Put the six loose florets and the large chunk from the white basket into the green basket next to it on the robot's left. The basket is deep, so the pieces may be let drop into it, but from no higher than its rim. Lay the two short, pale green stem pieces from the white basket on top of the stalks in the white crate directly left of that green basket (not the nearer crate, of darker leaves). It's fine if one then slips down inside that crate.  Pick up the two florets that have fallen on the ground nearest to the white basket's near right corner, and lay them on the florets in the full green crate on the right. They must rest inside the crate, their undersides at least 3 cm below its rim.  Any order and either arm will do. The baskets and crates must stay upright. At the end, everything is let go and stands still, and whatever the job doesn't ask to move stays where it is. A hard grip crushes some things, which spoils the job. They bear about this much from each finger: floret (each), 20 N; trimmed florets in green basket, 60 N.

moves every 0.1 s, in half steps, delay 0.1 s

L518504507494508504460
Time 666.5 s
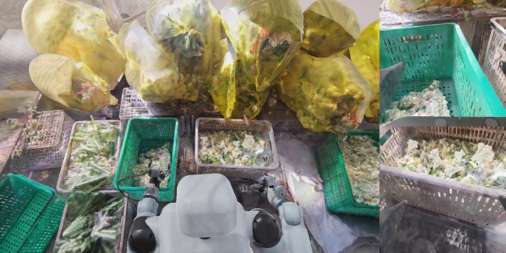C559 R587816358475559577595503530102e600757210 L452813382512526596599501487102e431789221

L539506514489518511460
L551500519487524515460
L555500521485524515479
L557498521487524513491
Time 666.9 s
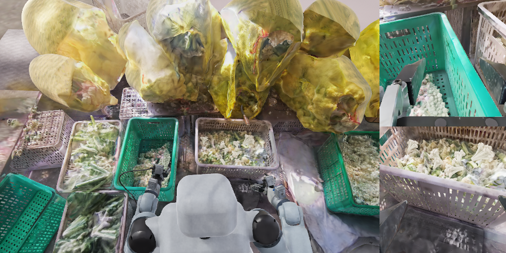C559 R587816358475559577595503530102e600757210 L459816384521537590597507475057e425791228

L557498523487524513500
L555502521485524515500e439516592
L555500523487526515500e438510602
L555502523487526515500
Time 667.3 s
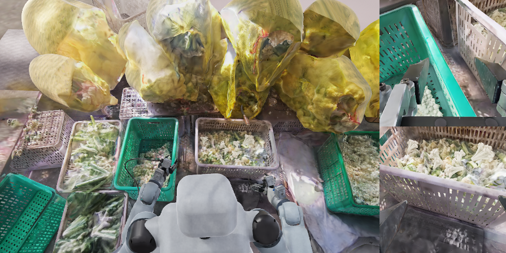C559 R587816358475559577595503530102e600757210 L470817387532550580590512457052e412793246

L555506521485524515500
L547512519485526521500e348368705
L549510519485528519500e411380690
L547508523485526519500
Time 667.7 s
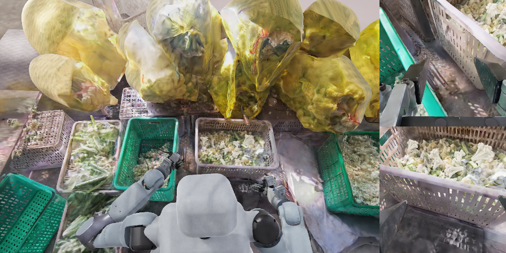C559 R587816358475559577595503530102e600757210 L482819390540563567579513440052e386776280

L546506525487524519500
L546506525487524519500
L544508527487524519500e518386643
L542508530487524519500
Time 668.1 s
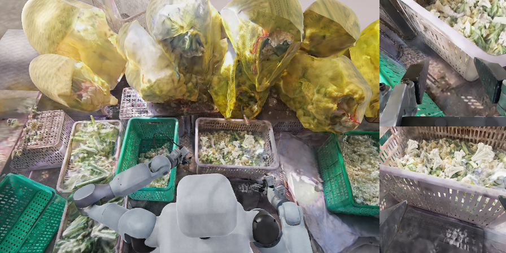C559 R587816358475559577595503530102e600757210 L494821393543574551565513425052e383756311

L540510530485524519500
L540514528483524519500e562396609
L536516530485524519500
L532520530485524519500
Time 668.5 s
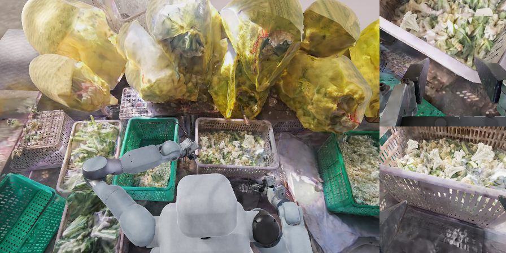C559 R587816358475559577595503530102e600757210 L505823397542585532548509413052e394736336

L534524528483524519500e595422579
L530526528485522519500
L526526531485522517500
L524532527491514511500e589466543
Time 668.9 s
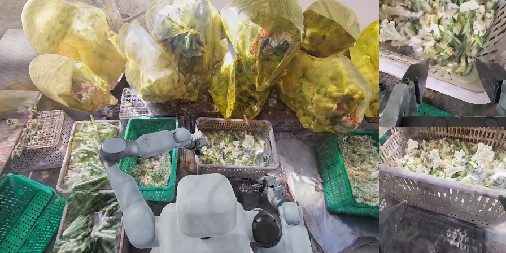C559 R587816358475559577595503530102e600757210 L514828399536592513529501404052e413723351

L526534531498504506500e574476532
L521540523
L527544516
L527550510
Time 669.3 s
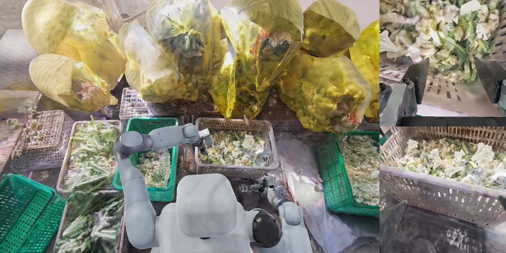C559 R587816358475559577595503530102e600757210 L520835404533594509525500403052e427720358

L525552511e551512515
L511532509e541492510
L503528510
L505528514
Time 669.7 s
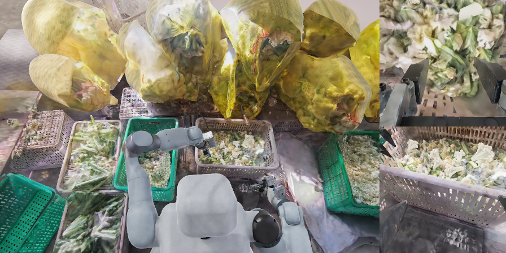C559 R587816358475559577595503530102e600757210 L525844404533594508525499403052e435724360

L510532505
L504522502
L502518506
L504518506e518502503
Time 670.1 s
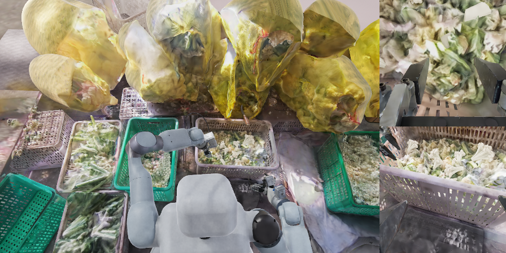C559 R587816358475559577595503530102e600757210 L527848406533594508525500403052e439726361

L502520502e518500503
L500516502
L500514506
L504516502
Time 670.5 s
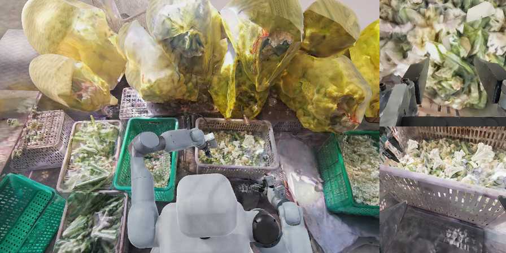C559 R587816358475559577595503530102e600757210 L528851406533594508525500403052e441727361

L502516500
L500510502
L498504502
hold
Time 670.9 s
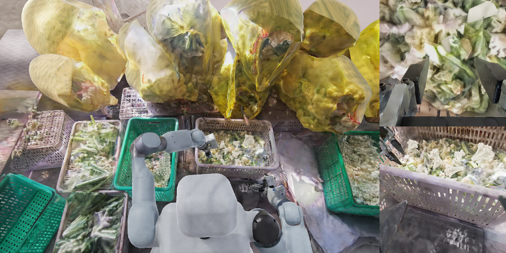C559 R587816358475559577595503530102e600757210 L529853406533594508525500403052e443729361

hold
L500508502500500500495
L502512502500500500495
L502516502500500500492
L504516502500500500492
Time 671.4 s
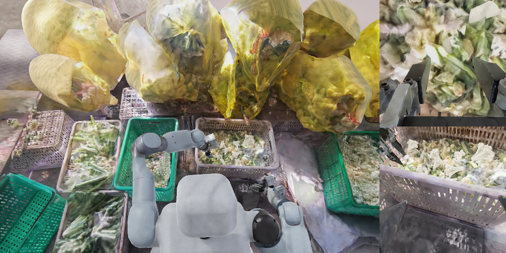C559 R587816358475559577595503530102e600757210 L529855407533594509525500403048e443730361

L502516502500500502492
L502516502500500500495
L502516502
L500514500
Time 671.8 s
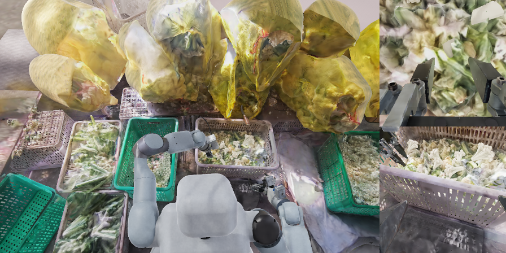C559 R587816358475559577595503530102e600757210 L530857407533594509525500403039e445732361

L502512500
L504514500
L504516500
L504516500
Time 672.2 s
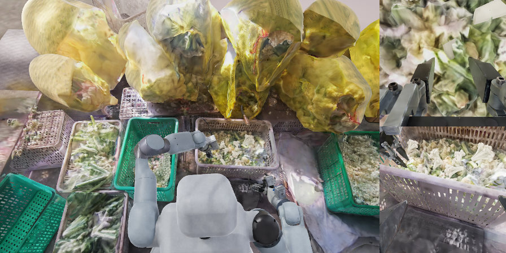C559 R587816358475559577595503530102e600757210 L531860407533594509526500403039e446734361

L502516502
L500512502e498520498
L500508502e496518496
L504506500
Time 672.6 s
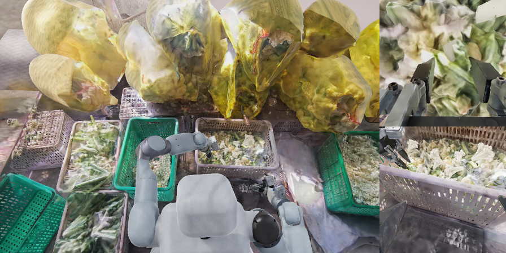C559 R587816358475559577595503530102e600757210 L531863407533594509525500403039e447737361

L502506502
L502506500
L504506500
L504508500
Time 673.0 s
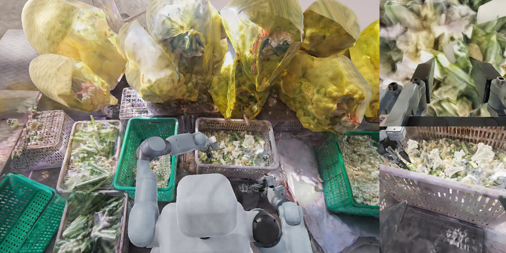C559 R587816358475559577595503530102e600757210 L532864408533594509526500403039e447738361

L502508500
L502508500
L502508500
L502508500
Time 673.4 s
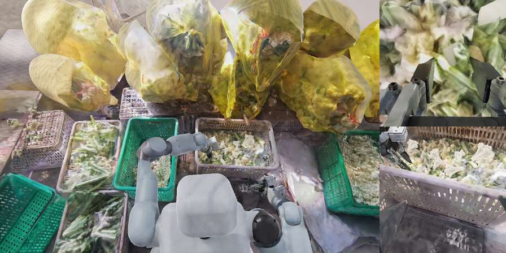C559 R587816358475559577595503530102e600757210 L532865408533594509526500403039e448740361

L502508500
L502508500e498518496
L500500500
L500500500
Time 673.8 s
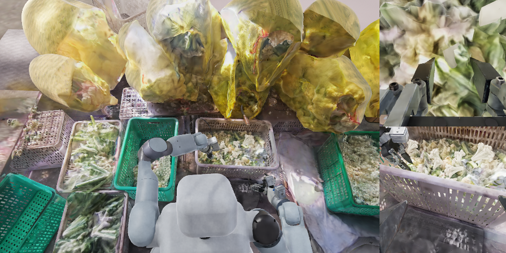C559 R587816358475559577595503530102e600757210 L533866408533594509525500403038e449741360

hold
hold
L500500498500500500495
L498498498500500500495
L498498500500500500492
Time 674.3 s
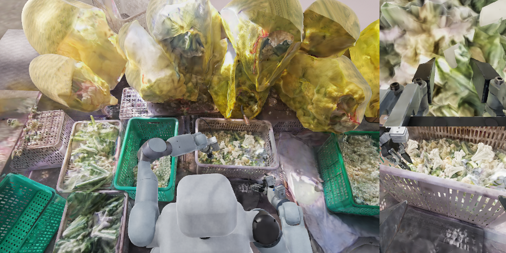C559 R587816358475559577595503530102e600757210 L533866408533594509525500403036e448741360

L500498500500502500492
L500498500500502500492
L500498500500500500492
L500500500500500502492
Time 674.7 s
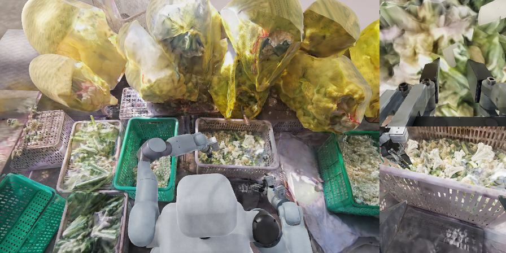C559 R587816358475559577595503530102e600757210 L533866408533594508525500403026e448741360

L500500500500500500492
L500498500500500500492
L498498502500500500492
L500500502500500500492
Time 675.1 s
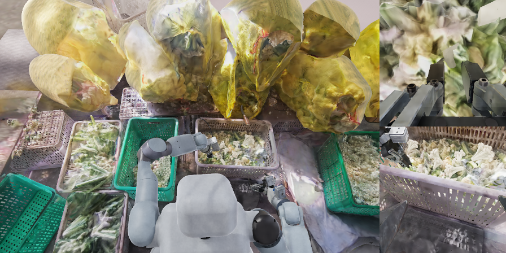C559 R587816358475559577595503530102e600757210 L533866408533594508525500403017e448741360

L500500500500500500495
L498500500500500500495
L488468495500500500506
L476434493
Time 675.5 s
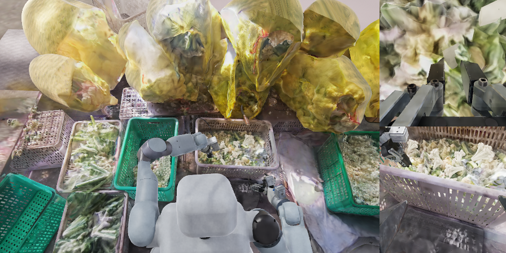C559 R587816358475559577595503530102e600757210 L532865407533594508525500403017e447740360

L470402498
L472388496
L468386498
L464390502
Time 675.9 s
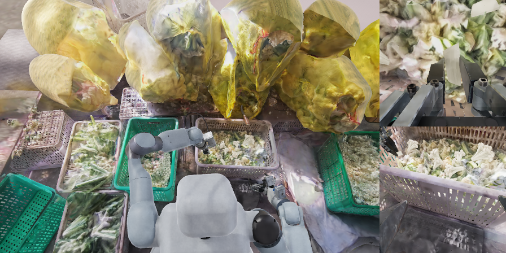C559 R587816358475559577595503530102e600757210 L524847407532594509525500403017e436727360

L462392506
L461390510
L461390512e473406476
L459390514e478402471
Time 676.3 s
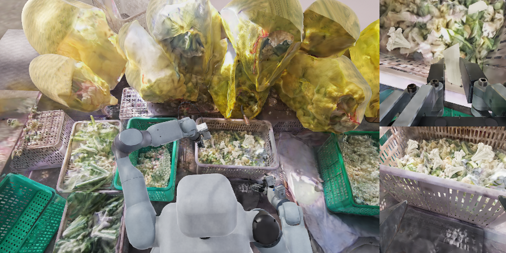C559 R587816358475559577595503530102e600757210 L515825409533594508525499403017e426712356

L459406512
L463422512
L480460503
L494488502e508478496
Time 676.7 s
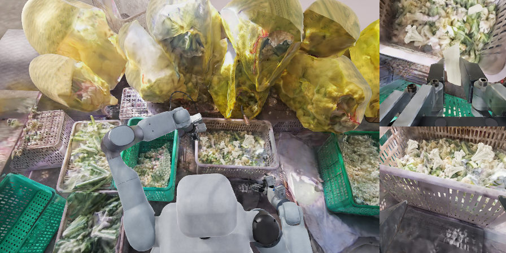C559 R587816358475559577595503530102e600757210 L508807411533594509525500403017e422698351

L500502496e512486499
hold
hold
hold
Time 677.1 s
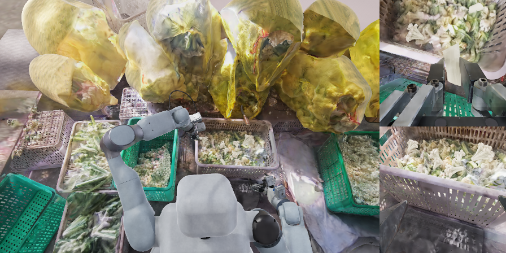C559 R587816358475559577595503530102e600757210 L508806411533594508525500403017e422695350

hold
L477502519502496500500e492500496
L406506572508490500500e463506486
L295512624516480501500e426514468
L184524643520472505500e397520448
L282522579510480505500e436514466
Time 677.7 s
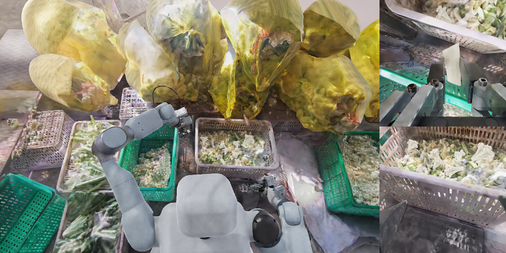C559 R587816358475559577595503530102e600757210 L481808428533593519532508406017e413697346

L242528545507480510500e433518458
L150540506507486516500e412528435
L202536501503480516500e429522448
L229540450497484516500e443522449
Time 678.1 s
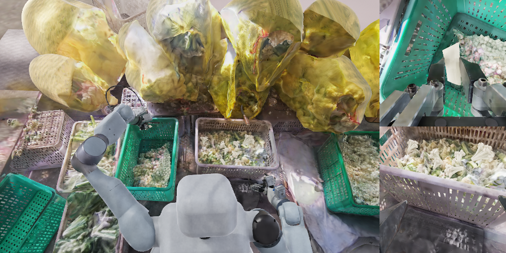C559 R587816358475559577595503530102e600757210 L420814435522593528543517411017e396701335

L216538406493494518500e438524437
L261532420493484516500e451520449
L337524423493490512500e468514464
L396512440494500508500e481510475
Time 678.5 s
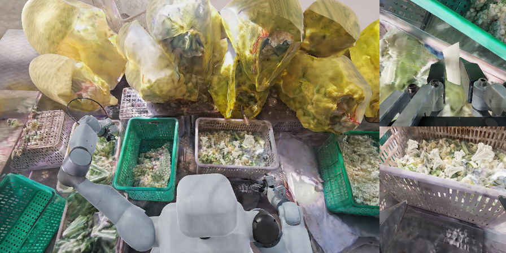C559 R587816358475559577595503530102e600757210 L374821420510596525547518413017e386705325

L415510453494494506500e485508481
L481502489
L506496508
L500500502
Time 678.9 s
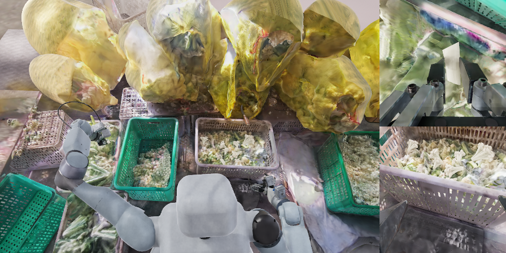C559 R587816358475559577595503530102e600757210 L362823414507597523547517413017e384706323

hold
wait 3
L500522500
L500546500
L500556498
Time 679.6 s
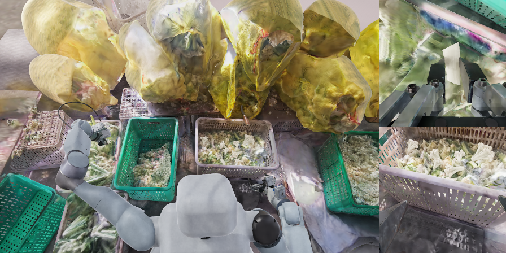C559 R587816358475559577595503530102e600757210 L362825414507597523547517413017e384708323

L498550498
L498538500
L498532500
L498516502502500500520
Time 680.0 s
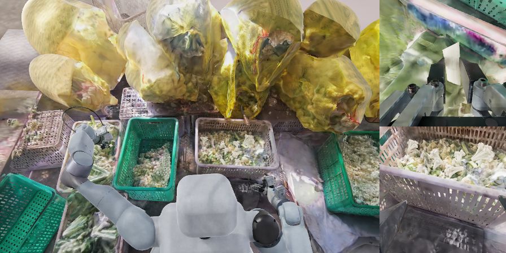C559 R587816358475559577595503530102e600757210 L362835413507597522547516413017e385713326

L498504502502500500520
L498500502500500500515
hold
hold
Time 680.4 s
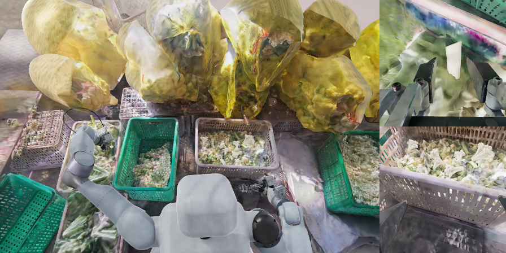C559 R587816358475559577595503530102e600757210 L361836414507597523547517413035e385714327

hold
hold
L526478500
L550454499
L574434502502502500516
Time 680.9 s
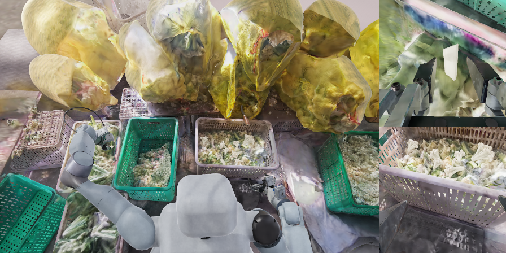C559 R587816358475559577595503530102e600757210 L364834413507597522548517414036e385711325

L582430497500502500516
L590432495500502498511
L592434497
L592440495
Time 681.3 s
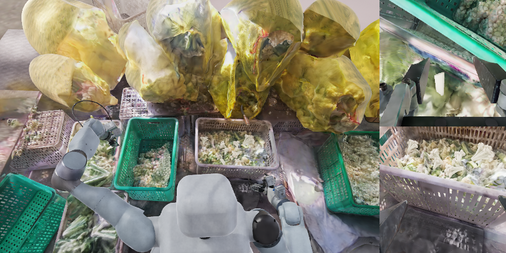C559 R587816358475559577595503530102e600757210 L381819414507597523548517414051e384700320

L594442495
L598442496
L600440498
L598440500
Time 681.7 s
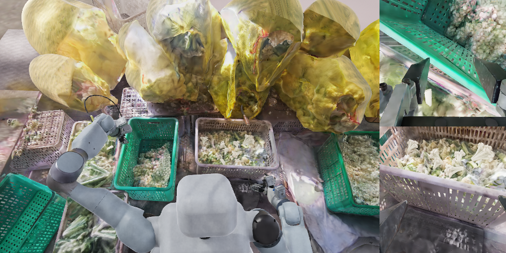C559 R587816358475559577595503530102e600757210 L399808413507597523548517414051e386692317

L596440498
L596440498e537446508
L596440498e547440511
L584444497
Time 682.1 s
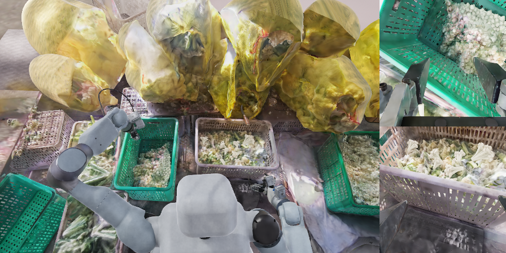C559 R587816358475559577595503530102e600757210 L420795413509597523548516414051e391683318

L576450496
L546470499e532466506
L516488501e522478505
L490502499
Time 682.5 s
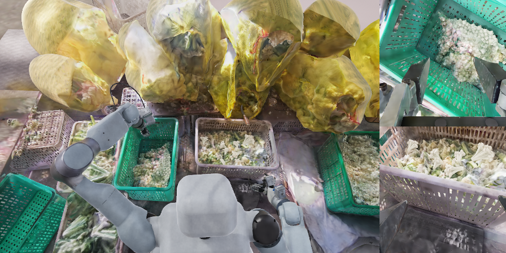C559 R587816358475559577595503530102e600757210 L433787413508597523547517413051e397676319

L494504496
L496502498
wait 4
L504502504500502502500e504500506
L521508513500508502500e509508519
L544518526500518502500e514520537
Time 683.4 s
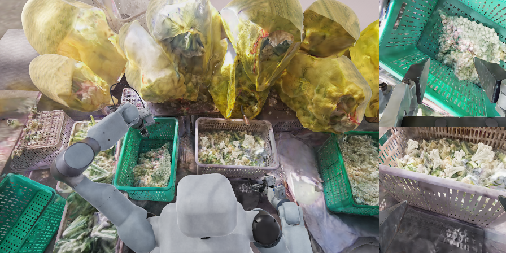C559 R587816358475559577595503530102e600757210 L432788413507597523546517413051e399675321

L570528536500526500500e521532553
L597540542502532498500e528544566
L619552543502538496500e533560576
L640564536498542494500e537578582
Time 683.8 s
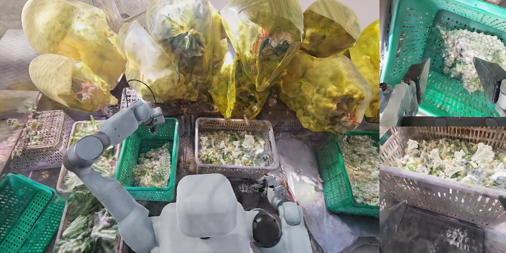C559 R587816358475559577595503530102e600757210 L447794420511597523527519406051e403683331

L658574527498544492500e543594586
L671582516497544486500e547608579
L676588500495542482500e550622571
L673592486493540480500e554636561
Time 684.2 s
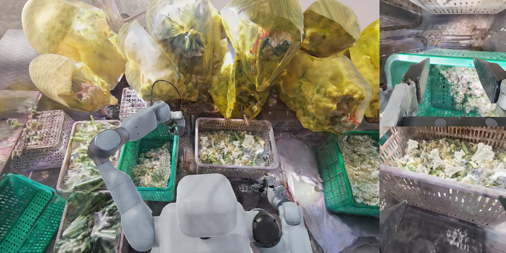C559 R587816358475559577595503530102e600757210 L479809425523596516496517402051e412702347

L671592470491536479500e555644547
L658590461489528477500e556648531
L643588452489524475500e555646515
L623586447487518477500e552640501
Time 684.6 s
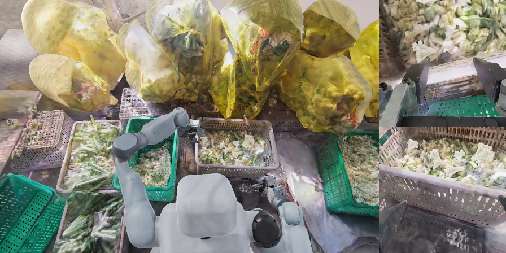C559 R587816358475559577595503530102e600757210 L512828419539592503472515405051e423730356

L603584442485514479500e551630489
L587576443485510481500e547616481
L567568446487504485500e539598476
L551556453487502487500e531578474
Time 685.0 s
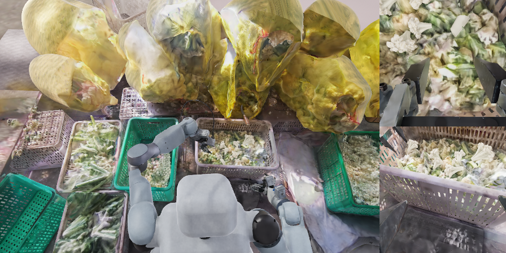C559 R587816358475559577595503530102e600757210 L532844408551586490464511407051e433754354

L534542462489502491500e525558479
L519526479494500494500e515534487
L510508491e506514494
hold
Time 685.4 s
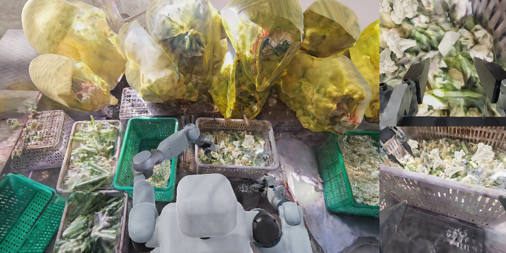C559 R587816358475559577595503530102e600757210 L538852401555582485463507407051e437765350

hold
hold
hold
L504506498
L506510496
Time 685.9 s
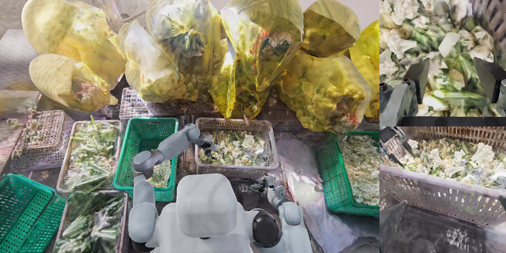C559 R587816358475559577595503530102e600757210 L539852401555582485463507407051e438765350

L508514496
L508514498
L508514498
L508514498
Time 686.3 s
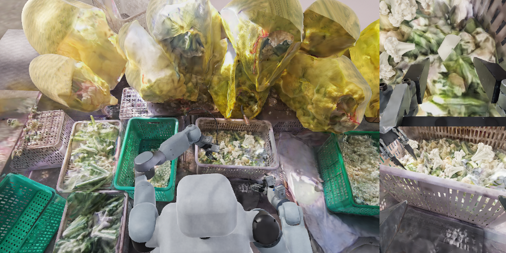C559 R587816358475559577595503530102e600757210 L540854401556582485463507407051e439766350

L508516498
L506514498
L506514498
L506514498
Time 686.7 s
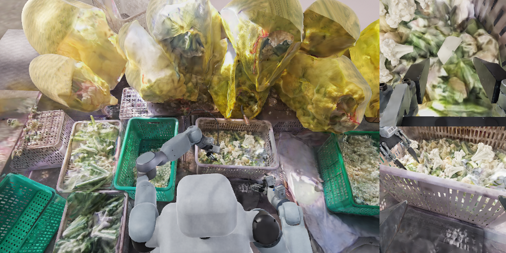C559 R587816358475559577595503530102e600757210 L542856400556582485463507407051e441767350

L508514496
L506514498
L508516498
L508516498
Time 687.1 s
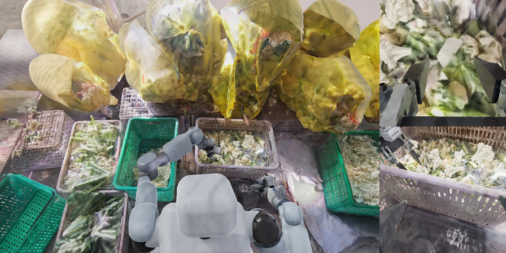C559 R587816358475559577595503530102e600757210 L544858400556582485463507407051e443768350

L506516496
L506514498
L506514498
L508514498
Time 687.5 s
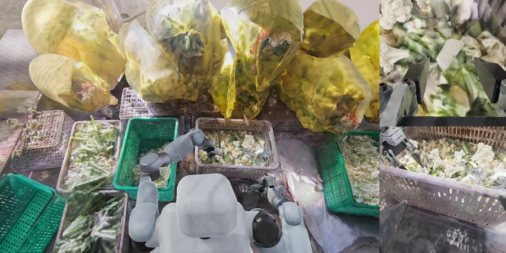C559 R587816358475559577595503530102e600757210 L545861399556582485463507407051e445769349

L506516498
L506516498
L506514498
L508514498
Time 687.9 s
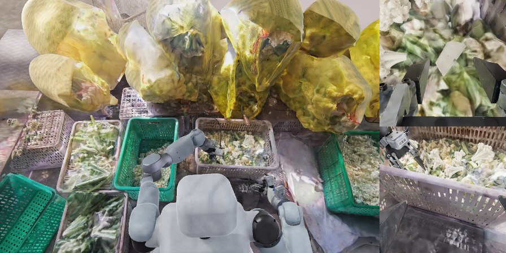C559 R587816358475559577595503530102e600757210 L547863399556582484463507407051e448770349

L508514498
L506516496
L502512498
L502508498
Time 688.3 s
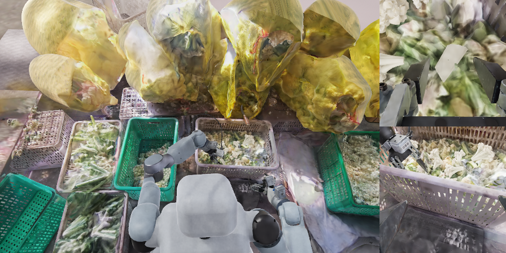C559 R587816358475559577595503530102e600757210 L549865398556582484463507407051e450771349

L502506500
L502506500
L502508500
L502508500
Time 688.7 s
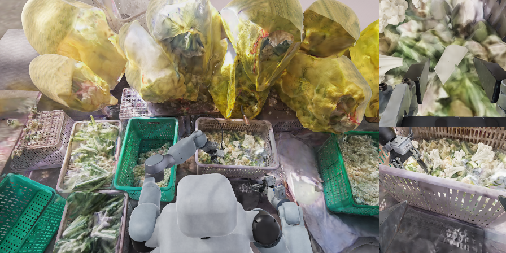C559 R587816358475559577595503530102e600757210 L549866398556582484463507407051e451771348

L502506498
L500500500
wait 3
L500500500500500500494
L498500500500500500494
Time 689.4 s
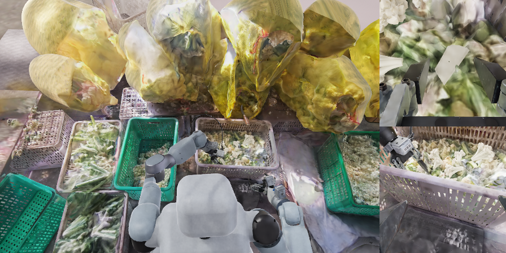C559 R587816358475559577595503530102e600757210 L549866398556582484463507407051e451771348

L500500500500500500487
L500500502500500500487
L500500502500500500487
L500500502500500500487
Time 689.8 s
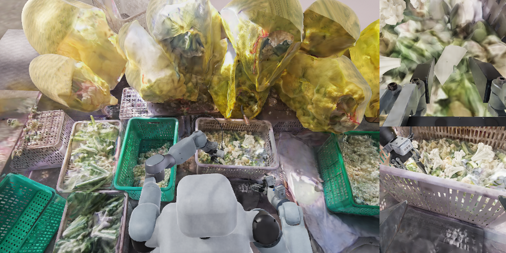C559 R587816358475559577595503530102e600757210 L549866398555582484463507407038e451771348

L500500502502500500487
L498500500500500500487
L500500498500500500487
L500500500500500500487
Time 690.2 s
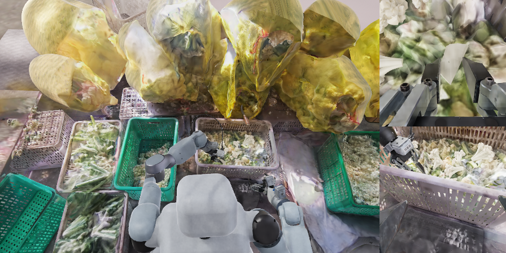C559 R587816358475559577595503530102e600757210 L549867398556582485463507407025e451771348

L500500500500500500494
L500500500500500500494
L482474505500500500494
L465448510500500500504
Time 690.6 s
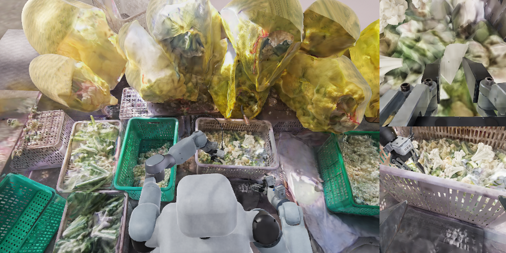C559 R587816358475559577595503530102e600757210 L549866398555582484463507407025e450771349

L451422519
L449410517
L447408513
L443410511
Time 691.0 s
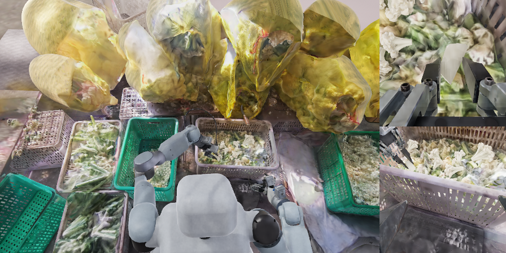C559 R587816358475559577595503530102e600757210 L537852401555582484464506407025e437765350

L440412509
L439414512
L437416512
L436416510
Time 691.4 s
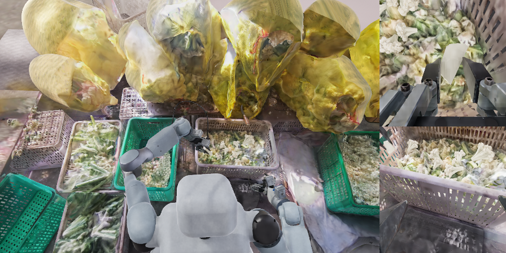C559 R587816358475559577595503530102e600757210 L523836403555582484463507407025e423758349

L436416510
L437416512
L437416512e451442491
L435416512e453436491
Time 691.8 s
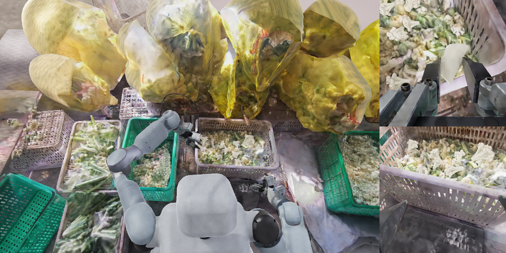C559 R587816358475559577595503530102e600757210 L509820405555582484463507407025e412749347

L441432511
L450444509
L476468501
L496486502e494484498
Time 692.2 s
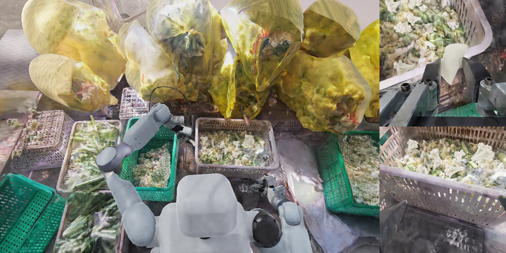C559 R587816358475559577595503530102e600757210 L497808406555582484464507407025e405741345

L506496500e500488502
hold
hold
hold
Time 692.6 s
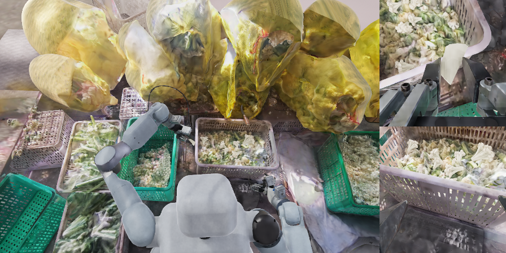C559 R587816358475559577595503530102e600757210 L497807406555582484463507407025e404739344

hold
L482502507500494500500e490496495
L432510528498478500500e467490476
L357524550494456502500e437482452
L283536563492436506500e413476425
L225542556490422507500e402470402
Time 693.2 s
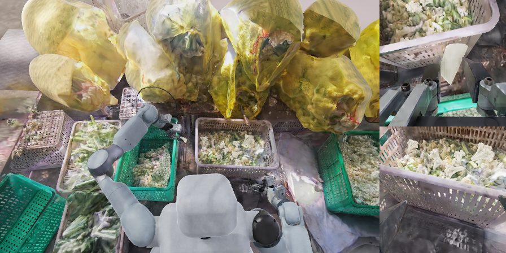C559 R587816358475559577595503530102e600757210 L478809413558582495484505401024e396736337

L183542535492412506500e403468381
L298528512494446506500e444480425
L293524484494446504500e451482419
L237524461496428502500e443476387
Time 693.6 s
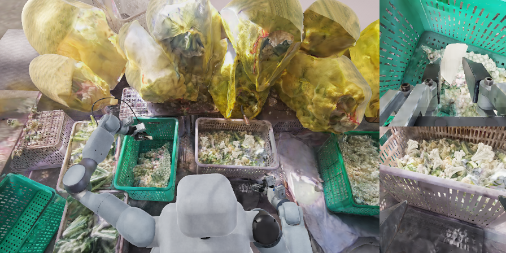C559 R587816358475559577595503530102e600757210 L428816419551584519534501406024e379731317

L277526461494446508500e457484410
L308526441494452506500e471488422
L311518425498446502500e473486409
L274528399494440506500e474488397
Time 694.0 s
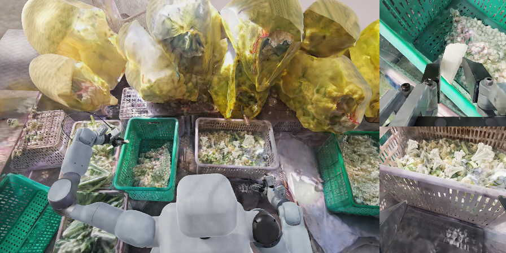C559 R587816358475559577595503530102e600757210 L384819411538585536569500428024e372728301

L370518429494464502500e489494441
L465504478498490500500e497498482
L494500496
hold
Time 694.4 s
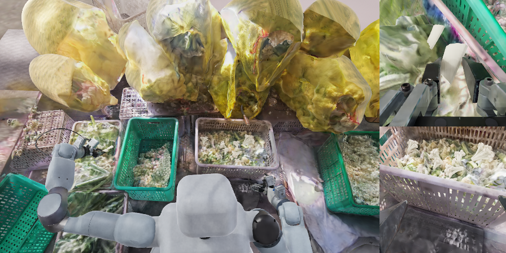C559 R587816358475559577595503530102e600757210 L360822399527587541583500445024e368727289

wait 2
L498524498
L500546498500498500500
L500558496
L500556494
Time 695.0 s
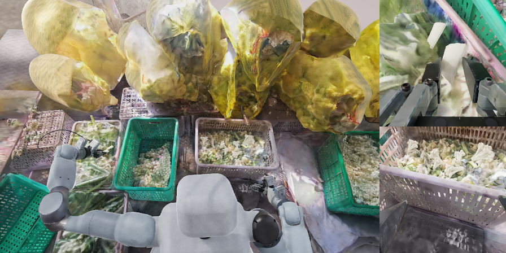C559 R587816358475559577595503530102e600757210 L360827400527587542584501445024e369728290

L498544496
L498536494
L498520496500500498520
L498508496500500498520
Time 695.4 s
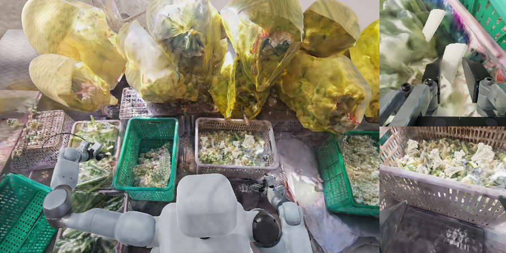C559 R587816358475559577595503530102e600757210 L360835399527587542584500445026e369729293

L498502498500500500515
hold
hold
hold
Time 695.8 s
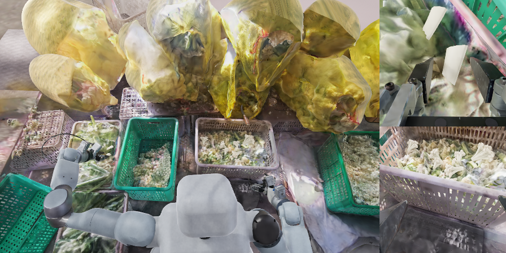C559 R587816358475559577595503530102e600757210 L359836399527587542584500445043e369729293

hold
L502474498
L500448496
L500416498
L502402500
L504400500
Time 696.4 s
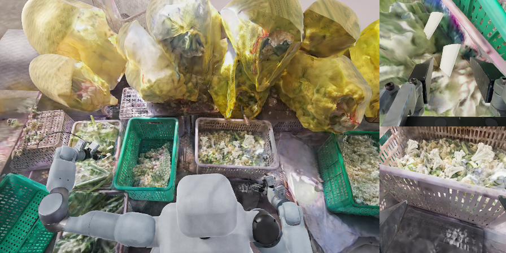C559 R587816358475559577595503530102e600757210 L359825397527587540584499445043e368727288

L504406500
L504444502
L502478506
hold
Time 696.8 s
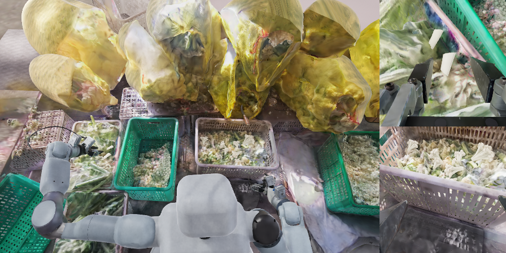C559 R587816358475559577595503530102e600757210 L359811396527587542584500445043e368725282

hold
hold
R514510503500506500500e498504502
R555536509498520502500e494518506
R605574510492538506500e489534511
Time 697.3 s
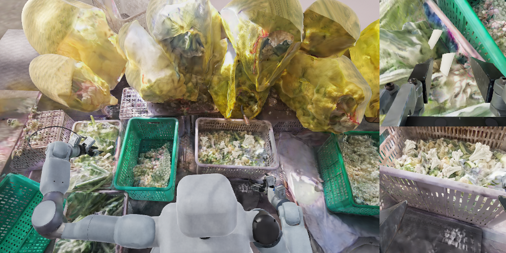C559 R589818358477559577597503526102e600759211 L359811396527587542584500445043e368725282

R648616501488554507500e485550519
R667654480482564507500e479560523
R665686450477568509500e476564529
R646704421471568510500e476566535
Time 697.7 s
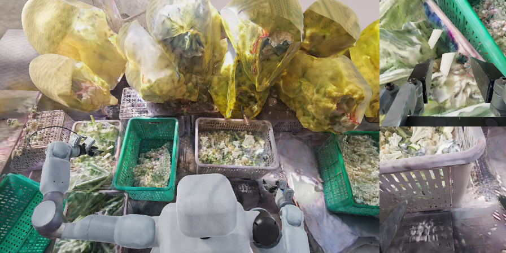C559 R619842357506566575599508486102e596768214 L359811396527587542584500445043e368725282

R616710399467564510500e476564537
R578698389465556510500e478558539
R548670393466544508500e480550535
R523628413472532506500e484538529
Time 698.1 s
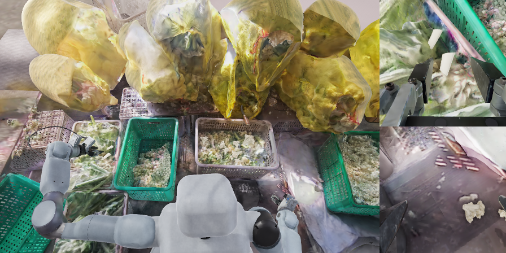C559 R642881337530581550582505443102e592780221 L359811396527587542584500445043e368725282

R509576443482518503500e491522519
R499532478494506502500e496508506
R500508496
hold
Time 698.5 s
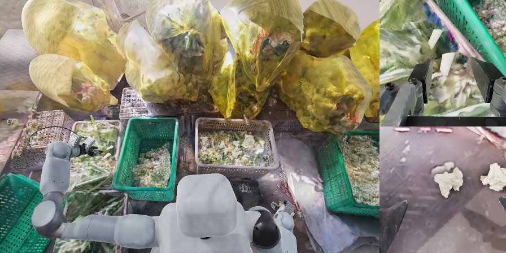C559 R644895327533587538575500434102e590785225 L359811396527587542584500445043e368725282

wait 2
R504518508500500500495
R513534513500500500495
R515540515500500500494
R517534511498500500494e532504526
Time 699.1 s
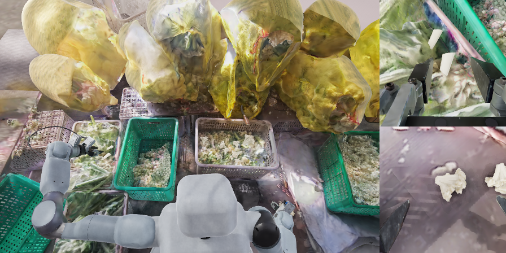C559 R645899329533587538575501434097e591786228 L359811396527587542584500445043e368725282

R510528507498500500494e533498522
R510522505498500498494
R504520504500500500494
R506516506500500500494
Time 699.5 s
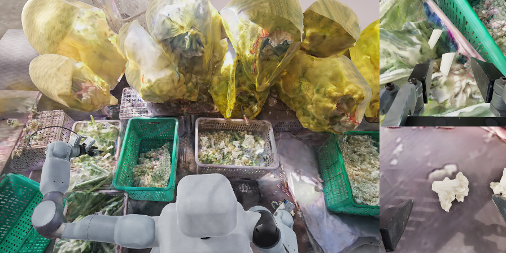C559 R647904331533587538575500434090e596788232 L359811396527587542584500445043e368725282

R508512504498500498494
R504508504500500500494
R504510504500500500494e517496509
R506512504500500500494e519496511
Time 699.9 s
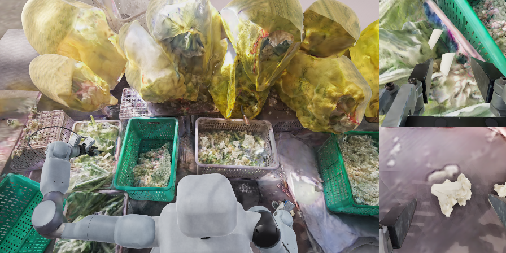C559 R648907332533587538575500434082e596789234 L359811396527587542584500445043e368725282

R506510504500498498494
R502506500500500500494
R500502500498500500494
R502500502500500500494
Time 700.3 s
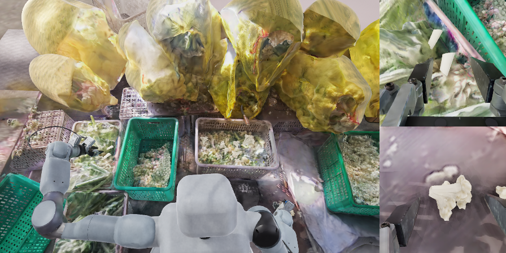C559 R648908333533587538575500434075e598788235 L359811396527587542584500445043e368725282

R502498502500500500494
R502500500500500500494
R502500500500500500494
R500500500500500500494
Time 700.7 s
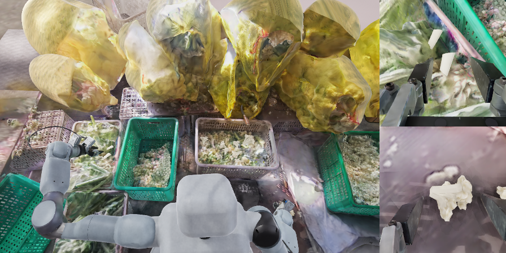C559 R649908333533587537575500434067e598789235 L359811396527587542584500445043e368725282

R500500500500500500494
R500500500500500500494
R500500500500500500494
R500500500500500500494
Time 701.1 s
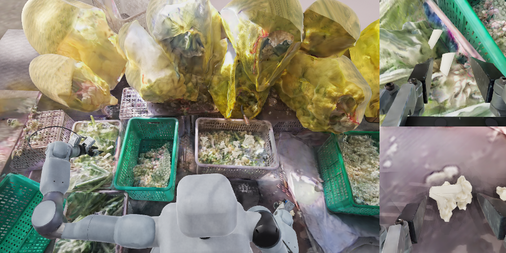C559 R649908333533587537575500434060e598789235 L359811396527587542584500445043e368725282

R500500500500500500494
R500500500500500500494
R500500500500500500494
R500500500500500500494
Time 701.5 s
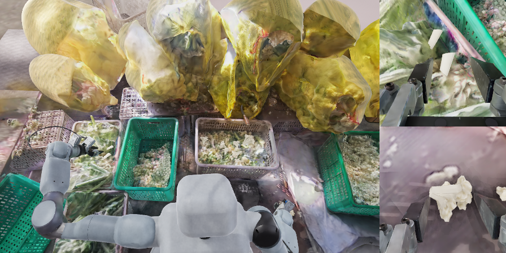C559 R649908333533587537575500434052e598789235 L359811396527587542584500445043e368725282

R500500500500500500494
R500500500500500500494
R500500500500500500494
R500500500500500500494
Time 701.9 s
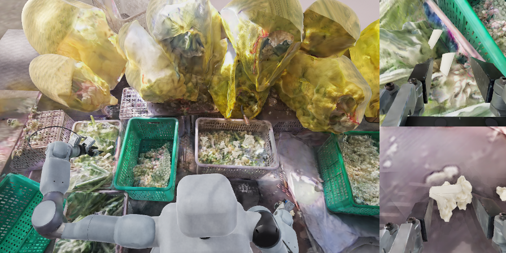C559 R649908333533587537575500434045e598789235 L359811396527587542584500445043e368725282

R500500500500500500494
R500500500500500500494
R500500500500500500494
R500500500500500500495
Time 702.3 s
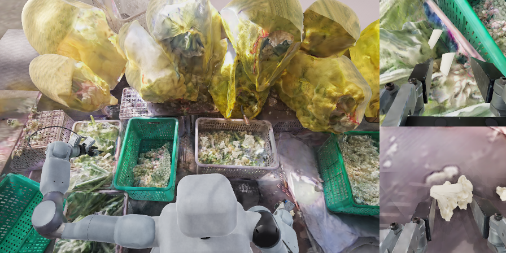C559 R649908333533587537575500434040e598788235 L359811396527587542584500445043e368725282

R491466486500500500495
R483432475500500500507
R505404482502504498500
R530392496506508498500
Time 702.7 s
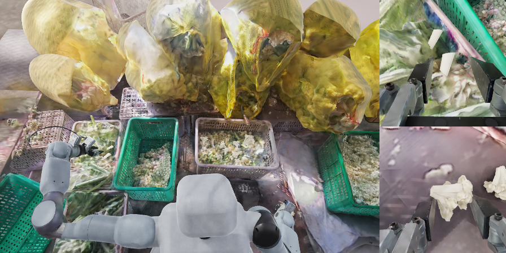C559 R648900329533587536574500433040e599784230 L359811396527587542584500445043e368725282

R563396514508510496500e531458480
R579410521508512496500e546464497
R590416527506512496500
R587420523506512496500
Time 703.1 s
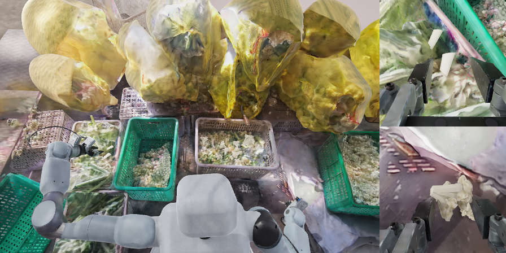C559 R660881331538585537568502427040e604777226 L359811396527587542584500445043e368725282

R590418525508512496500e547468511
R590418525508512496500e557460515
R593418521506512494500
R589422517506514496500
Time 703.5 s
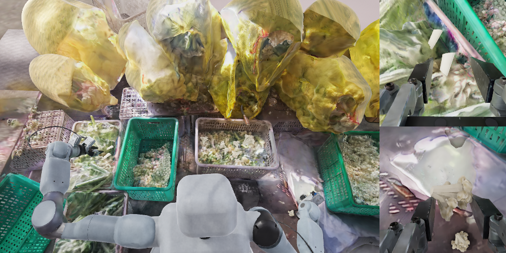C559 R678864337543582538562504421040e613771229 L359811396527587542584500445043e368725282

R591422521506514496500e551460523
R592418525506512496500e562448526
R593420519504512496500
R591424513504514498500
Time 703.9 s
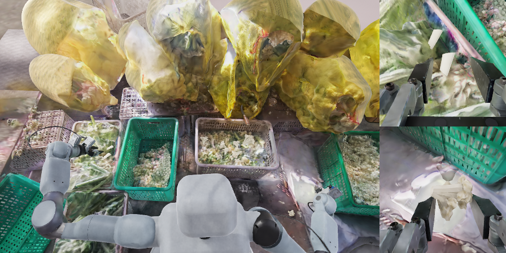C559 R696848342548579537554507416040e622764234 L359811396527587542584500445043e368725282

R593422517506514496500e546456531
R593420523508514496500e552444535
R591426515504514496500
R589432511504514496500
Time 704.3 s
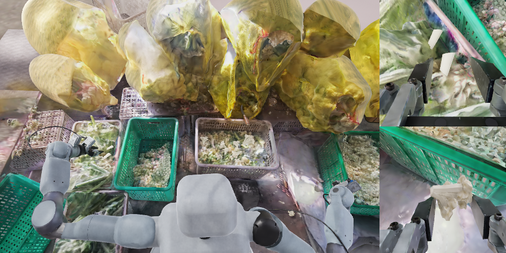C559 R714832346553577536546510412040e630757241 L359811396527587542584500445043e368725282

R575448514504512496500e532460534
R563464512504510498500e532456532
R558484507502508498500
R562496502504510498500
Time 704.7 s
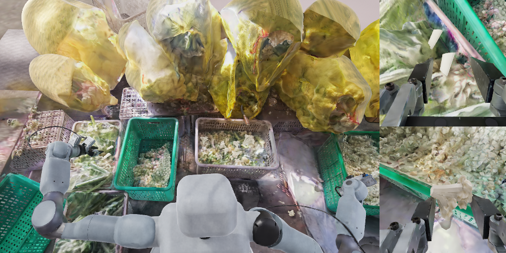C559 R728822350557575534540512409040e637750248 L359811396527587542584500445043e368725282

R558512507504512498500
R557522509504512498500e523478547
R550534507502510498500e521480547
R550540499500508498500
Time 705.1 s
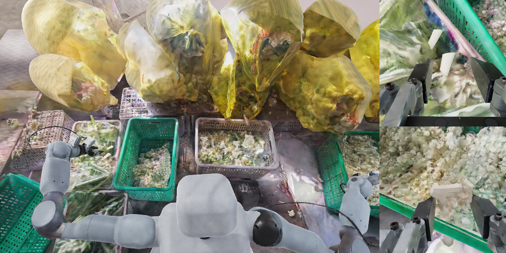C559 R739824353561572533533515407040e640748257 L359811396527587542584500445043e368725282

R542548500502508500500
R540548500502508498500
R536550502502508498500
R536550500502508498500
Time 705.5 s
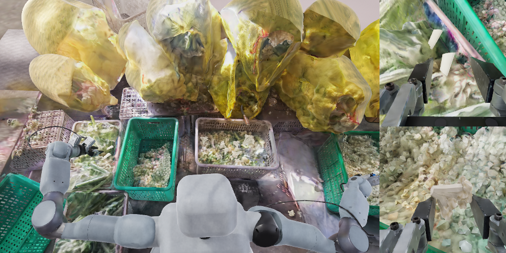C559 R747834354563571531529516406040e642748267 L359811396527587542584500445043e368725282

R536550502502508498500
R536550502502508500500
R534550502502508500500
R532546502504508500500
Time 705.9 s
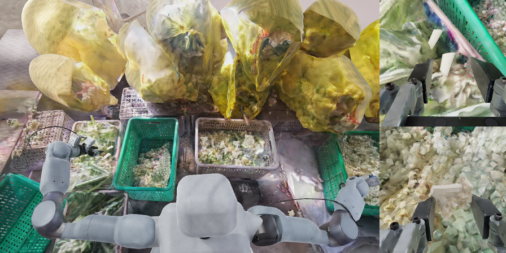C559 R755843356565570530525517405040e641756278 L359811396527587542584500445043e368725282

R524538501502506502500
R518530497
R512514495500504500520
R504508494500502500520
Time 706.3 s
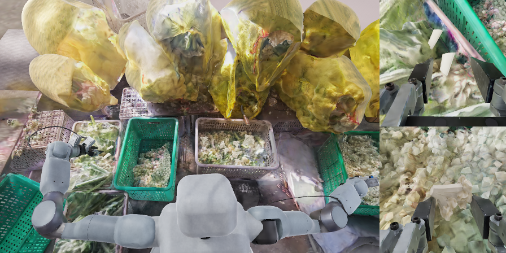C559 R759849357566569529522518404042e638762290 L359811396527587542584500445043e368725282

R500504496500500500514
hold
hold
hold
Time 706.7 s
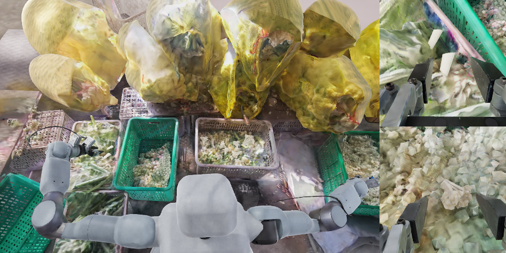C559 R759850356566570528522518404058e638762290 L359811396527587542584500445043e368725282

hold
R474480498
R450460495
R428438502498494498512
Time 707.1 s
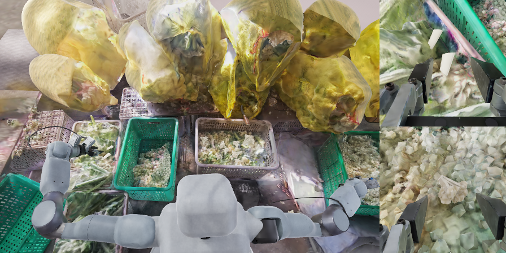C559 R757848354566570527519519404058e639760283 L359811396527587542584500445043e368725282

R412432507500494498512
R404438502498494500508
R400442500498494500500
R402440500e479498417
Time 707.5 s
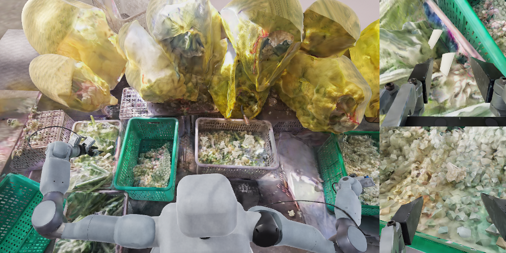C559 R741835352567569527520518404069e641749263 L359811396527587542584500445043e368725282

R402442498e473514421
R402440500
R402438502
R408442499
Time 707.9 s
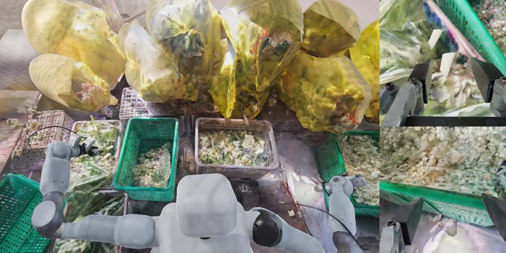C559 R722824349567570527520517404069e637749248 L359811396527587542584500445043e368725282

R412446499
R448468501
R480488505
hold
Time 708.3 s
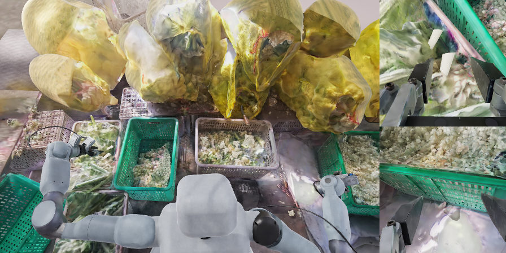C559 R709816349566569528522518404069e633750241 L359811396527587542584500445043e368725282

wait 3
R500514496498496500500e496504496
R495556486492486498500e487514489
R480616467482474501500e477528479
R451676445472464508500e468538472
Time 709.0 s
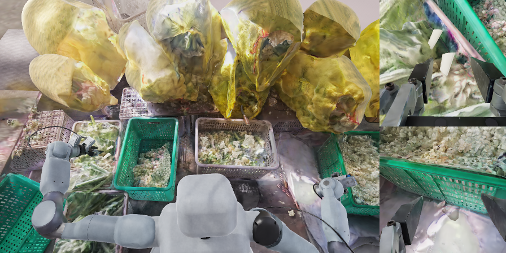C559 R708822348565569531530514406069e631752239 L359811396527587542584500445043e368725282

R412718429467456514500e460546470
R365740416465450524500e456550471
R330740402464450532500e454548475
R320710398468456534500e459544480
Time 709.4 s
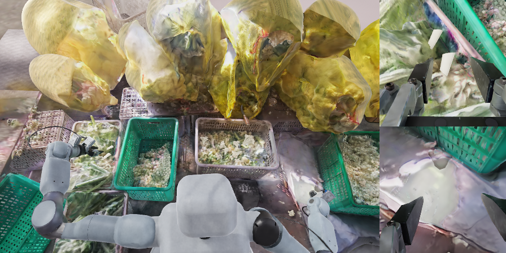C559 R686866334545583533561499420069e624761233 L359811396527587542584500445043e368725282

R339660411474466532500e465534486
R394596440483480521500e480522493
R461536478494494508500e492508498
R496506498
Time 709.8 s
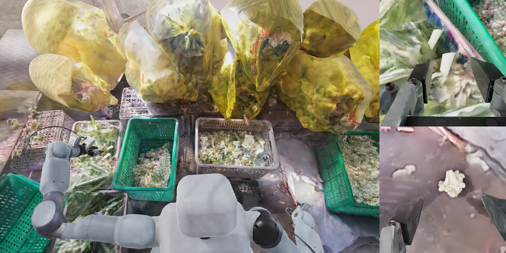C559 R659894318522594526576500435069e617767231 L359811396527587542584500445043e368725282

hold
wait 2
R506518504
R512536507
R514542505e522506535
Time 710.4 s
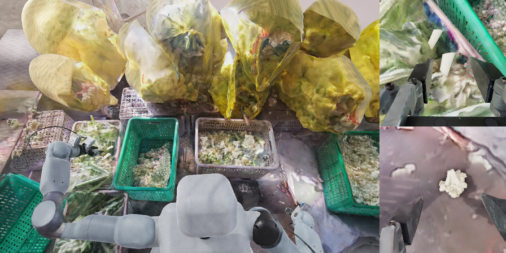C559 R659896319522594526576501435069e618768232 L359811396527587542584500445043e368725282

R514538503e526500535
R512530501
R506526502
R506520502
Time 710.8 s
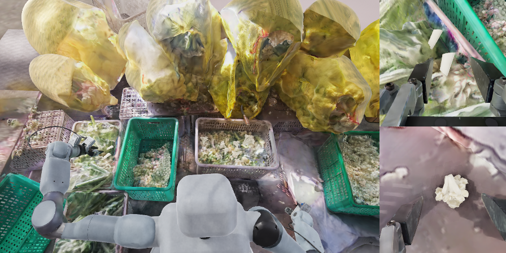C559 R661903320522594526576500435069e621770238 L359811396527587542584500445043e368725282

R504516504e511498517
R504514502e515496517
R504510500
R502512500500500500495
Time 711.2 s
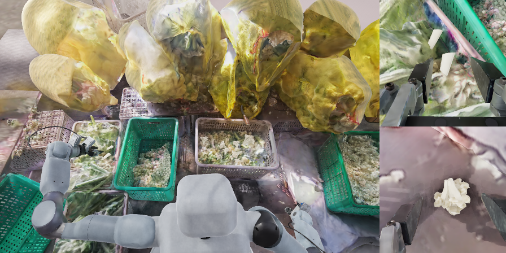C559 R662906321522594526576500435069e622771241 L359811396527587542584500445043e368725282

R502512502500500500495
R502512502500500498494
R500508500500500500494
R498504498500500500494e506494506
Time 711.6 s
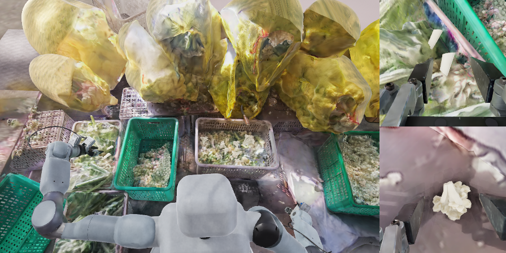C559 R663908322522594526576500435064e622772242 L359811396527587542584500445043e368725282

R500502498500500500494e508492504
R500500496498498500494
R498502496498500500494
R498502498500500500494
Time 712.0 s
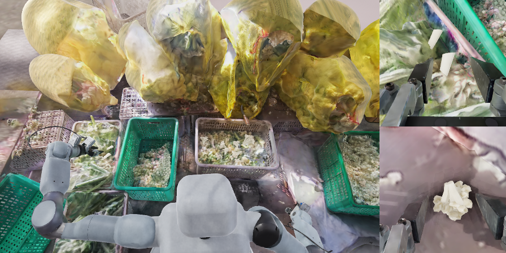C559 R663908322522594526576500435056e623771243 L359811396527587542584500445043e368725282

R498500498500500500494
R498500498500500500494
R500500498500500500494
R498500502500500500494
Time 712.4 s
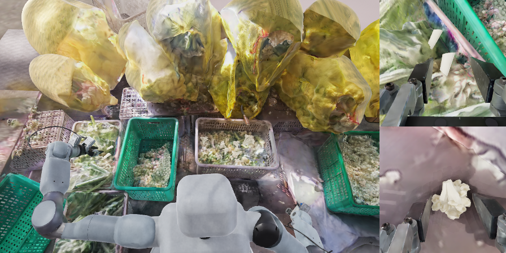C559 R663908321522594526576500435049e623771243 L359811396527587542584500445043e368725282

R498500502500500500494
R500500500500500500494
R500500500500500500494
R500500500500500500494
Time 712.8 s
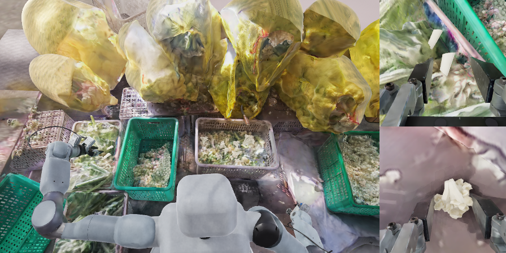C559 R663908321522594526576500435042e623771243 L359811396527587542584500445043e368725282

R500500500500500500494
R500500500500500500495
R496466492500500500495
R491430484500500500507
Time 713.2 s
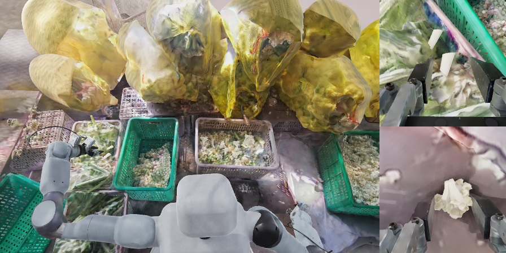C559 R662907321522594526576500435041e624770242 L359811396527587542584500445043e368725282

R509402489502504498500
R524390501506508496500
R551392513508512494500
R565402520508516494500e517446489
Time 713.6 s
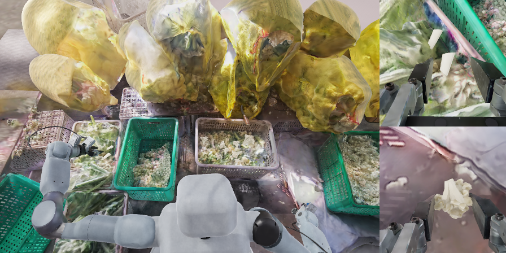C559 R666889318525593526572500431041e625758234 L359811396527587542584500445043e368725282

R580406525508518492500e520452499
R580408523507516490500
R577410520508518492500
R577410520508518492500
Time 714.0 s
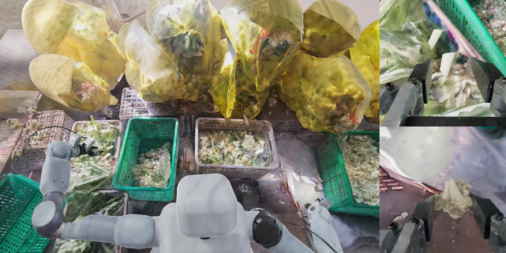C559 R681870323533590527562500422041e628750232 L359811396527587542584500445043e368725282

R579410521508518492500e516466507
R579410521508518494500e521462513
R583408521508518492500
R583410517508520492500
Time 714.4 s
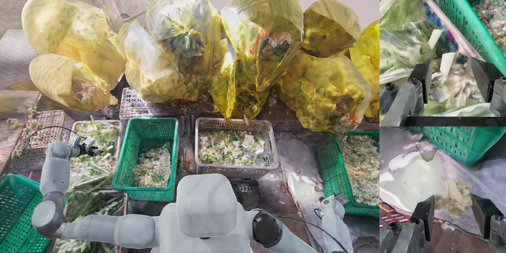C559 R696852327541587527551503414041e630745233 L359811396527587542584500445043e368725282

R581412517508520492500
R581408521508518492500e521472523
R581408521508518492500e524466527
R585408517505518490500
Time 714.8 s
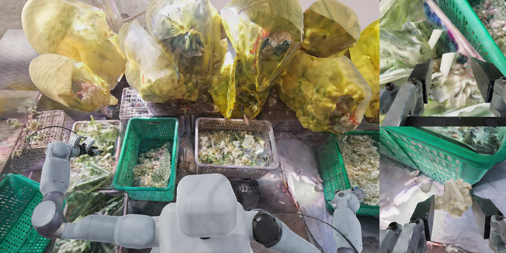C559 R712834331549584525539505408041e633742236 L359811396527587542584500445043e368725282

R579424513508518492500
R573436516508518494500
R567460512506518494500e522484537
R563474514506516494500e520482539
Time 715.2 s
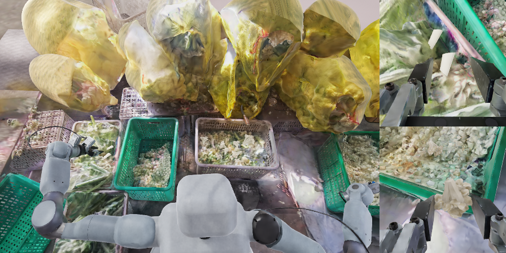C559 R727820335556580522527508404041e637740243 L359811396527587542584500445043e368725282

R559498509504516494500
R558512507506516494500
R552526507506514494500
R548536503504514496500
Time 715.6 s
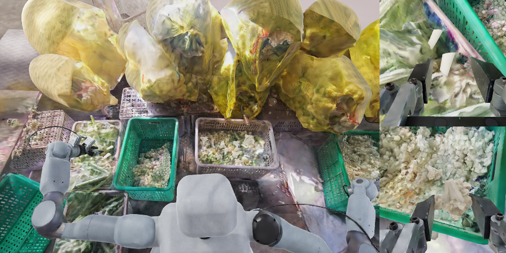C559 R739819338562576520517511402041e641738251 L359811396527587542584500445043e368725282

R542544502502514496500
R540544502502512496500
R536548500502510496500
R536548498502510496500
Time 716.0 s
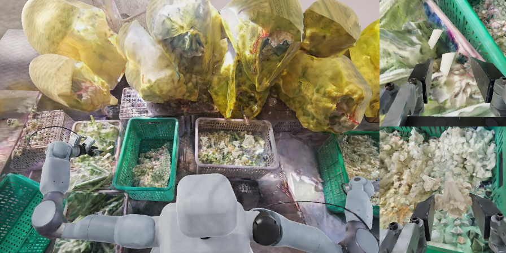C559 R746829340565574516509514401041e644738262 L359811396527587542584500445043e368725282

R534550498502510496500
R536546500502510494500
R538546500502510494500
R536546502504510496500
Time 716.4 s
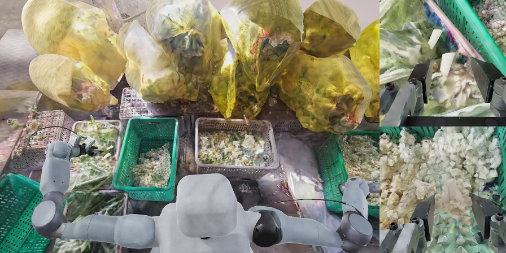C559 R752839341569571513503516401041e645740273 L359811396527587542584500445043e368725282

R530546504504512498500
R528542506504512498500
R522532505504508498500
R518524499
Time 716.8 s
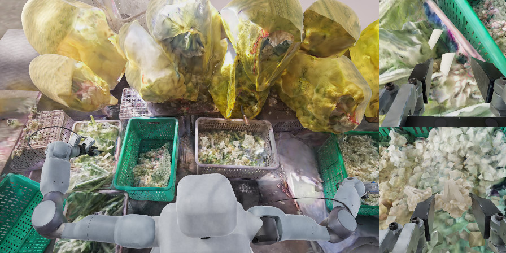C559 R758848342571570511497518402041e641755281 L359811396527587542584500445043e368725282

R512512495500502500520
R506502496500502500520
R504498498500500500514
hold
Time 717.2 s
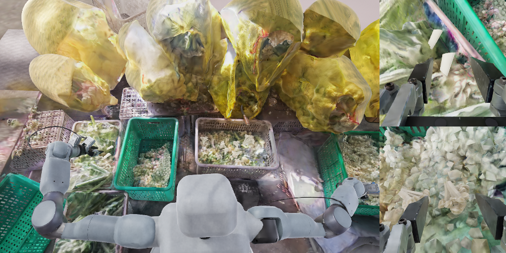C559 R760850342571570510496519402058e640758285 L359811396527587542584500445043e368725282

hold
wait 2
R484478501
R466454502
R447434511500496498540
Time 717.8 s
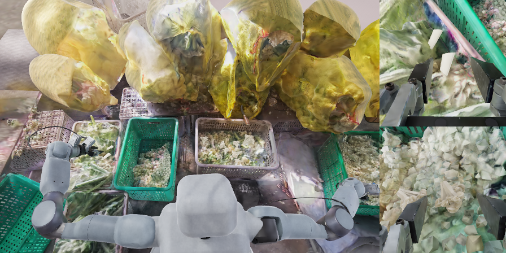C559 R758848341571570509494519402060e641754282 L359811396527587542584500445043e368725282

R431432516500494500540
R417440515496494502530
R413444515496494500511
R407448513
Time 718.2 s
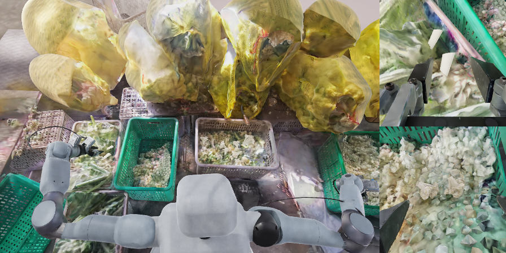C559 R746833342572569509495518402100e645736271 L359811396527587542584500445043e368725282

R407448511
R413448517
R417450519
R451472515
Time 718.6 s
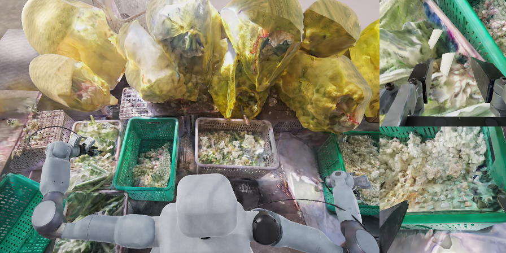C559 R729823342572569509496518402100e643736258 L359811396527587542584500445043e368725282

R481492511
hold
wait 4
R495498512500498500500e502496506
R483494547498490500500e507488524
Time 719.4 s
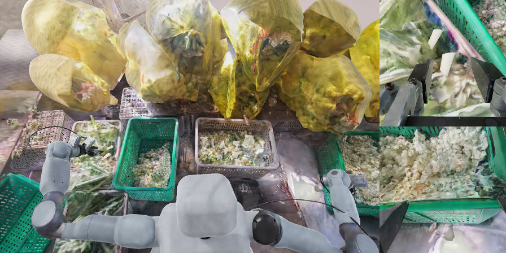C559 R725821344571569511497519402101e643736257 L359811396527587542584500445043e368725282

R462490598498476500500e515476549
R436488644496464502500e520464575
R406492672494456502500e520456597
R377496690492448502500e513450615
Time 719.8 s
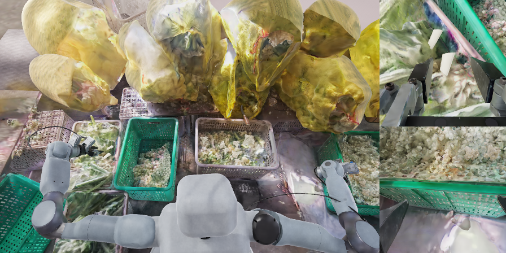C559 R715819367567570522515517403101e645730268 L359811396527587542584500445043e368725282

R345508689488442503500e504446630
R316520683486440503500e490446643
R289532667484440505500e475446652
R276538641480440505500e461448651
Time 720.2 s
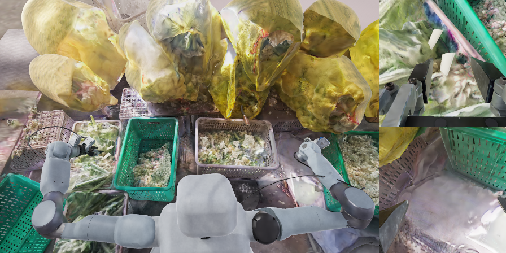C559 R680821406551575542553511416101e645720295 L359811396527587542584500445043e368725282

R268550610478440505500e446458645
R270558576478444505500e434464634
R284562545478450505500e427470622
R303560522478454505500e424478607
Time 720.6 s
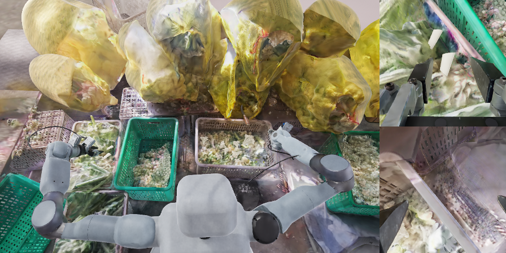C559 R632831428529583547582504443101e634711324 L359811396527587542584500445043e368725282

R332556502480462503500e427484588
R367548490484470501500e436490570
R403536486488476501500e451494549
R445522489492486500500e470496528
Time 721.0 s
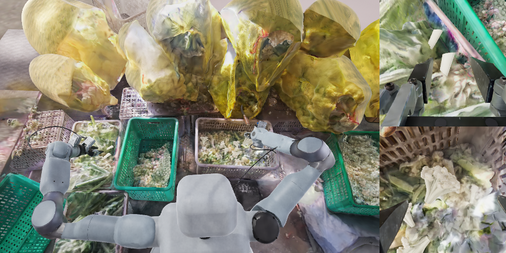C559 R599841429514589542594501466101e620708341 L359811396527587542584500445043e368725282

R482510495e489500511
R498504498
hold
hold
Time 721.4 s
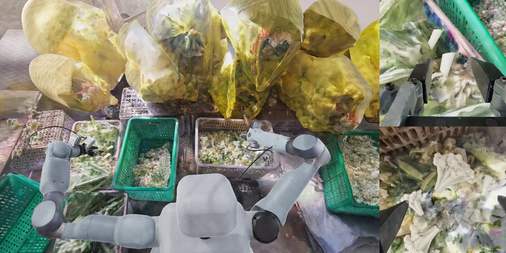C559 R594843427513591540595500470101e617708344 L359811396527587542584500445043e368725282

hold
R509518510
R513538519
R515550521
R515548523e499552510
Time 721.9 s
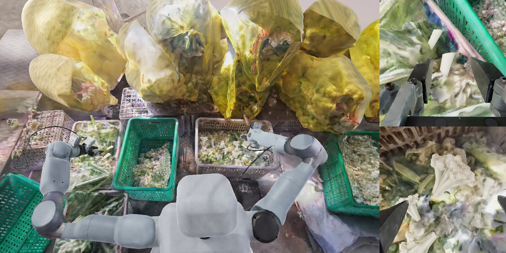C559 R595848429512591540595500470101e616711346 L359811396527587542584500445043e368725282

R515548523e500556506
R517548523
R515546523
R511538521
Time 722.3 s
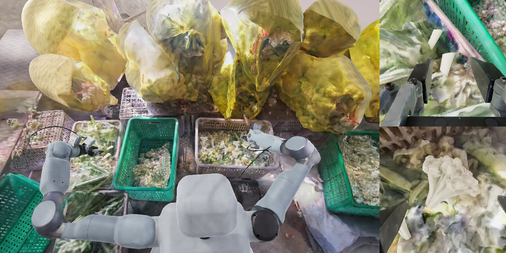C559 R598858434512591540595500470101e614721348 L359811396527587542584500445043e368725282

R511530515
R509524514e496530502
R505520512e496528502
R503518510
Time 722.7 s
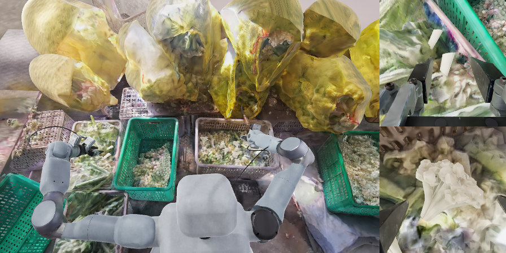C559 R600864437513591540596500470101e612726350 L359811396527587542584500445043e368725282

R502514508
R498512508
R500508504
R500508504
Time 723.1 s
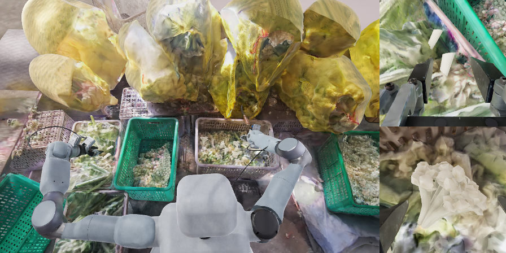C559 R600867438513591540595500470101e610729351 L359811396527587542584500445043e368725282

R498510506
R498512506
R500508504
R500502502500500500495
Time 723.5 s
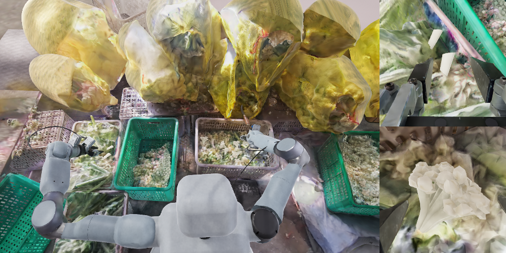C559 R601869439513591540595500470101e609731352 L359811396527587542584500445043e368725282

R498500502500500500495
R496500502500500500494
R496500502500500500494
R498500500500500500494
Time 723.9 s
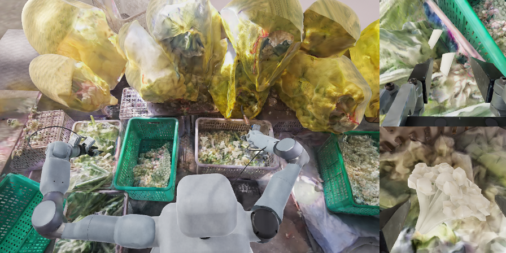C559 R601869439513591540595500470095e609731352 L359811396527587542584500445043e368725282

R500500500500500500494
R500500500500500500494
R500500500500500500494
R500500500500500500494
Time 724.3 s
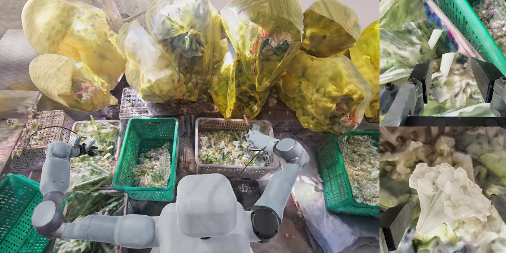C559 R600869439513591540595500470087e609731352 L359811396527587542584500445043e368725282

R500500500500500500494
R500500500500500500494
R500500500500500500494
R500500500500500500494
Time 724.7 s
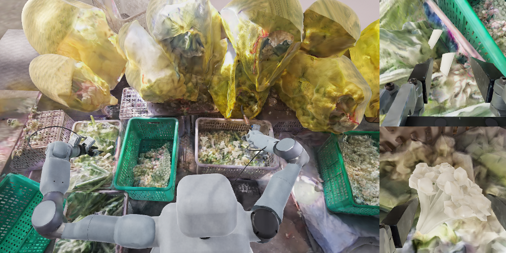C559 R600869439513591540595500470080e609731352 L359811396527587542584500445043e368725282

R500500500500500500494
R500500500500500500494
R500500500500500500494
R500500500500500500495
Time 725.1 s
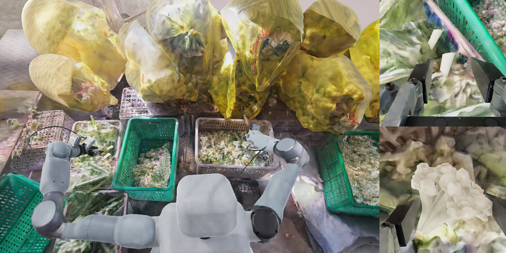C559 R600869439513591540595500470076e609731352 L359811396527587542584500445043e368725282

R500500500500500500495
R500500500500500500507
hold
hold
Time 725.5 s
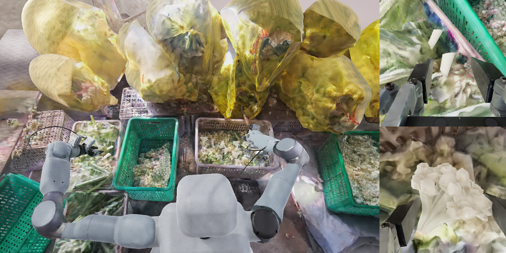C559 R600869439513591540595500470075e609731352 L359811396527587542584500445043e368725282

hold
R493466484
R484434471
R456412469502492502500
R430408466504484502500
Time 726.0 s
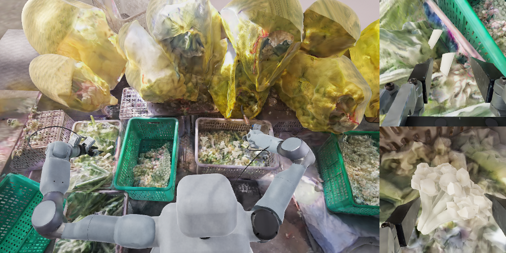C559 R599861435514590540595499470075e613724349 L359811396527587542584500445043e368725282

R408418469504476502500
R398430474504470502500
R394436476504470502500
R396436476504472502500
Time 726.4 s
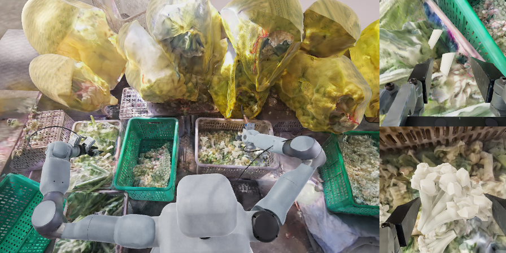C559 R582845431506589545599500487075e617713345 L359811396527587542584500445043e368725282

R397436478506470502500
R395434480506470502500
R395434478506470500500
R393432480506470500500
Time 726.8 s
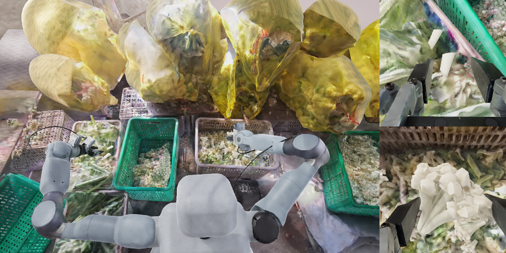C559 R562832426496587549600500507075e616705344 L359811396527587542584500445043e368725282

R393434480506470502500
R395432482506470502500
R397432480506470502500
R395432482508470502500
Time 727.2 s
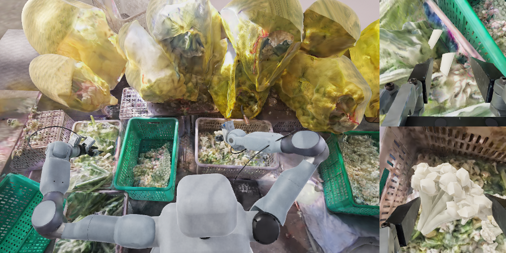C559 R541819422485585550596500528075e612698345 L359811396527587542584500445043e368725282

R405438484506474500500
R413444483506476500500
R427454488506480502500
R439466488504482502500
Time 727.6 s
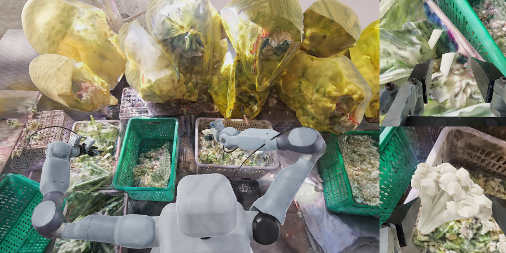C559 R523807419476583550589498545075e607692346 L359811396527587542584500445043e368725282

R445472489504484500500
R443474491504484500500
R439480490504482500500
R439482490504484500500
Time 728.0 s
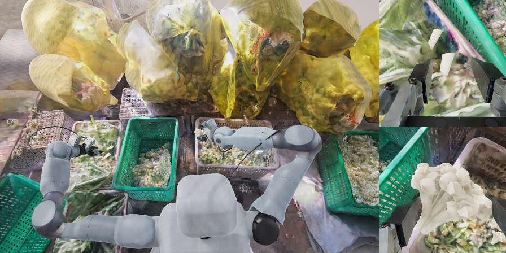C559 R511803417471582549583497555075e603690348 L359811396527587542584500445043e368725282

R439486492504484500500
R439490492504484502500
R441498491504484502500
R441502491504484500500
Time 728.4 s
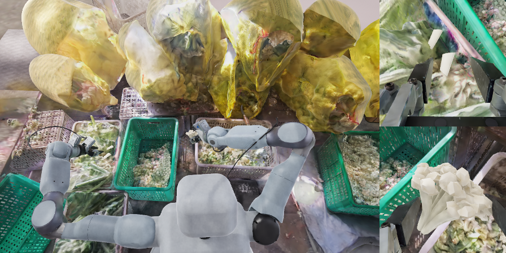C559 R499801414465581547576496565075e597689351 L359811396527587542584500445043e368725282

R441506491502484500500
R441508491502486502500
R444512493504486500500
R441514491504486500500
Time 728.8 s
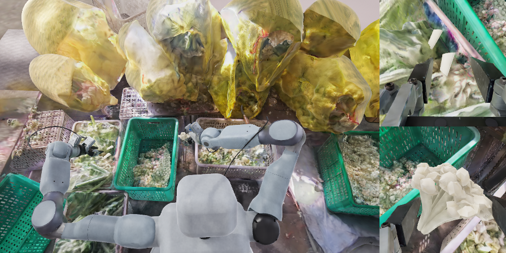C559 R487803412460580544569494572075e589691355 L359811396527587542584500445043e368725282

R441514491504486502500
R444516493504486502500
R444518493502486500500
R444516493502486500500
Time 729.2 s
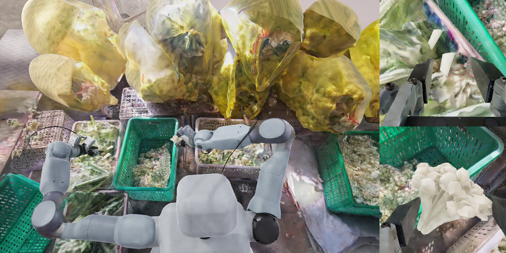C559 R476807410455579542561493579075e582694359 L359811396527587542584500445043e368725282

R444516493504486502500e473532518
R444516493504486502500e477538517
R443520489502486500500
R443518491502486500500
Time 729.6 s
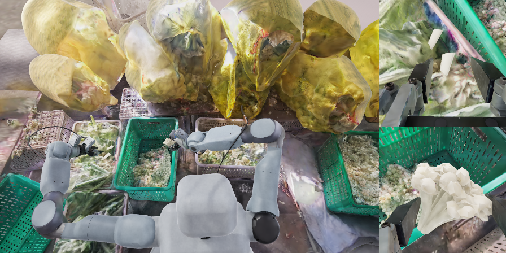C559 R464811407451578538552491585075e575700363 L359811396527587542584500445043e368725282

R446522493504486502500e473540514
R450526495504486502500e479550515
R453534493502486500500
R454534495502486500500
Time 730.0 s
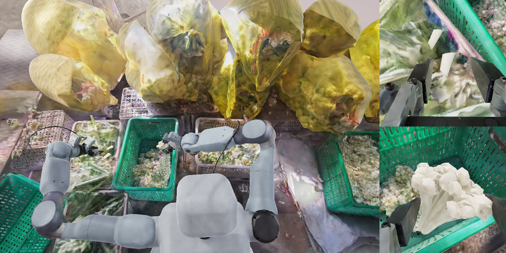C559 R454816405447578534542489590075e569707365 L359811396527587542584500445043e368725282

R460540496504486502500e481554509
R466546498504486500500e488564509
R470552494500488500500
R470548500502486502500
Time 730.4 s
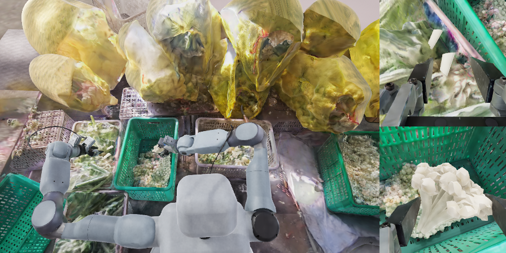C559 R446825403444577530532487594075e564717367 L359811396527587542584500445043e368725282

R474550500504486502500
R480556501504488500500e484558501
R478552499502488500500e488560499
R478548499500490500500
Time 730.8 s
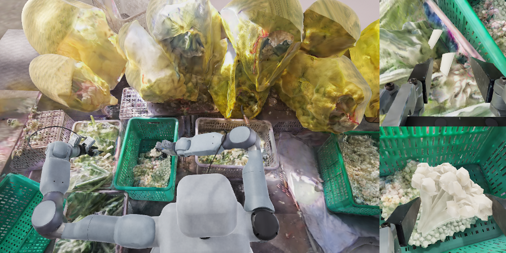C559 R440836402440576526521484596075e559725368 L359811396527587542584500445043e368725282

R480532503
R488526503
R494514502500500500520e500522498
R498504502500500500520e506514500
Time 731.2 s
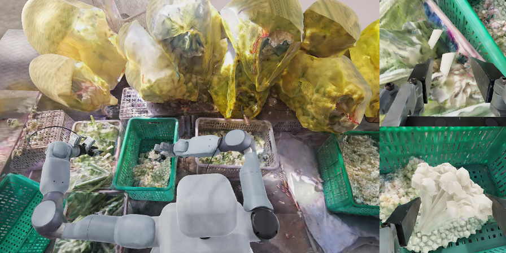C559 R437842402440576524518484597077e555732367 L359811396527587542584500445043e368725282

R500498502500500502514
R502500504
hold
hold
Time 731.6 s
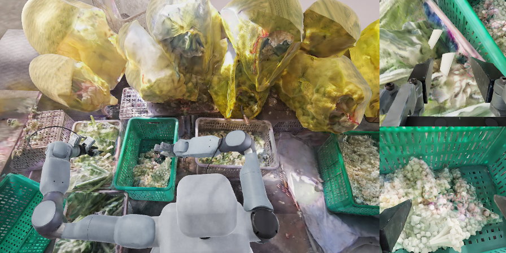C559 R437843402439576524518484597094e556733367 L359811396527587542584500445043e368725282

hold
R520472507
R541446514
R559422521500502500495
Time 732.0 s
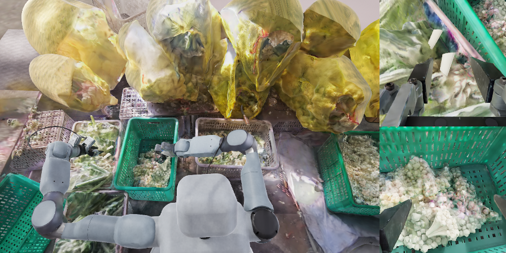C559 R440840403439576524518484597094e559731367 L359811396527587542584500445043e368725282

R565416518500500500495
R573420518500498500494
R579426521500498500495e585454485
R585434523e587460479
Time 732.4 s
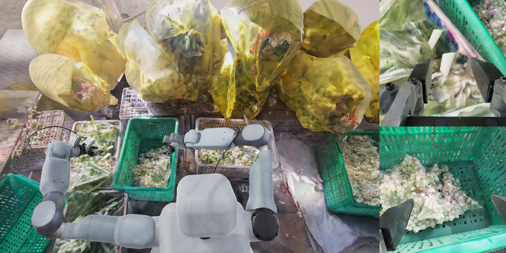C559 R455824408440576524518484597089e574718366 L359811396527587542584500445043e368725282

R585438523
R585438523
R590440525
R586444525
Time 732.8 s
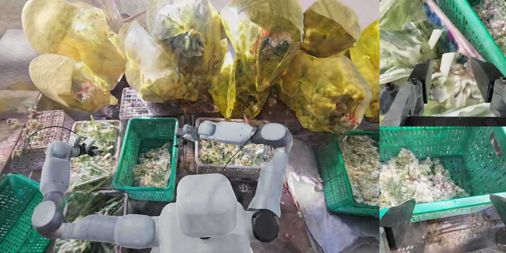C559 R473811414440576523518485597087e590710361 L359811396527587542584500445043e368725282

R582446525
R545468513
R512488505
R498502494
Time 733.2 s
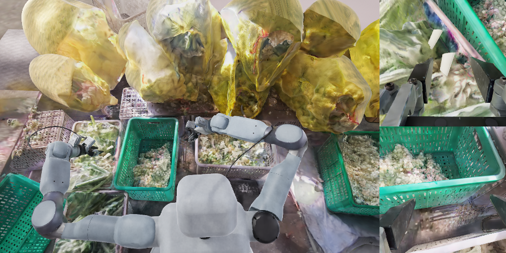C559 R486803418440576524518484597087e599704355 L359811396527587542584500445043e368725282

R498502496
hold
hold
hold
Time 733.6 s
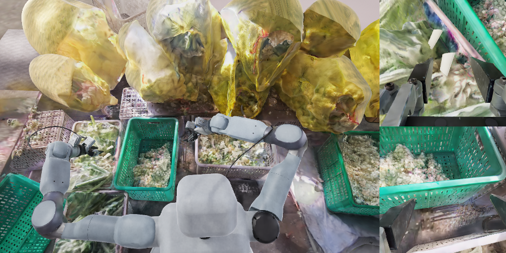C559 R485803418439576523518484597087e600705355 L359811396527587542584500445043e368725282

hold
R535526516496512496500e506504498
R629590553481540487500e518514493
R753662581465572476500e531524488
R694616561477550481500e523518491
R731620541475556479500e525520489
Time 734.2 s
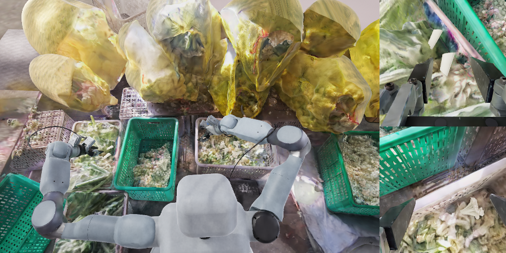C559 R515823427455585527545496589087e603707354 L359811396527587542584500445043e368725282

R798640519467576476500e529524486
R743608512479554475500e525520489
R694574491483540481500e519516491
R638546490487534489500e512510493
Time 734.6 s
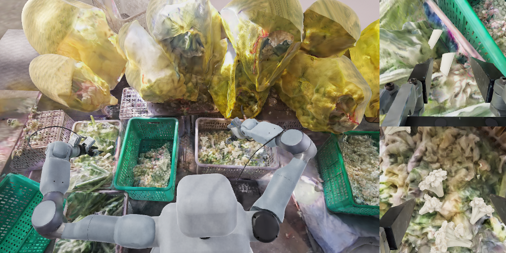C559 R561845429478595524577501564087e608711352 L359811396527587542584500445043e368725282

R608534492493522488500e512508493
R526508496498506498500
R494496504
R498496504
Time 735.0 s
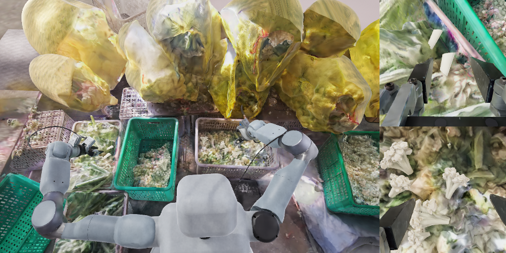C559 R577851427486597521584500554087e609712351 L359811396527587542584500445043e368725282

R500498504
hold
hold
hold
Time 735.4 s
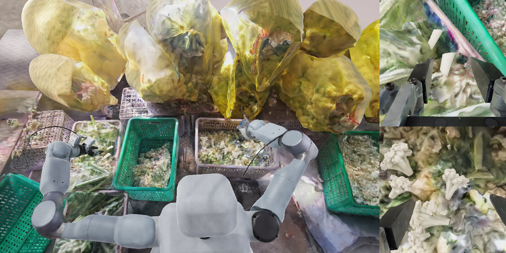C559 R577850427486597521584500554087e609713351 L359811396527587542584500445043e368725282

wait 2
R500520508500500500495
R503542516500500500495
R505552516500500498494
R507546514500500498495e467526522
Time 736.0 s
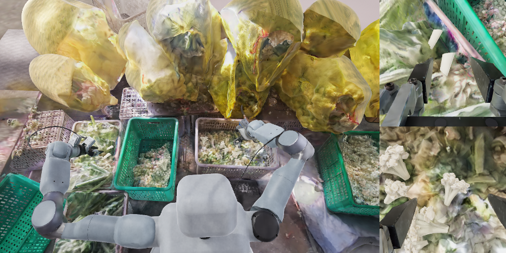C559 R577855430486597521584500555082e607716353 L359811396527587542584500445043e368725282

R505532512e471516520
R509526510
R508526506
R502522504
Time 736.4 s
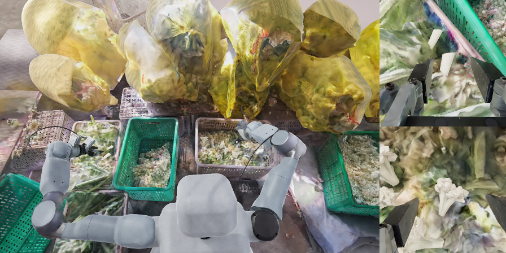C559 R577862432486597521584500555079e602721357 L359811396527587542584500445043e368725282

R500518502
R498514504
R498510502e482500509
R500508502500500500495e481498509
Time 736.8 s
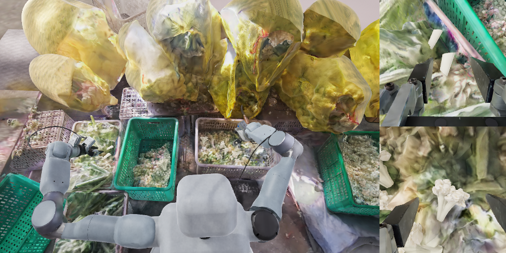C559 R577865432486597521584500554079e600723358 L359811396527587542584500445043e368725282

R504510502500500498495
R504512504502500500494
R502512500500500500494
R502506498500500498494
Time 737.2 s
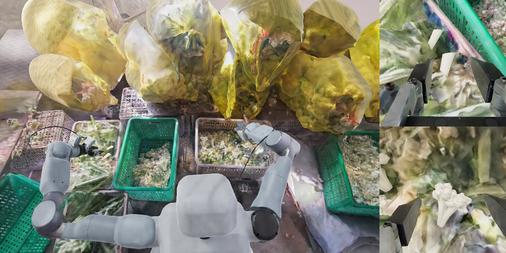C559 R576867433485597522584500554073e598724359 L359811396527587542584500445043e368725282

R502500500500500498494
R500500498500500500494
R500502500500500500494
R500502500500500500494
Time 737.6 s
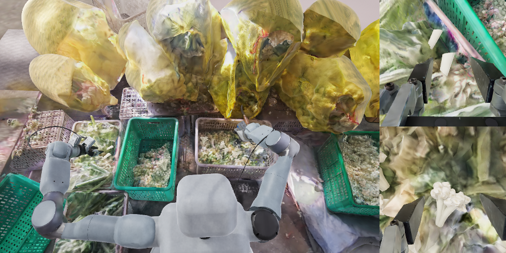C559 R577867433486597522584500554065e597724359 L359811396527587542584500445043e368725282

R500500498500500500494
R500500498500500500494
R500500500500500500494
R502500502500500500494
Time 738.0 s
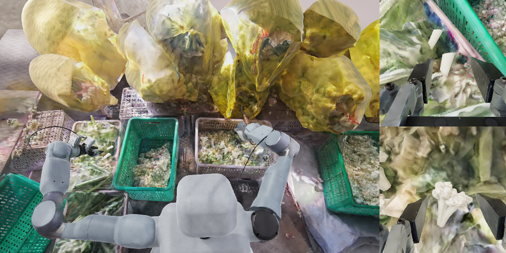C559 R576867433486597522584500554057e597724359 L359811396527587542584500445043e368725282

R502500500500500500494
R502500500500500500494
R500500500500500500494
R500500500500500500494
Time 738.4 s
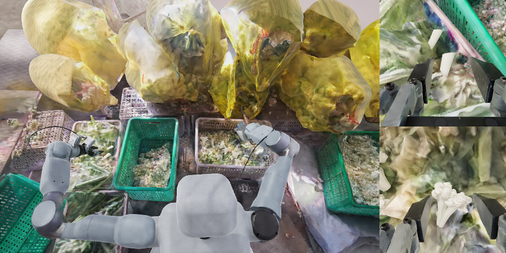C559 R576867433486597522584500554050e597724359 L359811396527587542584500445043e368725282

R500500500500500500494
R500500500500500500494
R500500500500500500494
R500500500500500500494
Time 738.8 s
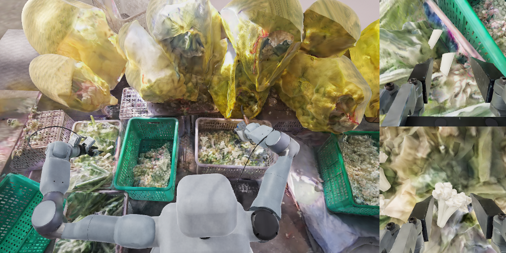C559 R576867433486597522584500554044e597724359 L359811396527587542584500445043e368725282

R500500500500500500495
R500500500500500500495
R502466492500500500507
R503430484
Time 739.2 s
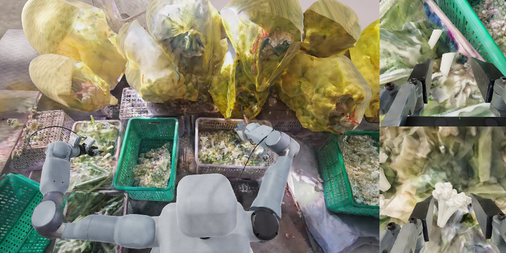C559 R576866433486597522584500554043e598723358 L359811396527587542584500445043e368725282

R481406479502496502500
R454404471502492504500
R422418465502488508500
R408430467502486508500e489434489
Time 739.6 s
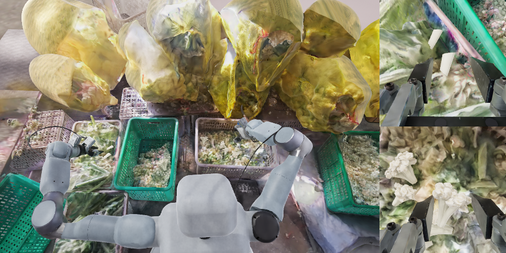C559 R572848429484596523582500557043e603708354 L359811396527587542584500445043e368725282

R400438468502486508500e480440495
R400438470504484506500
R402438470504486506500
R398438470504486508500
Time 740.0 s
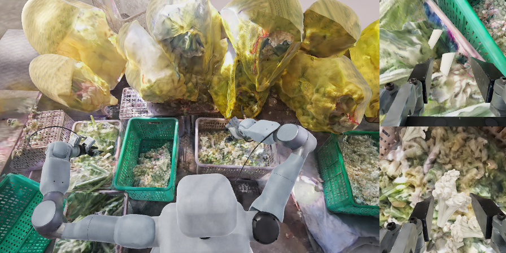C559 R553836423477594524577502564043e601697352 L359811396527587542584500445043e368725282

R398436470504486508500
R400438470504486506500e472454494
R398436472504486506500e466454494
R400436472504486506500
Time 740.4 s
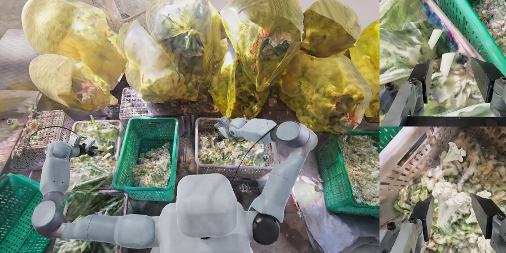C559 R533823418471592525570503571043e597689351 L359811396527587542584500445043e368725282

R404438472506486506500
R402438472506486508500
R416446475504488506500
R431456480502490504500e466470496
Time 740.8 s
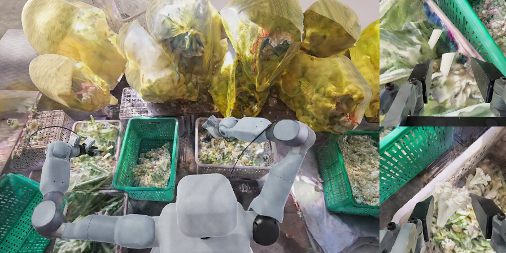C559 R513810413464590525563503577043e592682349 L359811396527587542584500445043e368725282

R441468483502492504500e466474498
R445474485504492504500
R449480483502492504500
R443484481502492504500
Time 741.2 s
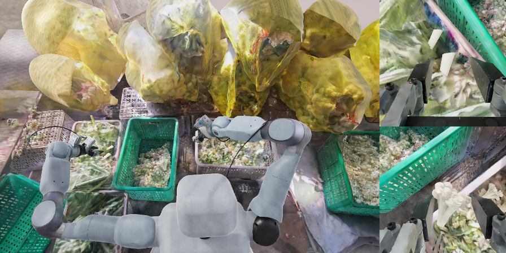C559 R502804410460588525559504581043e586678349 L359811396527587542584500445043e368725282

R443490481502492504500
R443494477502490504500
R445502477502492504500
R443508477502492504500
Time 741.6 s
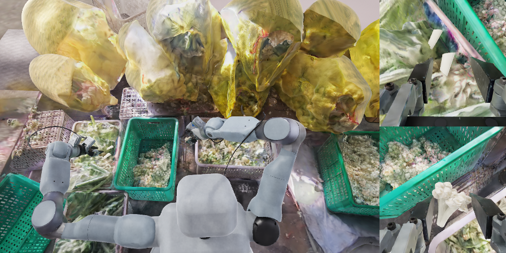C559 R490802407456586525554503584043e582678351 L359811396527587542584500445043e368725282

R445516477502492504500
R447520479502492504500e489536525
R449524479502492502500e496544526
R449526479502494504500
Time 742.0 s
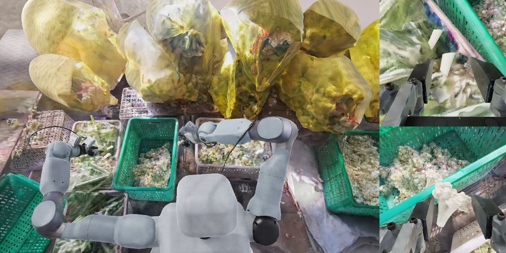C559 R479805403453585524549503587043e578682354 L359811396527587542584500445043e368725282

R449526481502494504500
R451528479500494504500
R451530483502494504500e489550525
R453530485502494502500e493558524
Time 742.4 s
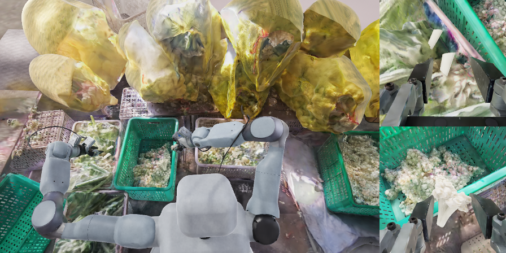C559 R469811399450583523545502589043e573689359 L359811396527587542584500445043e368725282

R453532481500494504500
R453532485502492504500
R455536483502494504500
R457538486502494504500e491564519
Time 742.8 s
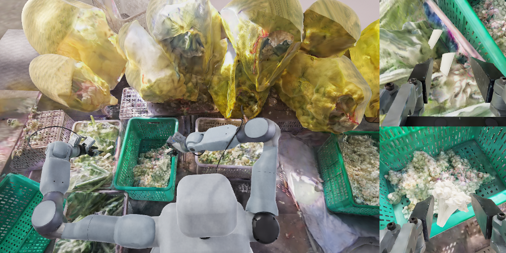C559 R460817395447582522541502591043e570698363 L359811396527587542584500445043e368725282

R459540486502494504500e497574518
R461542488500496504500
R461542488502494504500
R461542490502494504500e486564509
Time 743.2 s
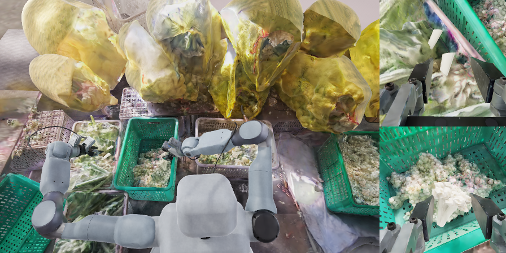C559 R452825393444580521537501593043e567710366 L359811396527587542584500445043e368725282

R467548490502494502500e492574508
R465546490500496504500
R465542490500496504500
R467540492502494504500
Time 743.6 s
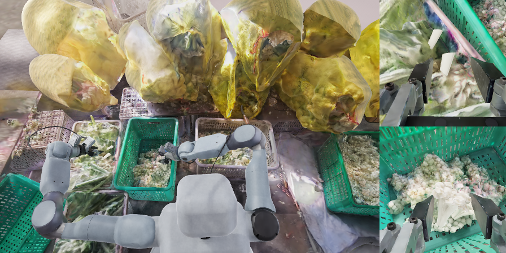C559 R445834390441578520532501595043e563722367 L359811396527587542584500445043e368725282

R478534495e492550498
R486528497e498548498
R490512499498502500520
R496502502500502500520
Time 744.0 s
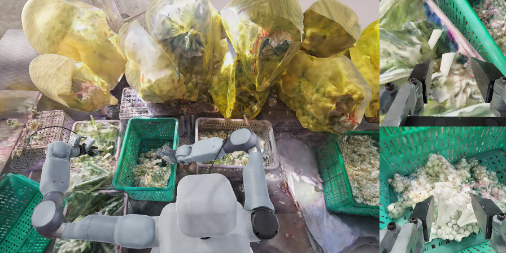C559 R441841389440578519530500595046e561730367 L359811396527587542584500445043e368725282

R496498502500500500514
hold
hold
hold
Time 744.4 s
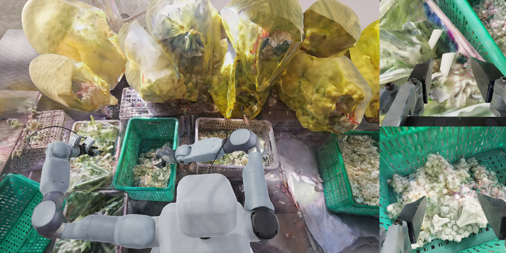C559 R440841389440578519530500595062e561730367 L359811396527587542584500445043e368725282

hold
R518474505
R539450510
R559430517500500500535
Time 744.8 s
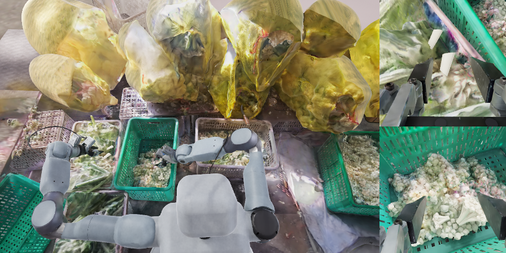C559 R443838390440578519530500595062e563728367 L359811396527587542584500445043e368725282

R567426514500500500535e584454489
R575428516500500502525e591458483
R579434513500500502508
R585440515
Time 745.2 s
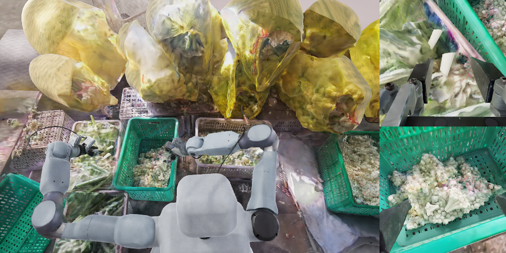C559 R457824394440578519531500595097e579718365 L359811396527587542584500445043e368725282

R585444515
R583448517
R579450515
R547472507
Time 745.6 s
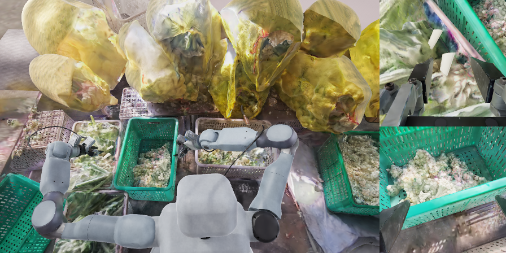C559 R474812398440578519531500595097e594709359 L359811396527587542584500445043e368725282

R514492501e506484494
R500502494e494490500
hold
hold
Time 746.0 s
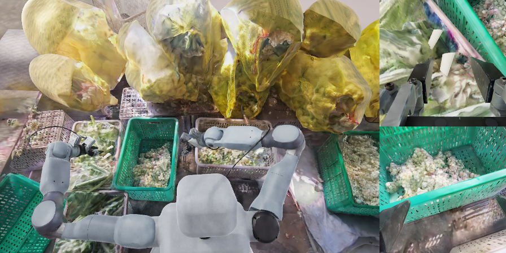C559 R478810399440578520531500595097e598706356 L359811396527587542584500445043e368725282

hold
R547530521498504492500e510502495
R676602570490518475500e537508482
R839672606481536453500e566518466
R753622573486528465500e547514475
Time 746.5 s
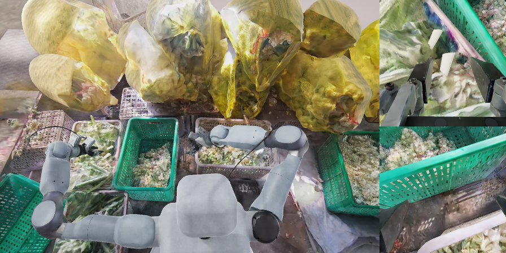C559 R501823406451585519537501593097e602706354 L359811396527587542584500445043e368725282

R785612535482530463500e547514473
R836614496473532457500e552514465
R764584501484530467500e542514471
R638540490491516484500e519508487
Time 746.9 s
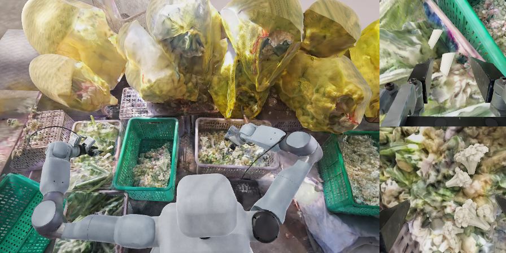C559 R564847411481597512557500582097e613709348 L359811396527587542584500445043e368725282

R548510497496504494500e504502496
R536506502500504494500
hold
hold
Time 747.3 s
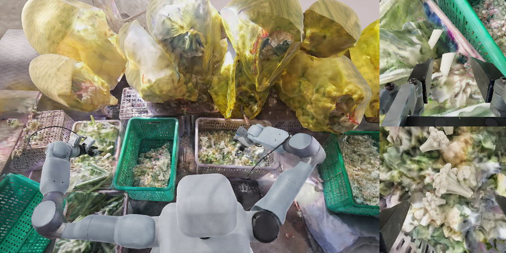C559 R575850410487599511560500580097e614711347 L359811396527587542584500445043e368725282

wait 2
R496522504
R492544508
R495552510
R497544512e464520528
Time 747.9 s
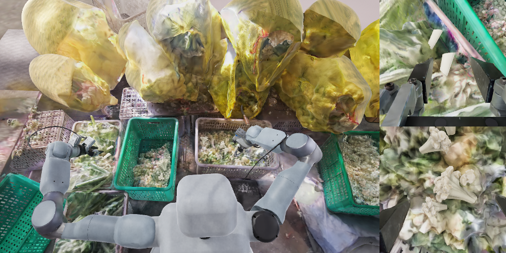C559 R574856411486599510560500580097e612714349 L359811396527587542584500445043e368725282

R499532512e465510526
R502528508
R504526504
R502522502
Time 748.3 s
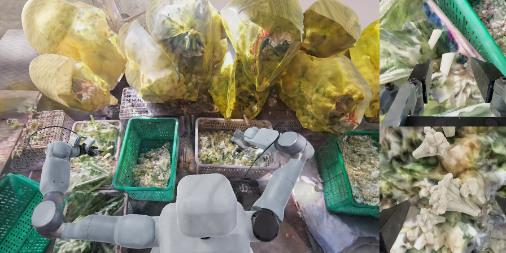C559 R573862413486598511560500580097e607717353 L359811396527587542584500445043e368725282

R500516504
R498514506e483504511
R498508504e483498511
R504508504500498500495
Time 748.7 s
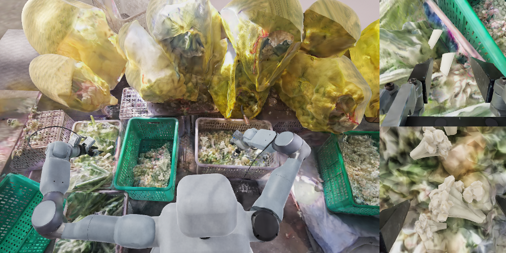C559 R572866413486598510560500580097e605719355 L359811396527587542584500445043e368725282

R504510506500500500495
R502514504500500500494
R500510500500500500494
R500504502500500500494
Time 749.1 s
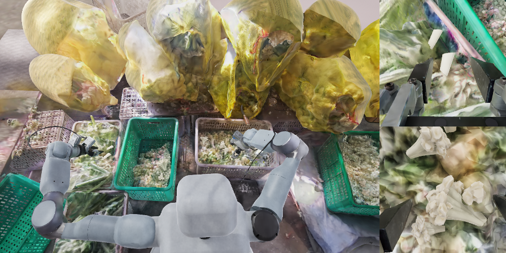C559 R572868413486598510560500580092e604720355 L359811396527587542584500445043e368725282

R500500504500500500494
R500500502500500500494
R500500502500500500494
R500500502500500500494
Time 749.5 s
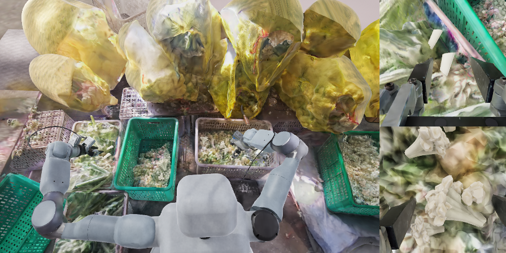C559 R572868413486598510560500580084e604720356 L359811396527587542584500445043e368725282

R500500502500500500494
R500500500500500500494
R500500500500500500494
R500500500500500500494
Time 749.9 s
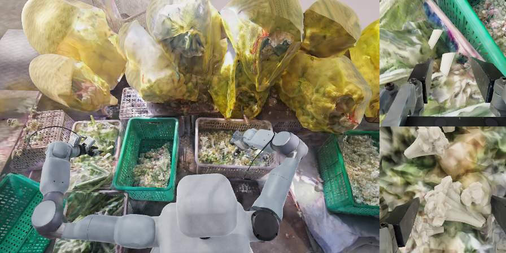C559 R572868413486598510560500580077e604720356 L359811396527587542584500445043e368725282

R500500500500500500494
R500500500500500500494
R500500500500500500494
R500500500500500500494
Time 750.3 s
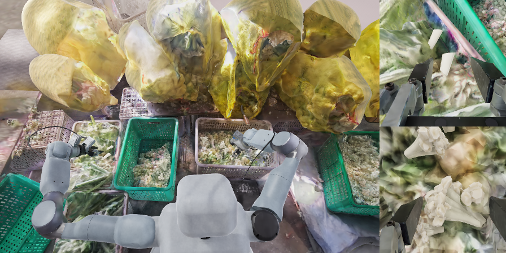C559 R572868413486598510560500580069e604720356 L359811396527587542584500445043e368725282

R500500500500500500494
R500500500500500500494
R500500500500500500494
R500500500500500500494
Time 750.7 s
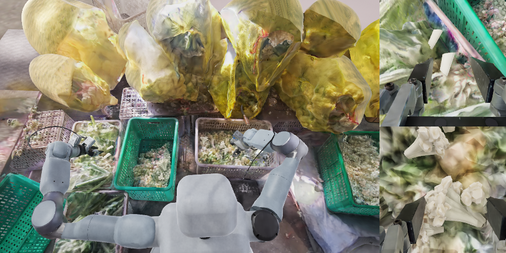C559 R572868413486598510560500580062e604720356 L359811396527587542584500445043e368725282

R500500500500500500494
R500500500500500500494
R500500500500500500495
R500464496500500500507
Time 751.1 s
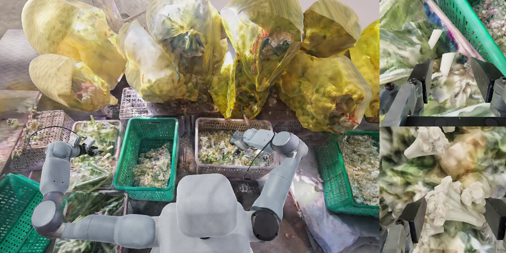C559 R572868413486598510560500580060e604719355 L359811396527587542584500445043e368725282

R502426492
R476402493502498502500
R451400489504494506500
R417414487505492510500
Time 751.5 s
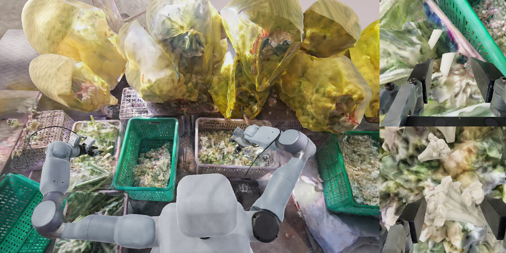C559 R570853412485598511560500580060e607710352 L359811396527587542584500445043e368725282

R403428490505494510500e478442497
R393434488505492510500e464444506
R399434490504490508500
R403438490505492510500
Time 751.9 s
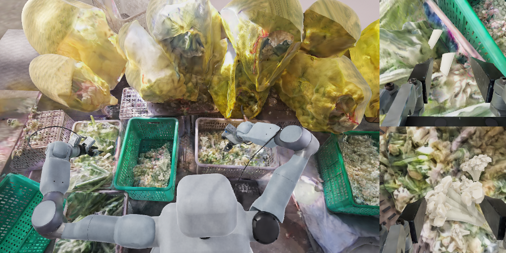C559 R550838411478597513556501583060e603699351 L359811396527587542584500445043e368725282

R397436492507492510500
R397436490505492510500e460454502
R395434490505490510500e450450505
R401434494506490508500
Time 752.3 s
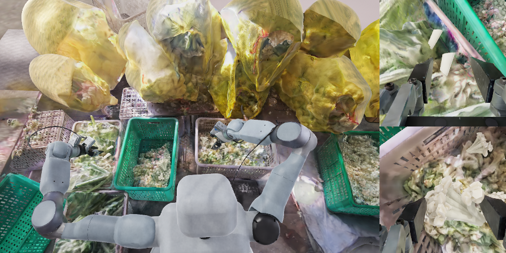C559 R529825409470594515552503586060e598691351 L359811396527587542584500445043e368725282

R401436492506492508500
R409442491504494508500
R419450493504494508500e458466500
R434462496504494506500e456468501
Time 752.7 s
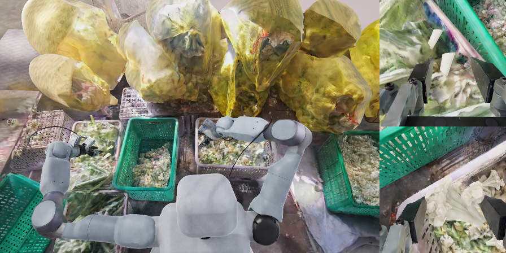C559 R510813408464592517547503588060e591685352 L359811396527587542584500445043e368725282

R446472495504494504500
R448480493502496504500
R443482491502496504500
R441486491504496506500
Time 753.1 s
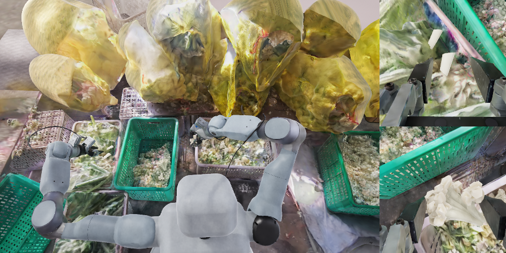C559 R498808407460590517544502590060e584681352 L359811396527587542584500445043e368725282

R444492493504496506500
R441500487502496506500
R439504486502496506500
R443508487502496504500
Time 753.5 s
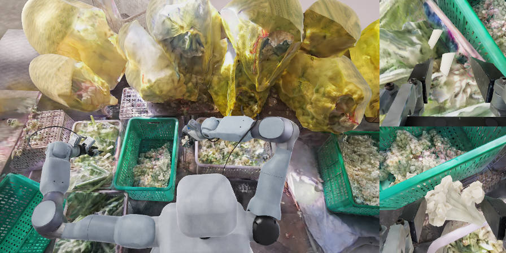C559 R485807405456588519542502591060e579683355 L359811396527587542584500445043e368725282

R443512487502496504500
R443516489502496506500
R445518489502496506500e489542523
R447522489e493548522
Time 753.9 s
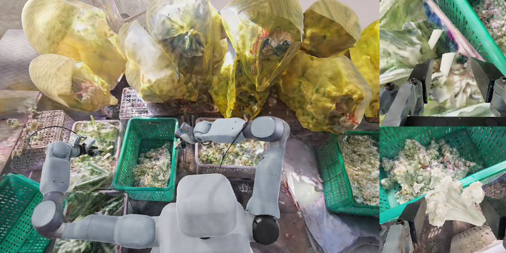C559 R474810402453586519539501592060e573686358 L359811396527587542584500445043e368725282

R447524487502498506500
R447526489502496506500
R451532489502496504500
R454534495504496506500e491562521
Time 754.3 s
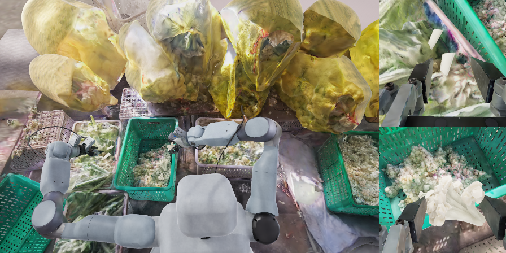C559 R463815399449584519537502593060e570695362 L359811396527587542584500445043e368725282

R456538495502496506500e499572520
R459542492500498506500
R460542496502498506500
R462544496502498504500e489568513
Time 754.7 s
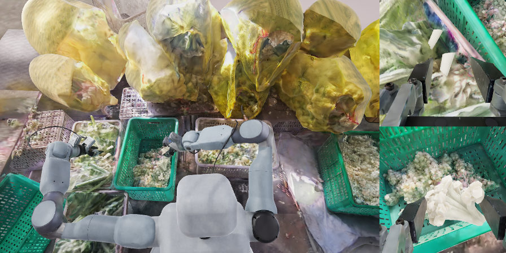C559 R454823398445582519534501594060e567707366 L359811396527587542584500445043e368725282

R468548500502498504500e495576510
R466548498500498506500
R466548500502498506500
R468546498502498504500e484562501
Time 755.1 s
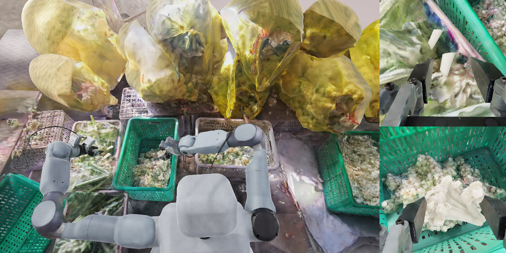C559 R446832397442579519532500595060e563720367 L359811396527587542584500445043e368725282

R474546500502498502500e490564501
R476534501
R480524501
R490510503500500502520
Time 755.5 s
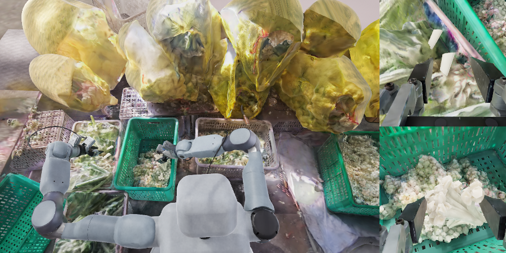C559 R441841396441578519531500595060e560729367 L359811396527587542584500445043e368725282

R498502504500500502520
R502500504502500500514
R504500504
hold
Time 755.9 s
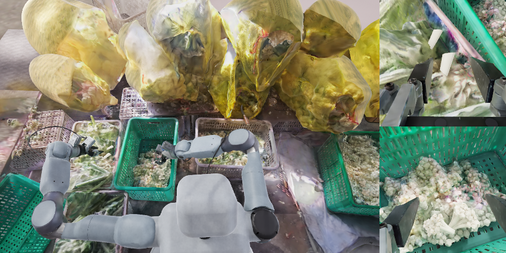C559 R440841396440578519530500595079e559731367 L359811396527587542584500445043e368725282

hold
hold
R520476501
R540450504
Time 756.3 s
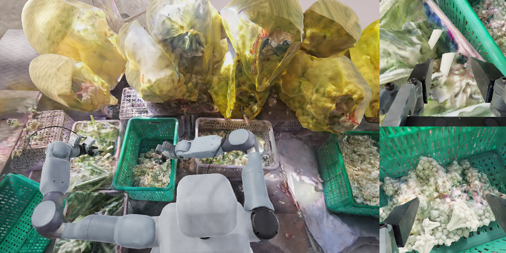C559 R441841396440578519530500595079e561730367 L359811396527587542584500445043e368725282

R558430507500500500495e576458496
R564422500500500500495e586456491
R572424498500500502494
R574428496500498502494
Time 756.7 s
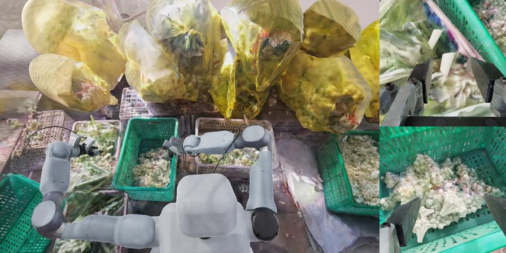C559 R454828398441578520531499595075e575721366 L359811396527587542584500445043e368725282

R582438497500498500494
R584442499500500500494
R588444501500500500494
R588444501500500498494
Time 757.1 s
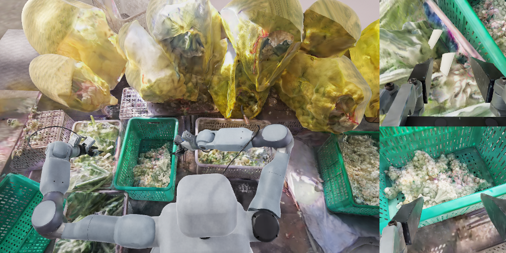C559 R471815399440578520531500595067e592711360 L359811396527587542584500445043e368725282

R582446501500500498494e564446456
R576448500500498500494e557448453
R546470501500500500494
R514492501500500500495
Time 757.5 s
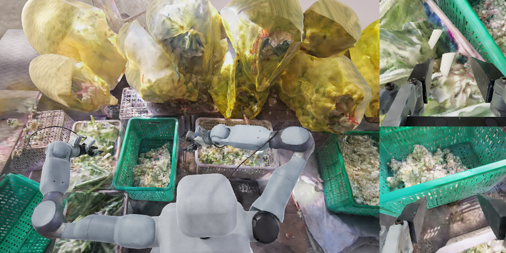C559 R487804399440578520531500595060e604702352 L359811396527587542584500445043e368725282

R498502494
hold
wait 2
R512516505502500498500e498500502
R545556521503496490500e494502504
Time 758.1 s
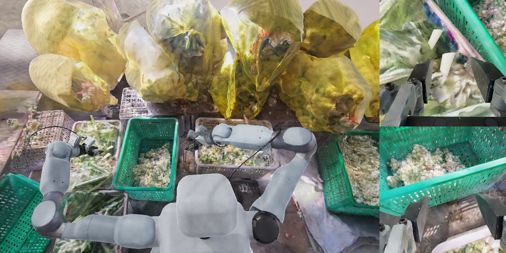C559 R488804399440578519530499595056e605701351 L359811396527587542584500445043e368725282

R598608536505488480500e486504509
R653648541506480470500e483506513
R708672530504474458500e479508513
R749668511499468450500e477508515
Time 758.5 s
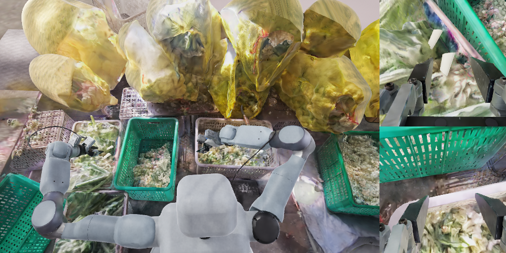C559 R511827404452586515516491598056e603702353 L359811396527587542584500445043e368725282

R772644494495464446500e477508515
R767606482489466449500e481506513
R725566479487472457500e485506511
R646530489492484472500e490504507
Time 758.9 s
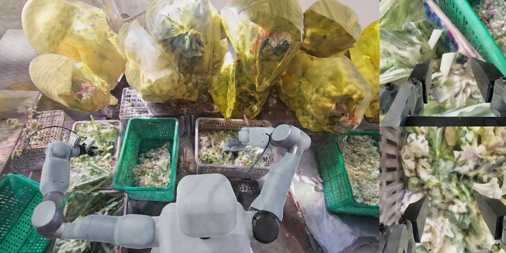C559 R563854401483598501486496599056e598703356 L359811396527587542584500445043e368725282

R558508499497494488500e494500502
R510502503
hold
hold
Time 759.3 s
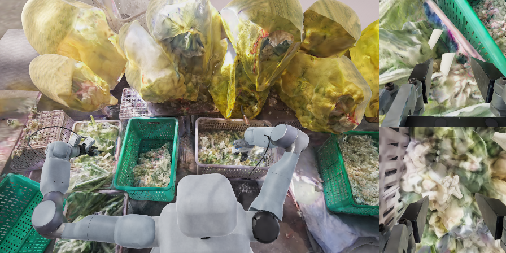C559 R576856400492600498481500598056e597704356 L359811396527587542584500445043e368725282

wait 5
R500504500
R500510500
R500514498
R498514500
R498512500
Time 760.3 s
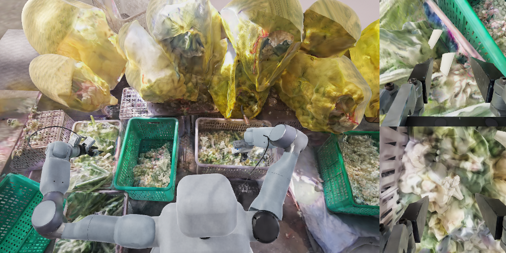C559 R576858400492600498481500598056e597705357 L359811396527587542584500445043e368725282

R498512502
R500512502
R498512500
R498512500
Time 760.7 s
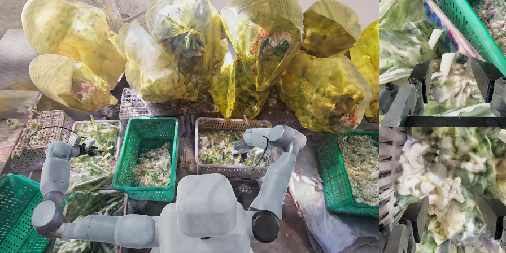C559 R576861400492600498481500598056e596707358 L359811396527587542584500445043e368725282

R498512500
R498514502
R498514502
R498514500
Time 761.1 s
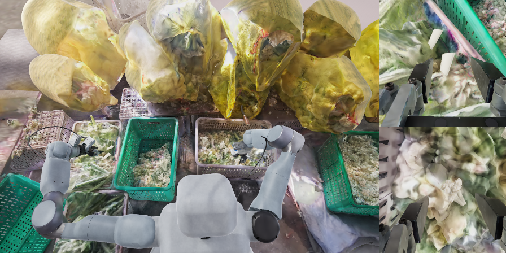C559 R575864400492600498481500598056e596709358 L359811396527587542584500445043e368725282

R498512500
R498512500
R498512502
R498512502
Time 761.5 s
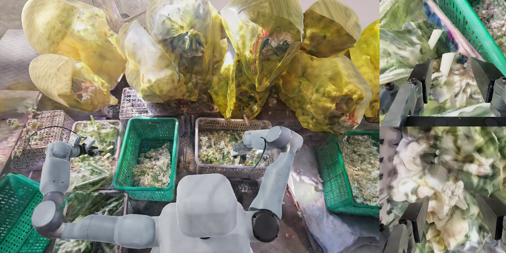C559 R575866400492600498481500598056e595711359 L359811396527587542584500445043e368725282

R496512502
R496512500
R498508500
R498506500
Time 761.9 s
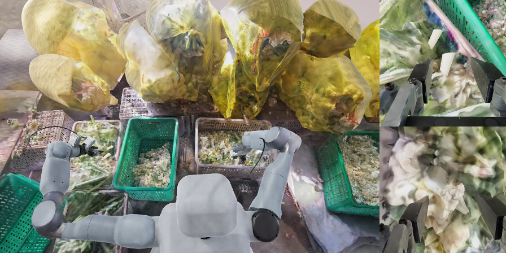C559 R575869399492600498481500598056e595713360 L359811396527587542584500445043e368725282

R498506502
R498508502
R498506502
R498506502
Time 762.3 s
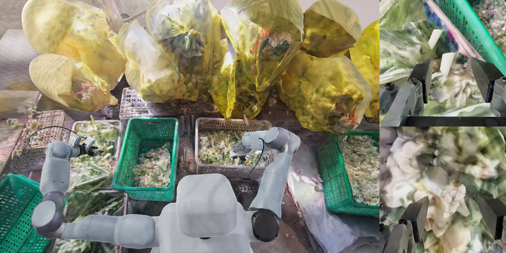C559 R575870400492600498481500598056e594715360 L359811396527587542584500445043e368725282

R500500500
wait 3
R500496500500500500495
R500494500500500500495
R500496500500500500494
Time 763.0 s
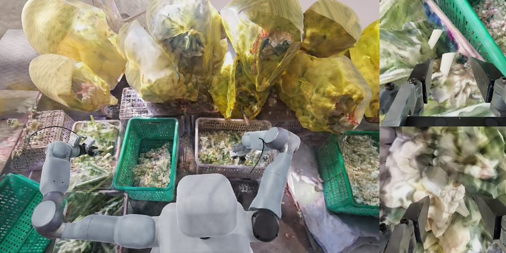C559 R575870400492600498481500598053e594715360 L359811396527587542584500445043e368725282

R502498498500500500494
R502500498500500500494
R502500498500500500494
R502500498500500500494
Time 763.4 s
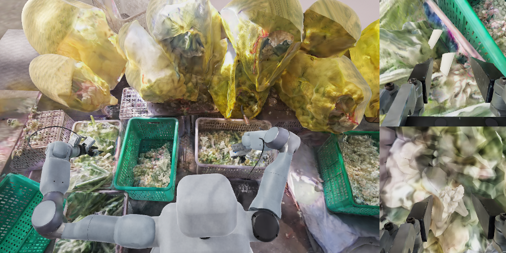C559 R575869400492600498481500598046e594714360 L359811396527587542584500445043e368725282

R500500498500500500494
R500498500500500500494
R500498500500500500494
R502500500500500500494
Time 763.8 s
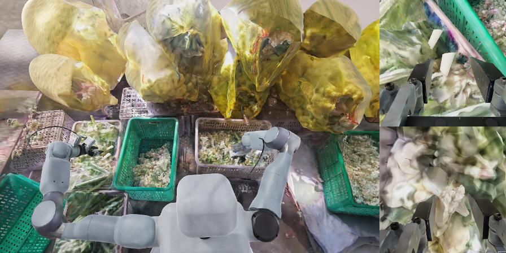C559 R575869400492600498481500598038e594714360 L359811396527587542584500445043e368725282

R502500498500500500494
R500500500500500500494
R500500500500500500494
R500500500500500500494
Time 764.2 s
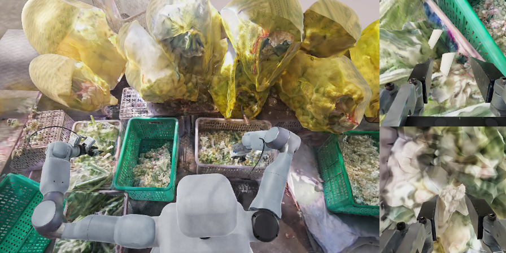C559 R575869399492600498481500598031e594714360 L359811396527587542584500445043e368725282

R498500500500500500494
R500500502500500500494
R500500500500500500494
R500500500500500500495
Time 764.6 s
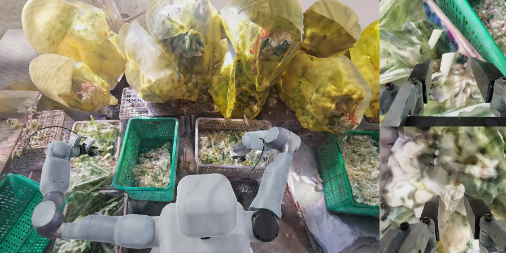C559 R575869399492600498481500598027e595713360 L359811396527587542584500445043e368725282

R498466502500500500507
R498430502
R476406507500502504500
R454402505500504508500
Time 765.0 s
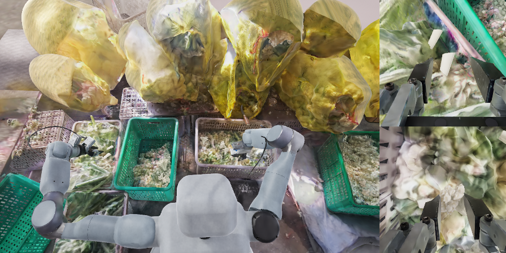C559 R574860400492600498481500598027e595707358 L359811396527587542584500445043e368725282

R426416506499504510500
R408428507499504512500
R398436508501502512500
R400436508501502512500
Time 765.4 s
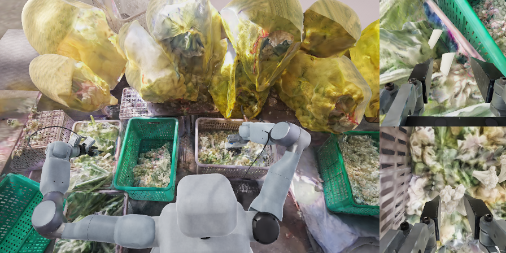C559 R560844402485599498485500599027e595696355 L359811396527587542584500445043e368725282

R400438508499502512500
R400438510499504512500
R400438510501504512500
R400436508501504512500
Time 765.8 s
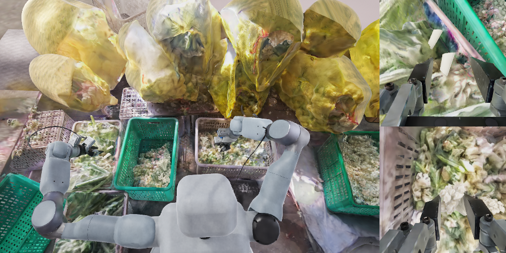C559 R539831404476597498488499599027e592691354 L359811396527587542584500445043e368725282

R410442505499502512500
R416448507499502510500
R434460508500502508500
R442466507502502508500
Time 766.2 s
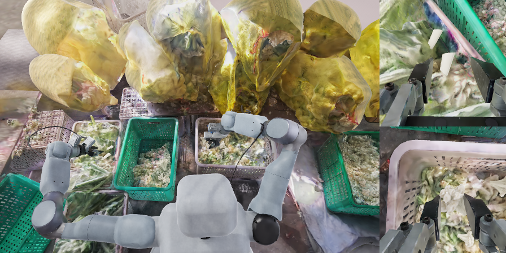C559 R521820404468595498491499600027e588688354 L359811396527587542584500445043e368725282

R448474501500502506500
R446476497500502506500
R444480495500502506500
R444482493500502506500
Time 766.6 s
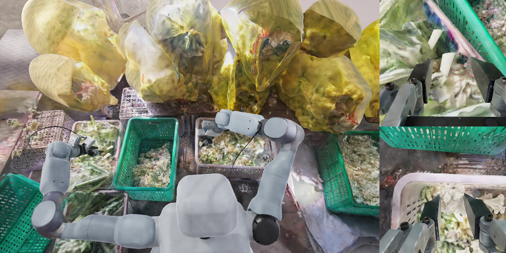C559 R511815405464593499493498600027e586687355 L359811396527587542584500445043e368725282

R441486489498502506500
R443490487498502508500
R443496485500502508500
R445498481500502506500
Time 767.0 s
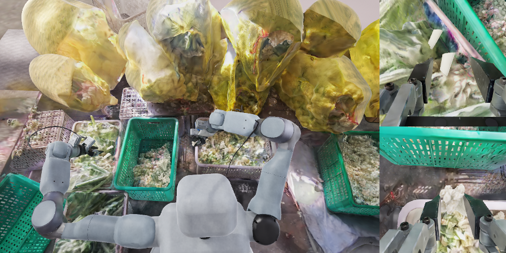C559 R499812404459591500495498600027e583687356 L359811396527587542584500445043e368725282

R442502475498500506500
R443504477498500506500e497526512
R444508475498502506500e499530514
R444508473498502508500
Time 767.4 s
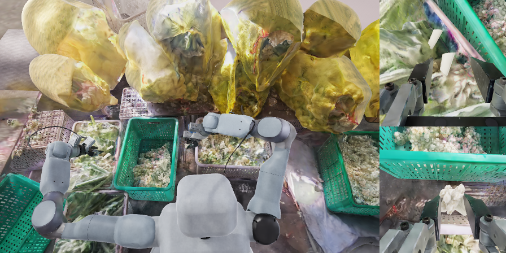C559 R488812400456590500497498600027e581690358 L359811396527587542584500445043e368725282

R446510473498502506500
R446512473498502506500
R446512473
R448512471498500506500e491532513
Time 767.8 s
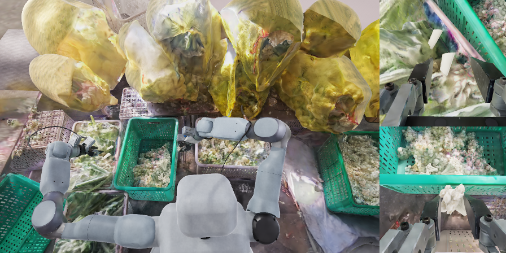C559 R477814396452587501499498600027e578694360 L359811396527587542584500445043e368725282

R446510471498500508500e495538514
R448512473498502506500
R446516475500502506500
R444518473498502506500
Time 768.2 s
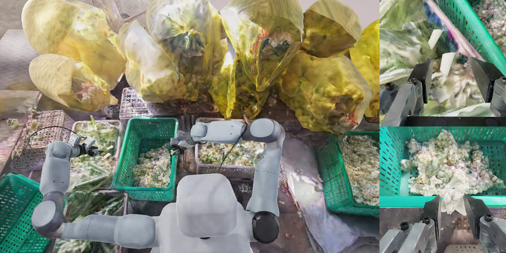C559 R466817391448585502500498600027e575700363 L359811396527587542584500445043e368725282

R451526477498502506500
R451528483500502508500e487552513
R455532487498502508500e491562513
R455536487498502506500
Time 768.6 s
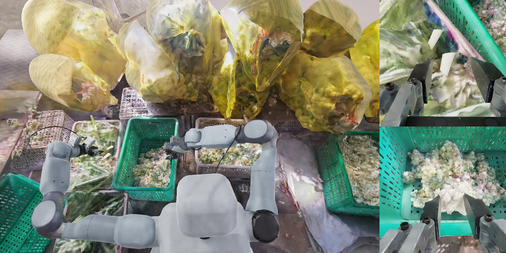C559 R456822387444583502502499600027e571708365 L359811396527587542584500445043e368725282

R458540494500504506500
R460542494498502506500
R466546496498502506500e488568505
R464544500500504506500e490572503
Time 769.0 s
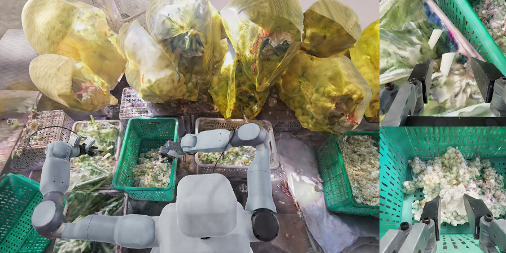C559 R448830385440580502503499600027e567718367 L359811396527587542584500445043e368725282

R466542496498504506500
R468538498498502506500
R474530500
R482526501
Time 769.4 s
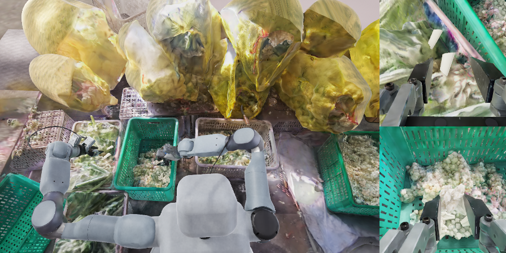C559 R441838384437578503505500600027e564729367 L359811396527587542584500445043e368725282

R490512503500500500520
R498504502500500500520
R500502502502500500514
hold
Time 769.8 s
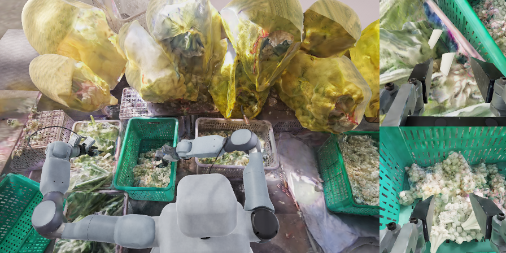C559 R439841384437578503505500600044e561731367 L359811396527587542584500445043e368725282

hold
hold
hold
R523476509
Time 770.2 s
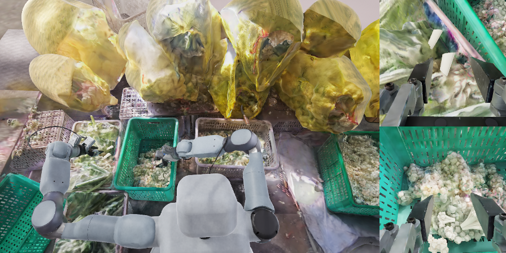C559 R440841385437578503505500600046e562731367 L359811396527587542584500445043e368725282

R545452519
R568434536500502500540
R576428536500502500540e582454489
R580430535500500500535e583456485
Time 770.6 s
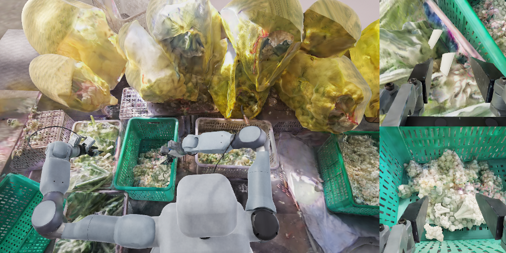C559 R450831389437578503505500600067e571724367 L359811396527587542584500445043e368725282

R580432535500500502516
R582436539500500500506
R586438539
R587440541
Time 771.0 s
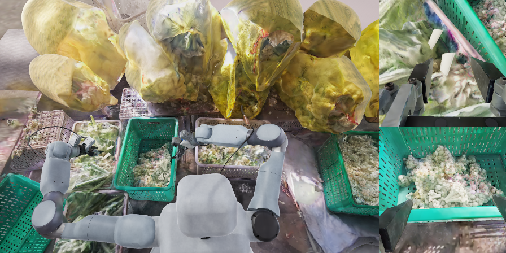C559 R467818396437578502505501600092e587715362 L359811396527587542584500445043e368725282

R589440541
R584442539
R580444539
R546468525
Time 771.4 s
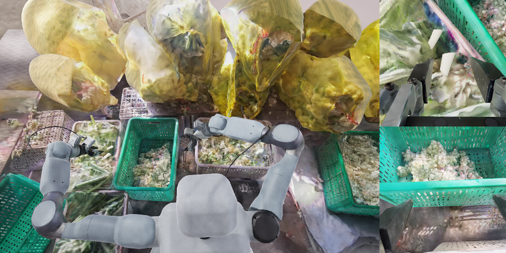C559 R484806403437578502504501600092e598707357 L359811396527587542584500445043e368725282

R515490515
hold
hold
R525524515500506496500e502504500
R589586549495516484500e498514504
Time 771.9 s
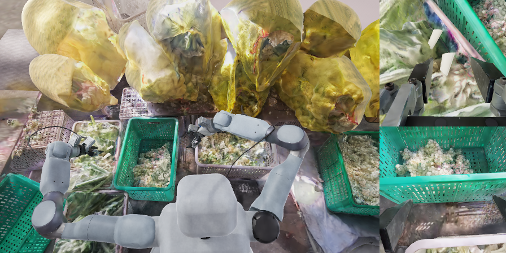C559 R489804406438578503505500600092e601705355 L359811396527587542584500445043e368725282

R675654584490528469500e493528510
R748690598489536455500e489536513
R666614560494524470500e492522508
R667594548496522470500e492522506
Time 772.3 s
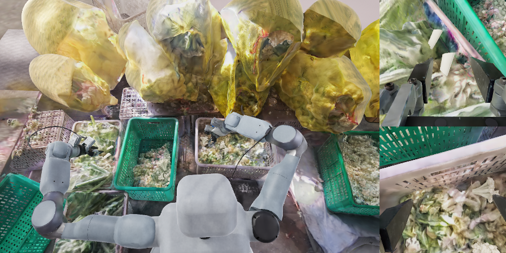C559 R523833419457590507523503597092e600710357 L359811396527587542584500445043e368725282

R689594547496520468500e490524509
R678582534496518470500e494524506
R581532515499508486500e498510502
R511500509
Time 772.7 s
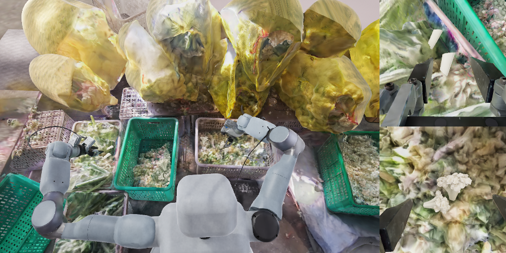C559 R554849426476597509535500594092e598714358 L359811396527587542584500445043e368725282

R498498504
hold
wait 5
R494520502
R490542505
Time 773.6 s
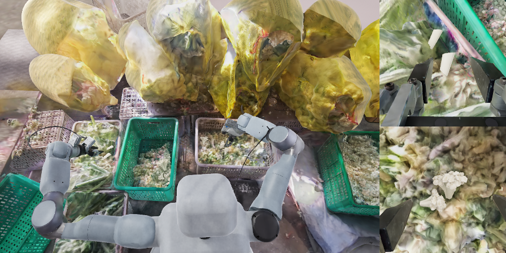C559 R555849427476597509535500594092e598715358 L359811396527587542584500445043e368725282

R486552505
R490544507
R492532508
R494526506
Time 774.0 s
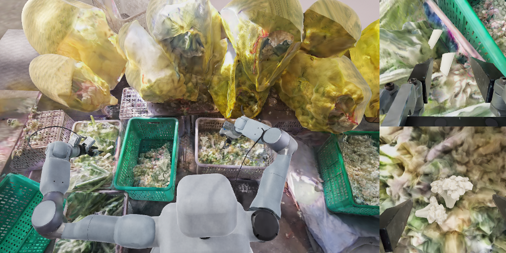C559 R553858428476597509535500594092e594721360 L359811396527587542584500445043e368725282

R494522506
R494518504
R494514504
R494514502
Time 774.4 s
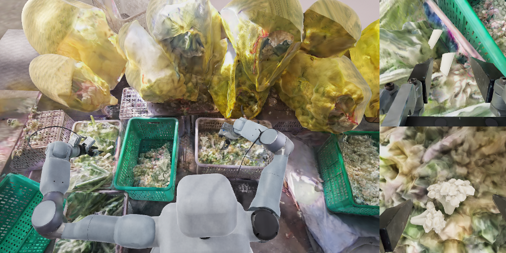C559 R552862428476597509535500594092e592725361 L359811396527587542584500445043e368725282

R496508502
R496508502500500500495
R496510504500500502495
R494512500500500502494
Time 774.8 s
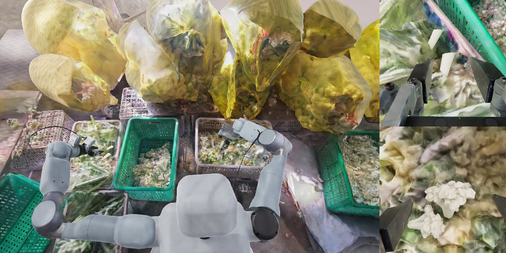C559 R551864429476597509535500594090e591727362 L359811396527587542584500445043e368725282

R498508500500502500494e486498505
R496502502500500500494e486494505
R502500502502498498494
R504498504502500500494
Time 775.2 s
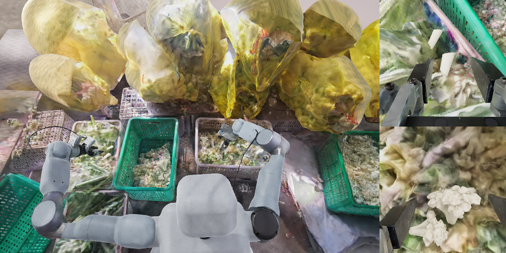C559 R550866429476597509535500594083e589728362 L359811396527587542584500445043e368725282

R502498500500500500494
R502500498500500500494
R502500500500500500494
R500500500500500500494
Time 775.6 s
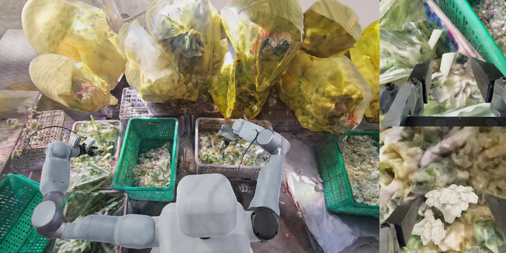C559 R550866429476597509535500594075e589727362 L359811396527587542584500445043e368725282

R500500500500500500494
R500500500500500500494
R500500500500500500494
R500500500500500500494
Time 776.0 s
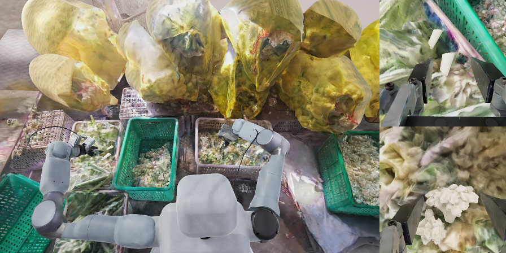C559 R550866429476597509535500594067e589727362 L359811396527587542584500445043e368725282

R500500500500500500494
R500500500500500500494
R500500500500500500494
R500500500500500500494
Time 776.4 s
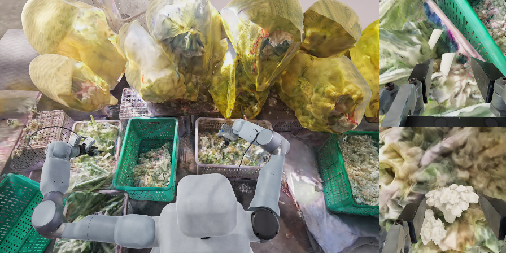C559 R550866429476597509535500594060e589727362 L359811396527587542584500445043e368725282

R500500500500500500494
R500500500500500500494
R500500500500500500495
R506466498500500500495
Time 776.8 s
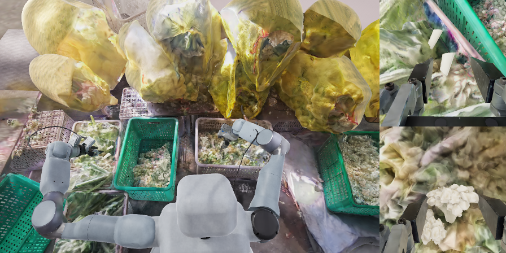C559 R550866429476597509535500594057e590726362 L359811396527587542584500445043e368725282

R512432493500500500507
R489404491502500502500
R463398482502496504500
R428410476504494508500
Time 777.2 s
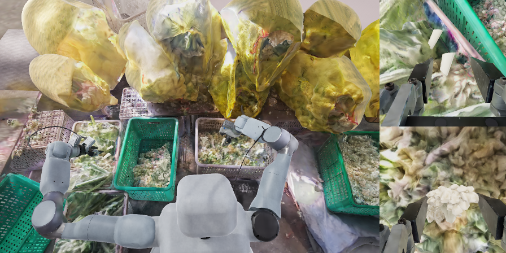C559 R551851428476596510536499593057e594716360 L359811396527587542584500445043e368725282

R413422479507494510500
R406430471505494510500
R406430473505494510500
R407428477505494510500
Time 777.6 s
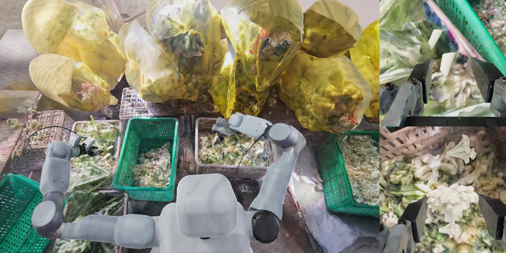C559 R535836424470594513533497594057e596705357 L359811396527587542584500445043e368725282

R405430478505494510500
R405430478507494510500
R405430478506492508500e474456496
R409432477504492508500e468454498
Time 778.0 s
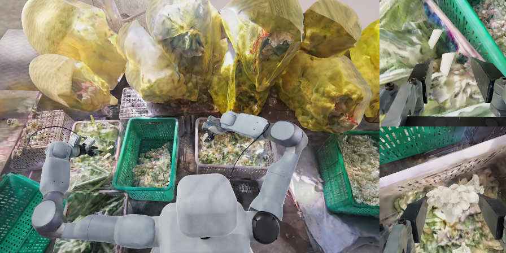C559 R516821420463592516530495595057e594698356 L359811396527587542584500445043e368725282

R413434481506494508500
R429452484506496506500
R437466482504496506500
R443476483502496506500
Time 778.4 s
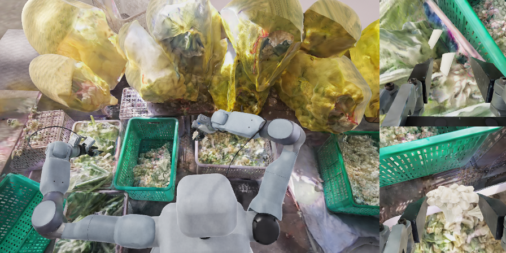C559 R500810418458589519527493596057e589691355 L359811396527587542584500445043e368725282

R445482485502496504500e466480504
R443488487502496504500e460482506
R443494487504496504500
R445502487504496504500
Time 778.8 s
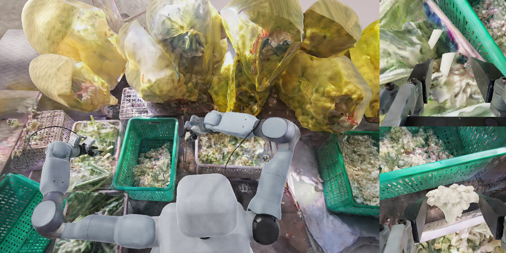C559 R489806415455587520526491596057e583689356 L359811396527587542584500445043e368725282

R441506481502496504500
R441512483502496506500
R441514485502496506500
R445520485
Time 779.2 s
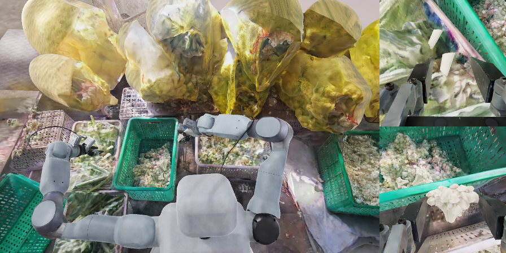C559 R478808413452585521524490597057e578691359 L359811396527587542584500445043e368725282

R445520487502498504500
R447522489504496506500e485540517
R449526489502496506500e487548519
R449530487502498506500
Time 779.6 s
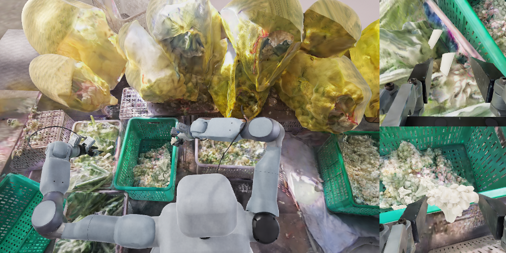C559 R467812410449583522522488597057e573697362 L359811396527587542584500445043e368725282

R449532489
R453536489502498504500
R455536493502498506500e489560515
R461542492502498506500e495568514
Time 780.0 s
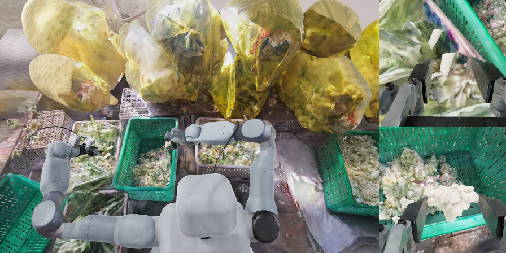C559 R458819408446581523521487597057e568705365 L359811396527587542584500445043e368725282

R459544490500498506500
R461544492502498504500
R463544492504498504500e486562507
R468546494502498504500e492570504
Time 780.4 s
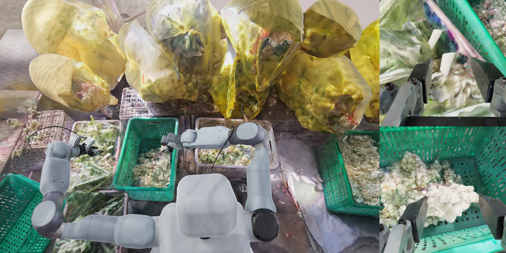C559 R450828407443579524519485597057e565716367 L359811396527587542584500445043e368725282

R465548492500498506500
R466542496
R470540494502498504500
R478532497e488540499
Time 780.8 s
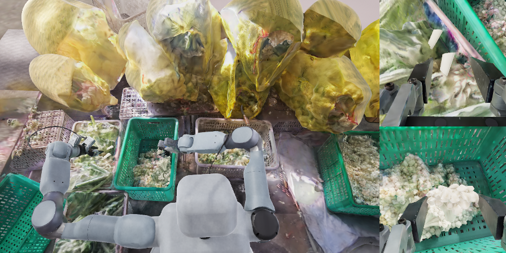C559 R443837405440577524518484597057e562727367 L359811396527587542584500445043e368725282

R486526497e492536496
R488510499500502500520
R492502500500502500520
R496498500500500502514
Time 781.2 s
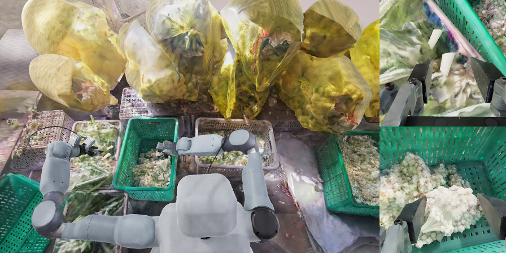C559 R441841405440576524518484597067e560733367 L359811396527587542584500445043e368725282

hold
hold
hold
hold
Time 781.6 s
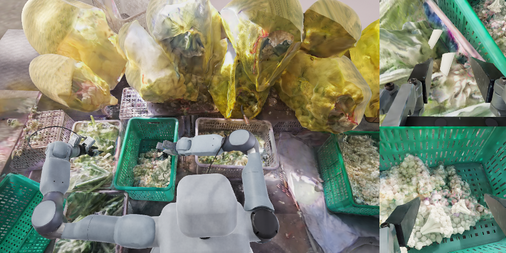C559 R441841405440576524518483597076e560732367 L359811396527587542584500445043e368725282

R518476499
R538450500
R558428503
R564422498
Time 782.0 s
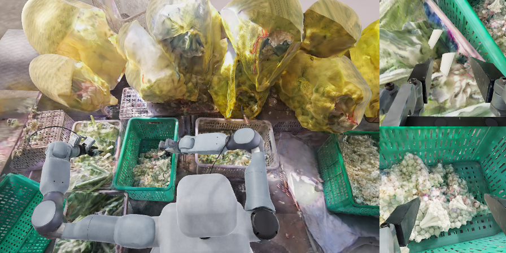C559 R447835406440576524519484597076e566728367 L359811396527587542584500445043e368725282

R574426496
R576430494
R582436495e587456473
R586442495e584458467
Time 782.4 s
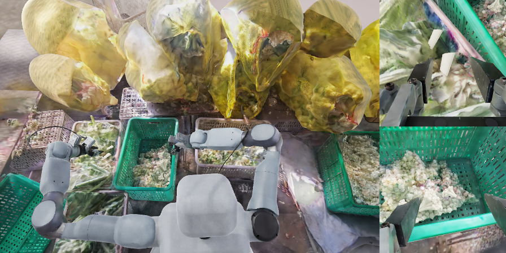C559 R462820406440576524519484597076e583716364 L359811396527587542584500445043e368725282

R586444495
R586442497
R584446497
R580448499
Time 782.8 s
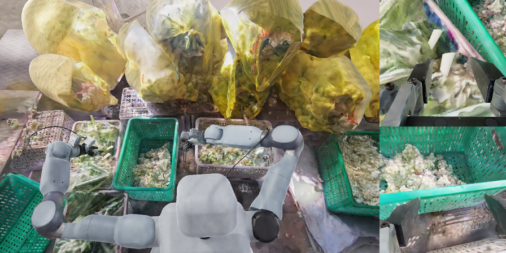C559 R480809406439576524518484597076e599708356 L359811396527587542584500445043e368725282

R544472497
R512492497
R498502494
hold
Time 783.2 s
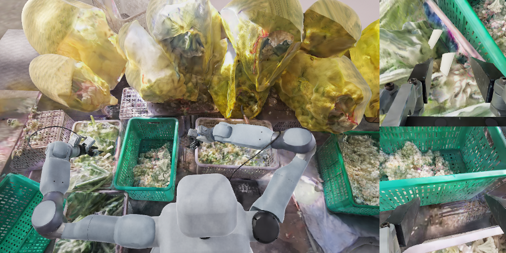C559 R488803406439576524519484597076e606704351 L359811396527587542584500445043e368725282

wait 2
R512512507496506498500e500500500
R546540527488522495500e502506500
R595578555481542491500e506514500
R644614566475560487500e510520499
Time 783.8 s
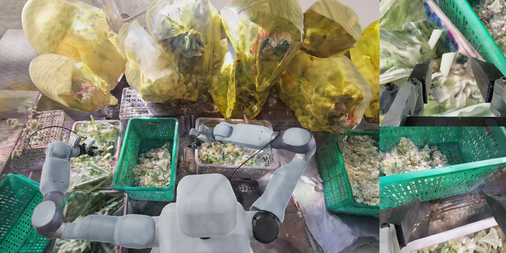C559 R494809409444579526529489595076e606705351 L359811396527587542584500445043e368725282

R686636561469570482500e512524497
R707642542467570478500e512526499
R712632522471568476500e512526497
R698614500475560475500e510524497
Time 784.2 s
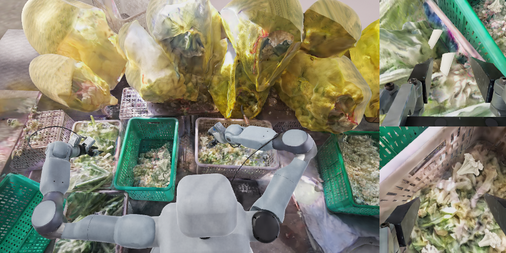C559 R531835418469591528570502571076e608709351 L359811396527587542584500445043e368725282

R657584487479546479500e508518498
R600548490487528487500e506512498
R540518498496510496500e502504498
R510504501
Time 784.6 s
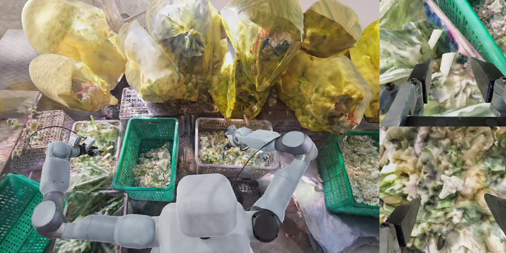C559 R558850416487597522587500549076e610713351 L359811396527587542584500445043e368725282

hold
R502498504
R500498504
hold
hold
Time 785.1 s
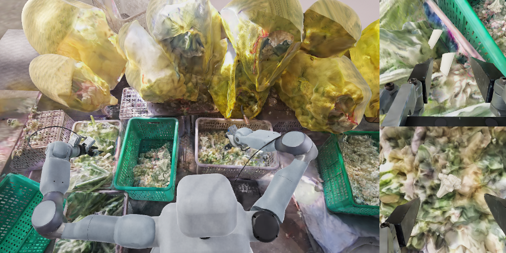C559 R558851416487597522588500548076e609713351 L359811396527587542584500445043e368725282

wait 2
R498520504
R497542510
R496554508
R496546508e463518524
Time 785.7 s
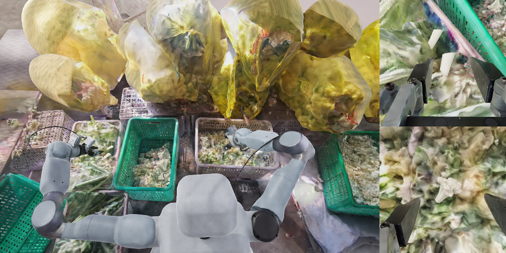C559 R558856418487597522588501548076e607716353 L359811396527587542584500445043e368725282

R496534508e467508522
R500528506
R502524504
R500522500
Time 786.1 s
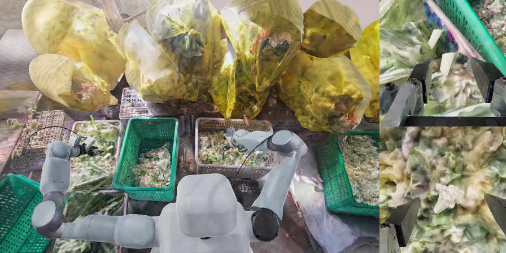C559 R557862420487597523588501548076e602719356 L359811396527587542584500445043e368725282

R500518502
R498516502e481502511
R498510500e481496509
R502510500500500498495
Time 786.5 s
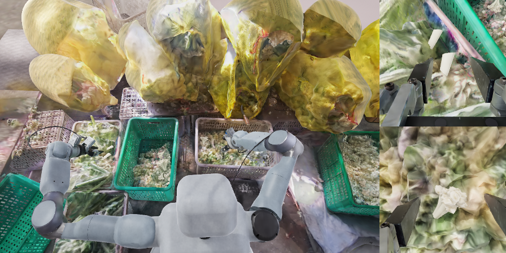C559 R556866420487597522588501548076e600721358 L359811396527587542584500445043e368725282

R502512504500500498495
R500514502500500500494
R500510498500500500494
R500506498500500500494
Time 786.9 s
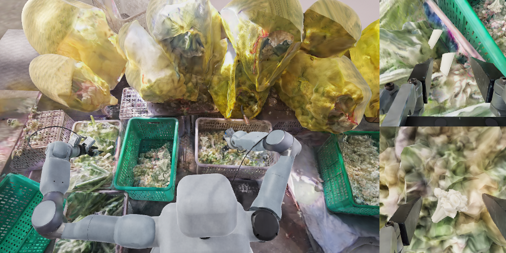C559 R556867421487597523588500548071e598721359 L359811396527587542584500445043e368725282

R500502500500500500494e490496505
R500502498500500498494e490496505
R502500498500498498494
R500500498500500500494
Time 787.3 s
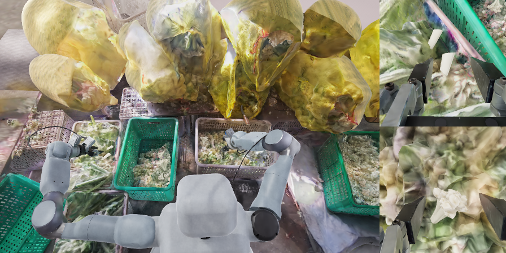C559 R557868421488597523588500548063e597721359 L359811396527587542584500445043e368725282

R500502498500500500494
R498502498500500500494
R500500498500500500494
R500500498500500500494
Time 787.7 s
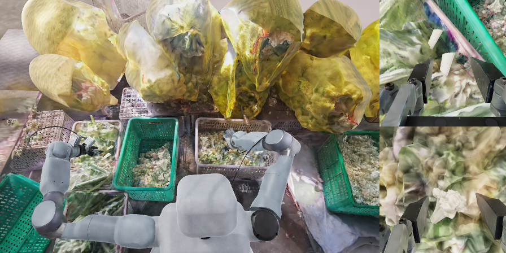C559 R557868421488597523588500548055e597721359 L359811396527587542584500445043e368725282

R500502500500500500494
R500500502500500500494
R500500500500500500494
R500500500500500500494
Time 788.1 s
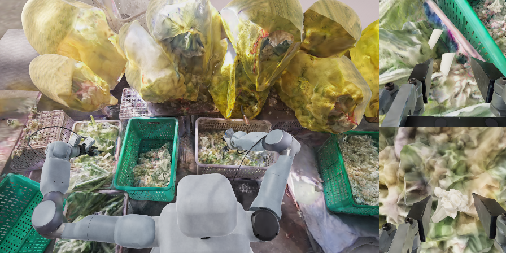C559 R556868420487597523588500548048e597721359 L359811396527587542584500445043e368725282

R500500500500500500494
R500500500500500500494
R500500500500500500494
R500500500500500500494
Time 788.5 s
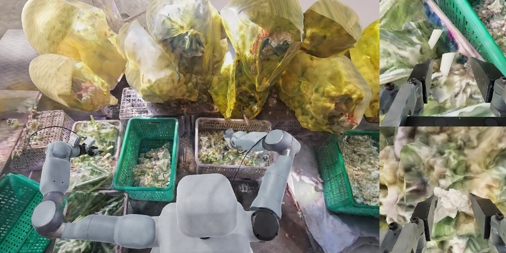C559 R557868420487597523588500548040e597721359 L359811396527587542584500445043e368725282

R500500500500500500494
R500500500500500500494
R500500500500500500495
R502466492500500500495
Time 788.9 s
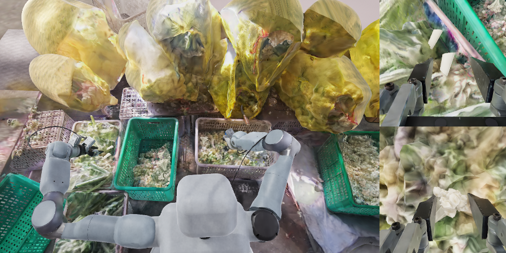C559 R557868420488597523588500548038e598720359 L359811396527587542584500445043e368725282

R503432484500500500507
R481406481502496502500
R459400476502490504500
R430410474502486508500
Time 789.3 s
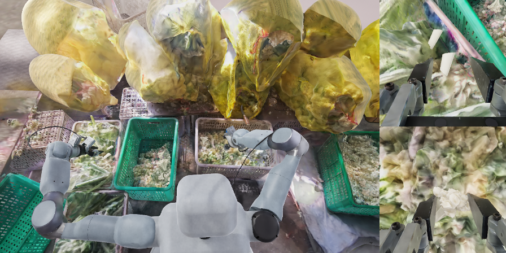C559 R555854418487596523587500549038e601711356 L359811396527587542584500445043e368725282

R417420479506484508500
R409428479506482508500e478444495
R405428480506482508500e470444498
R407428481506482508500
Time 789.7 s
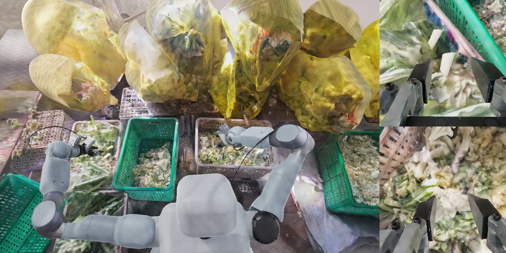C559 R538838414479594525581502559038e600699353 L359811396527587542584500445043e368725282

R409430481504482508500
R409430481504482508500
R407428483506482508500
R421444483506486506500e470464498
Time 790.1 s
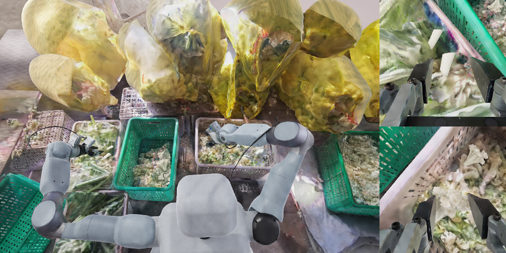C559 R520824411471592526573504568038e596691353 L359811396527587542584500445043e368725282

R433458484504488506500e468468500
R445470485502490504500
R449474489502490504500
R445478489504490504500
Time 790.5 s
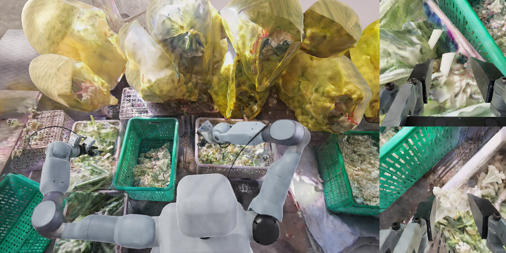C559 R507815408466590526567504574038e590686353 L359811396527587542584500445043e368725282

R445480489504490504500
R443484485504490504500
R443486485504490504500
R443492485502490504500
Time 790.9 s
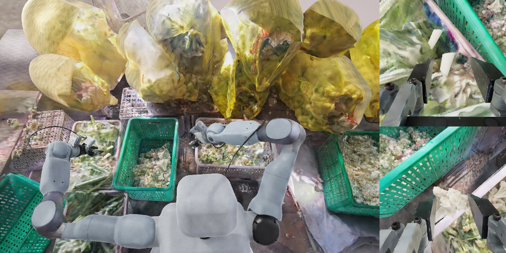C559 R496812406462588526562504578038e586685354 L359811396527587542584500445043e368725282

R443496485502492504500
R443498487502492504500
R441500487504490504500
R441502489504492504500
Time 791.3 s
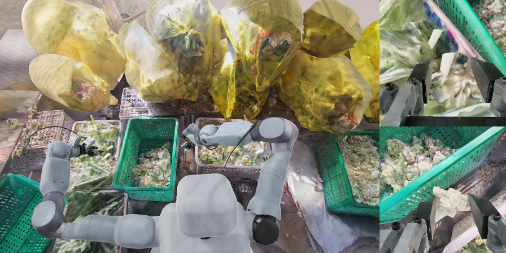C559 R485811403458587525557504582038e581686356 L359811396527587542584500445043e368725282

R443506487502492504500e487532517
R443506487502492506500e491538519
R445508487502492506500
R443510487504492504500
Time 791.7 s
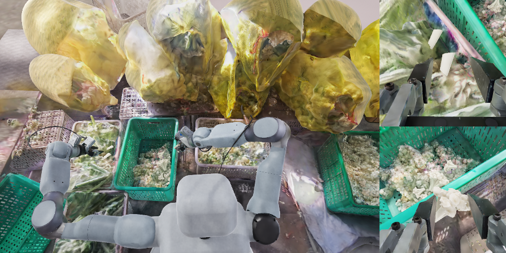C559 R473812400454585524552504586038e576692359 L359811396527587542584500445043e368725282

R443514489504492504500
R447520489502490504500e489552521
R451526491502490504500e495562520
R453530491502494506500
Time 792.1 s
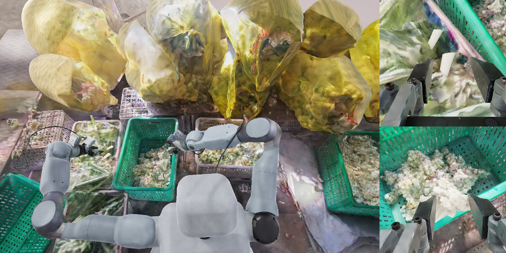C559 R462816398450583523545502589038e571698363 L359811396527587542584500445043e368725282

R453532493504492506500
R457538490502492504500e485560515
R464542494502492504500e491568515
R464544494502492504500
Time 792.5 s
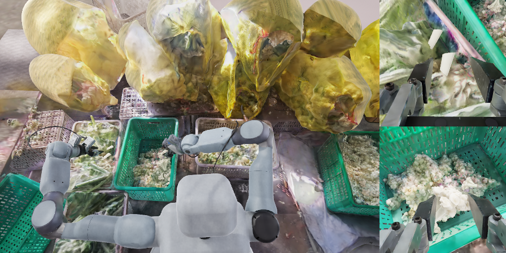C559 R453823396446581522539501592038e567709366 L359811396527587542584500445043e368725282

R464544494502494504500
R466546494502494504500e486564507
R472550496502492504500e492572504
R470544496500494504500
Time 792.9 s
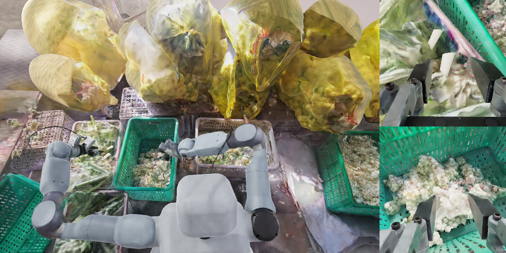C559 R446833394442579520534500594038e564720367 L359811396527587542584500445043e368725282

R470538498502494504500
R476530497
R488528499e494538498
R492514500500500500520e502528498
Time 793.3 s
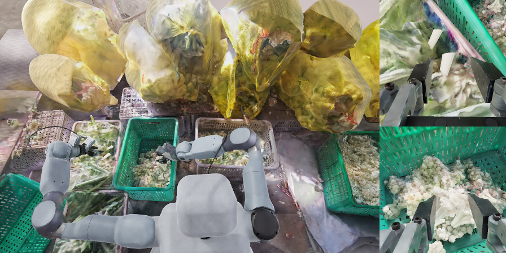C559 R441840393440578519530500595038e560728367 L359811396527587542584500445043e368725282

R496504500500502500520
R500498506500502500514
hold
hold
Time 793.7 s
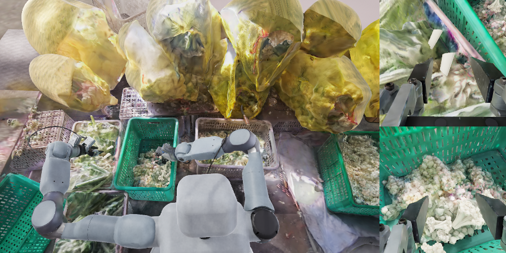C559 R440841393440578519531500595057e560731367 L359811396527587542584500445043e368725282

hold
hold
R525474513
R549450523
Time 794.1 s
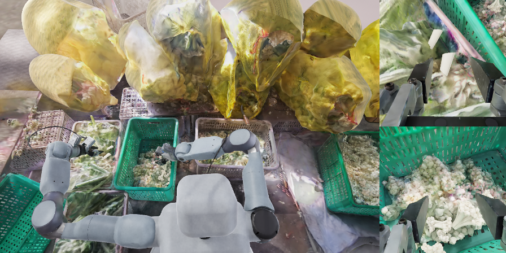C559 R441840393440578519531501595057e562730367 L359811396527587542584500445043e368725282

R568430534502500500520
R574424532500498500520
R580424531500498500513e585450483
R584428535e583454479
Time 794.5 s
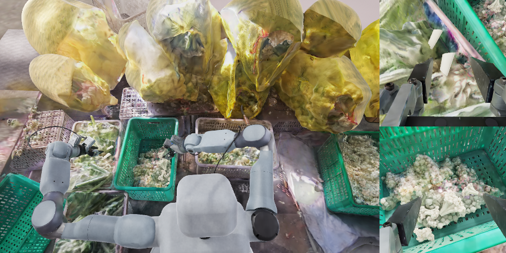C559 R455827401440578519531500595075e575720366 L359811396527587542584500445043e368725282

R584432533
R584436537
R590440539
R590440539
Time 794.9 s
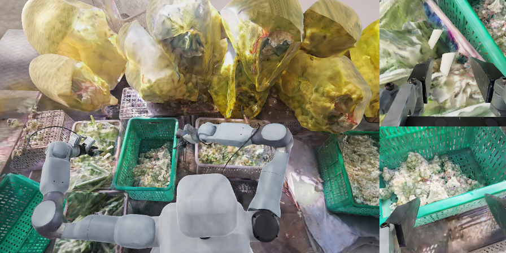C559 R473813408440578519530501595076e590710361 L359811396527587542584500445043e368725282

R591438541
R591438541e544448463
R591438545e540448462
R593438547
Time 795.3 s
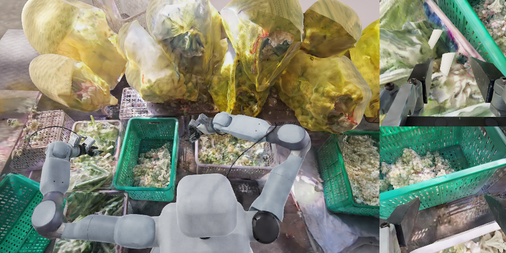C559 R491801416440578518530501595076e602701353 L359811396527587542584500445043e368725282

R591440547
R587444545
R550466527
R517490513
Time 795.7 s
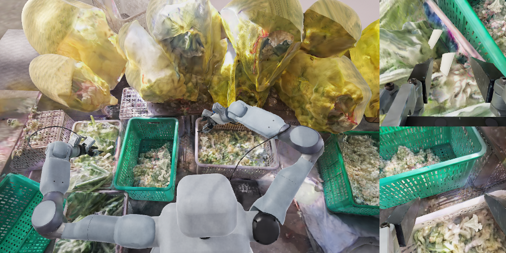C559 R508789424440578519530500595076e608696347 L359811396527587542584500445043e368725282

R498502498
R498504496
R500504496
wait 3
R500508504e498502502
R507528518502500500500e489508511
R516554535504498500500e477514521
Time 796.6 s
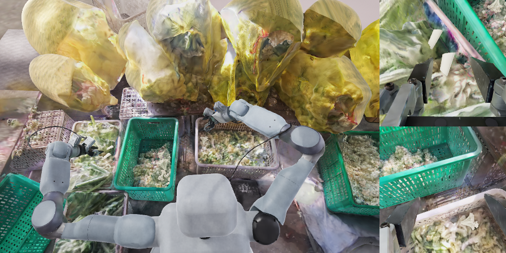C559 R509790425440578519530500595076e608696347 L359811396527587542584500445043e368725282

R531582550508496496500e466524532
R541602558510494493500e456532539
R547616557512490491500e448542543
R553624555513484489500e443550545
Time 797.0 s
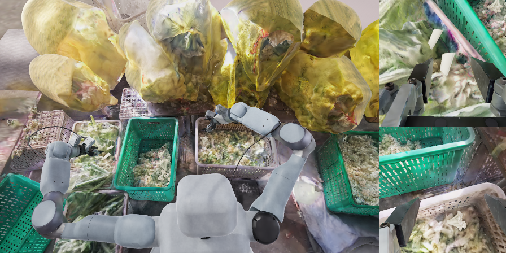C559 R514807434441578521525493597076e601701353 L359811396527587542584500445043e368725282

R555624545515478487500e436556544
R554618535517472485500e434560540
R547608523515466485500e434564534
R539596514515464485500e436564528
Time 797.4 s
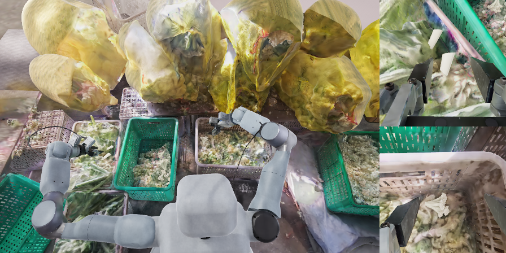C559 R523831441443580518504481598076e588712362 L359811396527587542584500445043e368725282

R530582506513462487500e441560521
R520566497511462489500e447556515
R514550497509468489500e456546509
R508534496508476492500e468532506
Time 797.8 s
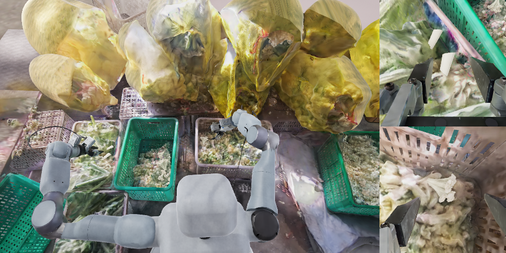C559 R527847440445583509475474593076e576723366 L359811396527587542584500445043e368725282

R504518500506486496500e480520503
R502506502502494498500e492510500
R502500504
R500498504
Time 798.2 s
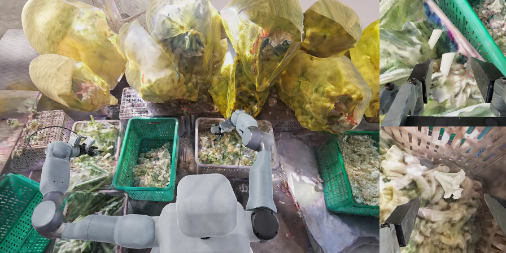C559 R528851439447585506466473590076e573727367 L359811396527587542584500445043e368725282

hold
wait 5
R488518503
R478536505
R474546504
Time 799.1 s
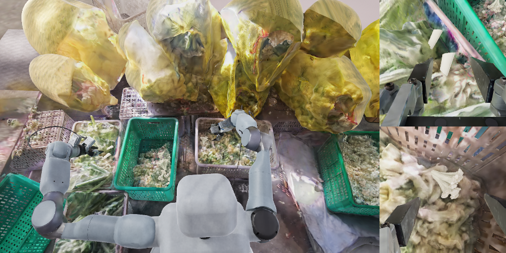C559 R526853440447585506466472590076e572730366 L359811396527587542584500445043e368725282

R480540505
R486528507e502542494
R488520505e506534494
R486514507
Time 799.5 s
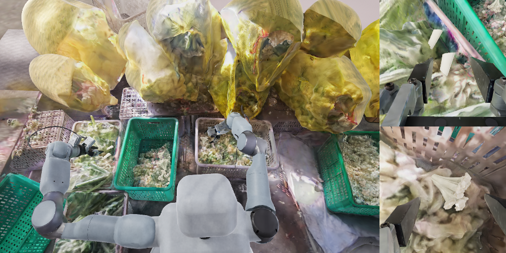C559 R522861440448585505465473590076e569739366 L359811396527587542584500445043e368725282

R490514505
R490514503
R492512502
R496506502
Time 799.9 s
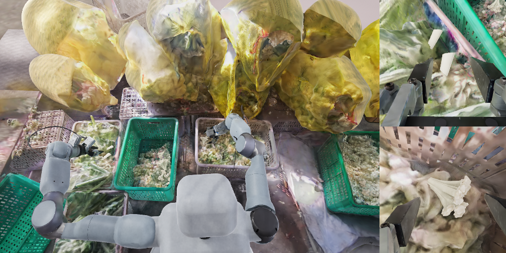C559 R520864440447585506466472590076e568744365 L359811396527587542584500445043e368725282

R496506502
R494508502
R492512500
R494506500500500500495
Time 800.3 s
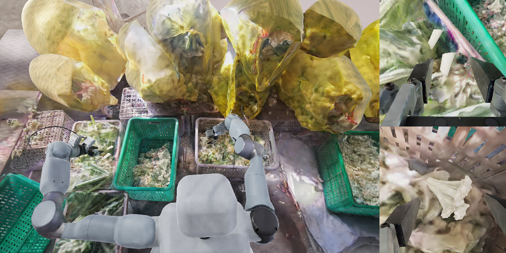C559 R519865441448585506466472590076e567747364 L359811396527587542584500445043e368725282

R498500500500500500495e508506498
R500498502500500500494e510504497
R498498502500502502494
R500502500500502500494
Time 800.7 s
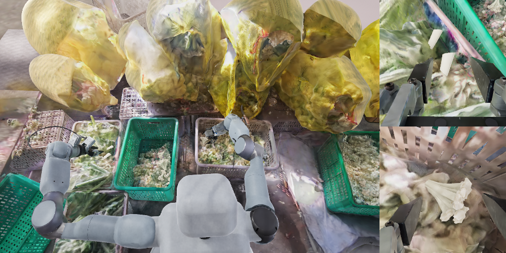C559 R519866441447585506465472590070e567748364 L359811396527587542584500445043e368725282

R500500500498502500494
R502500500500500500494
R500500504502500500494
R500500498500500500494
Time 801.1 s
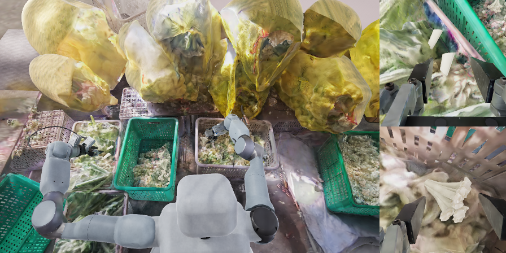C559 R519866441447585506466472590063e567748364 L359811396527587542584500445043e368725282

R500500498500500500494
R500500500500500500494
R500500500500500500494
R500500500500500500494
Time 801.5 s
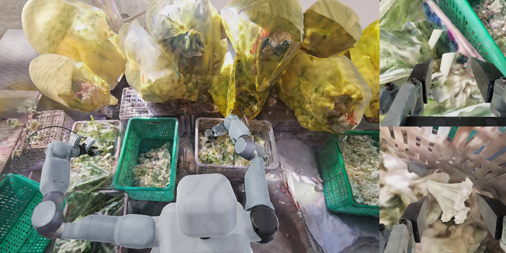C559 R519866441447585506466472590055e567748364 L359811396527587542584500445043e368725282

R500500500500500500494
R500500500500500500494
R500500500500500500494
R500500500500500500494
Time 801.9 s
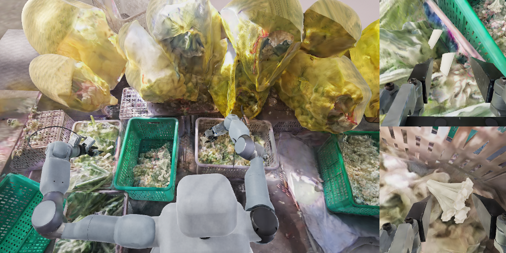C559 R519866441447585506466472590048e567748364 L359811396527587542584500445043e368725282

R500500500500500500494
R500500500500500500494
R500500500500500500495
R500500500500500500507
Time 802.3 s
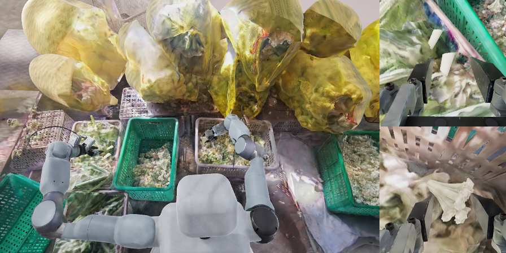C559 R519866441447585506466472590045e567748364 L359811396527587542584500445043e368725282

hold
hold
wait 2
R516468497
R534434496
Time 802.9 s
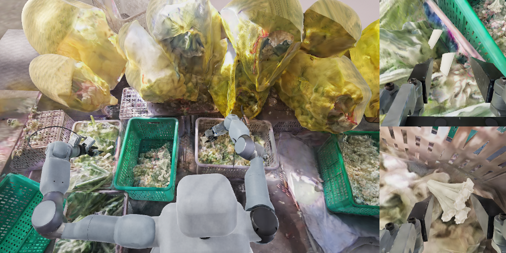C559 R519865440447585506466472590045e569745364 L359811396527587542584500445043e368725282

R532400494498504502500
R515388487496506502500
R489386477496508504500
R473386478496510506500e547396483
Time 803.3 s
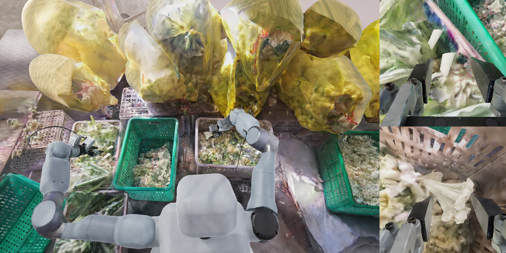C559 R525845440447584508470473591045e579725365 L359811396527587542584500445043e368725282

R458392470494510506500e539408480
R446394469494512508500
R436416466496510506500
R438440466496508504500
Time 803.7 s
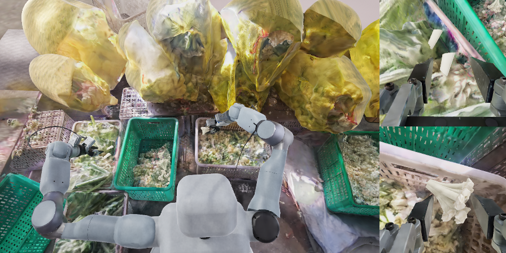C559 R517824436445583511480474594045e585706362 L359811396527587542584500445043e368725282

R440466463496506504500
R444478467498506504500
R444488467496506504500
R442492467496506502500
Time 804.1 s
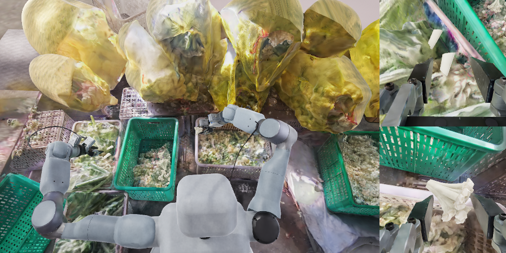C559 R506817431443581513487475596045e585699360 L359811396527587542584500445043e368725282

R442498469498504502500
R442500469498504504500
R446504469496506502500
R444504469496504502500
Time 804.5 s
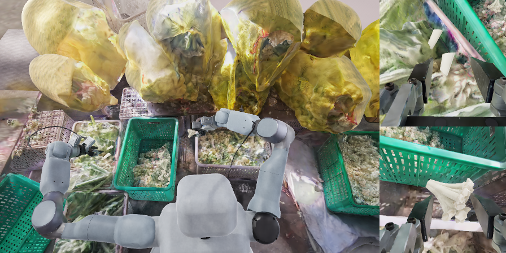C559 R495816426442580515492476597045e582697360 L359811396527587542584500445043e368725282

R442502469498504502500e492510504
R444504471498506502500e496512504
R442504465496504504500
R442504467498504504500
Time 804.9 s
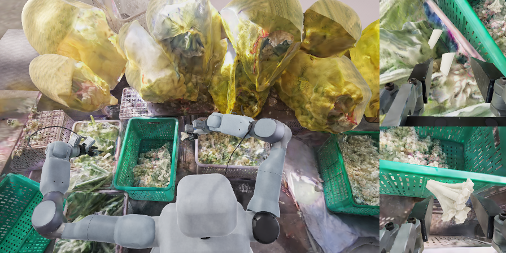C559 R484817421442580517497478597045e580699361 L359811396527587542584500445043e368725282

R442504469498506502500
R444506467496506502500
R444504467498504502500e490522509
R446506469498504502500e494528508
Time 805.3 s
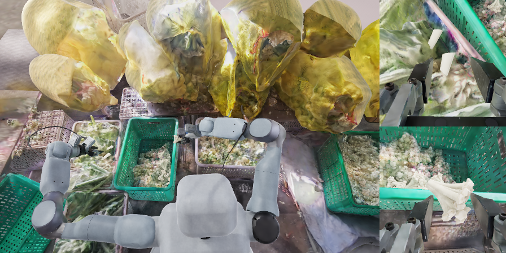C559 R472817416442579519502478598045e576700363 L359811396527587542584500445043e368725282

R442508467496504504500
R444510469496506504500
R446518469496506504500
R448524471498506502500e485544511
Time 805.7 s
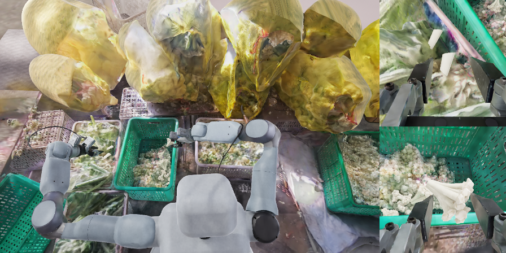C559 R461819410440578520507480598045e573705365 L359811396527587542584500445043e368725282

R452532473498506502500e487554511
R452534471496506504500
R458540474496506502500
R463544482498506502500
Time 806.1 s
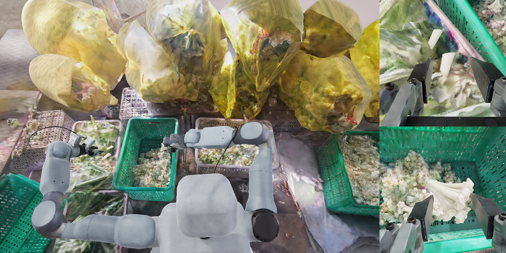C559 R452825405440577522512481598045e569715366 L359811396527587542584500445043e368725282

R465546484498506502500e486566505
R467548484496506504500e490572503
R467544484496506504500
R469542488498506502500
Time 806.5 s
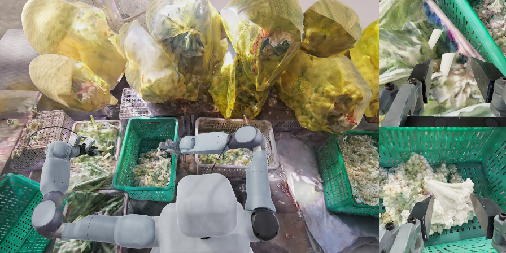C559 R445835402440576523516483597045e565726367 L359811396527587542584500445043e368725282

R473532488
R481526491
R492512498500500500520
R498504500500500500520e502512500
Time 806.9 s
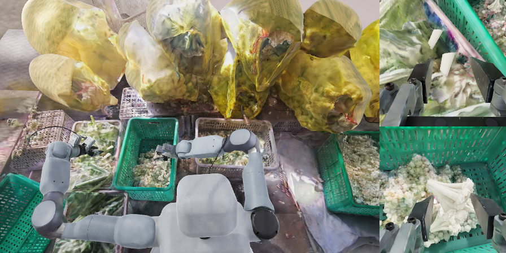C559 R441840400440576524518484597047e560731367 L359811396527587542584500445043e368725282

R500502502500500500514e506510500
hold
hold
hold
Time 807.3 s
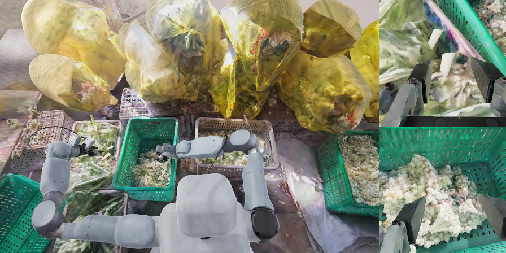C559 R440841400440576524518484597064e561732367 L359811396527587542584500445043e368725282

hold
R514474495
R527448488
R541424482
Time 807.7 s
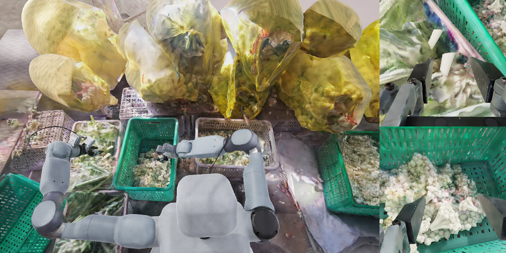C559 R443838399440576524518484597064e564730367 L359811396527587542584500445043e368725282

R549418473
R556420467
R560424464
R560430464
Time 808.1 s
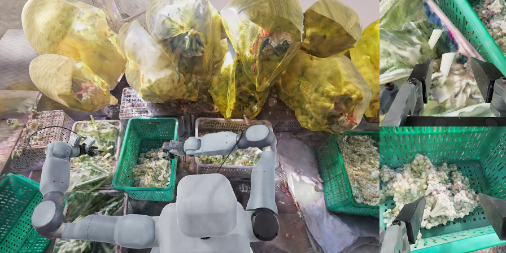C559 R454822396440576524519484597064e577719365 L359811396527587542584500445043e368725282

R558436467
R533462476
R507488486
R498500492
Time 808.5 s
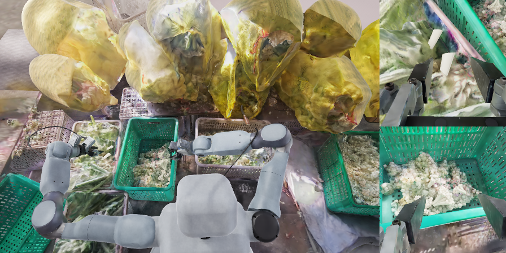C559 R463812392440576524519484597064e588711362 L359811396527587542584500445043e368725282

hold
hold
hold
hold
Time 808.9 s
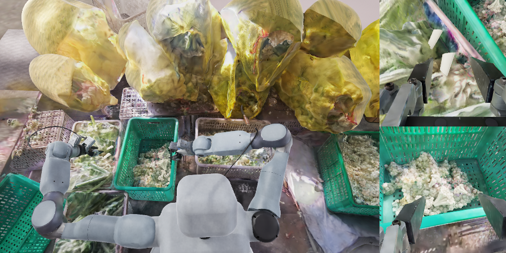C559 R463812391440576524518484597064e588711362 L359811396527587542584500445043e368725282

hold
hold
hold
hold
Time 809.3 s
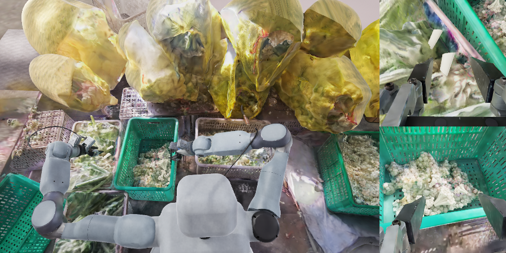C559 R463812391440576524518484597064e588711362 L359811396527587542584500445043e368725282

hold
hold
hold
hold
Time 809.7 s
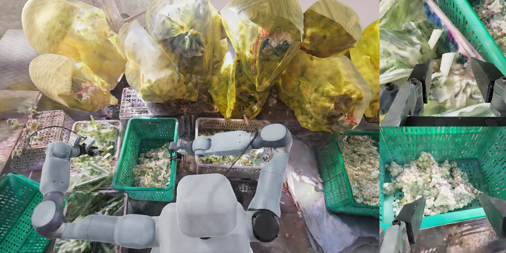C559 R463812391440576524518484597064e588711362 L359811396527587542584500445043e368725282

done
